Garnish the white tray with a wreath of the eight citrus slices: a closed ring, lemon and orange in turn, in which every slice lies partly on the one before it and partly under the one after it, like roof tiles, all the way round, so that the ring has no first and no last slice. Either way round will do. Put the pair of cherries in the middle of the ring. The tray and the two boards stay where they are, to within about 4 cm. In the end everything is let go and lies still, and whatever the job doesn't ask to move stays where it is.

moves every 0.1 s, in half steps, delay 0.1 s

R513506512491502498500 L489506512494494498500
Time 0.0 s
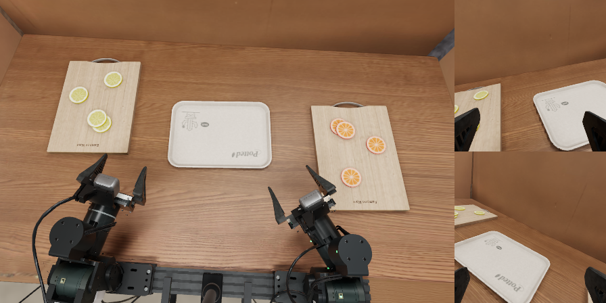C569 R532657297453500588585475546091 L443657305527506596595513473091

R528514526485504496500 L479510524485488496500
R543522540476504495500 L466520542475482494500
R548516543476502492500 L458518549473476490500
R530496533486496492500 L466494539484480491500
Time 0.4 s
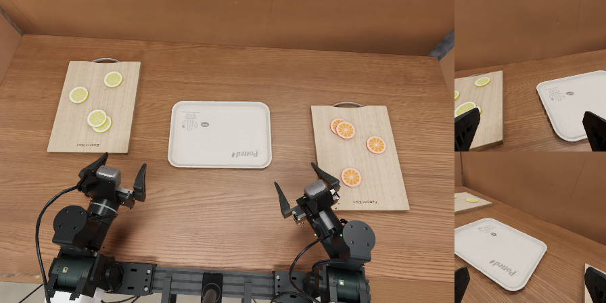C569 R540665302459516590588483544091 L439665310520521596597508478091

R531492536487494490500 L464494541486478489500
R538494543486496489500 L457498548484476491500
R536490539490498490500 L462496544486478492500
R538492543491498488500 L460498547484476491500
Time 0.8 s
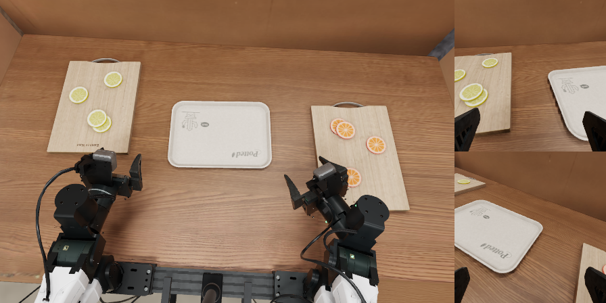C569 R546670308460531586588488546091 L434670316511535593599502487091

R546498549487500488500 L458496553484474491500
R541492546488500489500 L461486548490476493500
R547498548487500488500 L457492550488474493500
R555500554485502486500 L454496555484472491500
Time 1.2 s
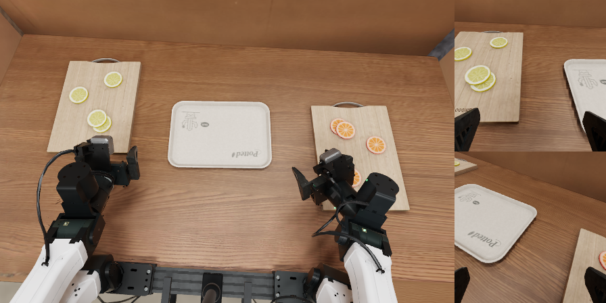C569 R551674313461543581588492547091 L429675322503547588600498497091

R550494550490502487500 L459490552488476493500
R554500551488504486500 L458498549486476492500
R561506556484506485500 L455502554483472492500
R556502549488506486500 L458500549486476495500
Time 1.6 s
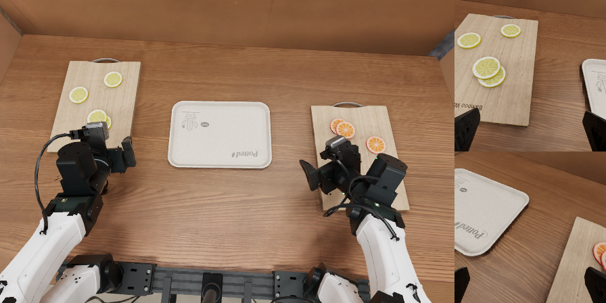C569 R558678320463555574588496547091 L424678329496559581599495509091

R559504552486506485500 L456500552485474494500
R564508555481506486500 L454504555482472494500
R559506552485506486500 L459500552486476495500
R562508554484508485500 L456498552486474495500
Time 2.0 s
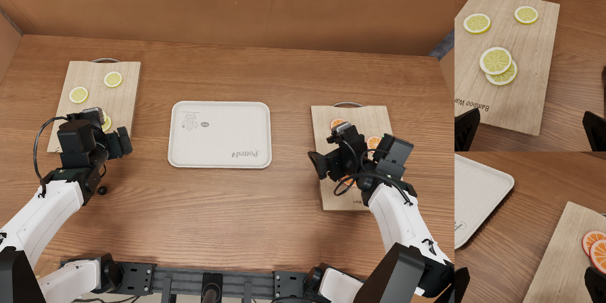C569 R565682327467566567589499545091 L419682335489570571598494521091

R566512555479508484500 L450500557482472494500
R559508552485506486500 L456496555486476495500
R565500554484506485500 L454490558485474496500
R570494557480506487500 L450488560481472496500
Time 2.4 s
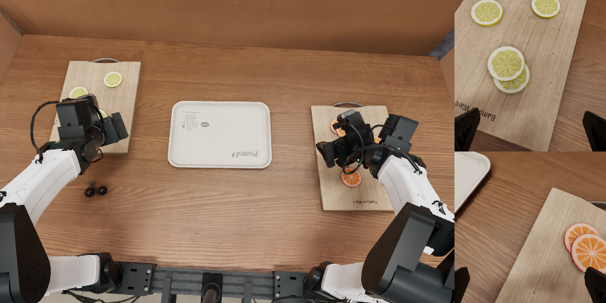C569 R572686332471577557590502543091 L413685341485580558595495532091

R565488556485506486500 L454484558490476497500
R563492552488506486500 L454488555491476498500
R556496542487506488500 L459494544488478499500
R556498545488506489500 L460496547488478499500
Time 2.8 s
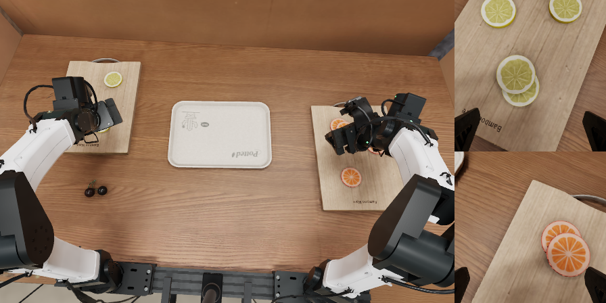C569 R579686340476584548591503541091 L408685348482587547591497542091

R551498538490506490500 L463496542491480498500
R540496530493504492500 L470492533497484500500
R534500525495504494500 L474498528499486502500
R529504522495504494500 L479502522497488500500
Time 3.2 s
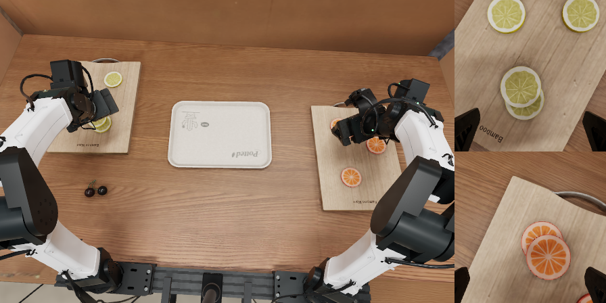C569 R584687344479588542592503539091 L405686352481589540588498547091

R527506520495504494500 L479506522494488501500
R524506521495504494500 L477506520494488501500
R523506522496502495500 L476506522496488502500
R520506523496502495500 L476506522496488502500
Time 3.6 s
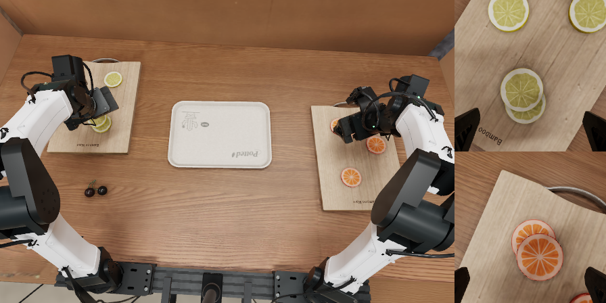C569 R586689345481590539592503538091 L404688354481592535586499550091

R517504520 L478504519499490502500
R514500515 L481500516500492503500
R510496513 L483496512502492504500
R508494513 L485496514502494504500
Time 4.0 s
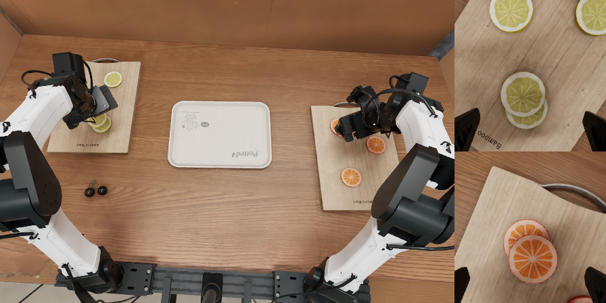C569 R588691346482591537593503538091 L403689354480592533585500552091

R508494513 L486496512502494504500
R508494513 L486496512502494504500
R507496510 L488498509
R504500505 L491498506
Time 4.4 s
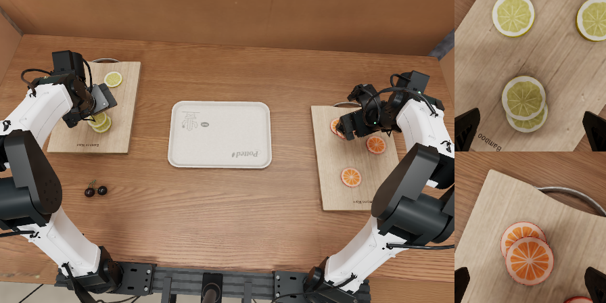C569 R588690347483591538593502538091 L402688356478592533584500554091

L494500501
hold
hold
hold
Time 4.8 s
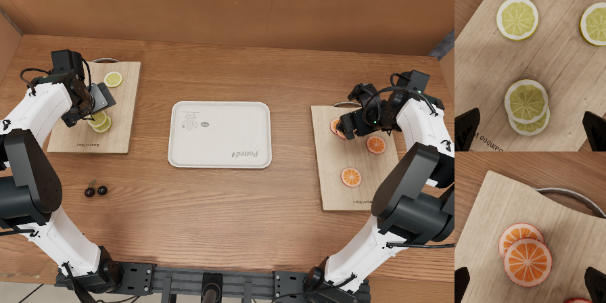C569 R588690347483591538593502538091 L401688356477592533584501555091

hold
R503514500497500500493 L500516500501502498493
R504526498497500500493 L496534499501502498493
R504536495 L494546495
R503536492 L496560479492502497500
R501538486 L500556477490502497500
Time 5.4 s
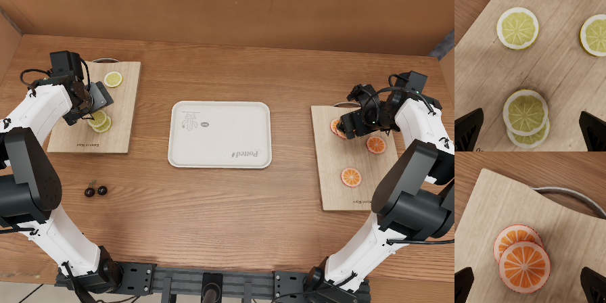C569 R589693349483591539593501538085 L399692357476591535583500556085

R497538480 L502542481492504497500
R497538480 L506534485494506498500
R499536482 L506534485495506496500
R499536482 L509538484494506498500
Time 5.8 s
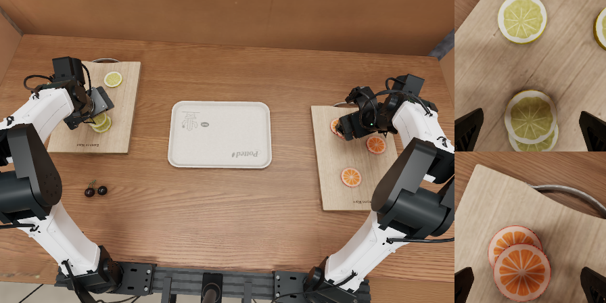C569 R589696349483591539593501538085 L398694357476591535583500556085

R499538482 L509540484494506498500
R499538482 L509540484494506498500
R499534482 L509534484494506498500
R497526480 L510528483494504498500
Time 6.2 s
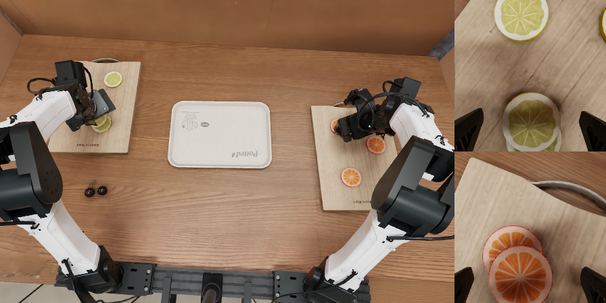C569 R589699349483591539592501538085 L398698357476591535583500556085

R499522482 L509522484495504496500
R499520482 L511520486495504496500
R499518482 L510520487495504496500
R499518482 L510520487495504496500
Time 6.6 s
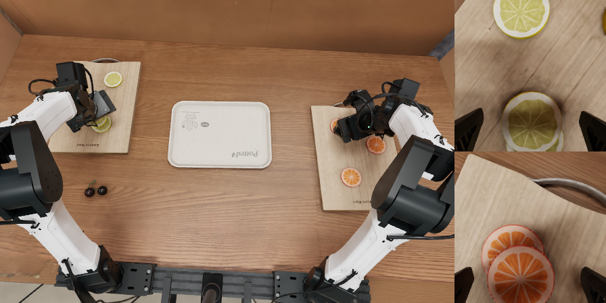C569 R589700348483591538593501538085 L398698357476591534583500556085

R501514486 L508516489495504496500
R500506493 L508510493
L505504496
L504502498
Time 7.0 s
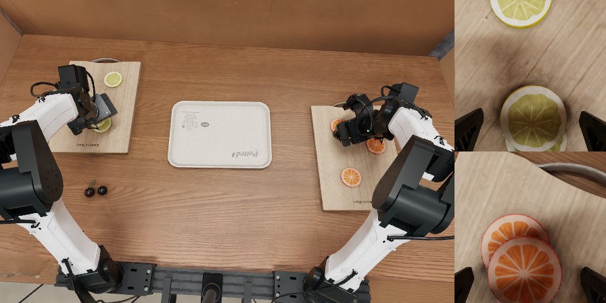C569 R589701346483591537593503538085 L399700355478592533583500555085

hold
hold
hold
hold
R500498500503500500460
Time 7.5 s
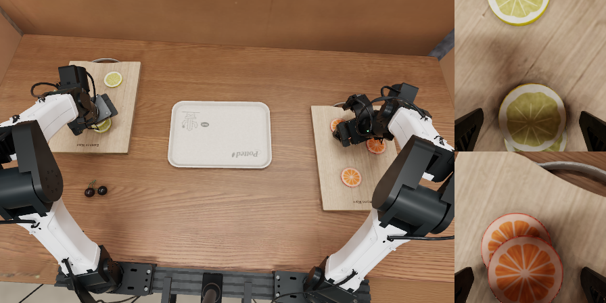C569 R589702346483591537593502538074 L399701355478592533584500555085

R499498502503500500460
R498498499500500500481
R498496499500500500488
R500496500500500500488
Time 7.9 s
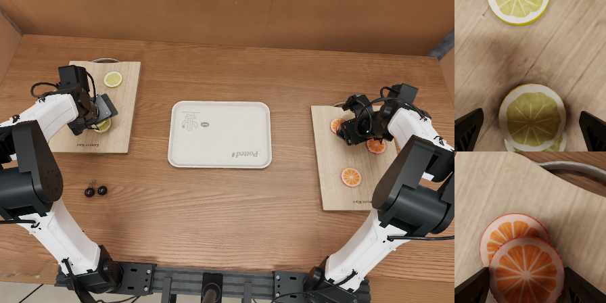C569 R589702346483591537593502538057 L399701355478592533584500555085

R500496500500500500488
R500464500
R500432500
R478420509
R463410530512502494490
R442418537515502494490
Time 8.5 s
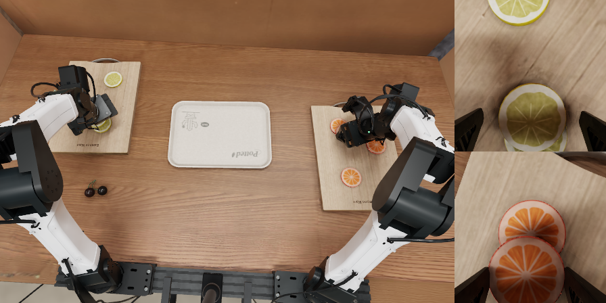C569 R587698343481593532593506537057 L399701355478592533584500555085

R420434537512502494490
R410452530510504497490
R434470518506506499490
R436478512503508500490
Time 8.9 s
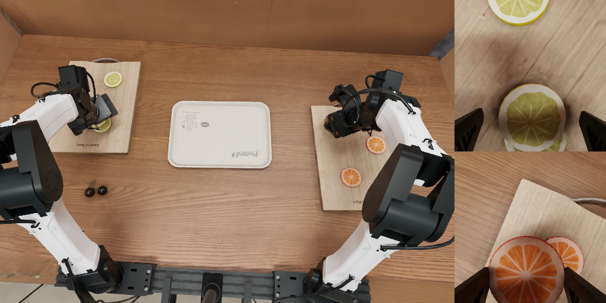C569 R573692347481592535592504539057 L399701355478592533584500555085

R430478513504508498490
R415476516505508496490
R434474515507506498490
R436474515506508499490
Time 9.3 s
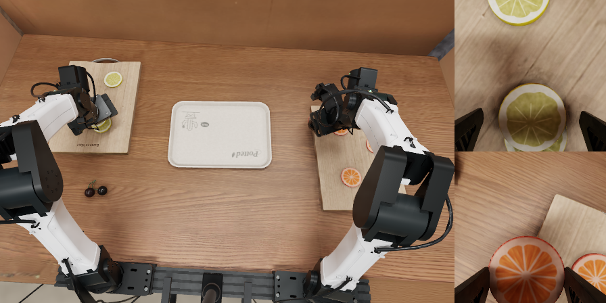C569 R562692348482592535592503539057 L399701355478592533584500555085

R432476514506508499490
R421476515507510498490
R433476512507506498490
R435474514506508499490
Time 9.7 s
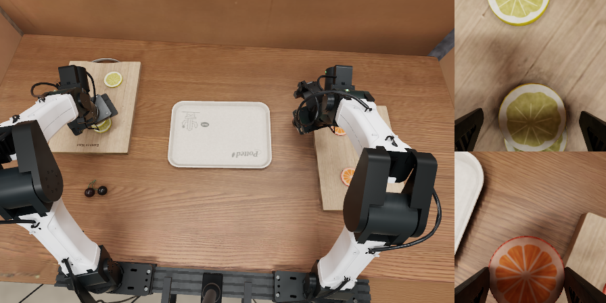C569 R550692349483592534592503538057 L399701355478592533584500555085

R431474516506508499490
R418474519508508499490
R433472520508506499490
R435474524510508500490
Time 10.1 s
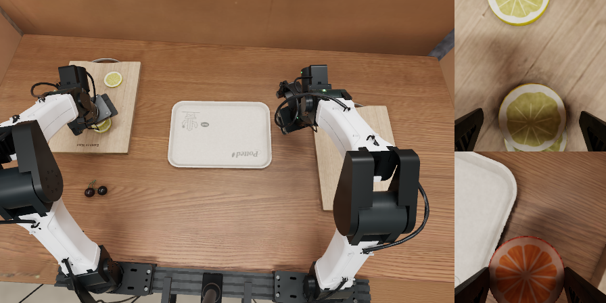C569 R539693349483593533593503538057 L399701355478592533584500555085

R432474527508510499490
R416474532510510500490
R430478530509506502490
R434500525504508501490
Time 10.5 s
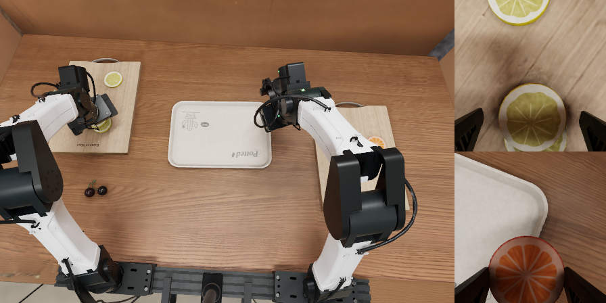C569 R528690350484592536593502537057 L399701355478592533584500555085

R432514527504508498490
R423520529504508498490
R435510524506506499490
R455518524507508500490
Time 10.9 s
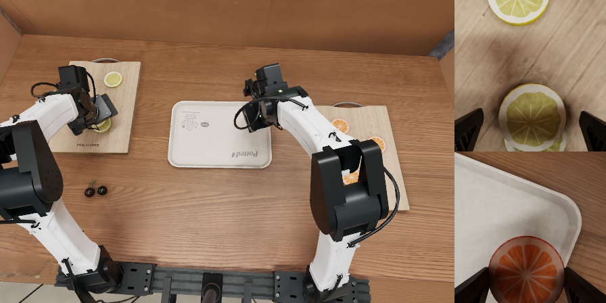C569 R518695351485593534593502536057 L399701355478592533584500555085

R471522526507508500490
R477534520504508498490
R474538511
R477526508
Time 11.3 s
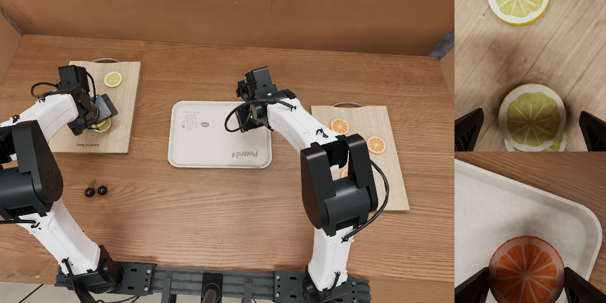C569 R515699353486592537594502533057 L399701355478592533584500555085

R485522506
R488522506
R490528503
R492534497
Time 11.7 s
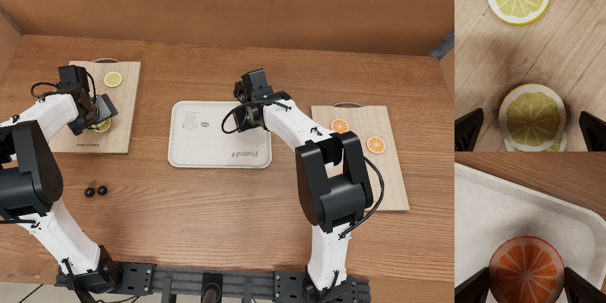C569 R514700355485591539595501533057 L399701355478592533584500555085

R492534497
R492532497
R491528498
R492522497
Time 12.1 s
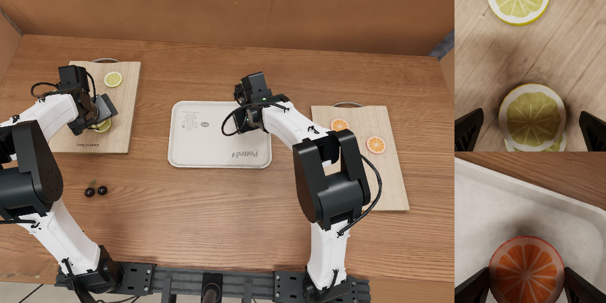C569 R514703355486591538595501532057 L399701355478592533584500555085

R492518497
R491514498
R491514498
R491514498
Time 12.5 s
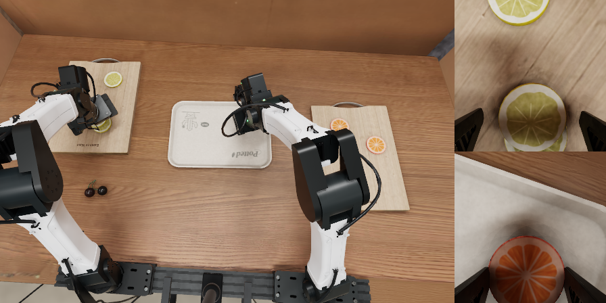C569 R514704354486591538595501532057 L399701355478592533584500555085

R491512498
R496506499
hold
hold
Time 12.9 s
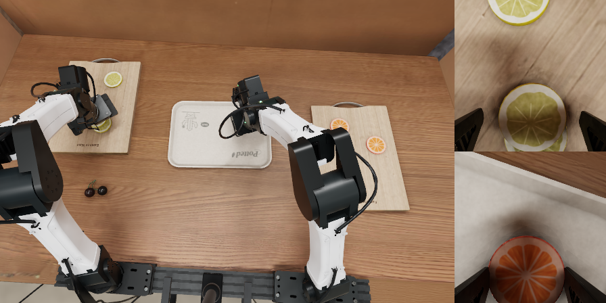C569 R513706354487592538595500532057 L399701355478592533584500555085

hold
R499498502502500501514 L500500500502500501460
R499498502502500501512 L500500500500500500460
R501500498500500500508 L499500502500500500480
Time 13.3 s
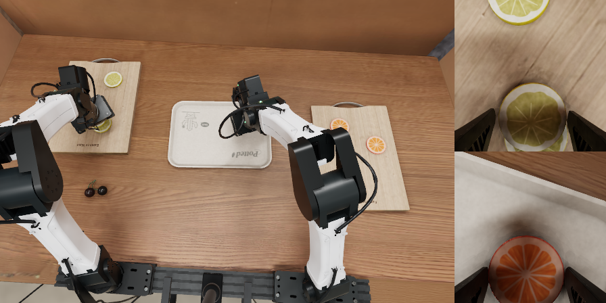C569 R513706355487591539595500532069 L399701355478592533584500555059

L499498502502500501486
L499498502502500501486
L499498502502500501486
R501468498 L499466502
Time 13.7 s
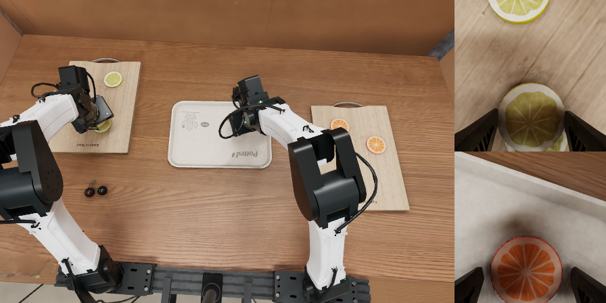C569 R513706354487591538595500532069 L399701355478592533584500555059

R500434500 L499434502
R521416506503508502500 L520420503503508502490
R540398523512516504500 L541412516510518503490
R563400530518522506515 L563422522515524504490
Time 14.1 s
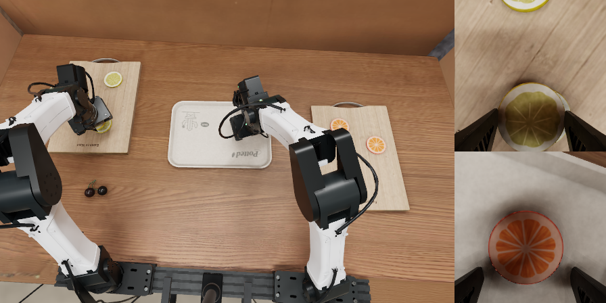C569 R516703350490594532596501529072 L402695352480593530585502552059

R584412531518528506515 L582438521513530502490
R599432522515532504508 L589456512512530501490
R581454509509526502500 L570470503507524500490
R578466503507524500500 L570478497507524500490
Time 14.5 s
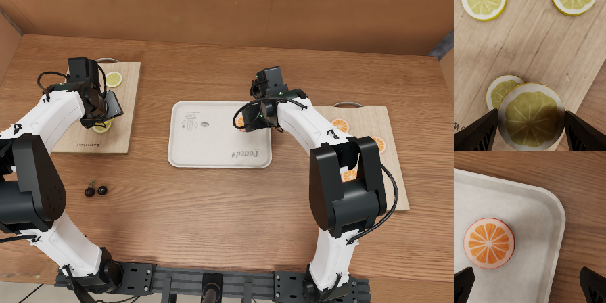C569 R528697352493593537599501517084 L414691353483592535591501541059

R583466503507524500500 L573480500507526500490
R596464502509528502500 L587478498507530500490
R580460507510524500500 L569476502507524500490
R578460509510524500500 L570478500507524500490
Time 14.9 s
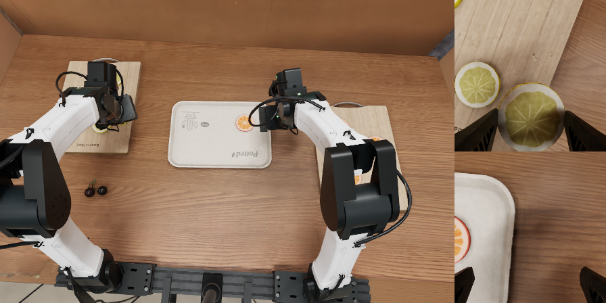C569 R541697351498593536600500504084 L425691352488592537596500530059

R581462506510524500500 L573478500509526502490
R596464502510528500500 L585478497509530502490
R580464503510524500500 L568478499507524500490
R579462505511524498500 L568478499507524500490
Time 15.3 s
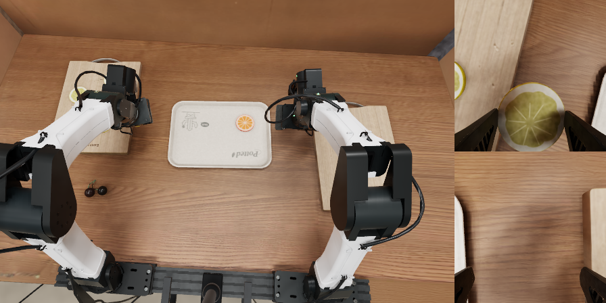C569 R553697351503593536600500492084 L437691351493592540598500517059

R582462504510524500500 L571478498507524500490
R596462502510528500500 L585478497507528500490
R580462503511524498500 L570478497508524499490
R579466502510524497500 L568478499508524499490
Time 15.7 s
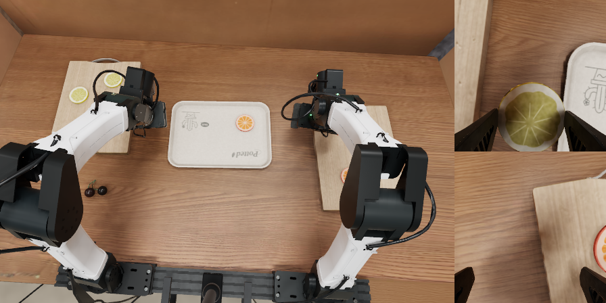C569 R565697350507593536598500479084 L448691350498591541600500506059

R582468501510524497500 L571480498508526499490
R597470501510528497500 L585480497507530500490
R582472504510524497500 L571480498507524500490
R570482507510522497500 L576482499507524500490
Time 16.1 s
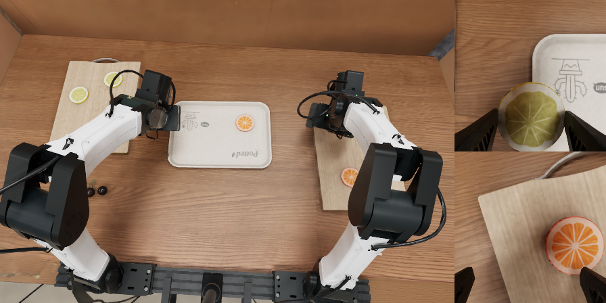C569 R577697349512593535595500468084 L458690349502591542600501493059

R560494510508520499500 L580482503508526499490
R564508508507522498500 L596482505508530499490
R552510504504518498500 L573482510507524498490
R533520502501512498500 L574486511507524498490
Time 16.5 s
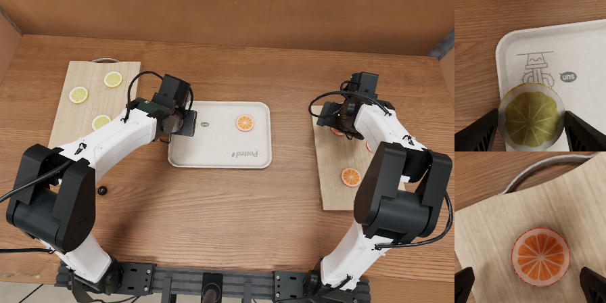C569 R584698349516592536591500459084 L470689347508590543598500481059

R519522504503506500500 L580492507506526499490
R516532502 L598494506506530499490
R513530492 L577492508506524499490
R513520492 L575492507506524499490
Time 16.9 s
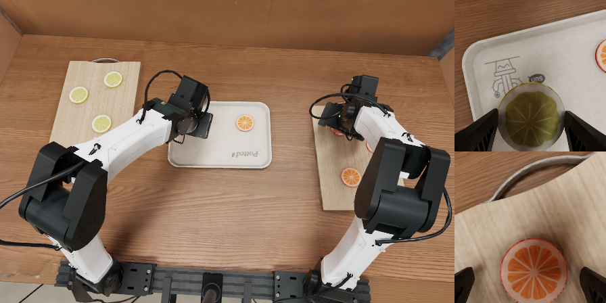C569 R584702350517591537591500458084 L481689346513589543595501469059

R514506495 L582492507506526499490
R514500498 L599494505506532499490
R516500499 L606506499506534499490
R514500498 L602516497504534501490
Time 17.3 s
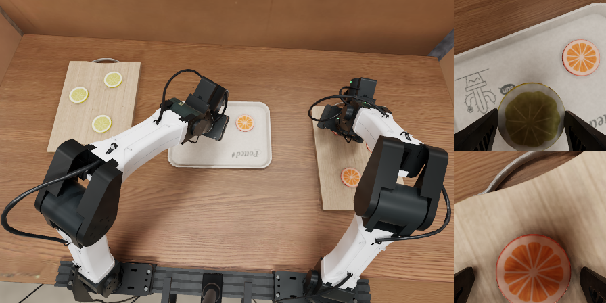C569 R585703350517591537591500458084 L493689346519589542590501457059

R511500498 L597520498503532500490
R507500500 L573512502503524500490
L556520505504522498490
L544526508505522496490
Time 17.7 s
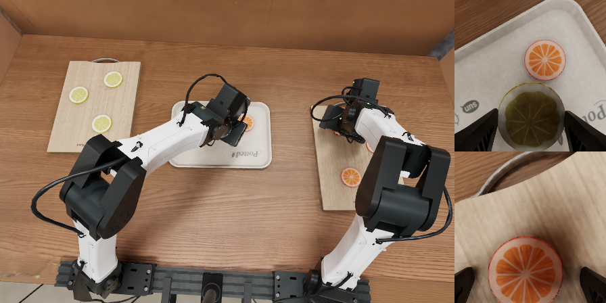C569 R586703350517591537590500457084 L503693345523589540584502447059

L539534504504522498490
L535538496502520501490
L528528493499516502490
L520528493499512502490
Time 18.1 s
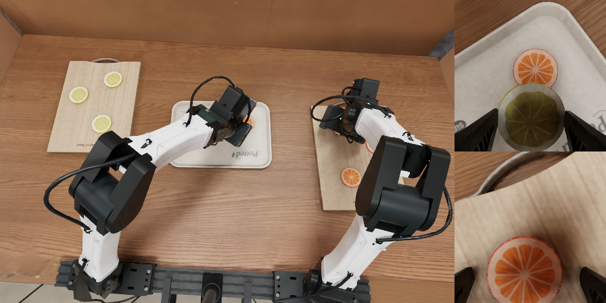C569 R586703350517591537590500457084 L507697346527588540580502441059

L516526495500508500490
L515528496500508500490
L510536490496506502490
L508540489495506504490
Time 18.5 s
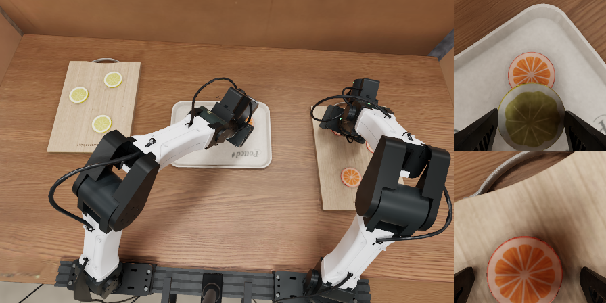C569 R586703350517591537590500457084 L508698347528587541580503440059

L507540488496506502490
L508534489496506502490
L507528488496506502490
L508522489496506502490
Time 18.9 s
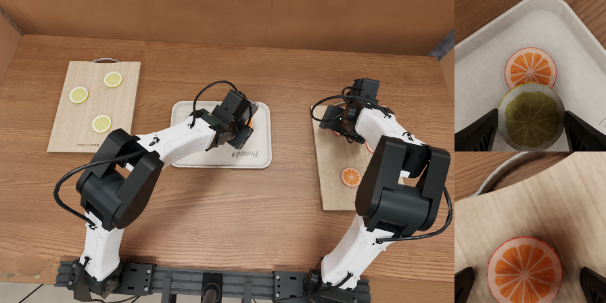C569 R586703350517591537590500457084 L508701346528587540580502439059

L507520490498506503490
L509520492
L509520492
L509516492
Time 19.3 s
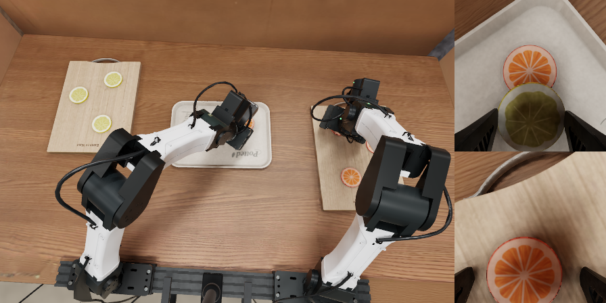C569 R586703350517591537590500457084 L508703346528588539579503439059

L506506495
L506498499
hold
hold
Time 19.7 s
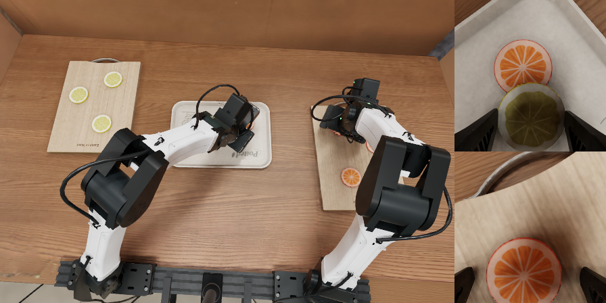C569 R586703350517591537590500457084 L509704345528588538578503437059

hold
L505498506
L509498512
L509496512
L509492512
L508486509
L507486508
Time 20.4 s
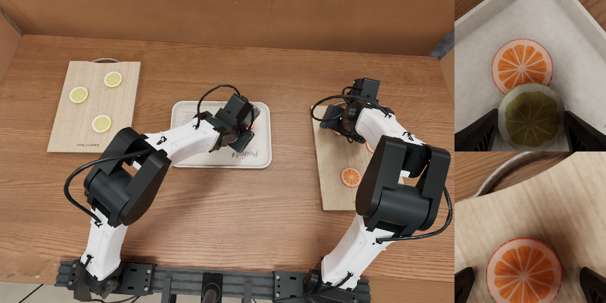C569 R586703350517591537590500457084 L509705345528588538578503437059

L505488506
L505488506
L505490506
L504494505
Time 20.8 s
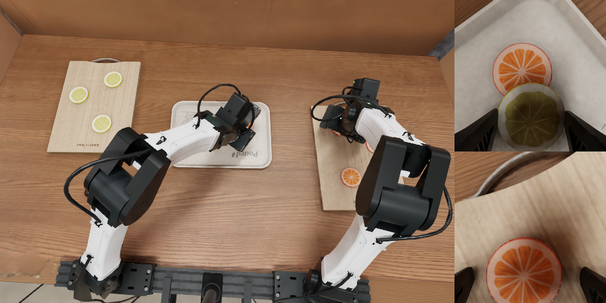C569 R586703350517591537590500457084 L510704346528588539578503437059

hold
hold
hold
hold
R500500500500500500460 L498502499500498500514
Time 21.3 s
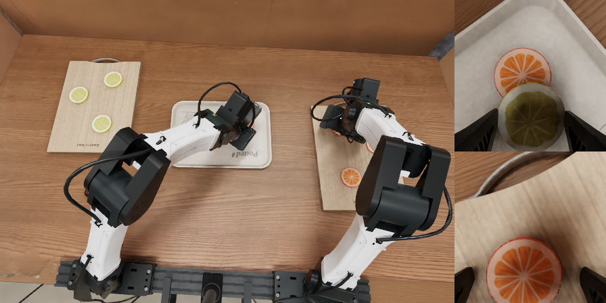C569 R586703350517591537590500457084 L510704346528588539578503437059

R498500499500500500460 L498500499500498500510
R498500499500500500481 L498500499500500500507
R498500499500500500488
R500500500500500500488
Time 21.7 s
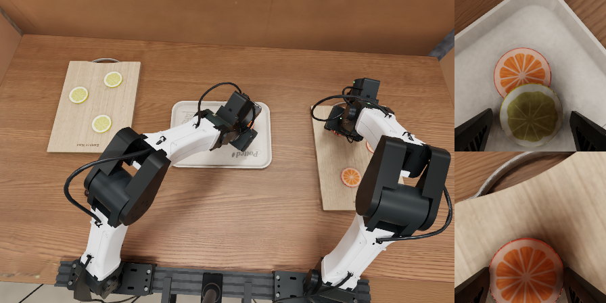C569 R586703350517591537590501457057 L510704346528588539578503437069

R500500500500500500488
R500468500 L498468499
R498436499 L498438499
R482426501504496498490 L480420507502492497500
R467418508511492496490 L463404522509486492500
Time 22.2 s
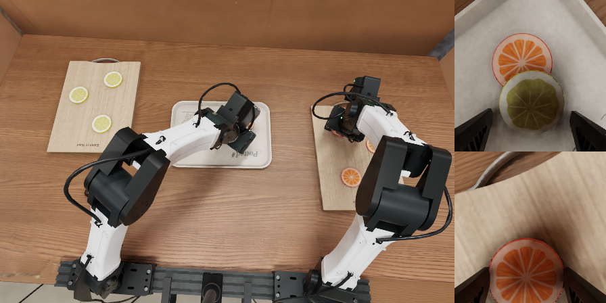C569 R586701348516593532590500457057 L508703344524591534578503437069

R448428506514490495490 L438410526510480490515
R430442503511488496490 L414428525509476492515
R420460493508488496490 L395456516504472495508
R440476483504492495490 L416476509501478498500
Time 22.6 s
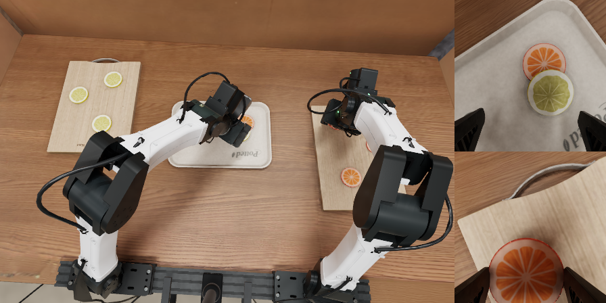C569 R577692350515591539593501463057 L498694347524589538583502444083

R444484478504494495490 L421478508502480497500
R443484480505494494490 L417474507502478497500
R431482478505492494490 L403470509504476495500
R446482482506494495490 L422468511505480496500
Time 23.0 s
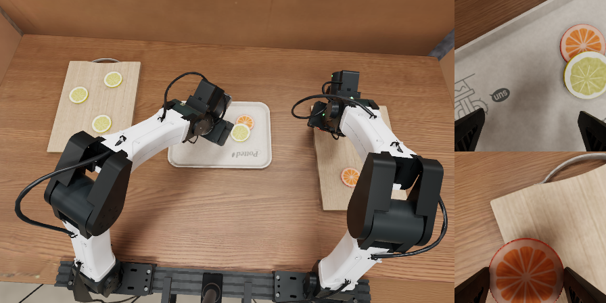C569 R567693348514591539594500467057 L486695347519590538588501453083

R449482482506494495490 L424470508505480496500
R447484480506494495490 L418474506505480496500
R434484478506490495490 L405476506505476496500
R449484482505492496490 L422476507505480496500
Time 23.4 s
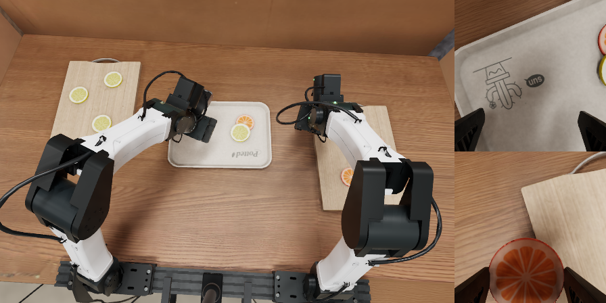C569 R558692347513590542596499472057 L474694348515591540592501462083

R449484482505494496490 L425476506505480496500
R447486480506494495490 L419476504505480496500
R434486478506492495490 L408476503502476497500
R448486479506494495490 L424476505505480496500
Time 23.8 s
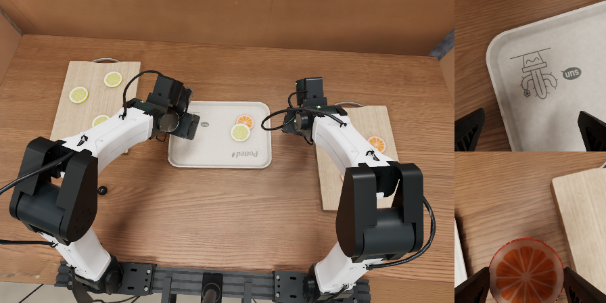C569 R549692345511589543597499477057 L462694349511591541596501471083

R452484481506494495490 L426478502504482498500
R450484480506494495490 L420482497502482497500
R437486478506492495490 L406480499502478497500
R453486480506494495490 L424480498504484498500
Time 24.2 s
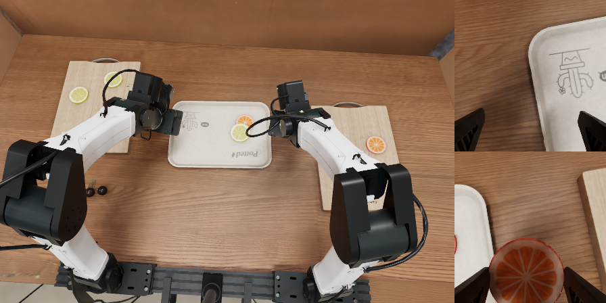C569 R540692344510589545598498482057 L450694351507591541598500482083

R453486480506494495490 L428480496503484500500
R452484481506494495490 L422482494501484498500
R438484479506492495490 L409482494501482498500
R453486482508494496490 L425482493503486500500
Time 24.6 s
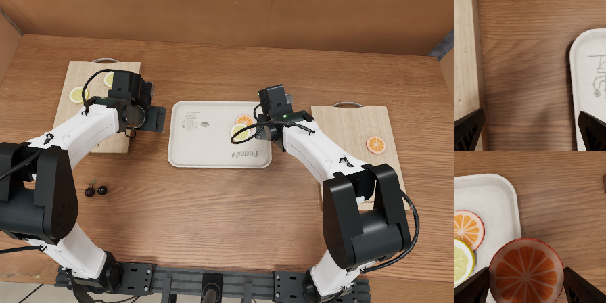C569 R530692342509588546599497488057 L438694351504591541600500492083

R455486484508496496490 L429480494503486500500
R450488483506496495490 L424480495503486500500
R440492480506492495490 L411480495503482500500
R454492485505494496490 L426478499504486501500
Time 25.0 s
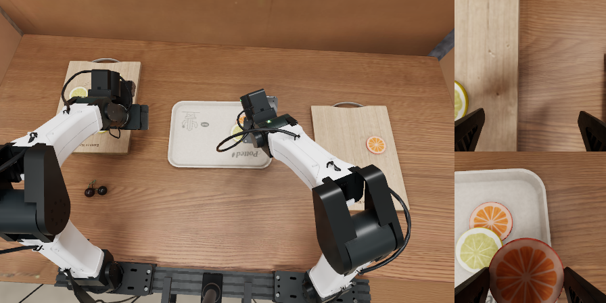C569 R521691340507587549600496492057 L426694351500592540600499501083

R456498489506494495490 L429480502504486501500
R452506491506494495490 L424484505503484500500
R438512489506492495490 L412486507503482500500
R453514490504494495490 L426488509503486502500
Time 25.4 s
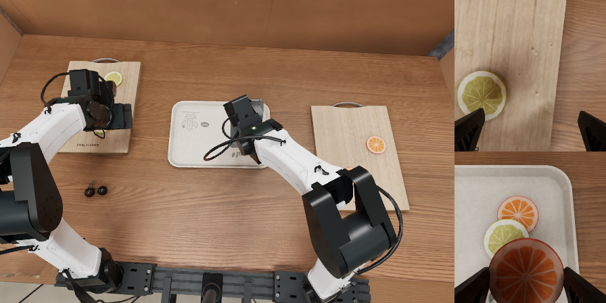C569 R513693338505586551600495498057 L414693351496591540599499511083

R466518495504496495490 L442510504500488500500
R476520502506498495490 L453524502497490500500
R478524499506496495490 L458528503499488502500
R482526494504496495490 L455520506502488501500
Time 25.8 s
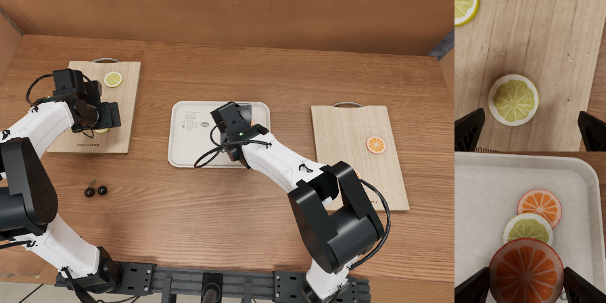C569 R508696339504585553600495500057 L407696351494592538599499517083

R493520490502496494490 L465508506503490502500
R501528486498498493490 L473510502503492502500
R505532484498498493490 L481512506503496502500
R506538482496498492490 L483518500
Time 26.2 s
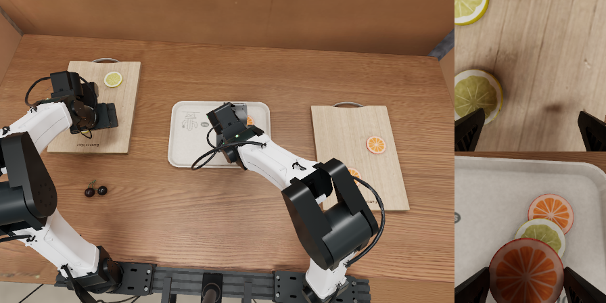C569 R506697340502584554600497501057 L405698352493591540598499518083

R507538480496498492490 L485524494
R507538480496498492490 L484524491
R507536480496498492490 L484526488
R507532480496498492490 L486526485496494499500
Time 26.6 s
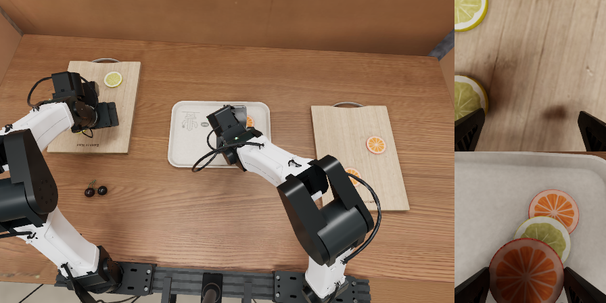C569 R506700340503584554600496501057 L405699354493591541598499518083

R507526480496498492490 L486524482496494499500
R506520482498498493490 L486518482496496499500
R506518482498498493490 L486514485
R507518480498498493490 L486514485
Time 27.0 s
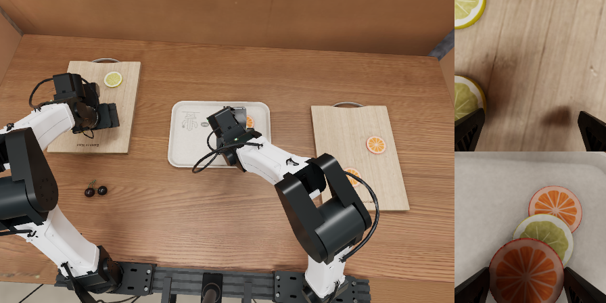C569 R506701340503584554600496501057 L405701354493591540598499519083

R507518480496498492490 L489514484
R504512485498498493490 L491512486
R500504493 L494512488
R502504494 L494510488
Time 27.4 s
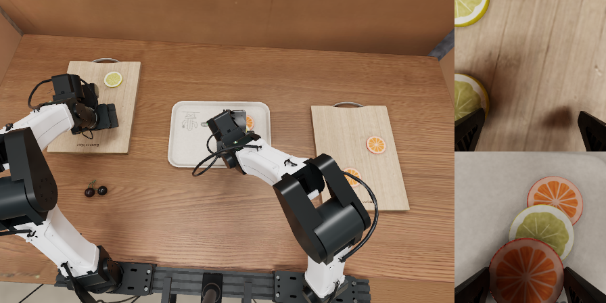C569 R506703338504584553600494501057 L404701353493591540598499519083

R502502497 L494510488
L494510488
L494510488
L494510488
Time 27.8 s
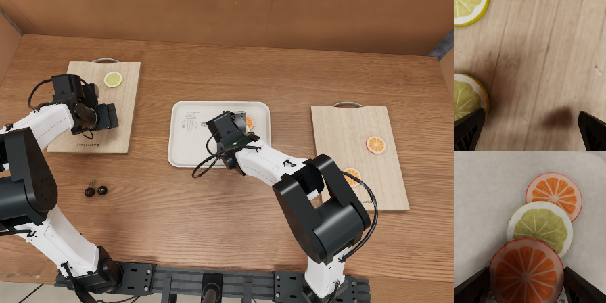C569 R507703337505584553600493502057 L404701353493591540598499519083

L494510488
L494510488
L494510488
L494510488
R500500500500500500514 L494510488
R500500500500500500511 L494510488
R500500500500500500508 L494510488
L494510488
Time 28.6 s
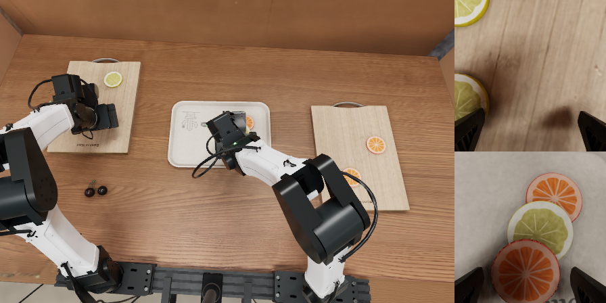C569 R507703337505584553600493502068 L404701353493591540598499519083

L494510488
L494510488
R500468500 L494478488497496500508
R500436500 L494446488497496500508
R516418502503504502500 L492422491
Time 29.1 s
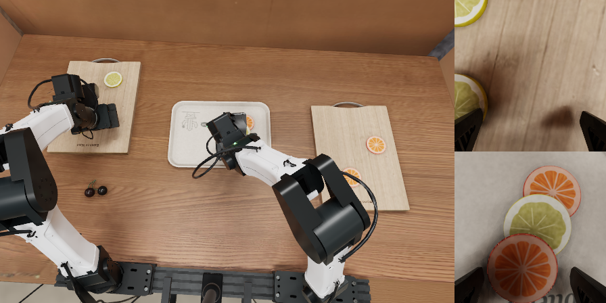C569 R509705334509588547599489502068 L405701351494593537598498519090

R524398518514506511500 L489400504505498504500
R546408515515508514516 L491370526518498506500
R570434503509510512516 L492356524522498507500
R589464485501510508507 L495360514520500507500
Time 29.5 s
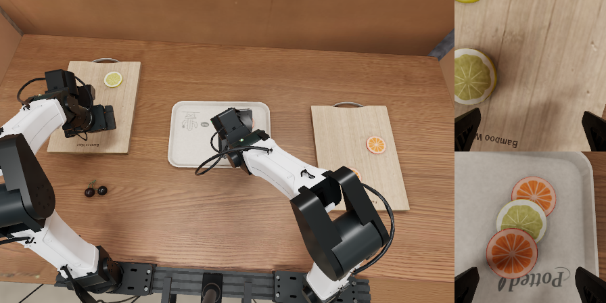C569 R514694334508585551600492499084 L405692347495595532598498520090

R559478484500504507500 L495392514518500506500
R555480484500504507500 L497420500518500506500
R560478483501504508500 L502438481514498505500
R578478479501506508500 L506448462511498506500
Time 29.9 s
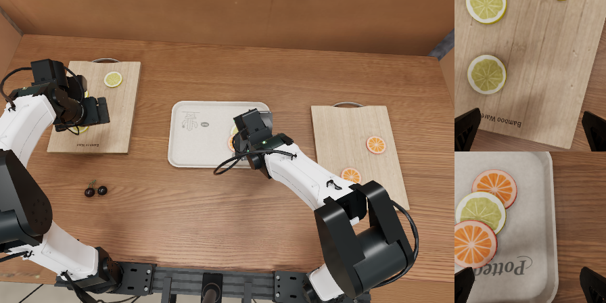C569 R526694330509587548600492495084 L405683346494593535598498520090

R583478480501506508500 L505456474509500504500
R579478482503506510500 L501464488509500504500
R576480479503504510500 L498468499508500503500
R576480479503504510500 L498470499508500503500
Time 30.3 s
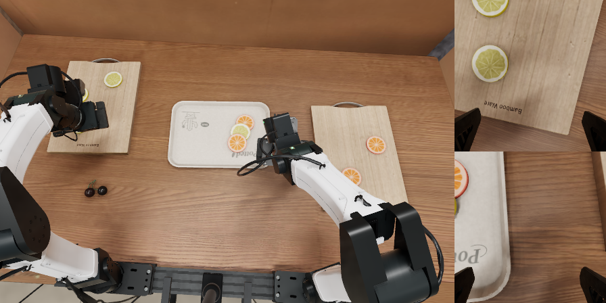C569 R540693325511588546599493489084 L406682342494593536598498520090

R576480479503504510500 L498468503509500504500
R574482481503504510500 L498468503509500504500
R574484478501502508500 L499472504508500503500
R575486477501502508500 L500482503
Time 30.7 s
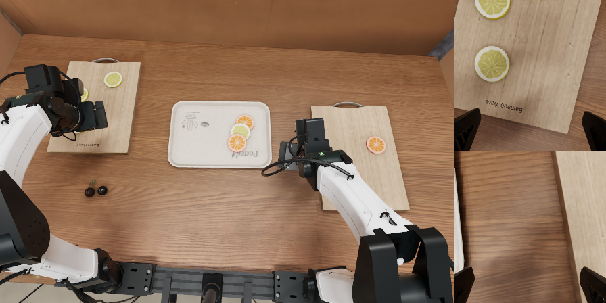C569 R554692322512589544599495484084 L405679342493592539598499520090

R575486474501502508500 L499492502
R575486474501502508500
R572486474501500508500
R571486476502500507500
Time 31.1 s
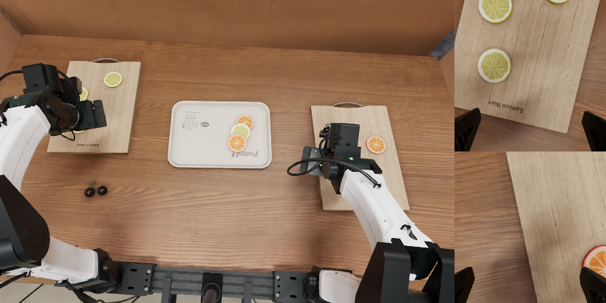C569 R569692317513590541597496478084 L405678342493592539598499520090

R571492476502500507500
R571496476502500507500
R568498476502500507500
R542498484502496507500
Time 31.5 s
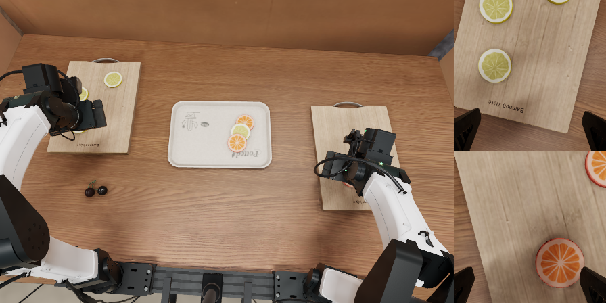C569 R582693312513591539596497473084 L405678342493592539598499520090

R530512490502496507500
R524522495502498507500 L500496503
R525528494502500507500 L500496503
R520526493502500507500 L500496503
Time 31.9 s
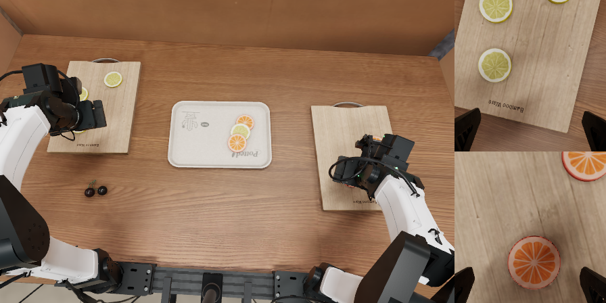C569 R587696310513592538596498473084 L405678342493592539598499520090

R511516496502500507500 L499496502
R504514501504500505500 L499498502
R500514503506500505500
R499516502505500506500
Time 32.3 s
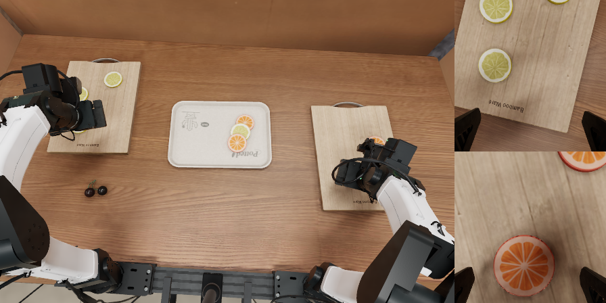C569 R589699310513592538596498474084 L405678342493592539598499520090

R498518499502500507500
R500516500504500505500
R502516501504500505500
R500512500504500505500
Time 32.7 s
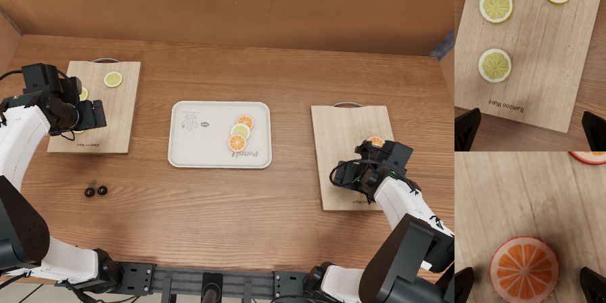C569 R589702310512592538597498474084 L405678342493592539598499520090

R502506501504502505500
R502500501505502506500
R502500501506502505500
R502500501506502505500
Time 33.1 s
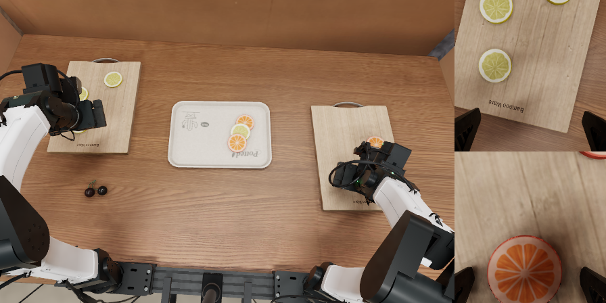C569 R589703310512592538597498474084 L405678342493592539598499520090

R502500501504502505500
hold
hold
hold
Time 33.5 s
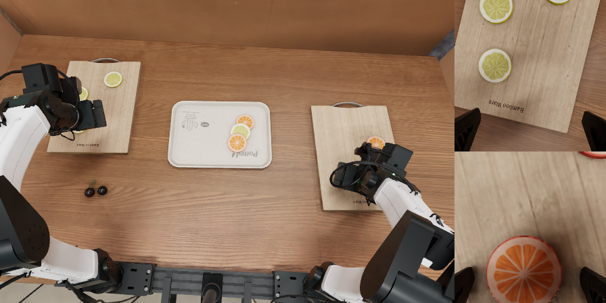C569 R589703310511592539596500474084 L405678342493592539598499520090

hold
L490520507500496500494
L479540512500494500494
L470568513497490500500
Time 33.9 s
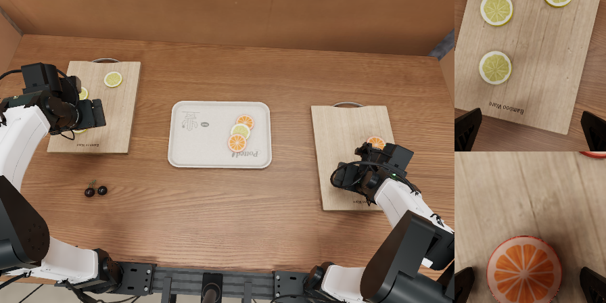C569 R589703310510591539596501474084 L404677344492590543598499521085

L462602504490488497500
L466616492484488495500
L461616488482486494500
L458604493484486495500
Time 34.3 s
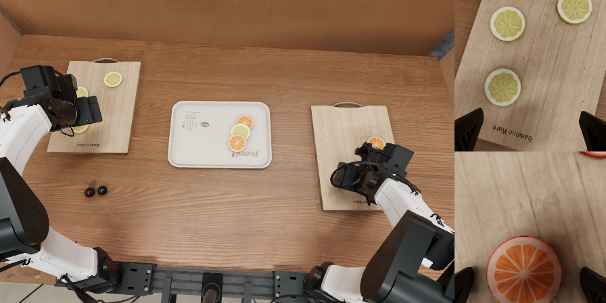C569 R589703310510591539596501474084 L398686349489589544597500526085

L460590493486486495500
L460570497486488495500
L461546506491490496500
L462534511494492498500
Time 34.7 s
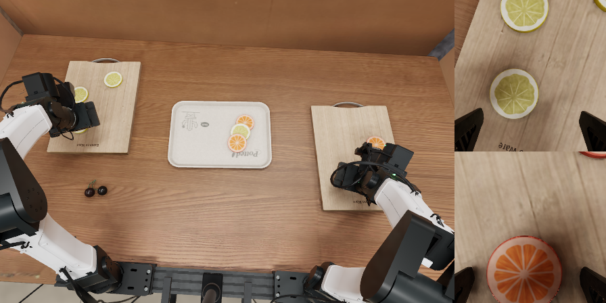C569 R589703310510591539596501474084 L391694350487590541595500531085

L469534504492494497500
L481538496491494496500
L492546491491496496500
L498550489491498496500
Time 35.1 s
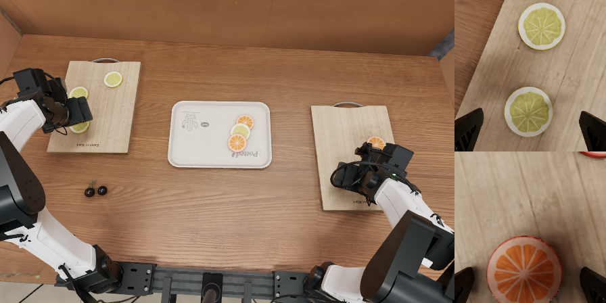C569 R589703310510591539596501473084 L386693353485590542594500534085

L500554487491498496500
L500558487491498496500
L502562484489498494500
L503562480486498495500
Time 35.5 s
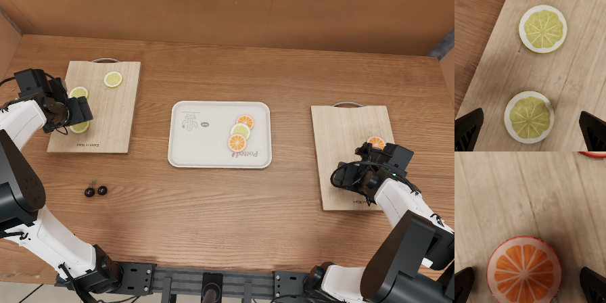C569 R589703310510591539596501473084 L386695354485589543594500534085

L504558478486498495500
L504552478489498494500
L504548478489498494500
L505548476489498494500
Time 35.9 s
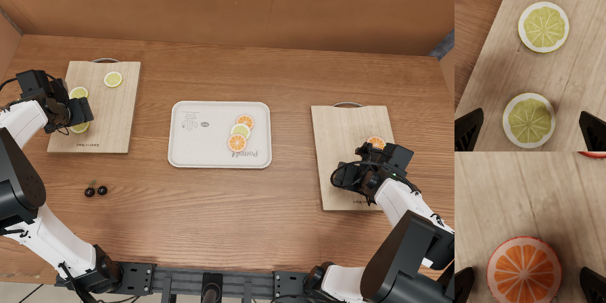C569 R589703310510591539596501473084 L386696354485589543594500534085

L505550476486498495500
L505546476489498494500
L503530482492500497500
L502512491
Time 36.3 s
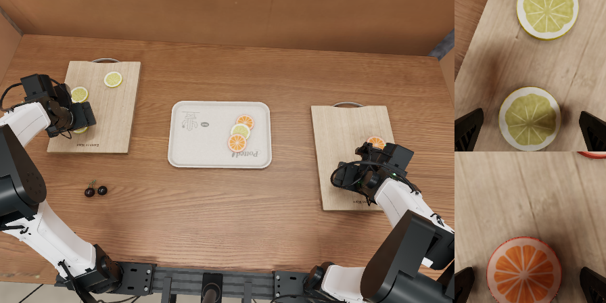C569 R589703310510591539596501473084 L387702351487592538594500534085

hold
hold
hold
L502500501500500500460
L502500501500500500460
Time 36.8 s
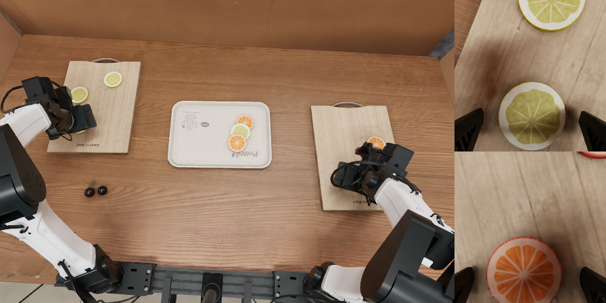C569 R589703310510591539596501473084 L386702351487592538594500534064

L502500501500500500480
L500500500500500500486
L500500500500500500486
L500500500500500500486
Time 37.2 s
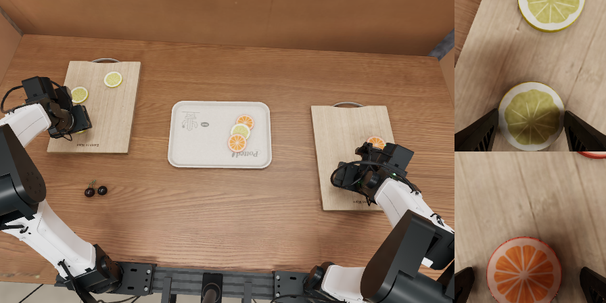C569 R589703310510591539596501473084 L386702351487592538594499534058

L500468500
L500436500
L522420501503506500490
L540410510510514503490
L561414516516520505490
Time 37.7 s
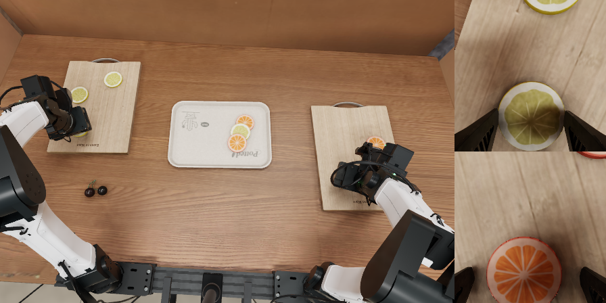C569 R589703310510591539596501473084 L388699347489594532594499534058

L584428511515524504490
L598450496510526500490
L570466493507520500490
L568470493508520499490
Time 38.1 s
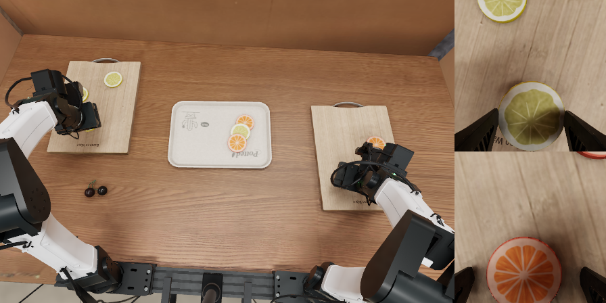C569 R589703310510591539596501473084 L401693348492593536597499523058

L575468494511522498490
L595466494511526498490
L573464500511522498490
L571466498511520496490
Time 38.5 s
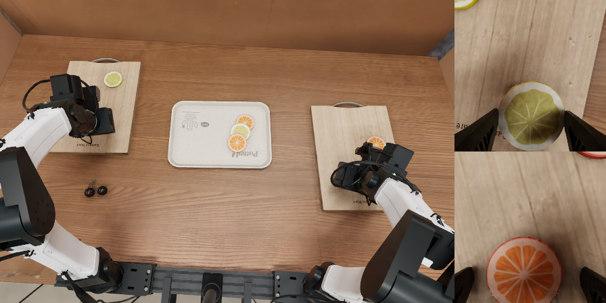C569 R589703310510591539596501473084 L413693346496592538599499512058

L575470497511522496490
L594470491511526496490
L575470497511520496490
L572470494511520496490
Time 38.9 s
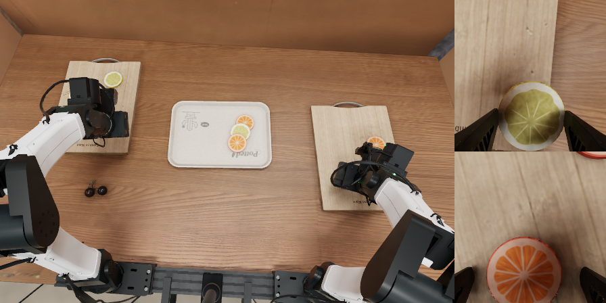C569 R589703310510591539596501473084 L423693344501592539600498502058

L576470495511520496490
L594472488511524496490
L572470494511518496490
L569470492509516494490
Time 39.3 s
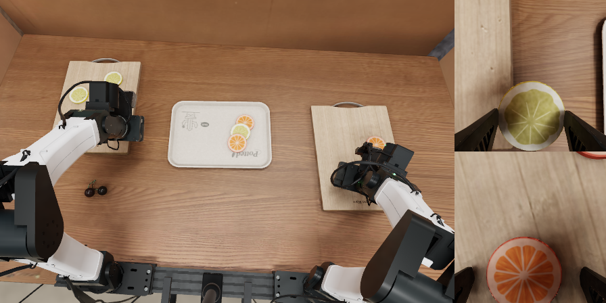C569 R589703310510591539596501473084 L435693342505592540600498491058

L575470494509516494490
L593472490509522494490
L570472493509516494490
L567472490509516494490
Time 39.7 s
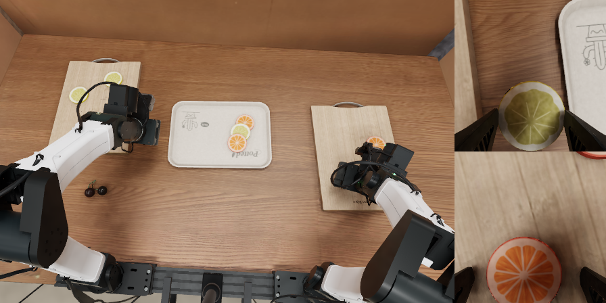C569 R589703310510591539596501473084 L446693340510591540598498481058

L573472490509516494490
L592472487509522494490
L567472490509516494490
L566472492509514494490
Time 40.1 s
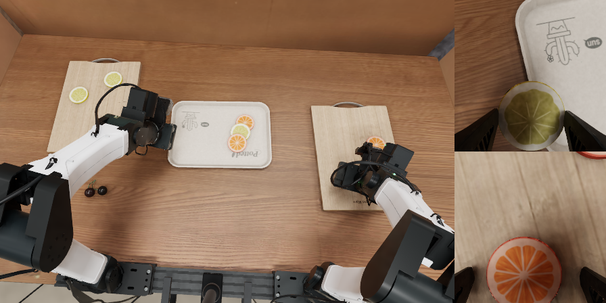C569 R589703310510591539596501473084 L458692338515591540596497471058

L573474490508516493490
L592474487506520495490
L568476493506514495490
L568476499509514494490
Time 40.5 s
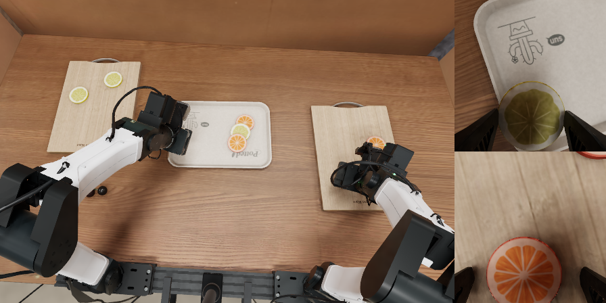C569 R589703310510591539596501473084 L468692335519590538592496462058

L578476503509516494490
L597478498508522493490
L573480502506516495490
L570486503506514495490
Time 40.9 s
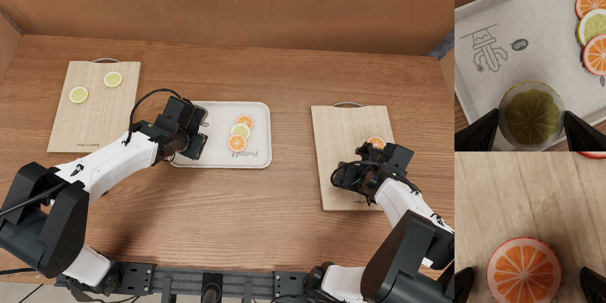C569 R589703310510591539596501473084 L479692333524590537588496453058

L578492503506516495490
L593496500506520495490
L573492500506516495490
L555502504506514495490
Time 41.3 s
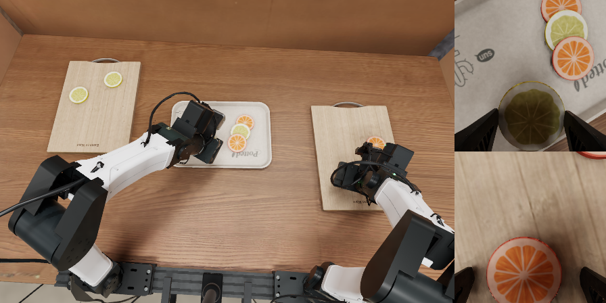C569 R589703310510591539596501473084 L489695331527589536584496445058

L544510508506512495490
L542518504504514495490
L537518498502514497490
L531504498504514495490
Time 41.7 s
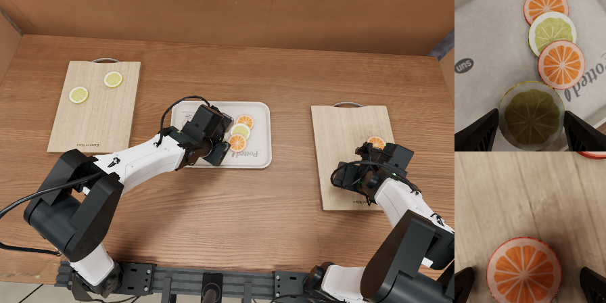C569 R589703310510591539596501473084 L493699332529588537582496443058

L525504496502510497490
L519508494502508497490
L518514493500508497490
L513518490498508499490
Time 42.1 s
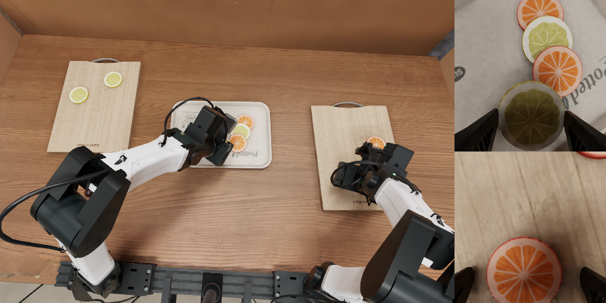C569 R589703310510591539596501473084 L495700334531587538581497441058

L510520487498508499490
L510520487498508499490
L510516487497506500490
L511510488497506500490
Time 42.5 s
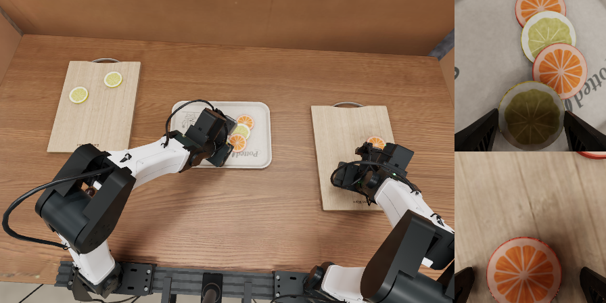C569 R589703310510591539596501473084 L495703333531587538581497441058

L511504488498506499490
L512500491500506497490
L512500491498506499490
L511500488498506499490
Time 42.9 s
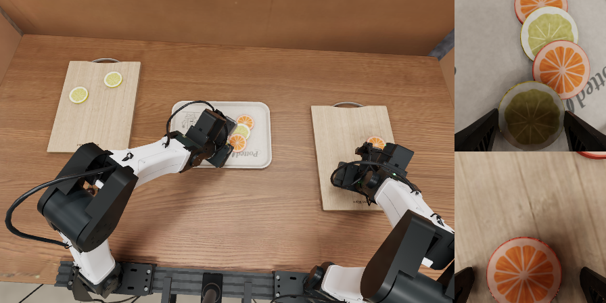C569 R589703310510591539596501473084 L495703333531587538581497441058

L510500490498506499490
L506500492
L502500497
hold
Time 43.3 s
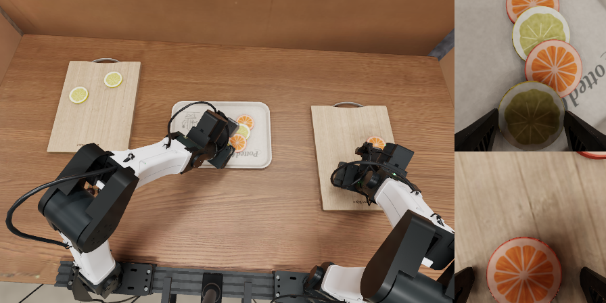C569 R589703310510591539596501473084 L497703332533587537579496439058

hold
hold
R500498500500500500460 L498500499500500500514
R500500500500500500460 L498500499500500500510
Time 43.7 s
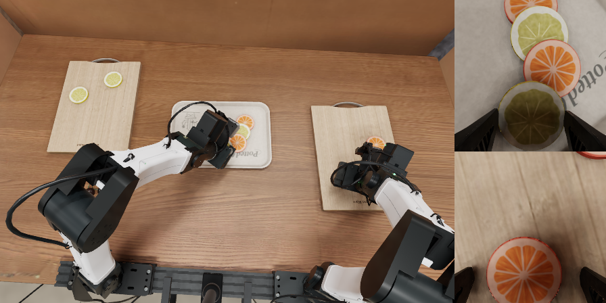C569 R589703310510591539596501473063 L497703332533587536579496439061

R500498500500500500481 L498500499500500500507
R500500500500500500488
R500500500500500500488
R500498500500500500488
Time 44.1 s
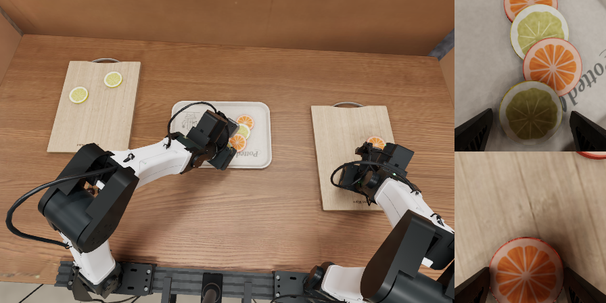C569 R588703309509592538596501473057 L496704331532588535579496439069

R500468500 L500466500
R500436500 L500434500
R479422514505490496490 L486414522505492496500
R461426528510482493490 L480392557514484491500
R434456528505476494490 L463406575517478490515
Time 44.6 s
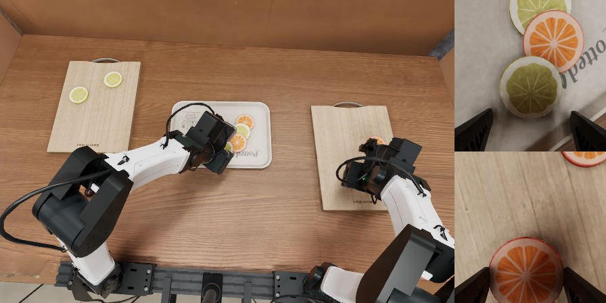C569 R587693310508592538597501475057 L493700329529591531579496439069

R416478525501472496490 L439432582513472492515
R413486522499474494490 L427450578512470494508
R437486518501482496490 L445454564511476496500
R438488519501484496490 L448454563512476497500
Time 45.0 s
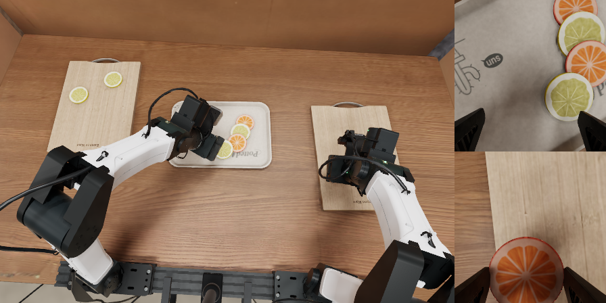C569 R572692313502592538600500493057 L482697337525590536586496450083

R433488520501482496490 L441454568512474497500
R419490521501478496490 L428456576512470497500
R438494516501486498490 L441460566511474498500
R438496516500486497490 L440466563510474500500
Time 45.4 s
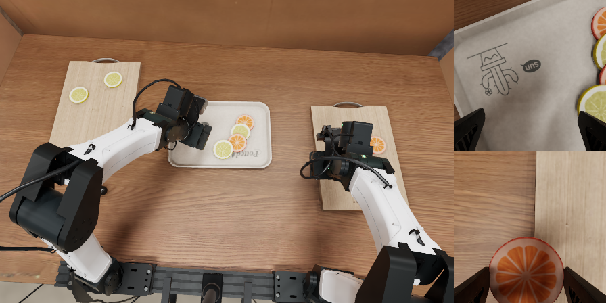C569 R561690316499592539600499506057 L473694345522589540591496459083

R432500517498484496490 L435472564508472499500
R417502520497478498490 L420478573507468500500
R438508513495484496490 L432484561506472502500
R438508513495484496490 L432490557505472504500
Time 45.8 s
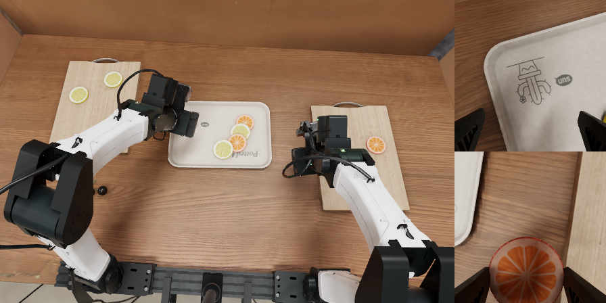C569 R549689320495592538598498518057 L464692352518588544595496470083

R430508513495484496490 L428488559505472504500
R417506517495478496490 L416486569506468502500
R436506512497484498490 L427486560506472502500
R438506513498484496490 L428486556505472504500
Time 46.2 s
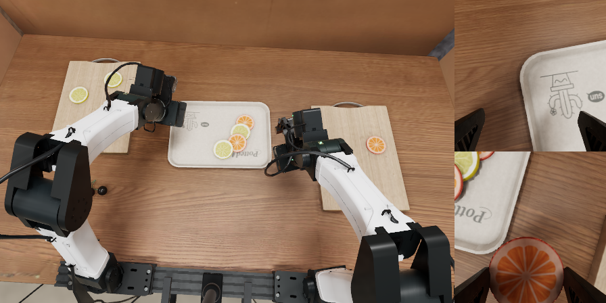C569 R538689322491593536595497530057 L454692359513588546598496480083

R429508514496482495490 L427488558505472504500
R415508516495478496490 L415486566505468504500
R436508512495484496490 L425488556505472504500
R437508510495484496490 L424488555505472504500
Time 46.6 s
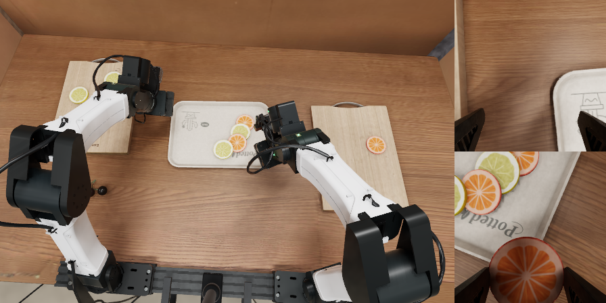C569 R526689325488593534591496541057 L445692365507588546600497491083

R429508514496482495490 L422488557505470504500
R412510517496476495490 L411488565505466504500
R433510510498480496490 L422488554505470504500
R436512509498480496490 L423488552506472505500
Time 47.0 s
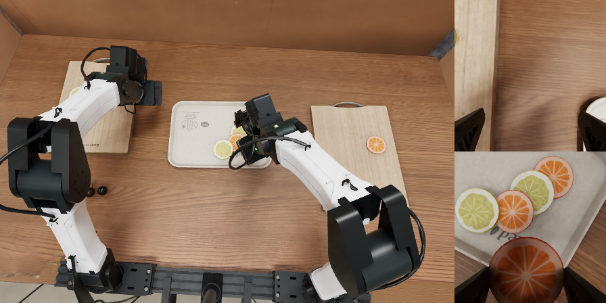C569 R514689328486594532586496550057 L435693372501588547600497502083

R429510512496478495490 L419488554506470505500
R414512515496472495490 L409488561506468505500
R431512508496478495490 L418490549504470505500
R432518507495478496490 L418492549504470505500
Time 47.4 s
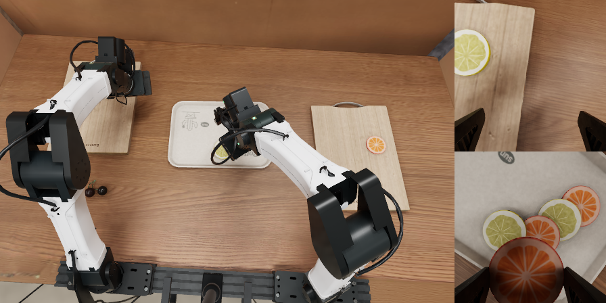C569 R503689331484594529580495560057 L425693379496588547599498513083

R426522509495476496490 L418494553505470504500
R413526512495472496490 L410494560506468505500
R430526503495476496490 L418496546504470505500
R446536499497476498490 L427506538504472505500
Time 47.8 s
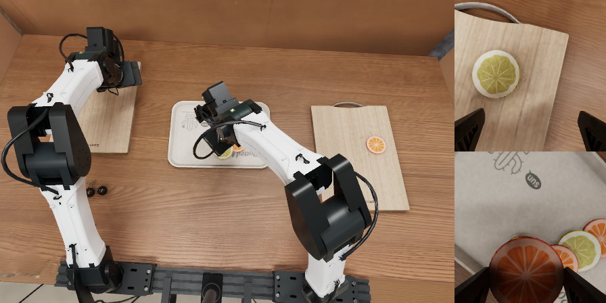C569 R492691334482595527573494568057 L416693386490588546597499524083

R457544498497478498490 L438512533505474504500
R460550497495480496490 L444516531505476504500
R461548496496480499490 L445516524504476505500
R468534493497484500490 L451506518504480505500
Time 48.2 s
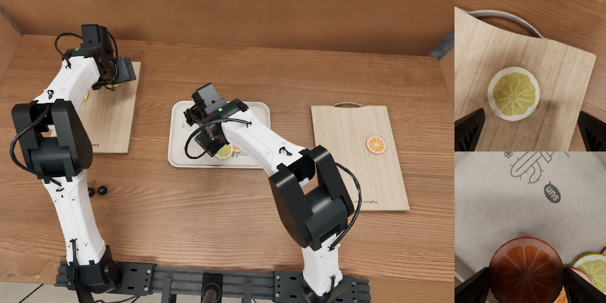C569 R488697335482595524567494574057 L411697389487588545595499531083

R475528494497490500490 L461504516504484505500
R479528494499492502490 L468506513504486505500
R480532493499494502490 L470510510504488505500
R486536489497494500490 L470512510504488505500
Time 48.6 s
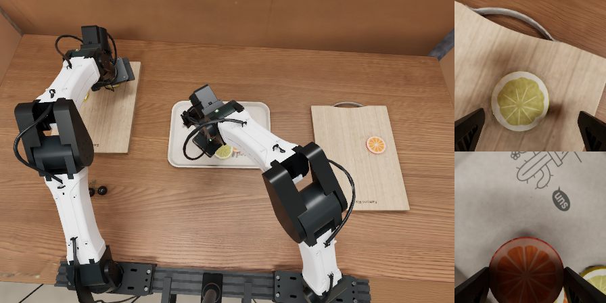C569 R486698337480595525565494576057 L409699390485588544594499534083

R490542483494496498490 L473514510505490504500
R491546478492496497490 L472518507504490505500
R492546477492496497490 L473520502502490504500
R494542475492496497490 L474522495498490503500
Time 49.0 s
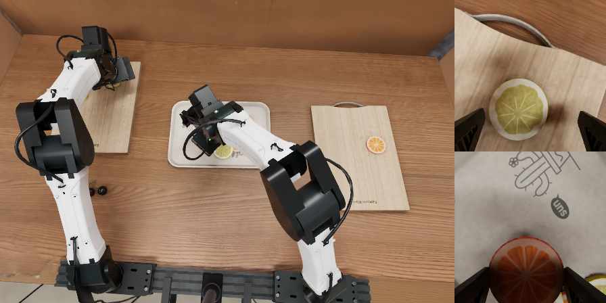C569 R486700338480594526565493576057 L409699392485587547594498534083

R496538475492496497490 L474522495498490503500
R498538473491496496490 L474518495498490503500
R498536473491496496490 L474516495498490503500
R498536473491496496490 L474516495498490503500
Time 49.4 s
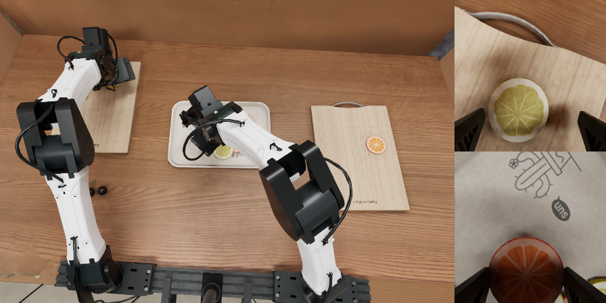C569 R485700337480595525565493576057 L409700392484587546594499534083

R497530478492496497490 L477512498498492503500
R498518486 L483506500500494503500
R498506496 L493498502
L495496504
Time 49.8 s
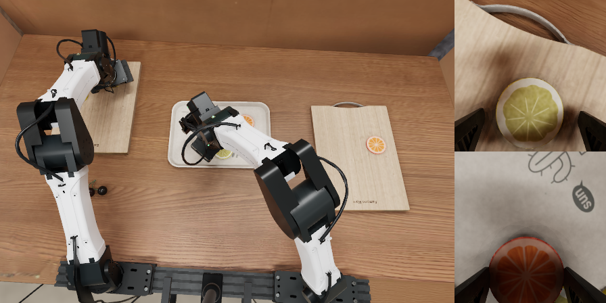C569 R485704334481596522563495577057 L406702391482587545593500537083

hold
hold
hold
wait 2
R500500500500500500514 L502498501500500500461
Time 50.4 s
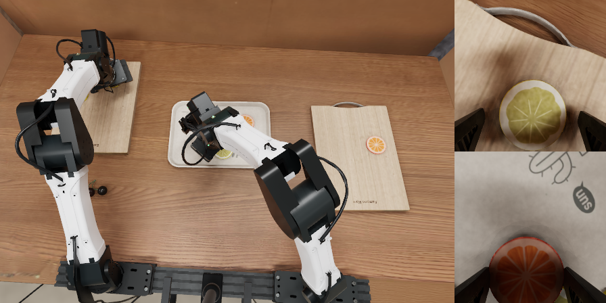C569 R485704334481596522563495577057 L406702391481587545593500538083

R500500500500500500512 L502498501500500500461
R500500500500500500508 L502498501500500500481
L499498502500500500486
L500496503500500500486
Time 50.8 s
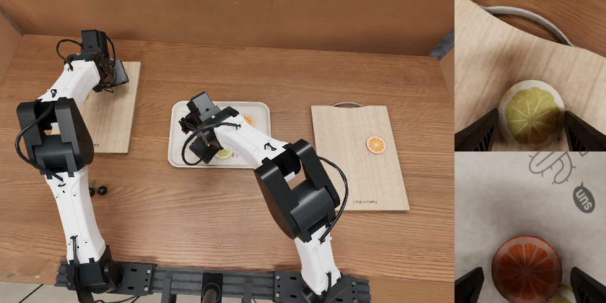C569 R485704334481596522563495577069 L406702391481587545593500538058

L500496503500500500486
R500468500 L500464503
R500436500 L500432503
R518422506503510502500 L521422496504502501490
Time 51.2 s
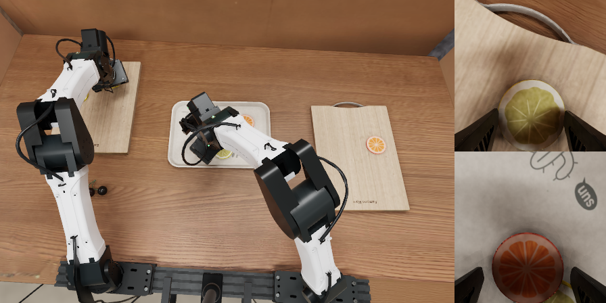C569 R487705331484597517563497577069 L406701390482589542593501538058

R528406526514518508500 L540418490508506499490
R552412527516528509515 L560428470506508499490
R576426522514534508515 L584426461507512498490
R595450517509540504508 L598430459508514499490
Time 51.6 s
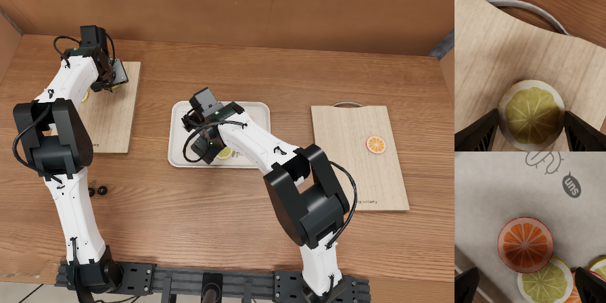C569 R491697332482596521568496573083 L411697385483590540593502536058

R572464514508532503500 L575440474510510497490
R570466513509532502500 L567450470508508499490
R576464515510534503500 L566456462508508499490
R594462515512538501500 L578456453507510498490
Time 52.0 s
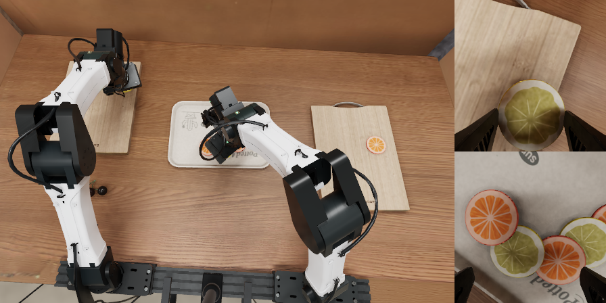C569 R502697332485596523578497563084 L421696380485590541595501532058

R572460517513530502500 L566452469508508499490
R571464516512530501500 L567450470510508497490
R576466512512532501500 L568454463510508497490
R593468513512538501500 L578458453507510498490
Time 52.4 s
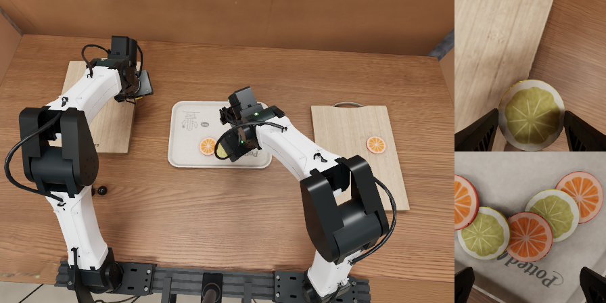C569 R512696333488596526585497552084 L431695374488591540596501528058

R575466514512532501500 L562456467507508498490
R573466512511532498500 L564456468508508496490
R577468511510534500500 L564460461508508496490
R594470511510538500500 L577462451507510498490
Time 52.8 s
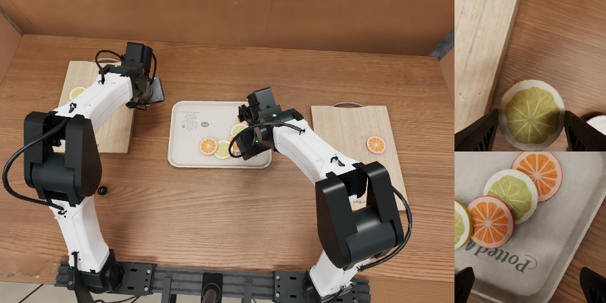C569 R523696333491595528592497539084 L441694368490591540597500523058

R575468514513530500500 L564460465507508498490
R574468511513530500500 L564460465508506496490
R578470509511532498500 L564462458508506496490
R595470507511538498500 L574466448505508496490
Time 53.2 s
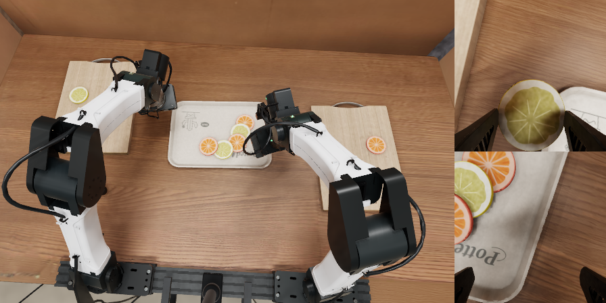C569 R533695333495595531596497526084 L451694362492592539598500519058

R574470508511530498500 L560464463508508496490
R572470507511530498500 L559466462508506496490
R580470507511532498500 L561468456505506496490
R596472505511538498500 L574468448505508496490
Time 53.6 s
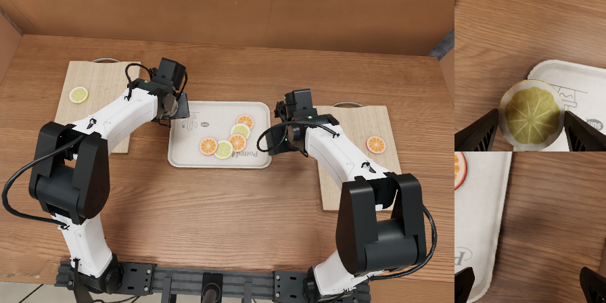C569 R544695334499595532599497513084 L460693357494592539599500515058

R575470507510530497500 L560466460506508495490
R574470505510530497500 L555476456505506496490
R579470505511532498500 L555486454504506495490
R596470505511538498500 L568494446504508495490
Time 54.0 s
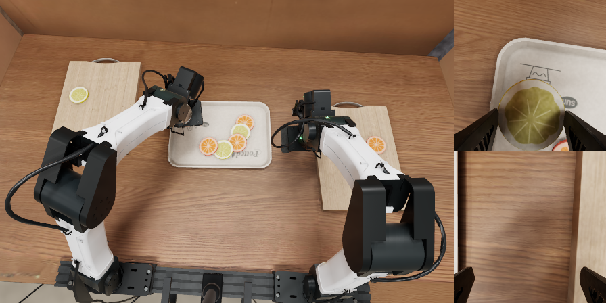C569 R556695334504594533600497497084 L472695350497592539599499510058

R605470504511542498500 L563506452504510495490
R605470504510542497500 L548516466505508494490
R602472504511540496500 L529524474504506495490
R602472507511540496500 L514532478
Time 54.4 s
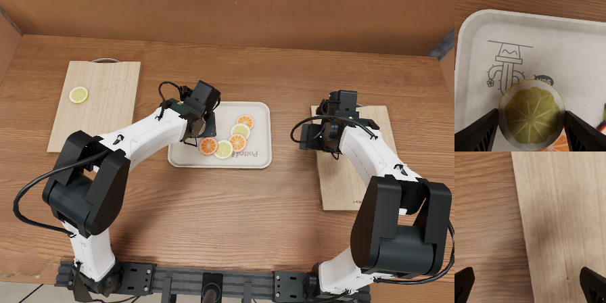C569 R569695333509594533598498481084 L479697347501591541600496507058

R604472511511540496500 L510540477
R603472513511540496500 L507546478
R606474515511540496500 L505538476496504502490
R608478513508542496500 L504522478496504502490
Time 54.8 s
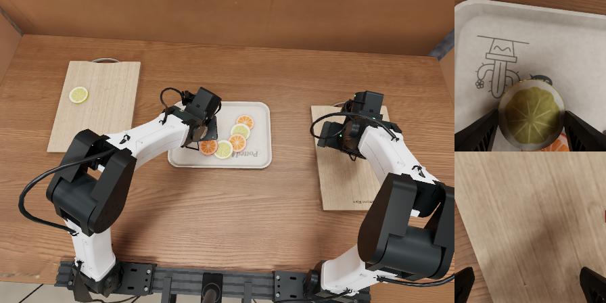C569 R582694333514593533593499464084 L479703346501591541600496507058

R606478512508540496500 L506510482
R606482509508542496500 L508506483
R607486508506542495500 L508506483
R605488507506540495500 L508506483
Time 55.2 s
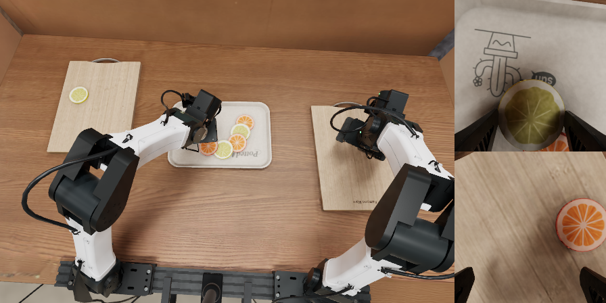C569 R596695334520593532585500447084 L479703345501591541600496506058

R576486505506530495500 L505504486
R563494502506528495500 L503498492
R557500508506526495500 L501496498
R560506507505528494500 L503494500
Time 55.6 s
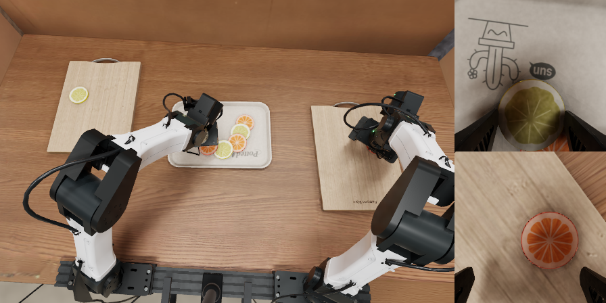C569 R605698334523593529578501437084 L480705344501592540600497505058

R556504505505526494500 L503494500
R546498505505520494500 L502494501
R538496506505516494500 L502494501
R532496507505512494500 L502492501
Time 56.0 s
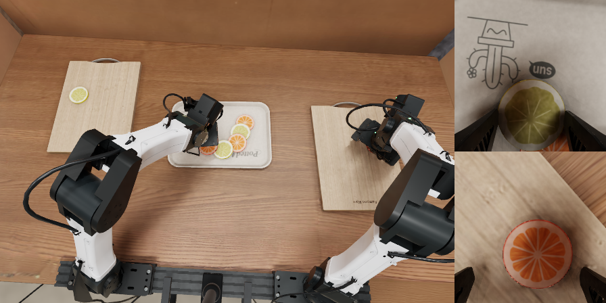C569 R607701334524593528574501433084 L480705344501592540600497505058

R531498506505512494500 L502494501
R529500502503510492500 L502494501
R527504498502510494500 L502494501
R525504494499510494500 L502494501
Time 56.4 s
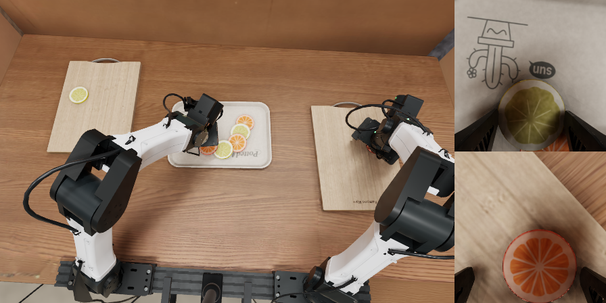C569 R608702336526592530574502432084 L480705344501592540600497505058

R521504488498510496500 L502494501
R521500488498510496500 L502494501
R521500488498510496500 L502494501
R521500488498510496500 L502496501
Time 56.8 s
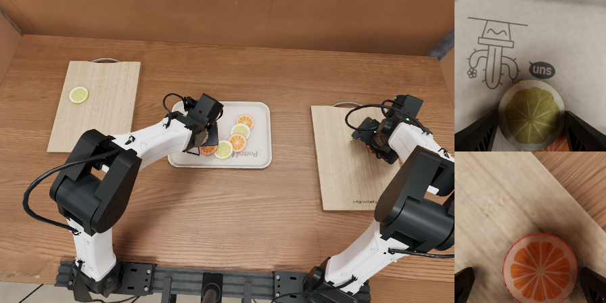C569 R608703336526592530574502432084 L480704344501592540600496505058

R521500488498510496500
R521502488498508496500
R517500490500506497500
R510500493
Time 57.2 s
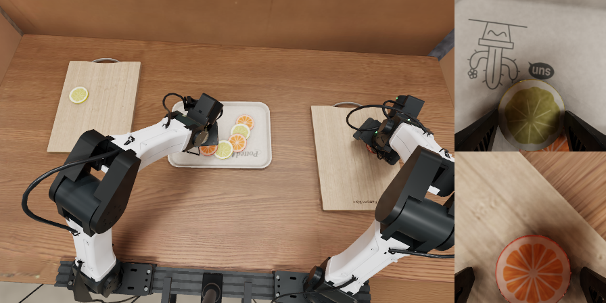C569 R611703335528591529571500430084 L480704344501591540600496505058

R502500497
hold
R494500501
R494500501
R494500501
R494500501
R494500501
R496500502
R496500502
R496500502
R496500502500498500460 L500500500500500500514
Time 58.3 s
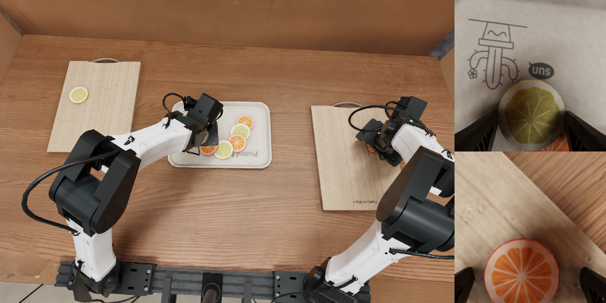C569 R612703334529591529571500429084 L480704344501591540600496505058

R496500502500498500460 L500500500500500500510
R496500499500500500481 L500500500500500500507
R496500499498500499488
R498500499497500500488
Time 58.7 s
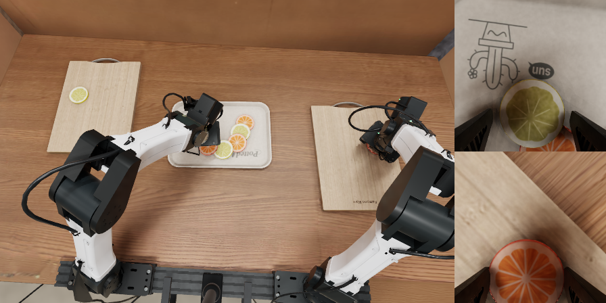C569 R612703335529591529571501429057 L480704344501591540600496505069

R500500497498500499488
R501468498 L500468500
R500436497 L500436500
R480422507500496500490 L486424512
R461410528508490496490 L476422532508498496500
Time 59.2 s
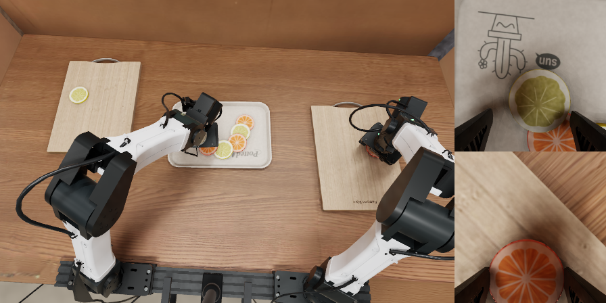C569 R609702330526594521570497429057 L479699342500592538600498505069

R441414548516484495490 L455448536505498496515
R426422552518482496490 L432472537502496501515
R421436545515482496490 L424484535500498503508
R439450532511488498490 L442486524
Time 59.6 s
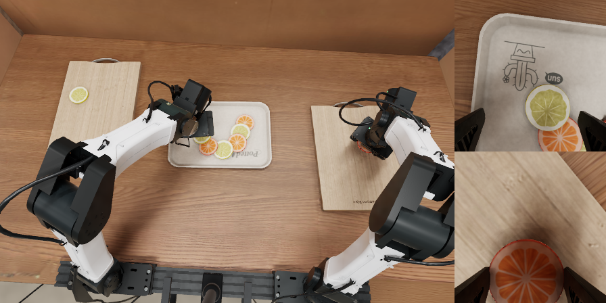C569 R598695335524593526577498436057 L471693347500591541600496509083

R435460524510488500490 L444488521499502502500
R427466520507488500490 L440494520
R413466522507486500490 L428498523498500503500
R433466520509488502490 L441500518
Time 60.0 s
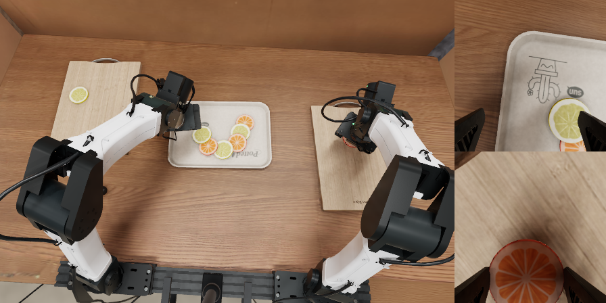C569 R587695338522594527582498442057 L462692350499591541599496510083

R436466519509490502490 L444498518
R430466517509488502490 L441498518499502502500
R414468521509486502490 L428498523
R430466520509488502490 L441498518
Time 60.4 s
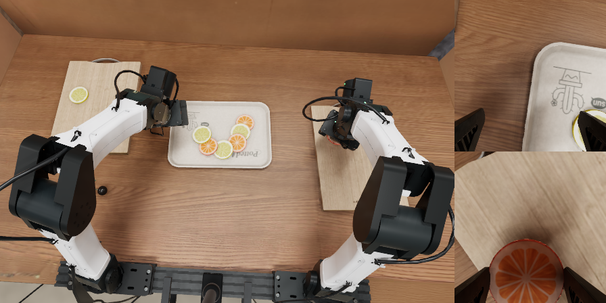C569 R575694339519594528586498449057 L453692353498592540599497512083

R434468518509490502490 L444498521500502500500
R430466520508490503490 L442498524
R413466522508486503490 L434498528500502500500
R431464526510488503490 L445496526
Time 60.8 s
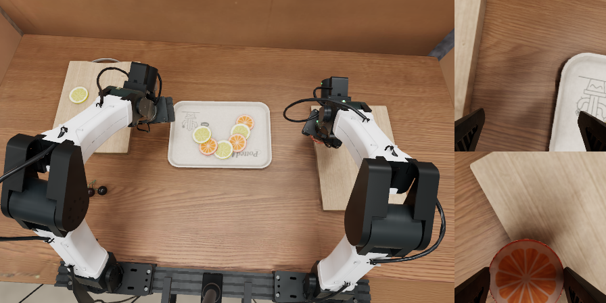C569 R564695339516595528589498455057 L443692354497592539599497514083

R433462532512488504490 L447496530502502501500
R428462536512488504490 L443500532499502502500
R411462538510486503490 L430504533
R428468536509488504490 L441512526
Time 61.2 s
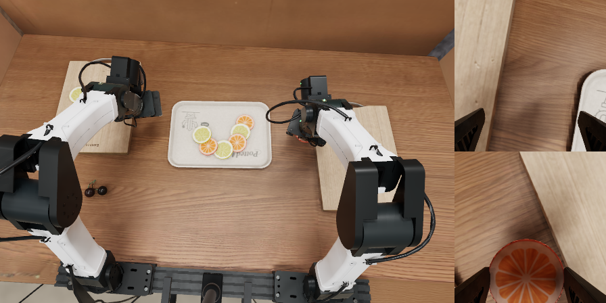C569 R552693341513594530593499462057 L435688359496590543599497515083

R429476534508490503490 L443526520493502502500
R424482531505488504490 L441530518492502501500
R410482533505486504490 L432526524492500501500
R426480529506488505490 L442524521494500501500
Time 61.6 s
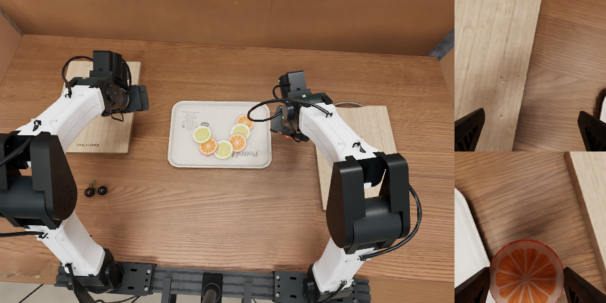C569 R541693343511595530595499469057 L426689362495591542599498517083

R427480530506490505490 L442522521494502501500
R422480531505488506490 L440524523493502500500
R406480535505486506490 L430524527493502500500
R424482528505488506490 L441526518493502500500
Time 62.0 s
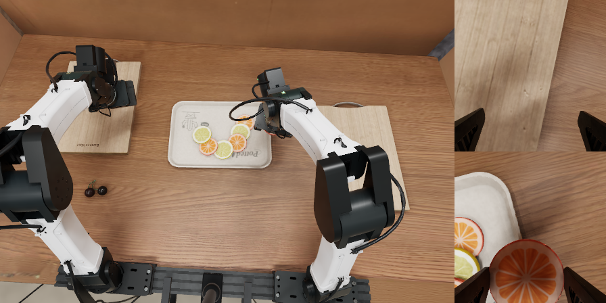C569 R530693346508595531597499476057 L417688365494590542598498519083

R422482527505488506490 L442526517493502500500
R417482527505486506490 L440526520493502500500
R400482530504484508490 L431526526493500500500
R419482524504486508490 L441528518493500500500
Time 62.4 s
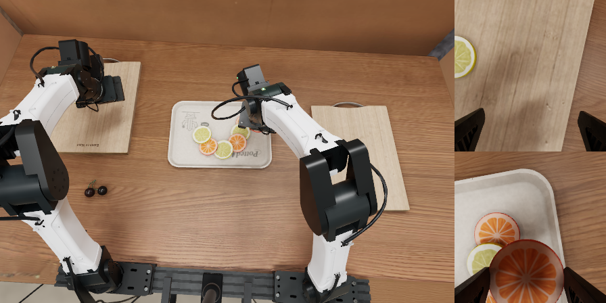C569 R518693348506595531599500483057 L408688368493591542598499520083

R419482524504488508490 L442530517493502500500
R415482523504486508490 L438530519494502498500
R398482529503484510490 L428530523
R414484521503486510490 L438530516494500498500
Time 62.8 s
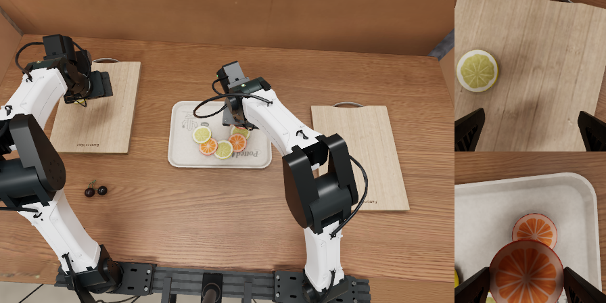C569 R507693350503595531600500490057 L399688372492590542598499521083

R416490522503486510490 L441534516493500500500
R413496519501486508490 L440536517493502500500
R400500523503484510490 L433540522494502498500
R416498515501486508490 L440540513494500498500
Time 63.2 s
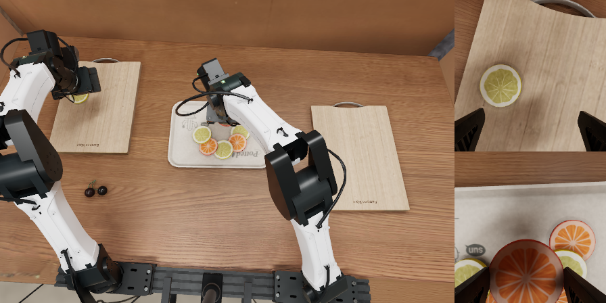C569 R494695353500595531600501498057 L389689375490590542597500523083

R432508511500486510490 L448548509494500498500
R448514513502488511490 L462552507492502497500
R452520514503488510490 L467556508492502497500
R453518512501486508490 L468558503492502497500
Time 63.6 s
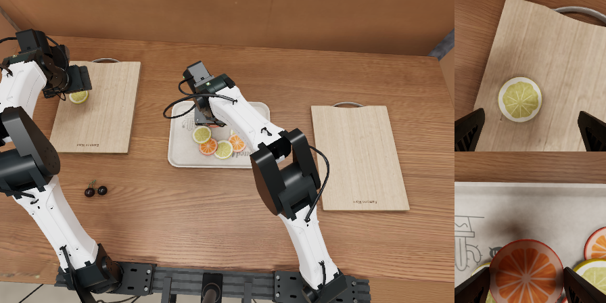C569 R490699354498595530600502501057 L384691377490590542597500524083

R457508508501488508490 L472550501492502497500
R463500510504490508490 L479548502494502498500
R469496512506492509490 L484546501
R473502510504492508490 L488550499495502496500
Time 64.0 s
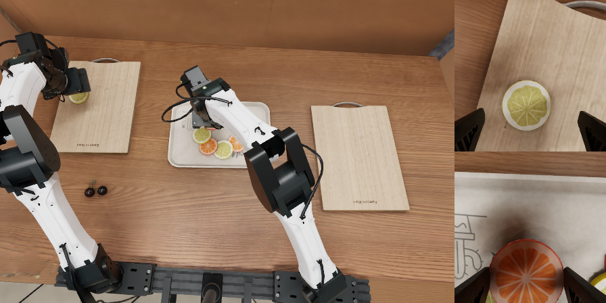C569 R487702354497595530600503503057 L382693378489590541597501524083

R476510505502492507490 L488556496495502496500
R479516502501494506490 L490564493492502497500
R481522496498494503490 L492572487489502494500
R483522492498494503490 L493574482486502495500
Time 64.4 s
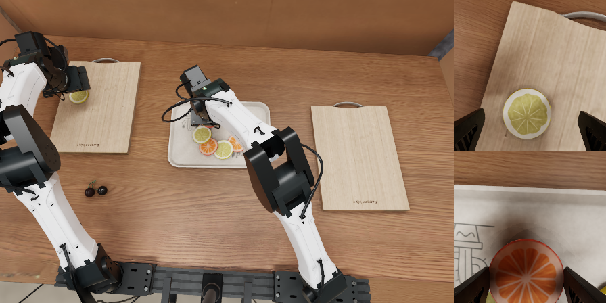C569 R486703355496595532600503503057 L382694379489589544597501524083

R482516494498494503490 L493570482488502493500
R484510495498494503490 L493562482489502494500
R484506495498494503490 L492556484491502496500
R482504497498494503490 L492556484489502494500
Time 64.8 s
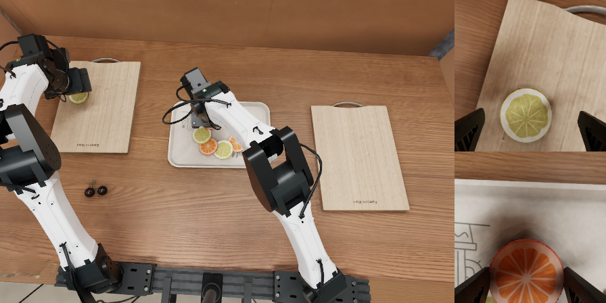C569 R486704355496595531600503504057 L382696379489590543597500524083

R482504497498494503490 L492552484489502494500
R482502497499494504490 L492546487491500496500
R486494499499496504490 L494526491
R489492502 L500508497
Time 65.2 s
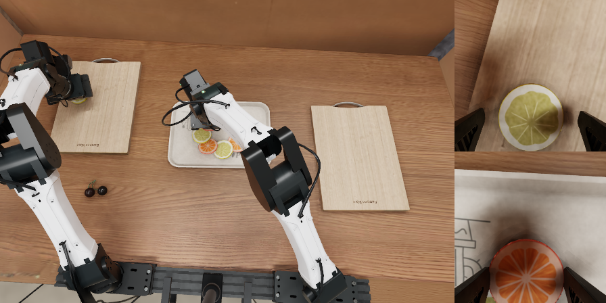C569 R485706354495595530600504505057 L381702377491592539597499524083

R490492503
R493494502
R499496504
R502496504
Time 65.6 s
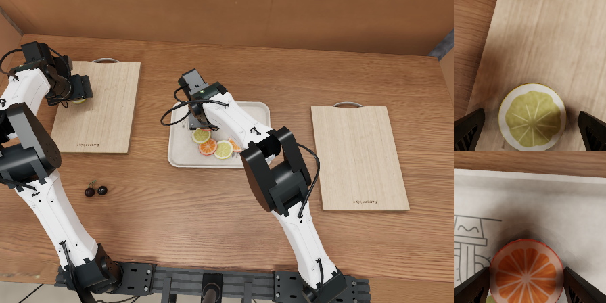C569 R484705354493595530600506506057 L381702377491592539597499523083

R503498502
R504500501
R503500502
R504500501
R503500502
R503500502
R503500502
R503500502
R503500502501500498514 L500498500500500500461
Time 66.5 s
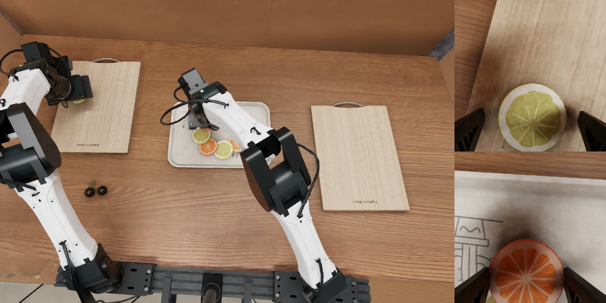C569 R484705354493595530600506506057 L381702377491592539597499523083

R503500502501500498512 L500498500500500500461
R503500502501500498508 L502498501502500501481
L502498504502500501487
L500498503502500501487
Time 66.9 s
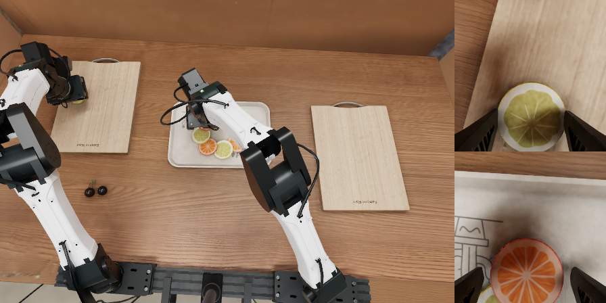C569 R484705354493595530600505506069 L380702377491592538597500524058

L499498502502500501487
R500468500 L499466502
R500436500 L499434502
R509418502503498502500 L522422501502506501490
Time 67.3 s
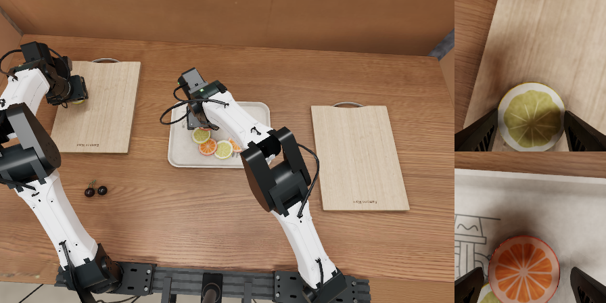C569 R485702353495596528600503506069 L381702374493594534597499524058

R518412503509496504500 L542410511509512504490
R537418490510494503500 L567416510511518506490
R556414482512494504500 L588416509512524507490
R573422480512494504500 L599428502510526507490
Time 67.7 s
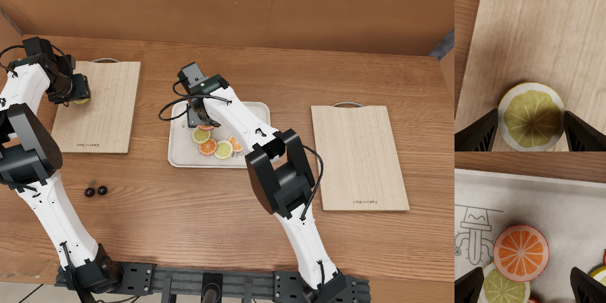C569 R488695352495596529599503510069 L389697374495594534598499518058

R559440484510496503500 L574444501508520506490
R561460478508494503500 L570454497508518506490
R563470470506492502500 L570458493508520506490
R574472461506492502500 L583456490508522506490
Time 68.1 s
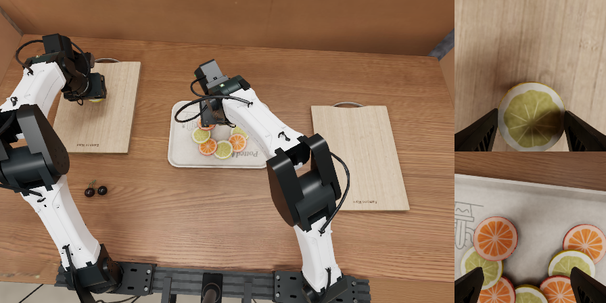C569 R498692349495595532599502512069 L401696373498594534600499508058

R555468474508492503500 L566450499511518506490
R553466472506492505500 L567450500511518506490
R557472468506490505500 L570452497511520506490
R570476460506490505500 L583456493508522506490
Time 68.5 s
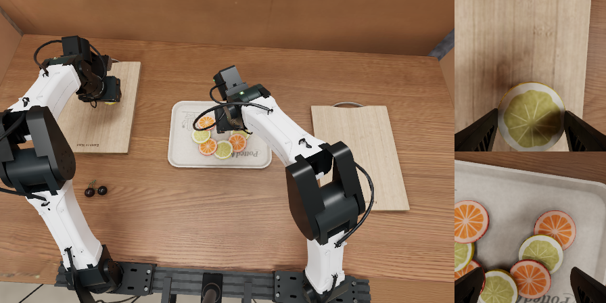C569 R508690345495594534599500515069 L413695371501594533600499498058

R552476471506492505500 L568456496508518506490
R550476470506492505500 L568456496508518506490
R552480467506490505500 L568456493508518506490
R568482459506490505500 L580456490508520506490
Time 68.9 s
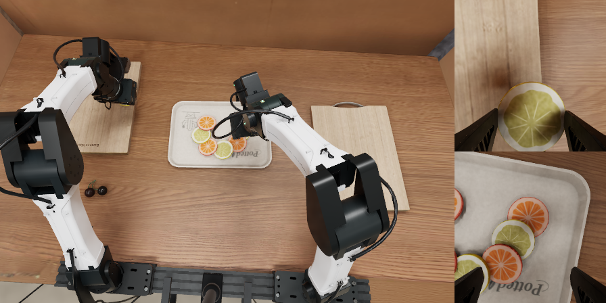C569 R517690341494593535598500517069 L425695370504595532599499489058

R553478470506492505500 L565456494511518506490
R542478471506490505500 L566458492510518507490
R536482472506490505500 L566458492508518506490
R542486467506490505500 L579458492508520506490
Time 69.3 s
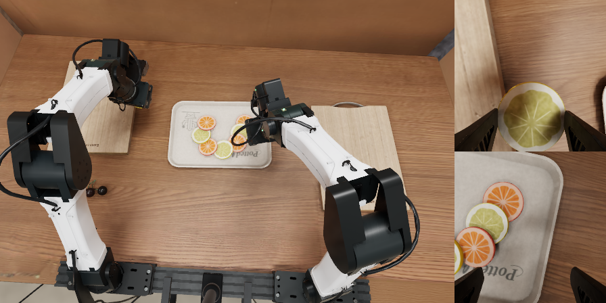C569 R527689338494593537598498520069 L437695368507595531598500479058

R532484474506494505500 L560458493508516506490
R514484481505494506500 L562458491508516506490
R502486487504494508500 L564458491510516507490
R498486489502496507500 L578458489510520507490
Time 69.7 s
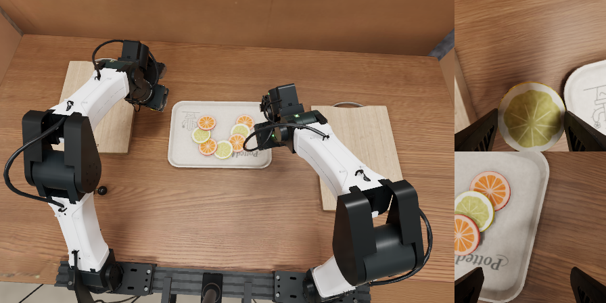C569 R531688336493592538598498522069 L448695366510595530595500470058

R500486490502498507500 L563458492509516504490
R498486489502500507500 L562458494509516504490
R498486489502500507500 L564456498509516504490
R500488490504500505500 L577456498511520506490
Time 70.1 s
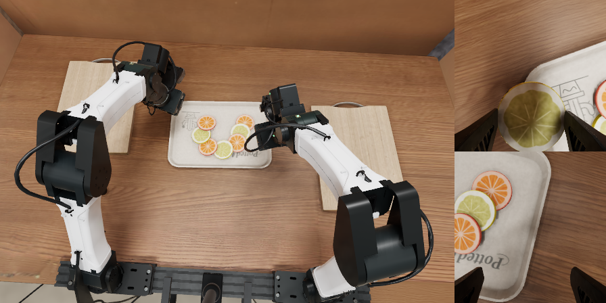C569 R531687335492592539597499523069 L460695363512596527592499461058

R500494493 L566456505512516504490
L566464502509516504490
L566472502508516506490
L582478501508520506490
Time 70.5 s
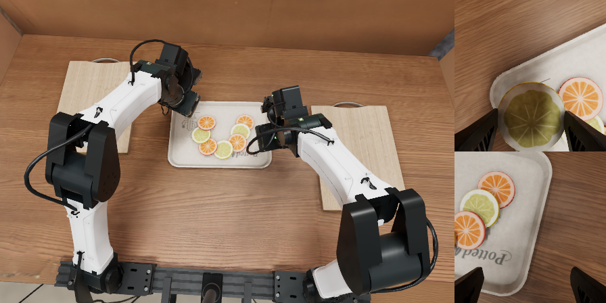C569 R531687334491592539597500523069 L471691362515595528588500452058

L566488499505516506490
L564502495502516507490
L564508498502516507490
L573510500505520506490
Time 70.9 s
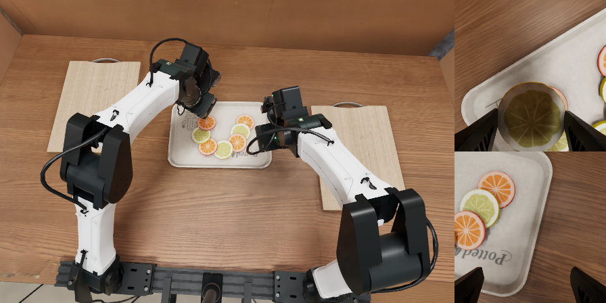C569 R531687334490591539597500523069 L485692360517595526583500444058

L561506498505518506490
L544516498505516506490
L529522504504514505490
L524528508505512504490
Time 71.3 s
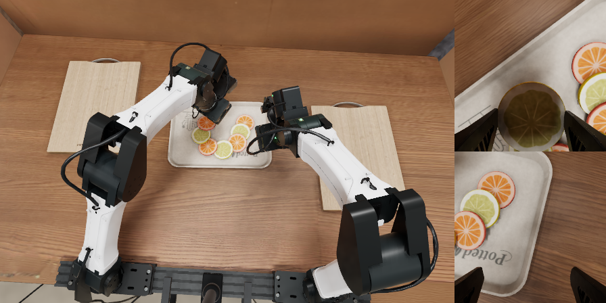C569 R531687334490591539597500523069 L491696358518596523578501438058

L527526508506512505490
L524514505508510503490
L518510503506508502490
L509510504506506502490
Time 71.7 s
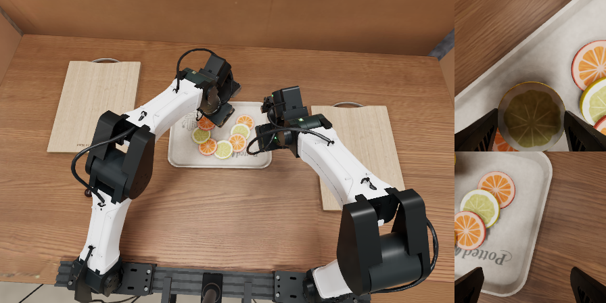C569 R531687334490591539597500523069 L494700359519595524576501435058

L503518502505504504490
L502526497
L500532493498504506490
L499532492498502506490
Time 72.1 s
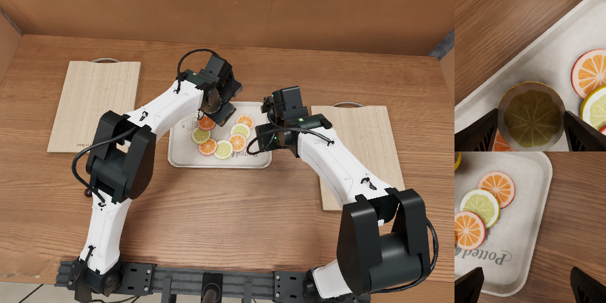C569 R531687334490591539597500523069 L494701360520595525576502435058

L499526494
L501516496
L501512496
L501510496
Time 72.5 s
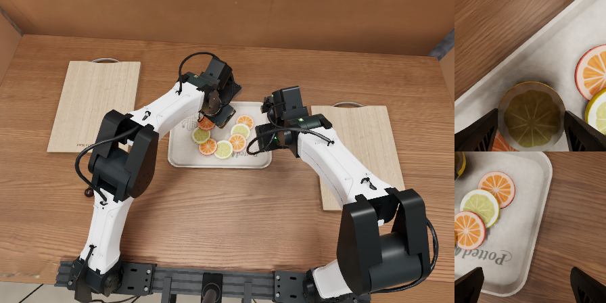C569 R531687334490591539597500523069 L494703360519595525576502435058

L501510496
L501510496
L501510496
L501508496
L500504497
hold
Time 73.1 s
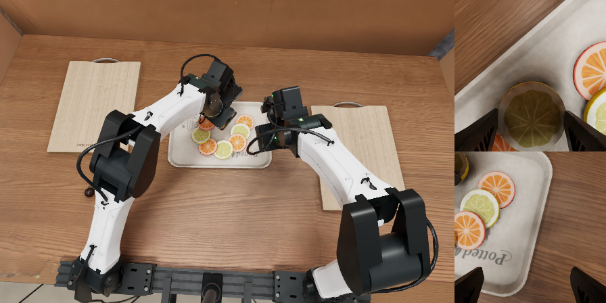C569 R531687334490591539597500523069 L495705359519595524575502434058

L498498503
hold
hold
hold
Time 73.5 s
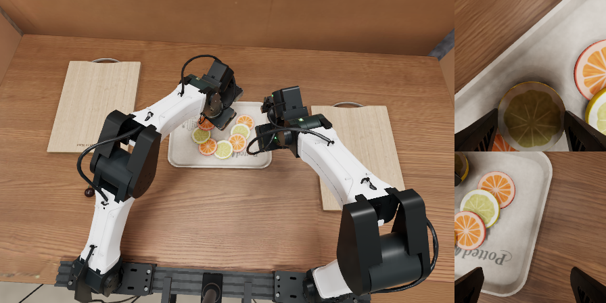C569 R531687334490591539597500523069 L495705359518595525575503434058

L500498503500500500514
L499498502500500500511
L500498503500500500507
hold
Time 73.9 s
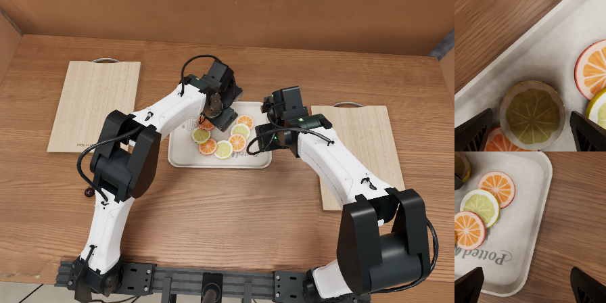C569 R531687334490591539597500523069 L495705359518595525575503434069

hold
L500496503
L500464503
L500434503
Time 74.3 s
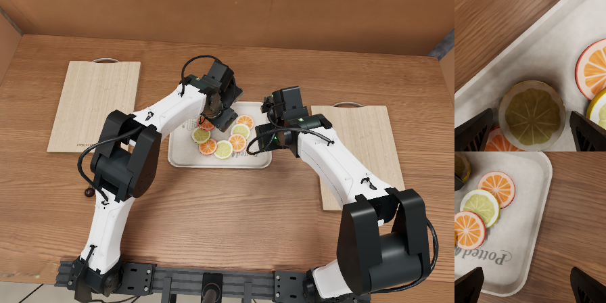C569 R531687334490591539597500523069 L494705358517596523575503434069

L504434508
R488508513497508500505 L488428503508494496500
R476516525496514499505 L466426489506488495500
R466524535494522501500 L440426473506482495522
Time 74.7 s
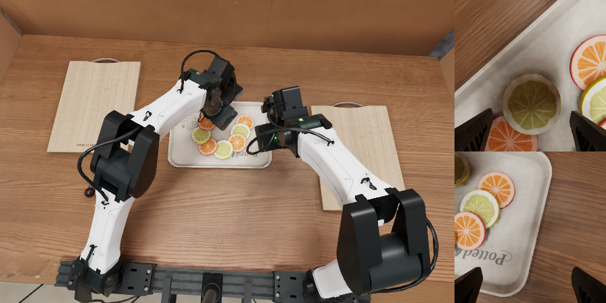C569 R531687335491591540598501520073 L493701357515597521575502434069

R460532543493526500500 L426428465505476494522
R459534542491526498500 L416440465505472494512
R469526534494522498500 L435456476505476496500
R471522536495522496500 L437464470505476496500
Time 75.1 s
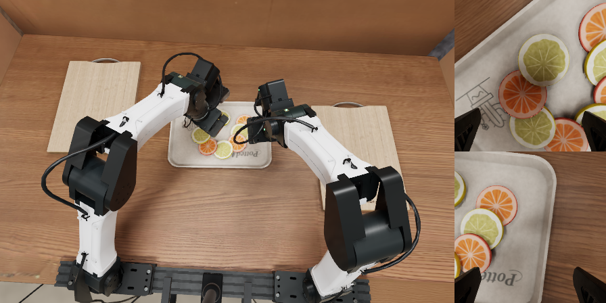C569 R525691341495593537600502509073 L482695350513597521581502441090

R467520538495524496500 L434468465504476495500
R459522544495526496500 L421468455502474497500
R468520533495522496500 L436464475506478495500
R469522534495522496500 L439466474506478495500
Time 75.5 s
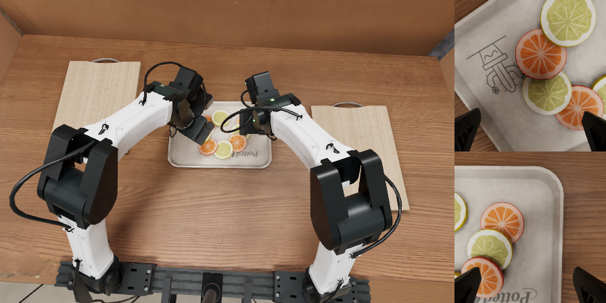C569 R521693346499593536600502497073 L472695343511597521586501449090

R467522538492524497500 L435472466505476496500
R459526544494526498500 L422474454502472497500
R465526534495520496500 L438474469505478496500
R475532524495520496500 L440472470506478495500
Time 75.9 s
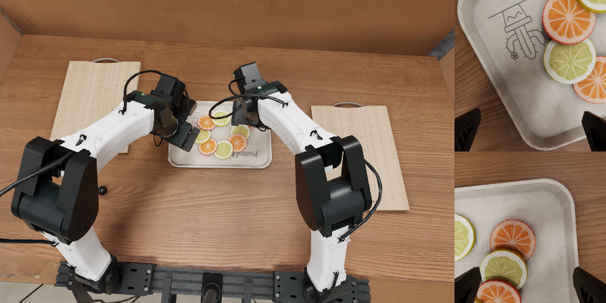C569 R517694352503594533599502486073 L462694337509598520590501457090

R481538518496520495500 L436476465505476496500
R481546518496520495500 L423478452502474497500
R482542511495514494500 L440478467505478496500
R485532506496508495500 L441480466505478496500
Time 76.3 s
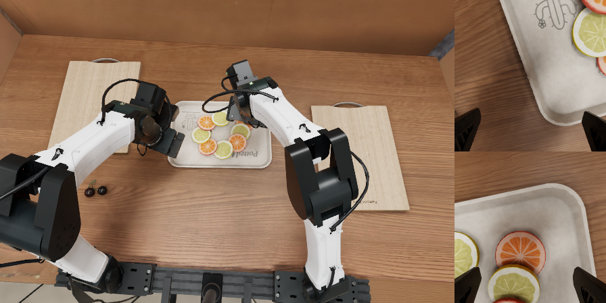C569 R515698354506595531597501477073 L452693331507598520594500466090

R488520503498504496500 L437484460502478497500
R489514504 L424484451502474497500
R489514504 L442484464504480498500
R489514504 L443486460502480497500
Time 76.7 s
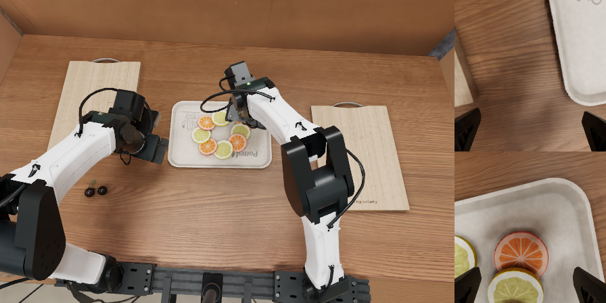C569 R515699354506595531597502475073 L442692325505598521597500476090

R492514501 L438488453501480498500
R496512499 L425490443500476497500
R498506499 L447488458501484498500
L447490458501486498500
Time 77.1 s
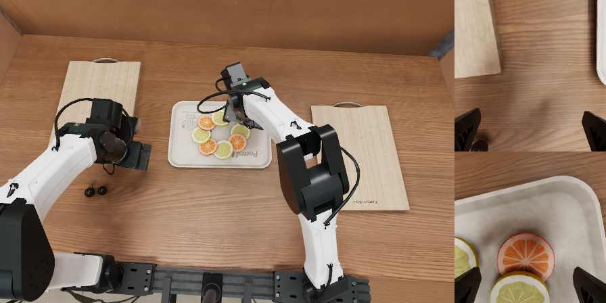C569 R514701354508595530597500475073 L432692319502598520599500488090

L442494451500484497500
L429494442500480497500
L451492456501486498500
L454498455502488497500
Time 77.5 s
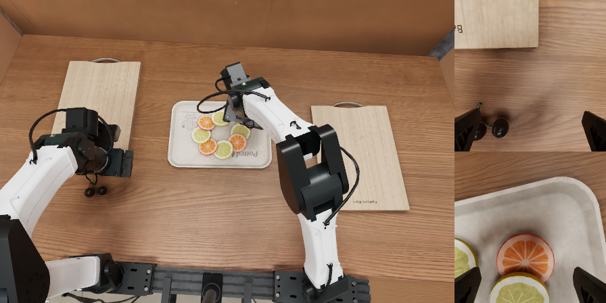C569 R514700355508595530597499475073 L421691312500598519600501498090

L449504452501486496500
L436508442498482496500
L457502458501490496500
L468516463502490497500
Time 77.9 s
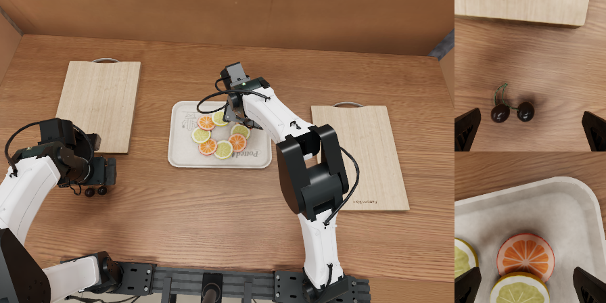C569 R514700355508595530597499475073 L411693305498599516600501508090

L477528468502490497500
L477536468501488496500
L487522478501492496500
L498526486
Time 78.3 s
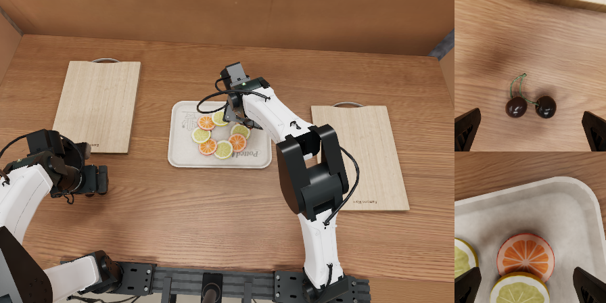C569 R514700355508595530597499475073 L406697302496599516599501513090

L504530491
L507536488
L508532486
L507520488
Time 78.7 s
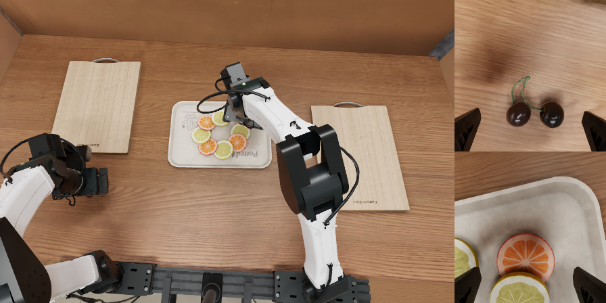C569 R514700355508595530597499475073 L406701302496599516599502513090

L506518489
L506518492
L507524490
L508524489
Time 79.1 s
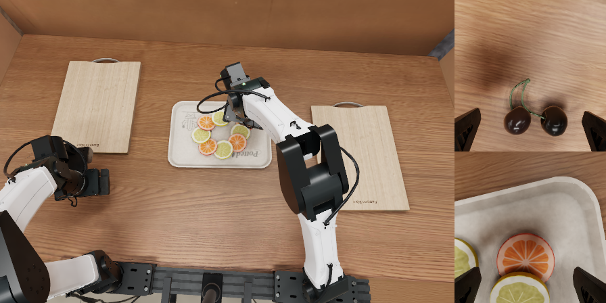C569 R514700355508595530597499475073 L406703302496599516599502513090

L507520488
L508512489
L507508490
L507506490
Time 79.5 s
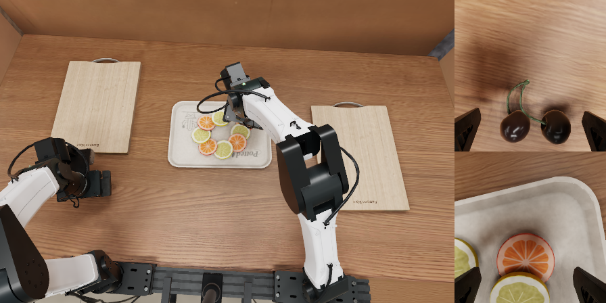C569 R514700355508595530597499475073 L406705302496599516599501513090

L507506490
L507506490
L505502494
hold
L502496501
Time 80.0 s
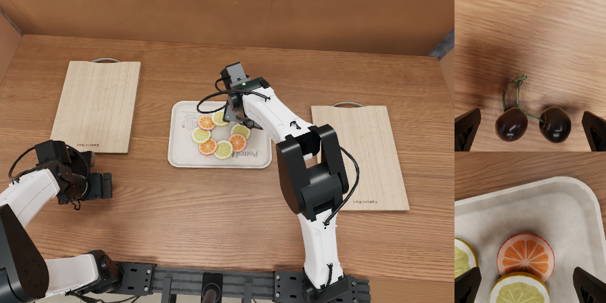C569 R514700355508595530597499475073 L407706300499599515599499514090

L500496503
L499496502
L498496503
L499496502
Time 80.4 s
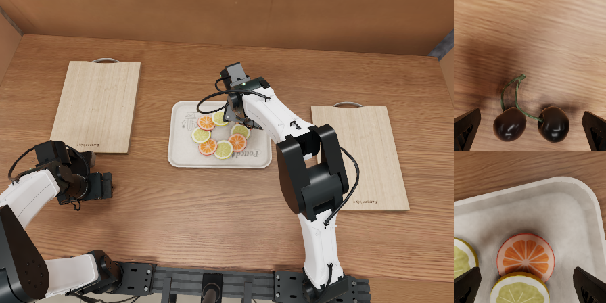C569 R514700355508595530597499475073 L407706300499599516599499514090

hold
hold
hold
hold
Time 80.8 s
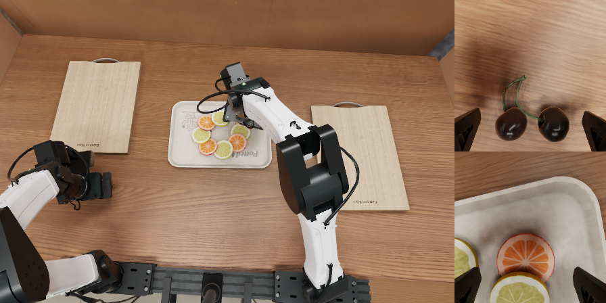C569 R514700355508595530597499475073 L407705300499599517599499514090

R500512500
R500520500
R500524500
R501528498
R502530494
R503532492
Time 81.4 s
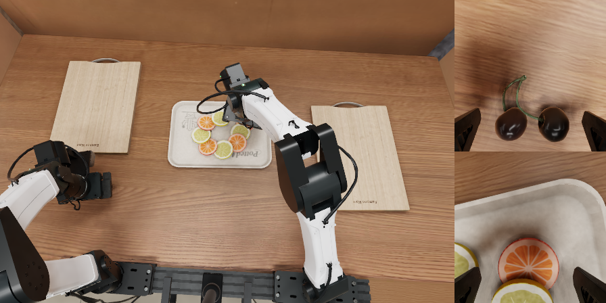C569 R513702356508595531597500475073 L407705300499599517599499514090

R504534488
R505534486
R505530486
R505524486
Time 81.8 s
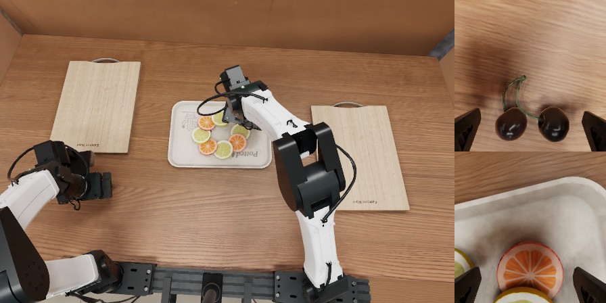C569 R513705356508595531597500475073 L407705300499599517599499514090

R504520488
R504518488
R506516489
R506516489
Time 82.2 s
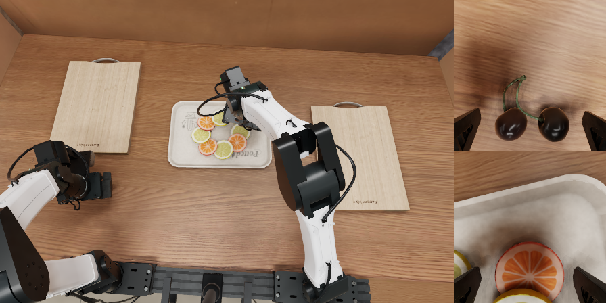C569 R513705356508595531597500475073 L407705300499599517599499514090

R504514491
R502508494
R501504498
hold
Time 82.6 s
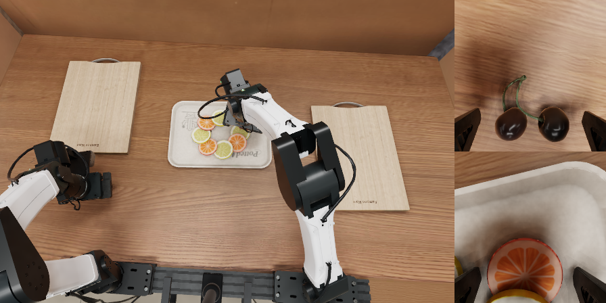C569 R514707355508595530597499475073 L407705300499599517599499514090

hold
R500502500500500500471
R501502498500500500471
R501502498498500499486
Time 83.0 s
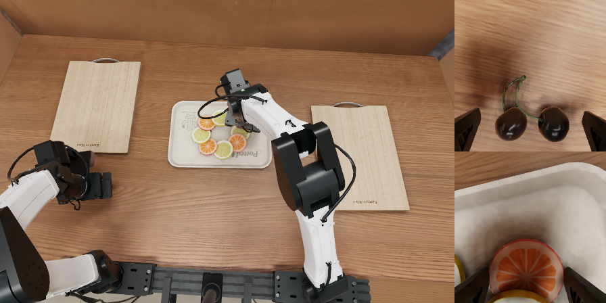C569 R514707355508595530597500475057 L407705300499599517599499514090

R501502498498500499488
R501502498498500499488
R501502498498500499488
R501492498
R501484498
R499482502510500500490
R498480503518500499490
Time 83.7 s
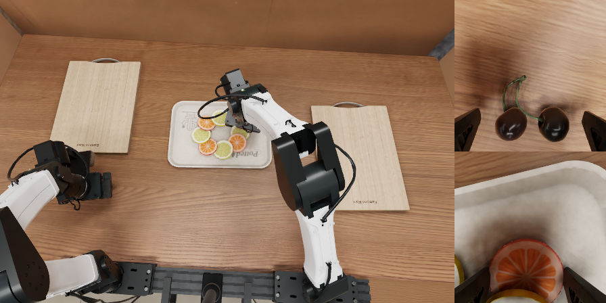C569 R514707354508595530597500475057 L407705300499599517599499514090

R500482500524500498490
R500482500527500498490
R498482499528500499490
R498484499528500499490
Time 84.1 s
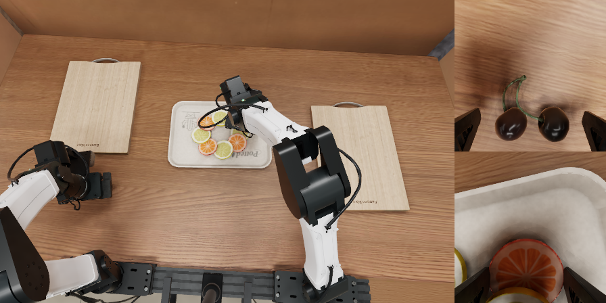C569 R514706355508590543597502476057 L407705300499599517599499514090

R500486500518500499490
R501490498508500499490
R501490498
R501490498
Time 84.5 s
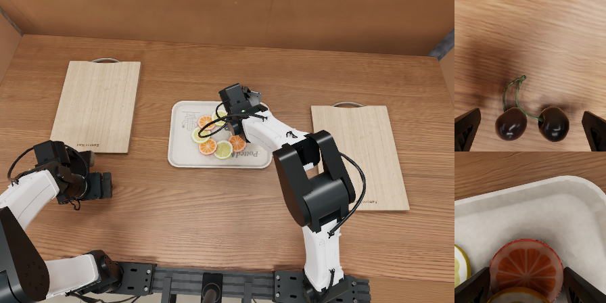C569 R514705355509587549597503476057 L407705300499599517599499514090

R500490500
R500490500
R500490500
R500490500
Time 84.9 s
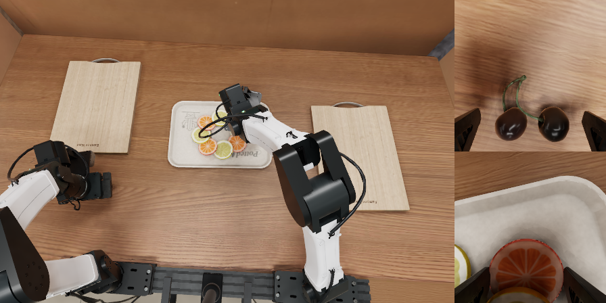C569 R514705355509586549597504476057 L407705300499599517599499514090

R500490500
R500492500
R500492500
R500492500
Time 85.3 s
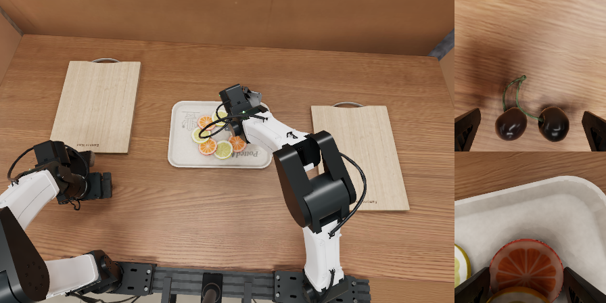C569 R514705355509586550597504476057 L407705300499599517599499514090

R500492500
R499492502
R499492502
R499492502
R496492505503486500490
R492492507503470500490
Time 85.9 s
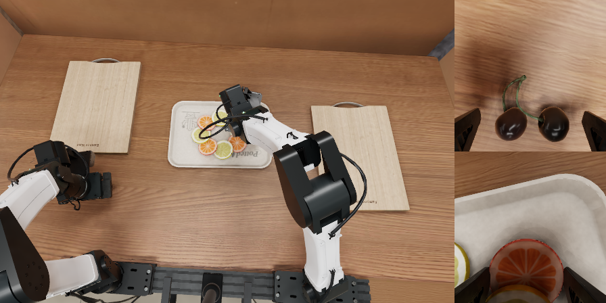C569 R514705354509586549597503477057 L407705300499599517599499514090

R488492509502456501490
R486492509500448503490
R484492511500446503490
R486492512500446503490
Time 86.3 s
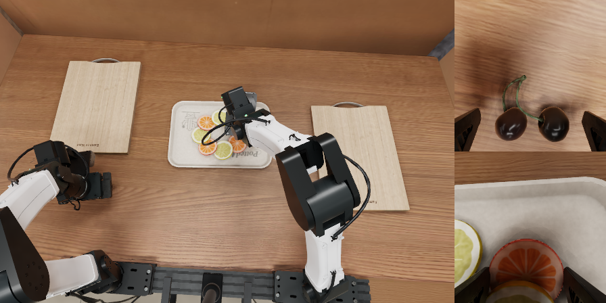C569 R511705354498587550600503500057 L407705300499599517599499514090

R486492512502444504490
R484490511502444504490
R484490511501444506490
R483490510502444507490
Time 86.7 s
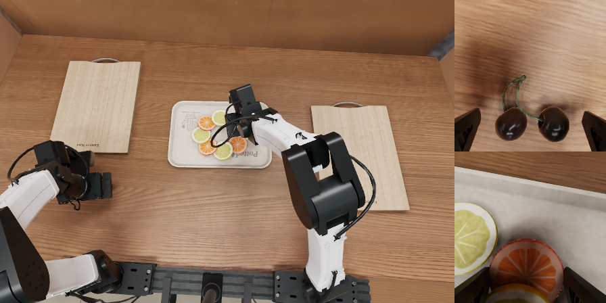C569 R509705354485587547597503525057 L407705300499599517599499514090

R482490514502442507490
R482490514504442505490
R480488517504442505490
R476490522504442508490
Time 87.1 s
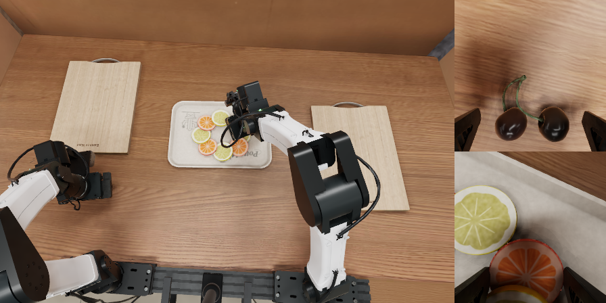C569 R507704353473588540586504550057 L407705300499599517599499514090

R476496522504442508490
R477506520502442507490
R484518515502460501490
R485522516502476497490
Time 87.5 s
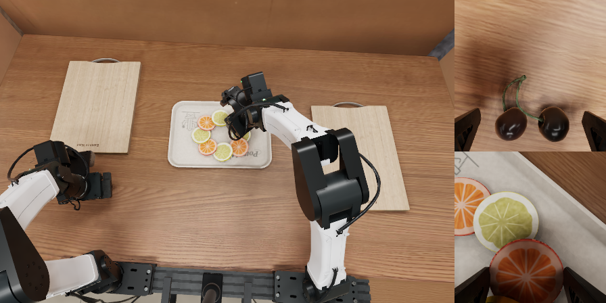C569 R504703354464588532570503571057 L407705300499599517599499514090

R491518516501488498490
R494516515500494500490
R498516516
R498516516
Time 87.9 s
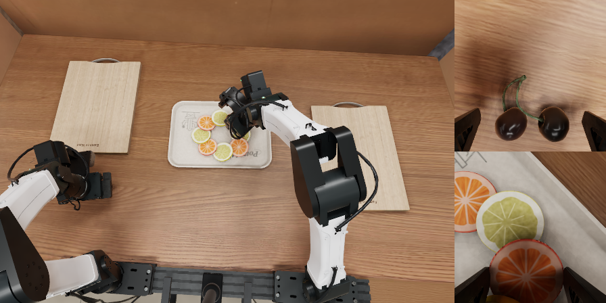C569 R504703354464588531568502574057 L407705300499599517599499514090

R498516516
R498516516
R499514512
R497506508
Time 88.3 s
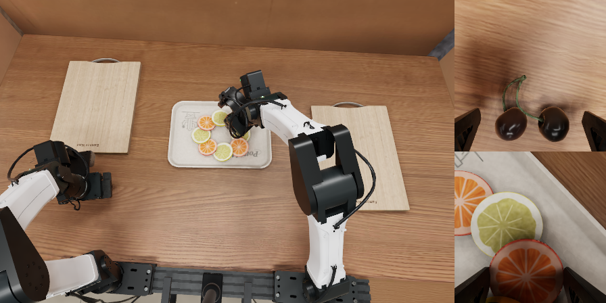C569 R504705355464588530567502574057 L407705300499599517599499514090

R496500505
R495496504
R496498502
hold
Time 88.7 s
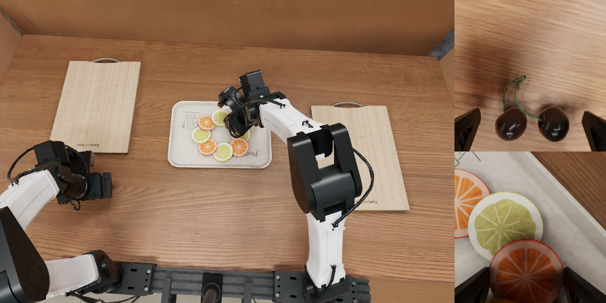C569 R504705355463588531567502574057 L407705300499599517599499514090

hold
hold
hold
hold
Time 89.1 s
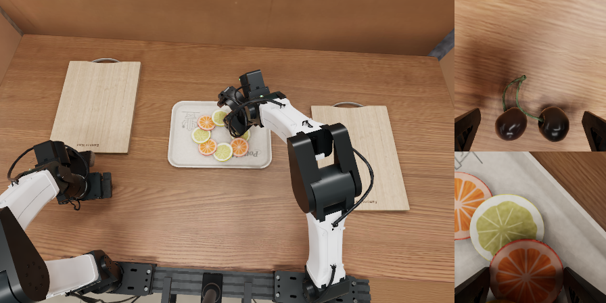C569 R503705356463587531567502574057 L407705300499599517599499514090

R502498494502508501490
R503498490500516500490
R506500482497518500490
R514500478497516498490
R510494483498512496490
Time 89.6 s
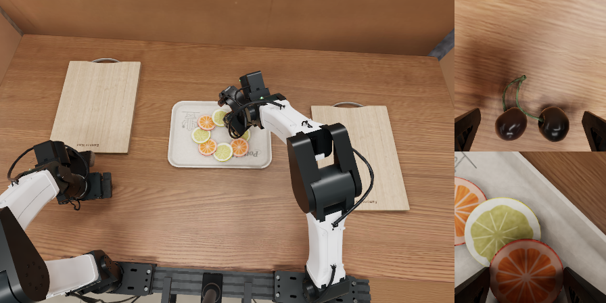C569 R503705356463587533571503571057 L407705300499599517599499514090

R510494483498508496490
R510494483498506496490
R509494482498506496490
R509496482498506496490
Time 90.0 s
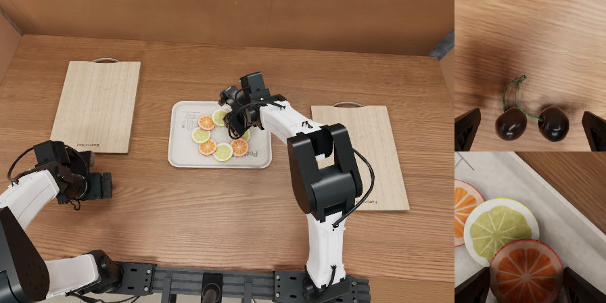C569 R504705356463587534572504570057 L407705300499599517599499514090

R507494488498504496490
R503494492
R502494497
R501494498
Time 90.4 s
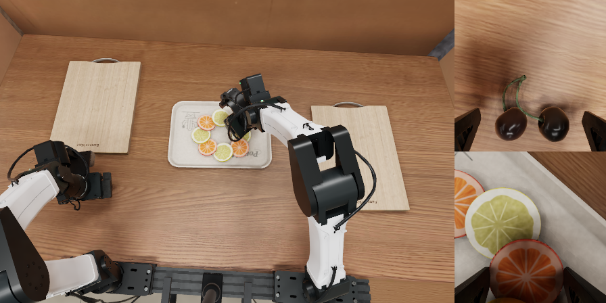C569 R505705354465588533573503568057 L407705300499599517599499514090

R500494500
R499494502
R499494502
R498494503
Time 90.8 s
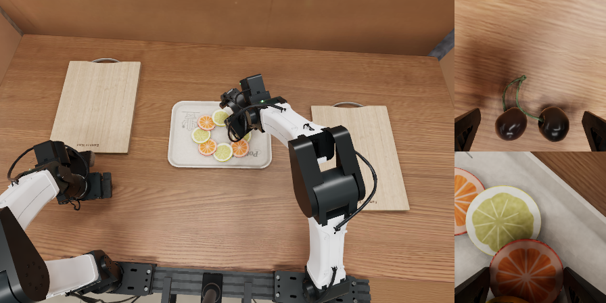C569 R505705354466588533573503568057 L407705300499599517599499514090

R498496503
R498496503
R498496503
R498496503
R498496503
R498496503
R498496503
R498496503502500501514 L500500500500500500460
R498496503502500501512 L500500500500500500460
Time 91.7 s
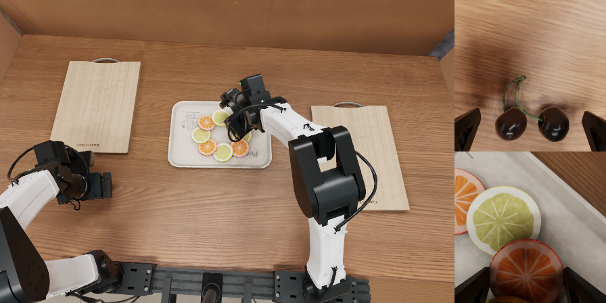C569 R505705354466588533573503568060 L407705300499599517599499514070

R498496503502500501508 L500500500500500500474
R499498502 L500500500500500500484
R499498502 L500500500500500500484
L500500500500500500484
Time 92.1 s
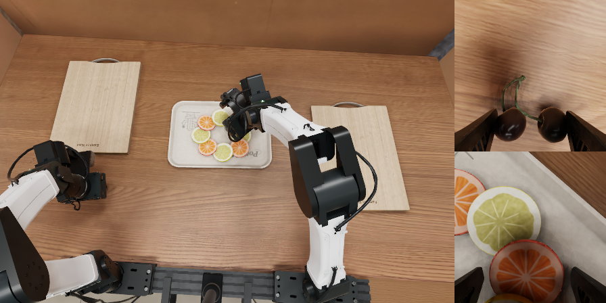C569 R505705354466588533573503568069 L407705300499599517599499514060

R499476502 L500468500
R499454502 L500436500
R498438503 L510422523510506503490
R494428511 L519420554522512504490
R504438511504506501522 L548446556519518502490
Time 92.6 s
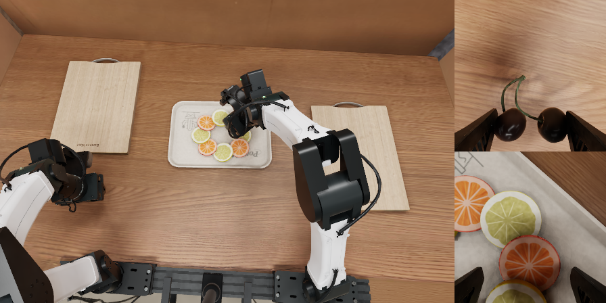C569 R505697353466588533573503568069 L409697299499599516599499511060

R515454506500510500522 L566464555515520496490
R525464504498516499511 L576474555514518495490
R522478507500514497500 L552476547514510495490
R541480506500522497500 L556480549515510494490
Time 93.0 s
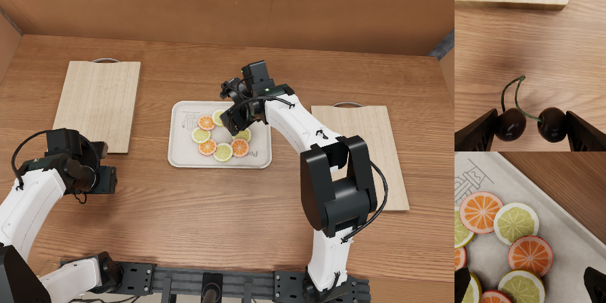C569 R505691353466588534575504566090 L420694304502598519600499499060

R562482504500528497500 L564482555516512495490
R583484500498536496500 L582484561518516493490
R599498492494540495500 L584486561516516492490
R601514489490540493500 L584490558513516492490
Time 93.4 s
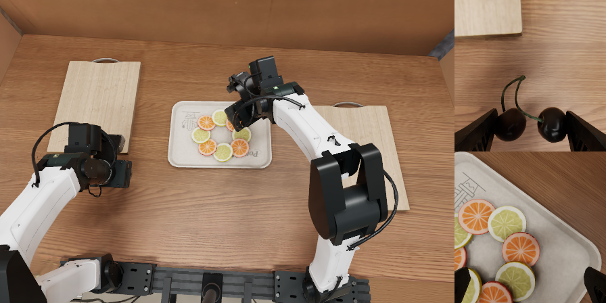C569 R513684354470587540582503557090 L430693310505596527599498489060

R599522485488540493500 L584492558512516491490
R599524482489540494500 L586492559513516492490
R597522481489540494500 L587492558513516492490
R596520482489540494500 L589492555512518494490
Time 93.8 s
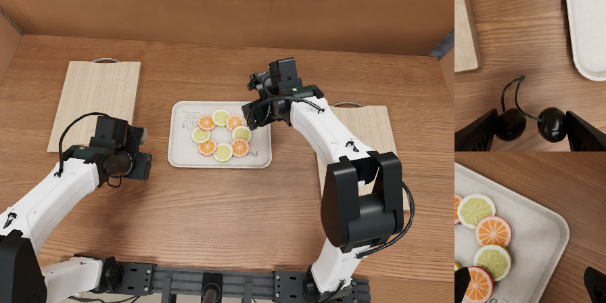C569 R525685352477588542591504541090 L443693317510594531597497478060

R595520484492538494500 L588492556512518494490
R597522481491538496500 L588492556512518494490
R598522479489538494500 L588492556512518494490
R597520481489540494500 L588494556512518494490
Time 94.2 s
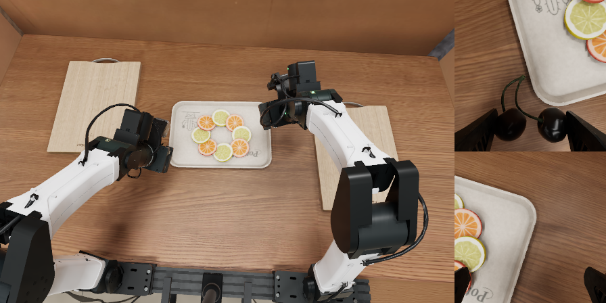C569 R538684351485589543597504526090 L457693324516592535594496467060

R594522478489540494500 L589494555512518494490
R594522475489540494500 L589496555511518496490
R588522476489536494500 L590494553512520497490
R581522476489534494500 L592494554514520495490
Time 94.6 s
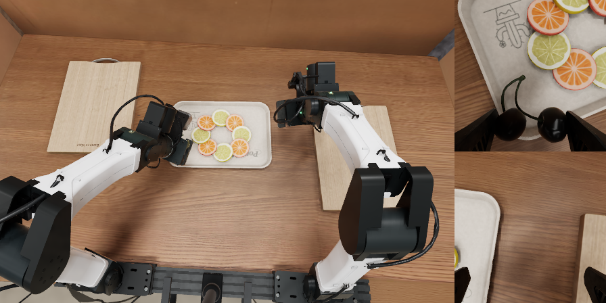C569 R549684350493590544600503509090 L470693331522590538590496457060

R575522477491530496500 L593496553514522495490
R554522478491522496500 L593500553512522497490
R540522480491516496500 L592504551512524497490
R524522481492510497500 L588506549512524497490
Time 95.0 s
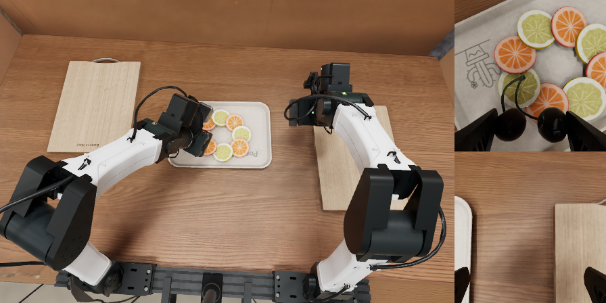C569 R556684349498590543600503499090 L483693338528587540585497448060

R522522484492510497500 L567504538510518497490
R522522484492508497500 L558514529510518497490
R522520484494508495500 L554520525510518497490
R518518486494506495500 L552526524507518498490
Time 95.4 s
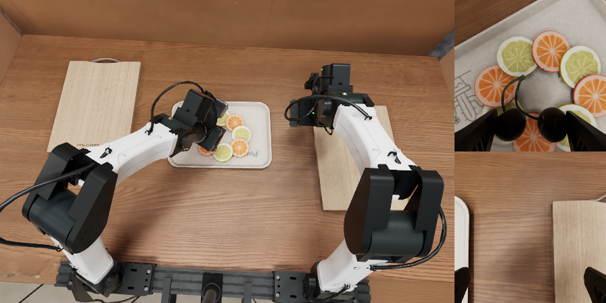C569 R557685348499591542600502497090 L491694343531585543582499442060

R512514491495504496500 L548526519505516496490
R507506498 L541514516505514496490
R504506498 L533512512504510495490
R501506498 L528514509502510497490
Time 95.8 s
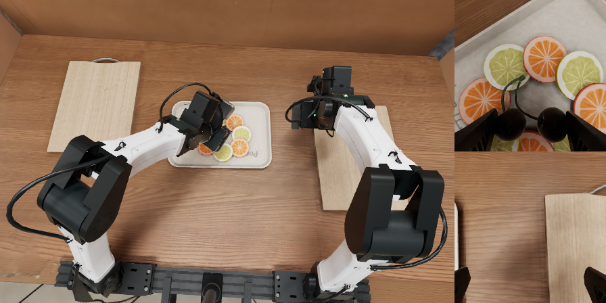C569 R559686347502591541600500496090 L493698345532584543579501439060

R498506499 L527518508502508497490
R498506499 L525522506501508496490
R498504499 L524524505500508497490
R498504499 L520528500500508497490
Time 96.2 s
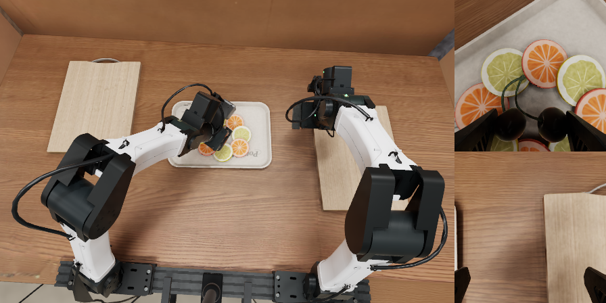C569 R559686347502591541600500495090 L494699346533584544579501439060

R498504499 L520526500500506497490
R498504499 L520520497498506499490
R498504499 L516522492496506499490
R498504499 L515522494496506499490
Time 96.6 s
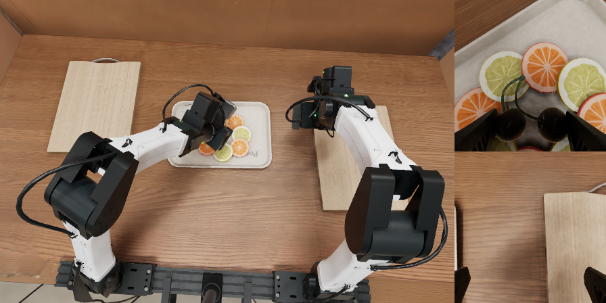C569 R559686347502591541600500495090 L495700346534583545579501439060

L515520494496506499490
L515520494496506499490
L514514495498506499490
L513502500
L509496504
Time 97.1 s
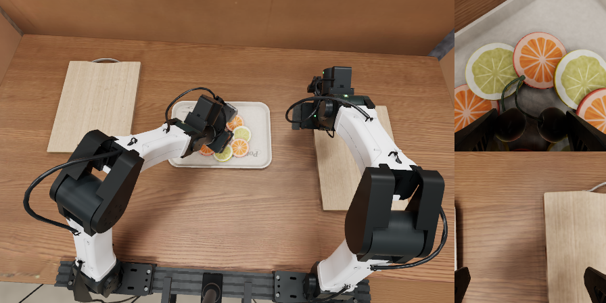C569 R559686347502591541600500495090 L496703345534584542578500437060

L505496504
L502496504
L502496504
L502496504
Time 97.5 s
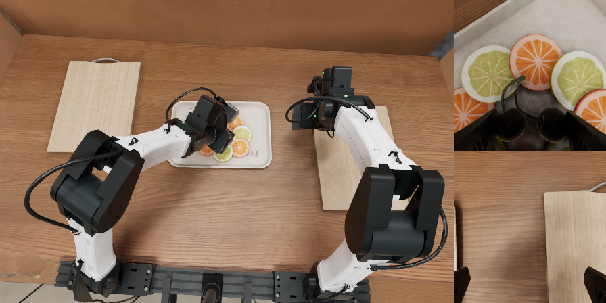C569 R559686347502591541600500495090 L496703345535584542577500436060

L502496504
L500496503
hold
hold
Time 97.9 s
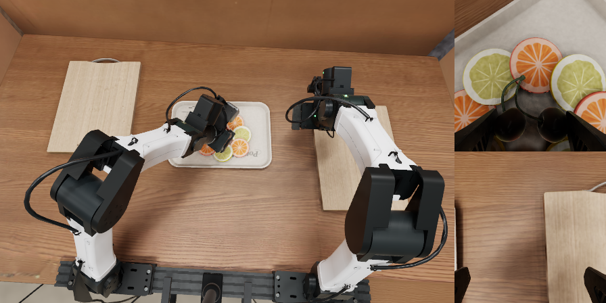C569 R559686347502591541600500495090 L497703346535583542577500436060

hold
L500500500500500500514
L499500502500500500510
L500500500500500500507
hold
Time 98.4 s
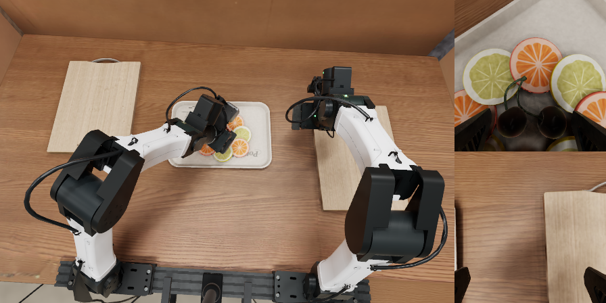C569 R559686347502591540600500495090 L497703346535583542577500436071

hold
hold
L500478500
L500454500
L499436502
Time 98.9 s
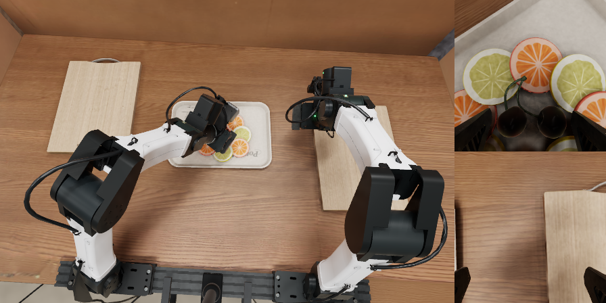C569 R559687347502591540600500495090 L496702345534585540577499436071

L502418504
L504398508505498496520
L506388509504496498520
L499372504502492501511
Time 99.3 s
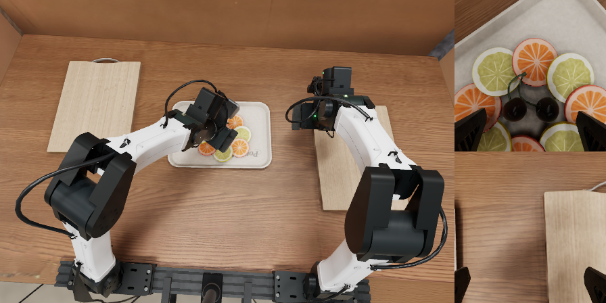C569 R559687347502591540600500495090 L496694344532587537577499436090

L494360495498488503500
L476368475499486504500
L462380461500482503500
L458418459502484504500
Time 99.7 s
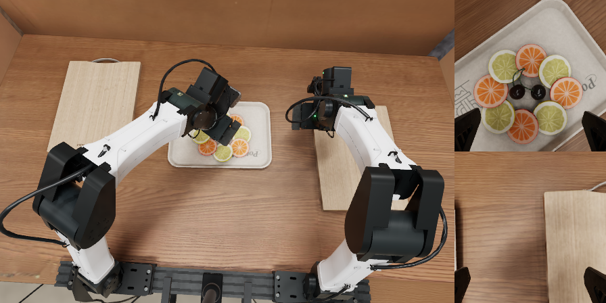C569 R559687347502591540600500495090 L493679339527591531579498439090

L468446473504486501500
L474472478503490502500
L470488473499490504500
L470494470498492506500
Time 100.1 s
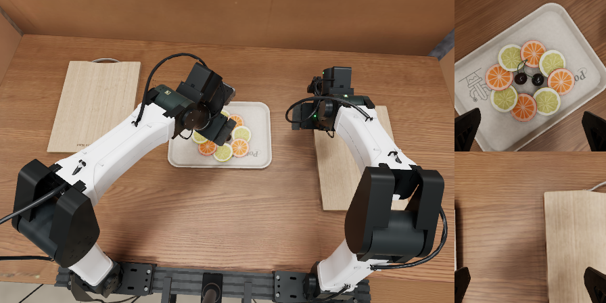C569 R559687347502591540600500495090 L491673337526591533581498441090

L472494471498492506500
L472492471499492504500
L473492472499492504500
L475492476499494504500
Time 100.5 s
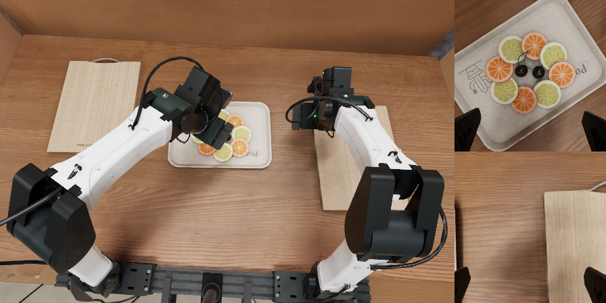C569 R559687347502591540600500495090 L489673335525591532582498442090

L479490482499494504500
L479492484500494503500
L482492487500494503500
L482492487500494503500
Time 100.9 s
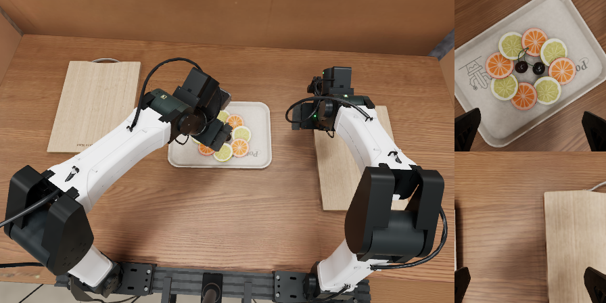C569 R559687347502591540600500495090 L489673334524592532582498442090

L482490487500494503500
L486492489
L491496496
L495502496
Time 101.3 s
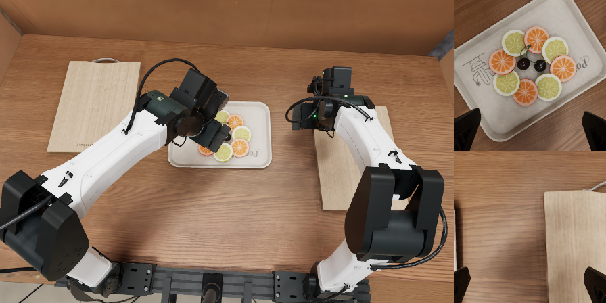C569 R559687347502591540600500495090 L487671333523591533583499444090

L497504498
L498504499
hold
hold
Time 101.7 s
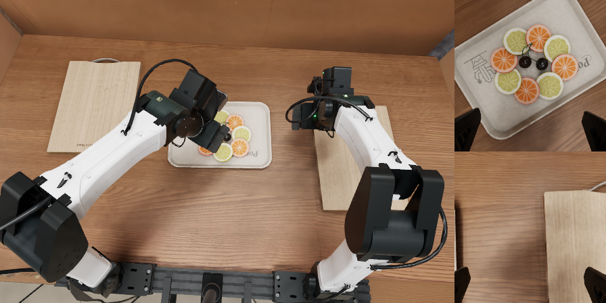C569 R559687347502591540600500495090 L487672332522592533583499445090

hold
hold
hold
hold
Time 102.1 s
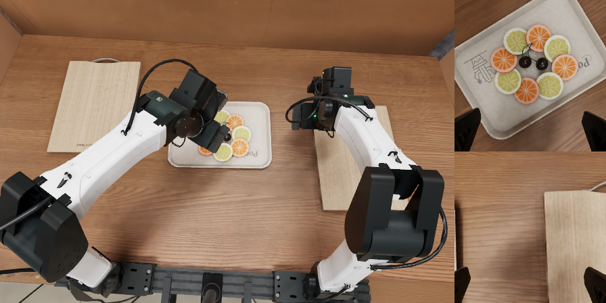C569 R559687347502591540600500495090 L487672332522592533583499445090

hold
hold
hold
hold
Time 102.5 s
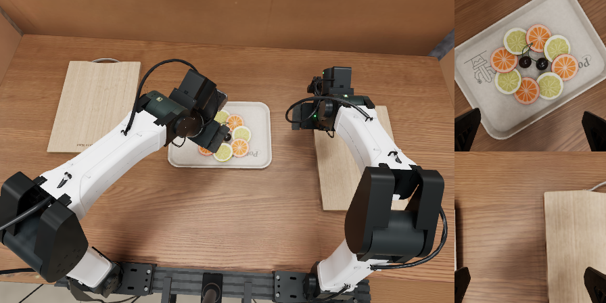C569 R559687347502591540600500495090 L487672332522592533583499445090

hold
hold
hold
hold
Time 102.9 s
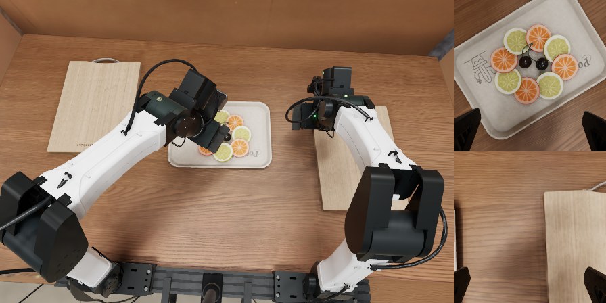C569 R559687347502591540600500495090 L487672332522592533583499445090

done
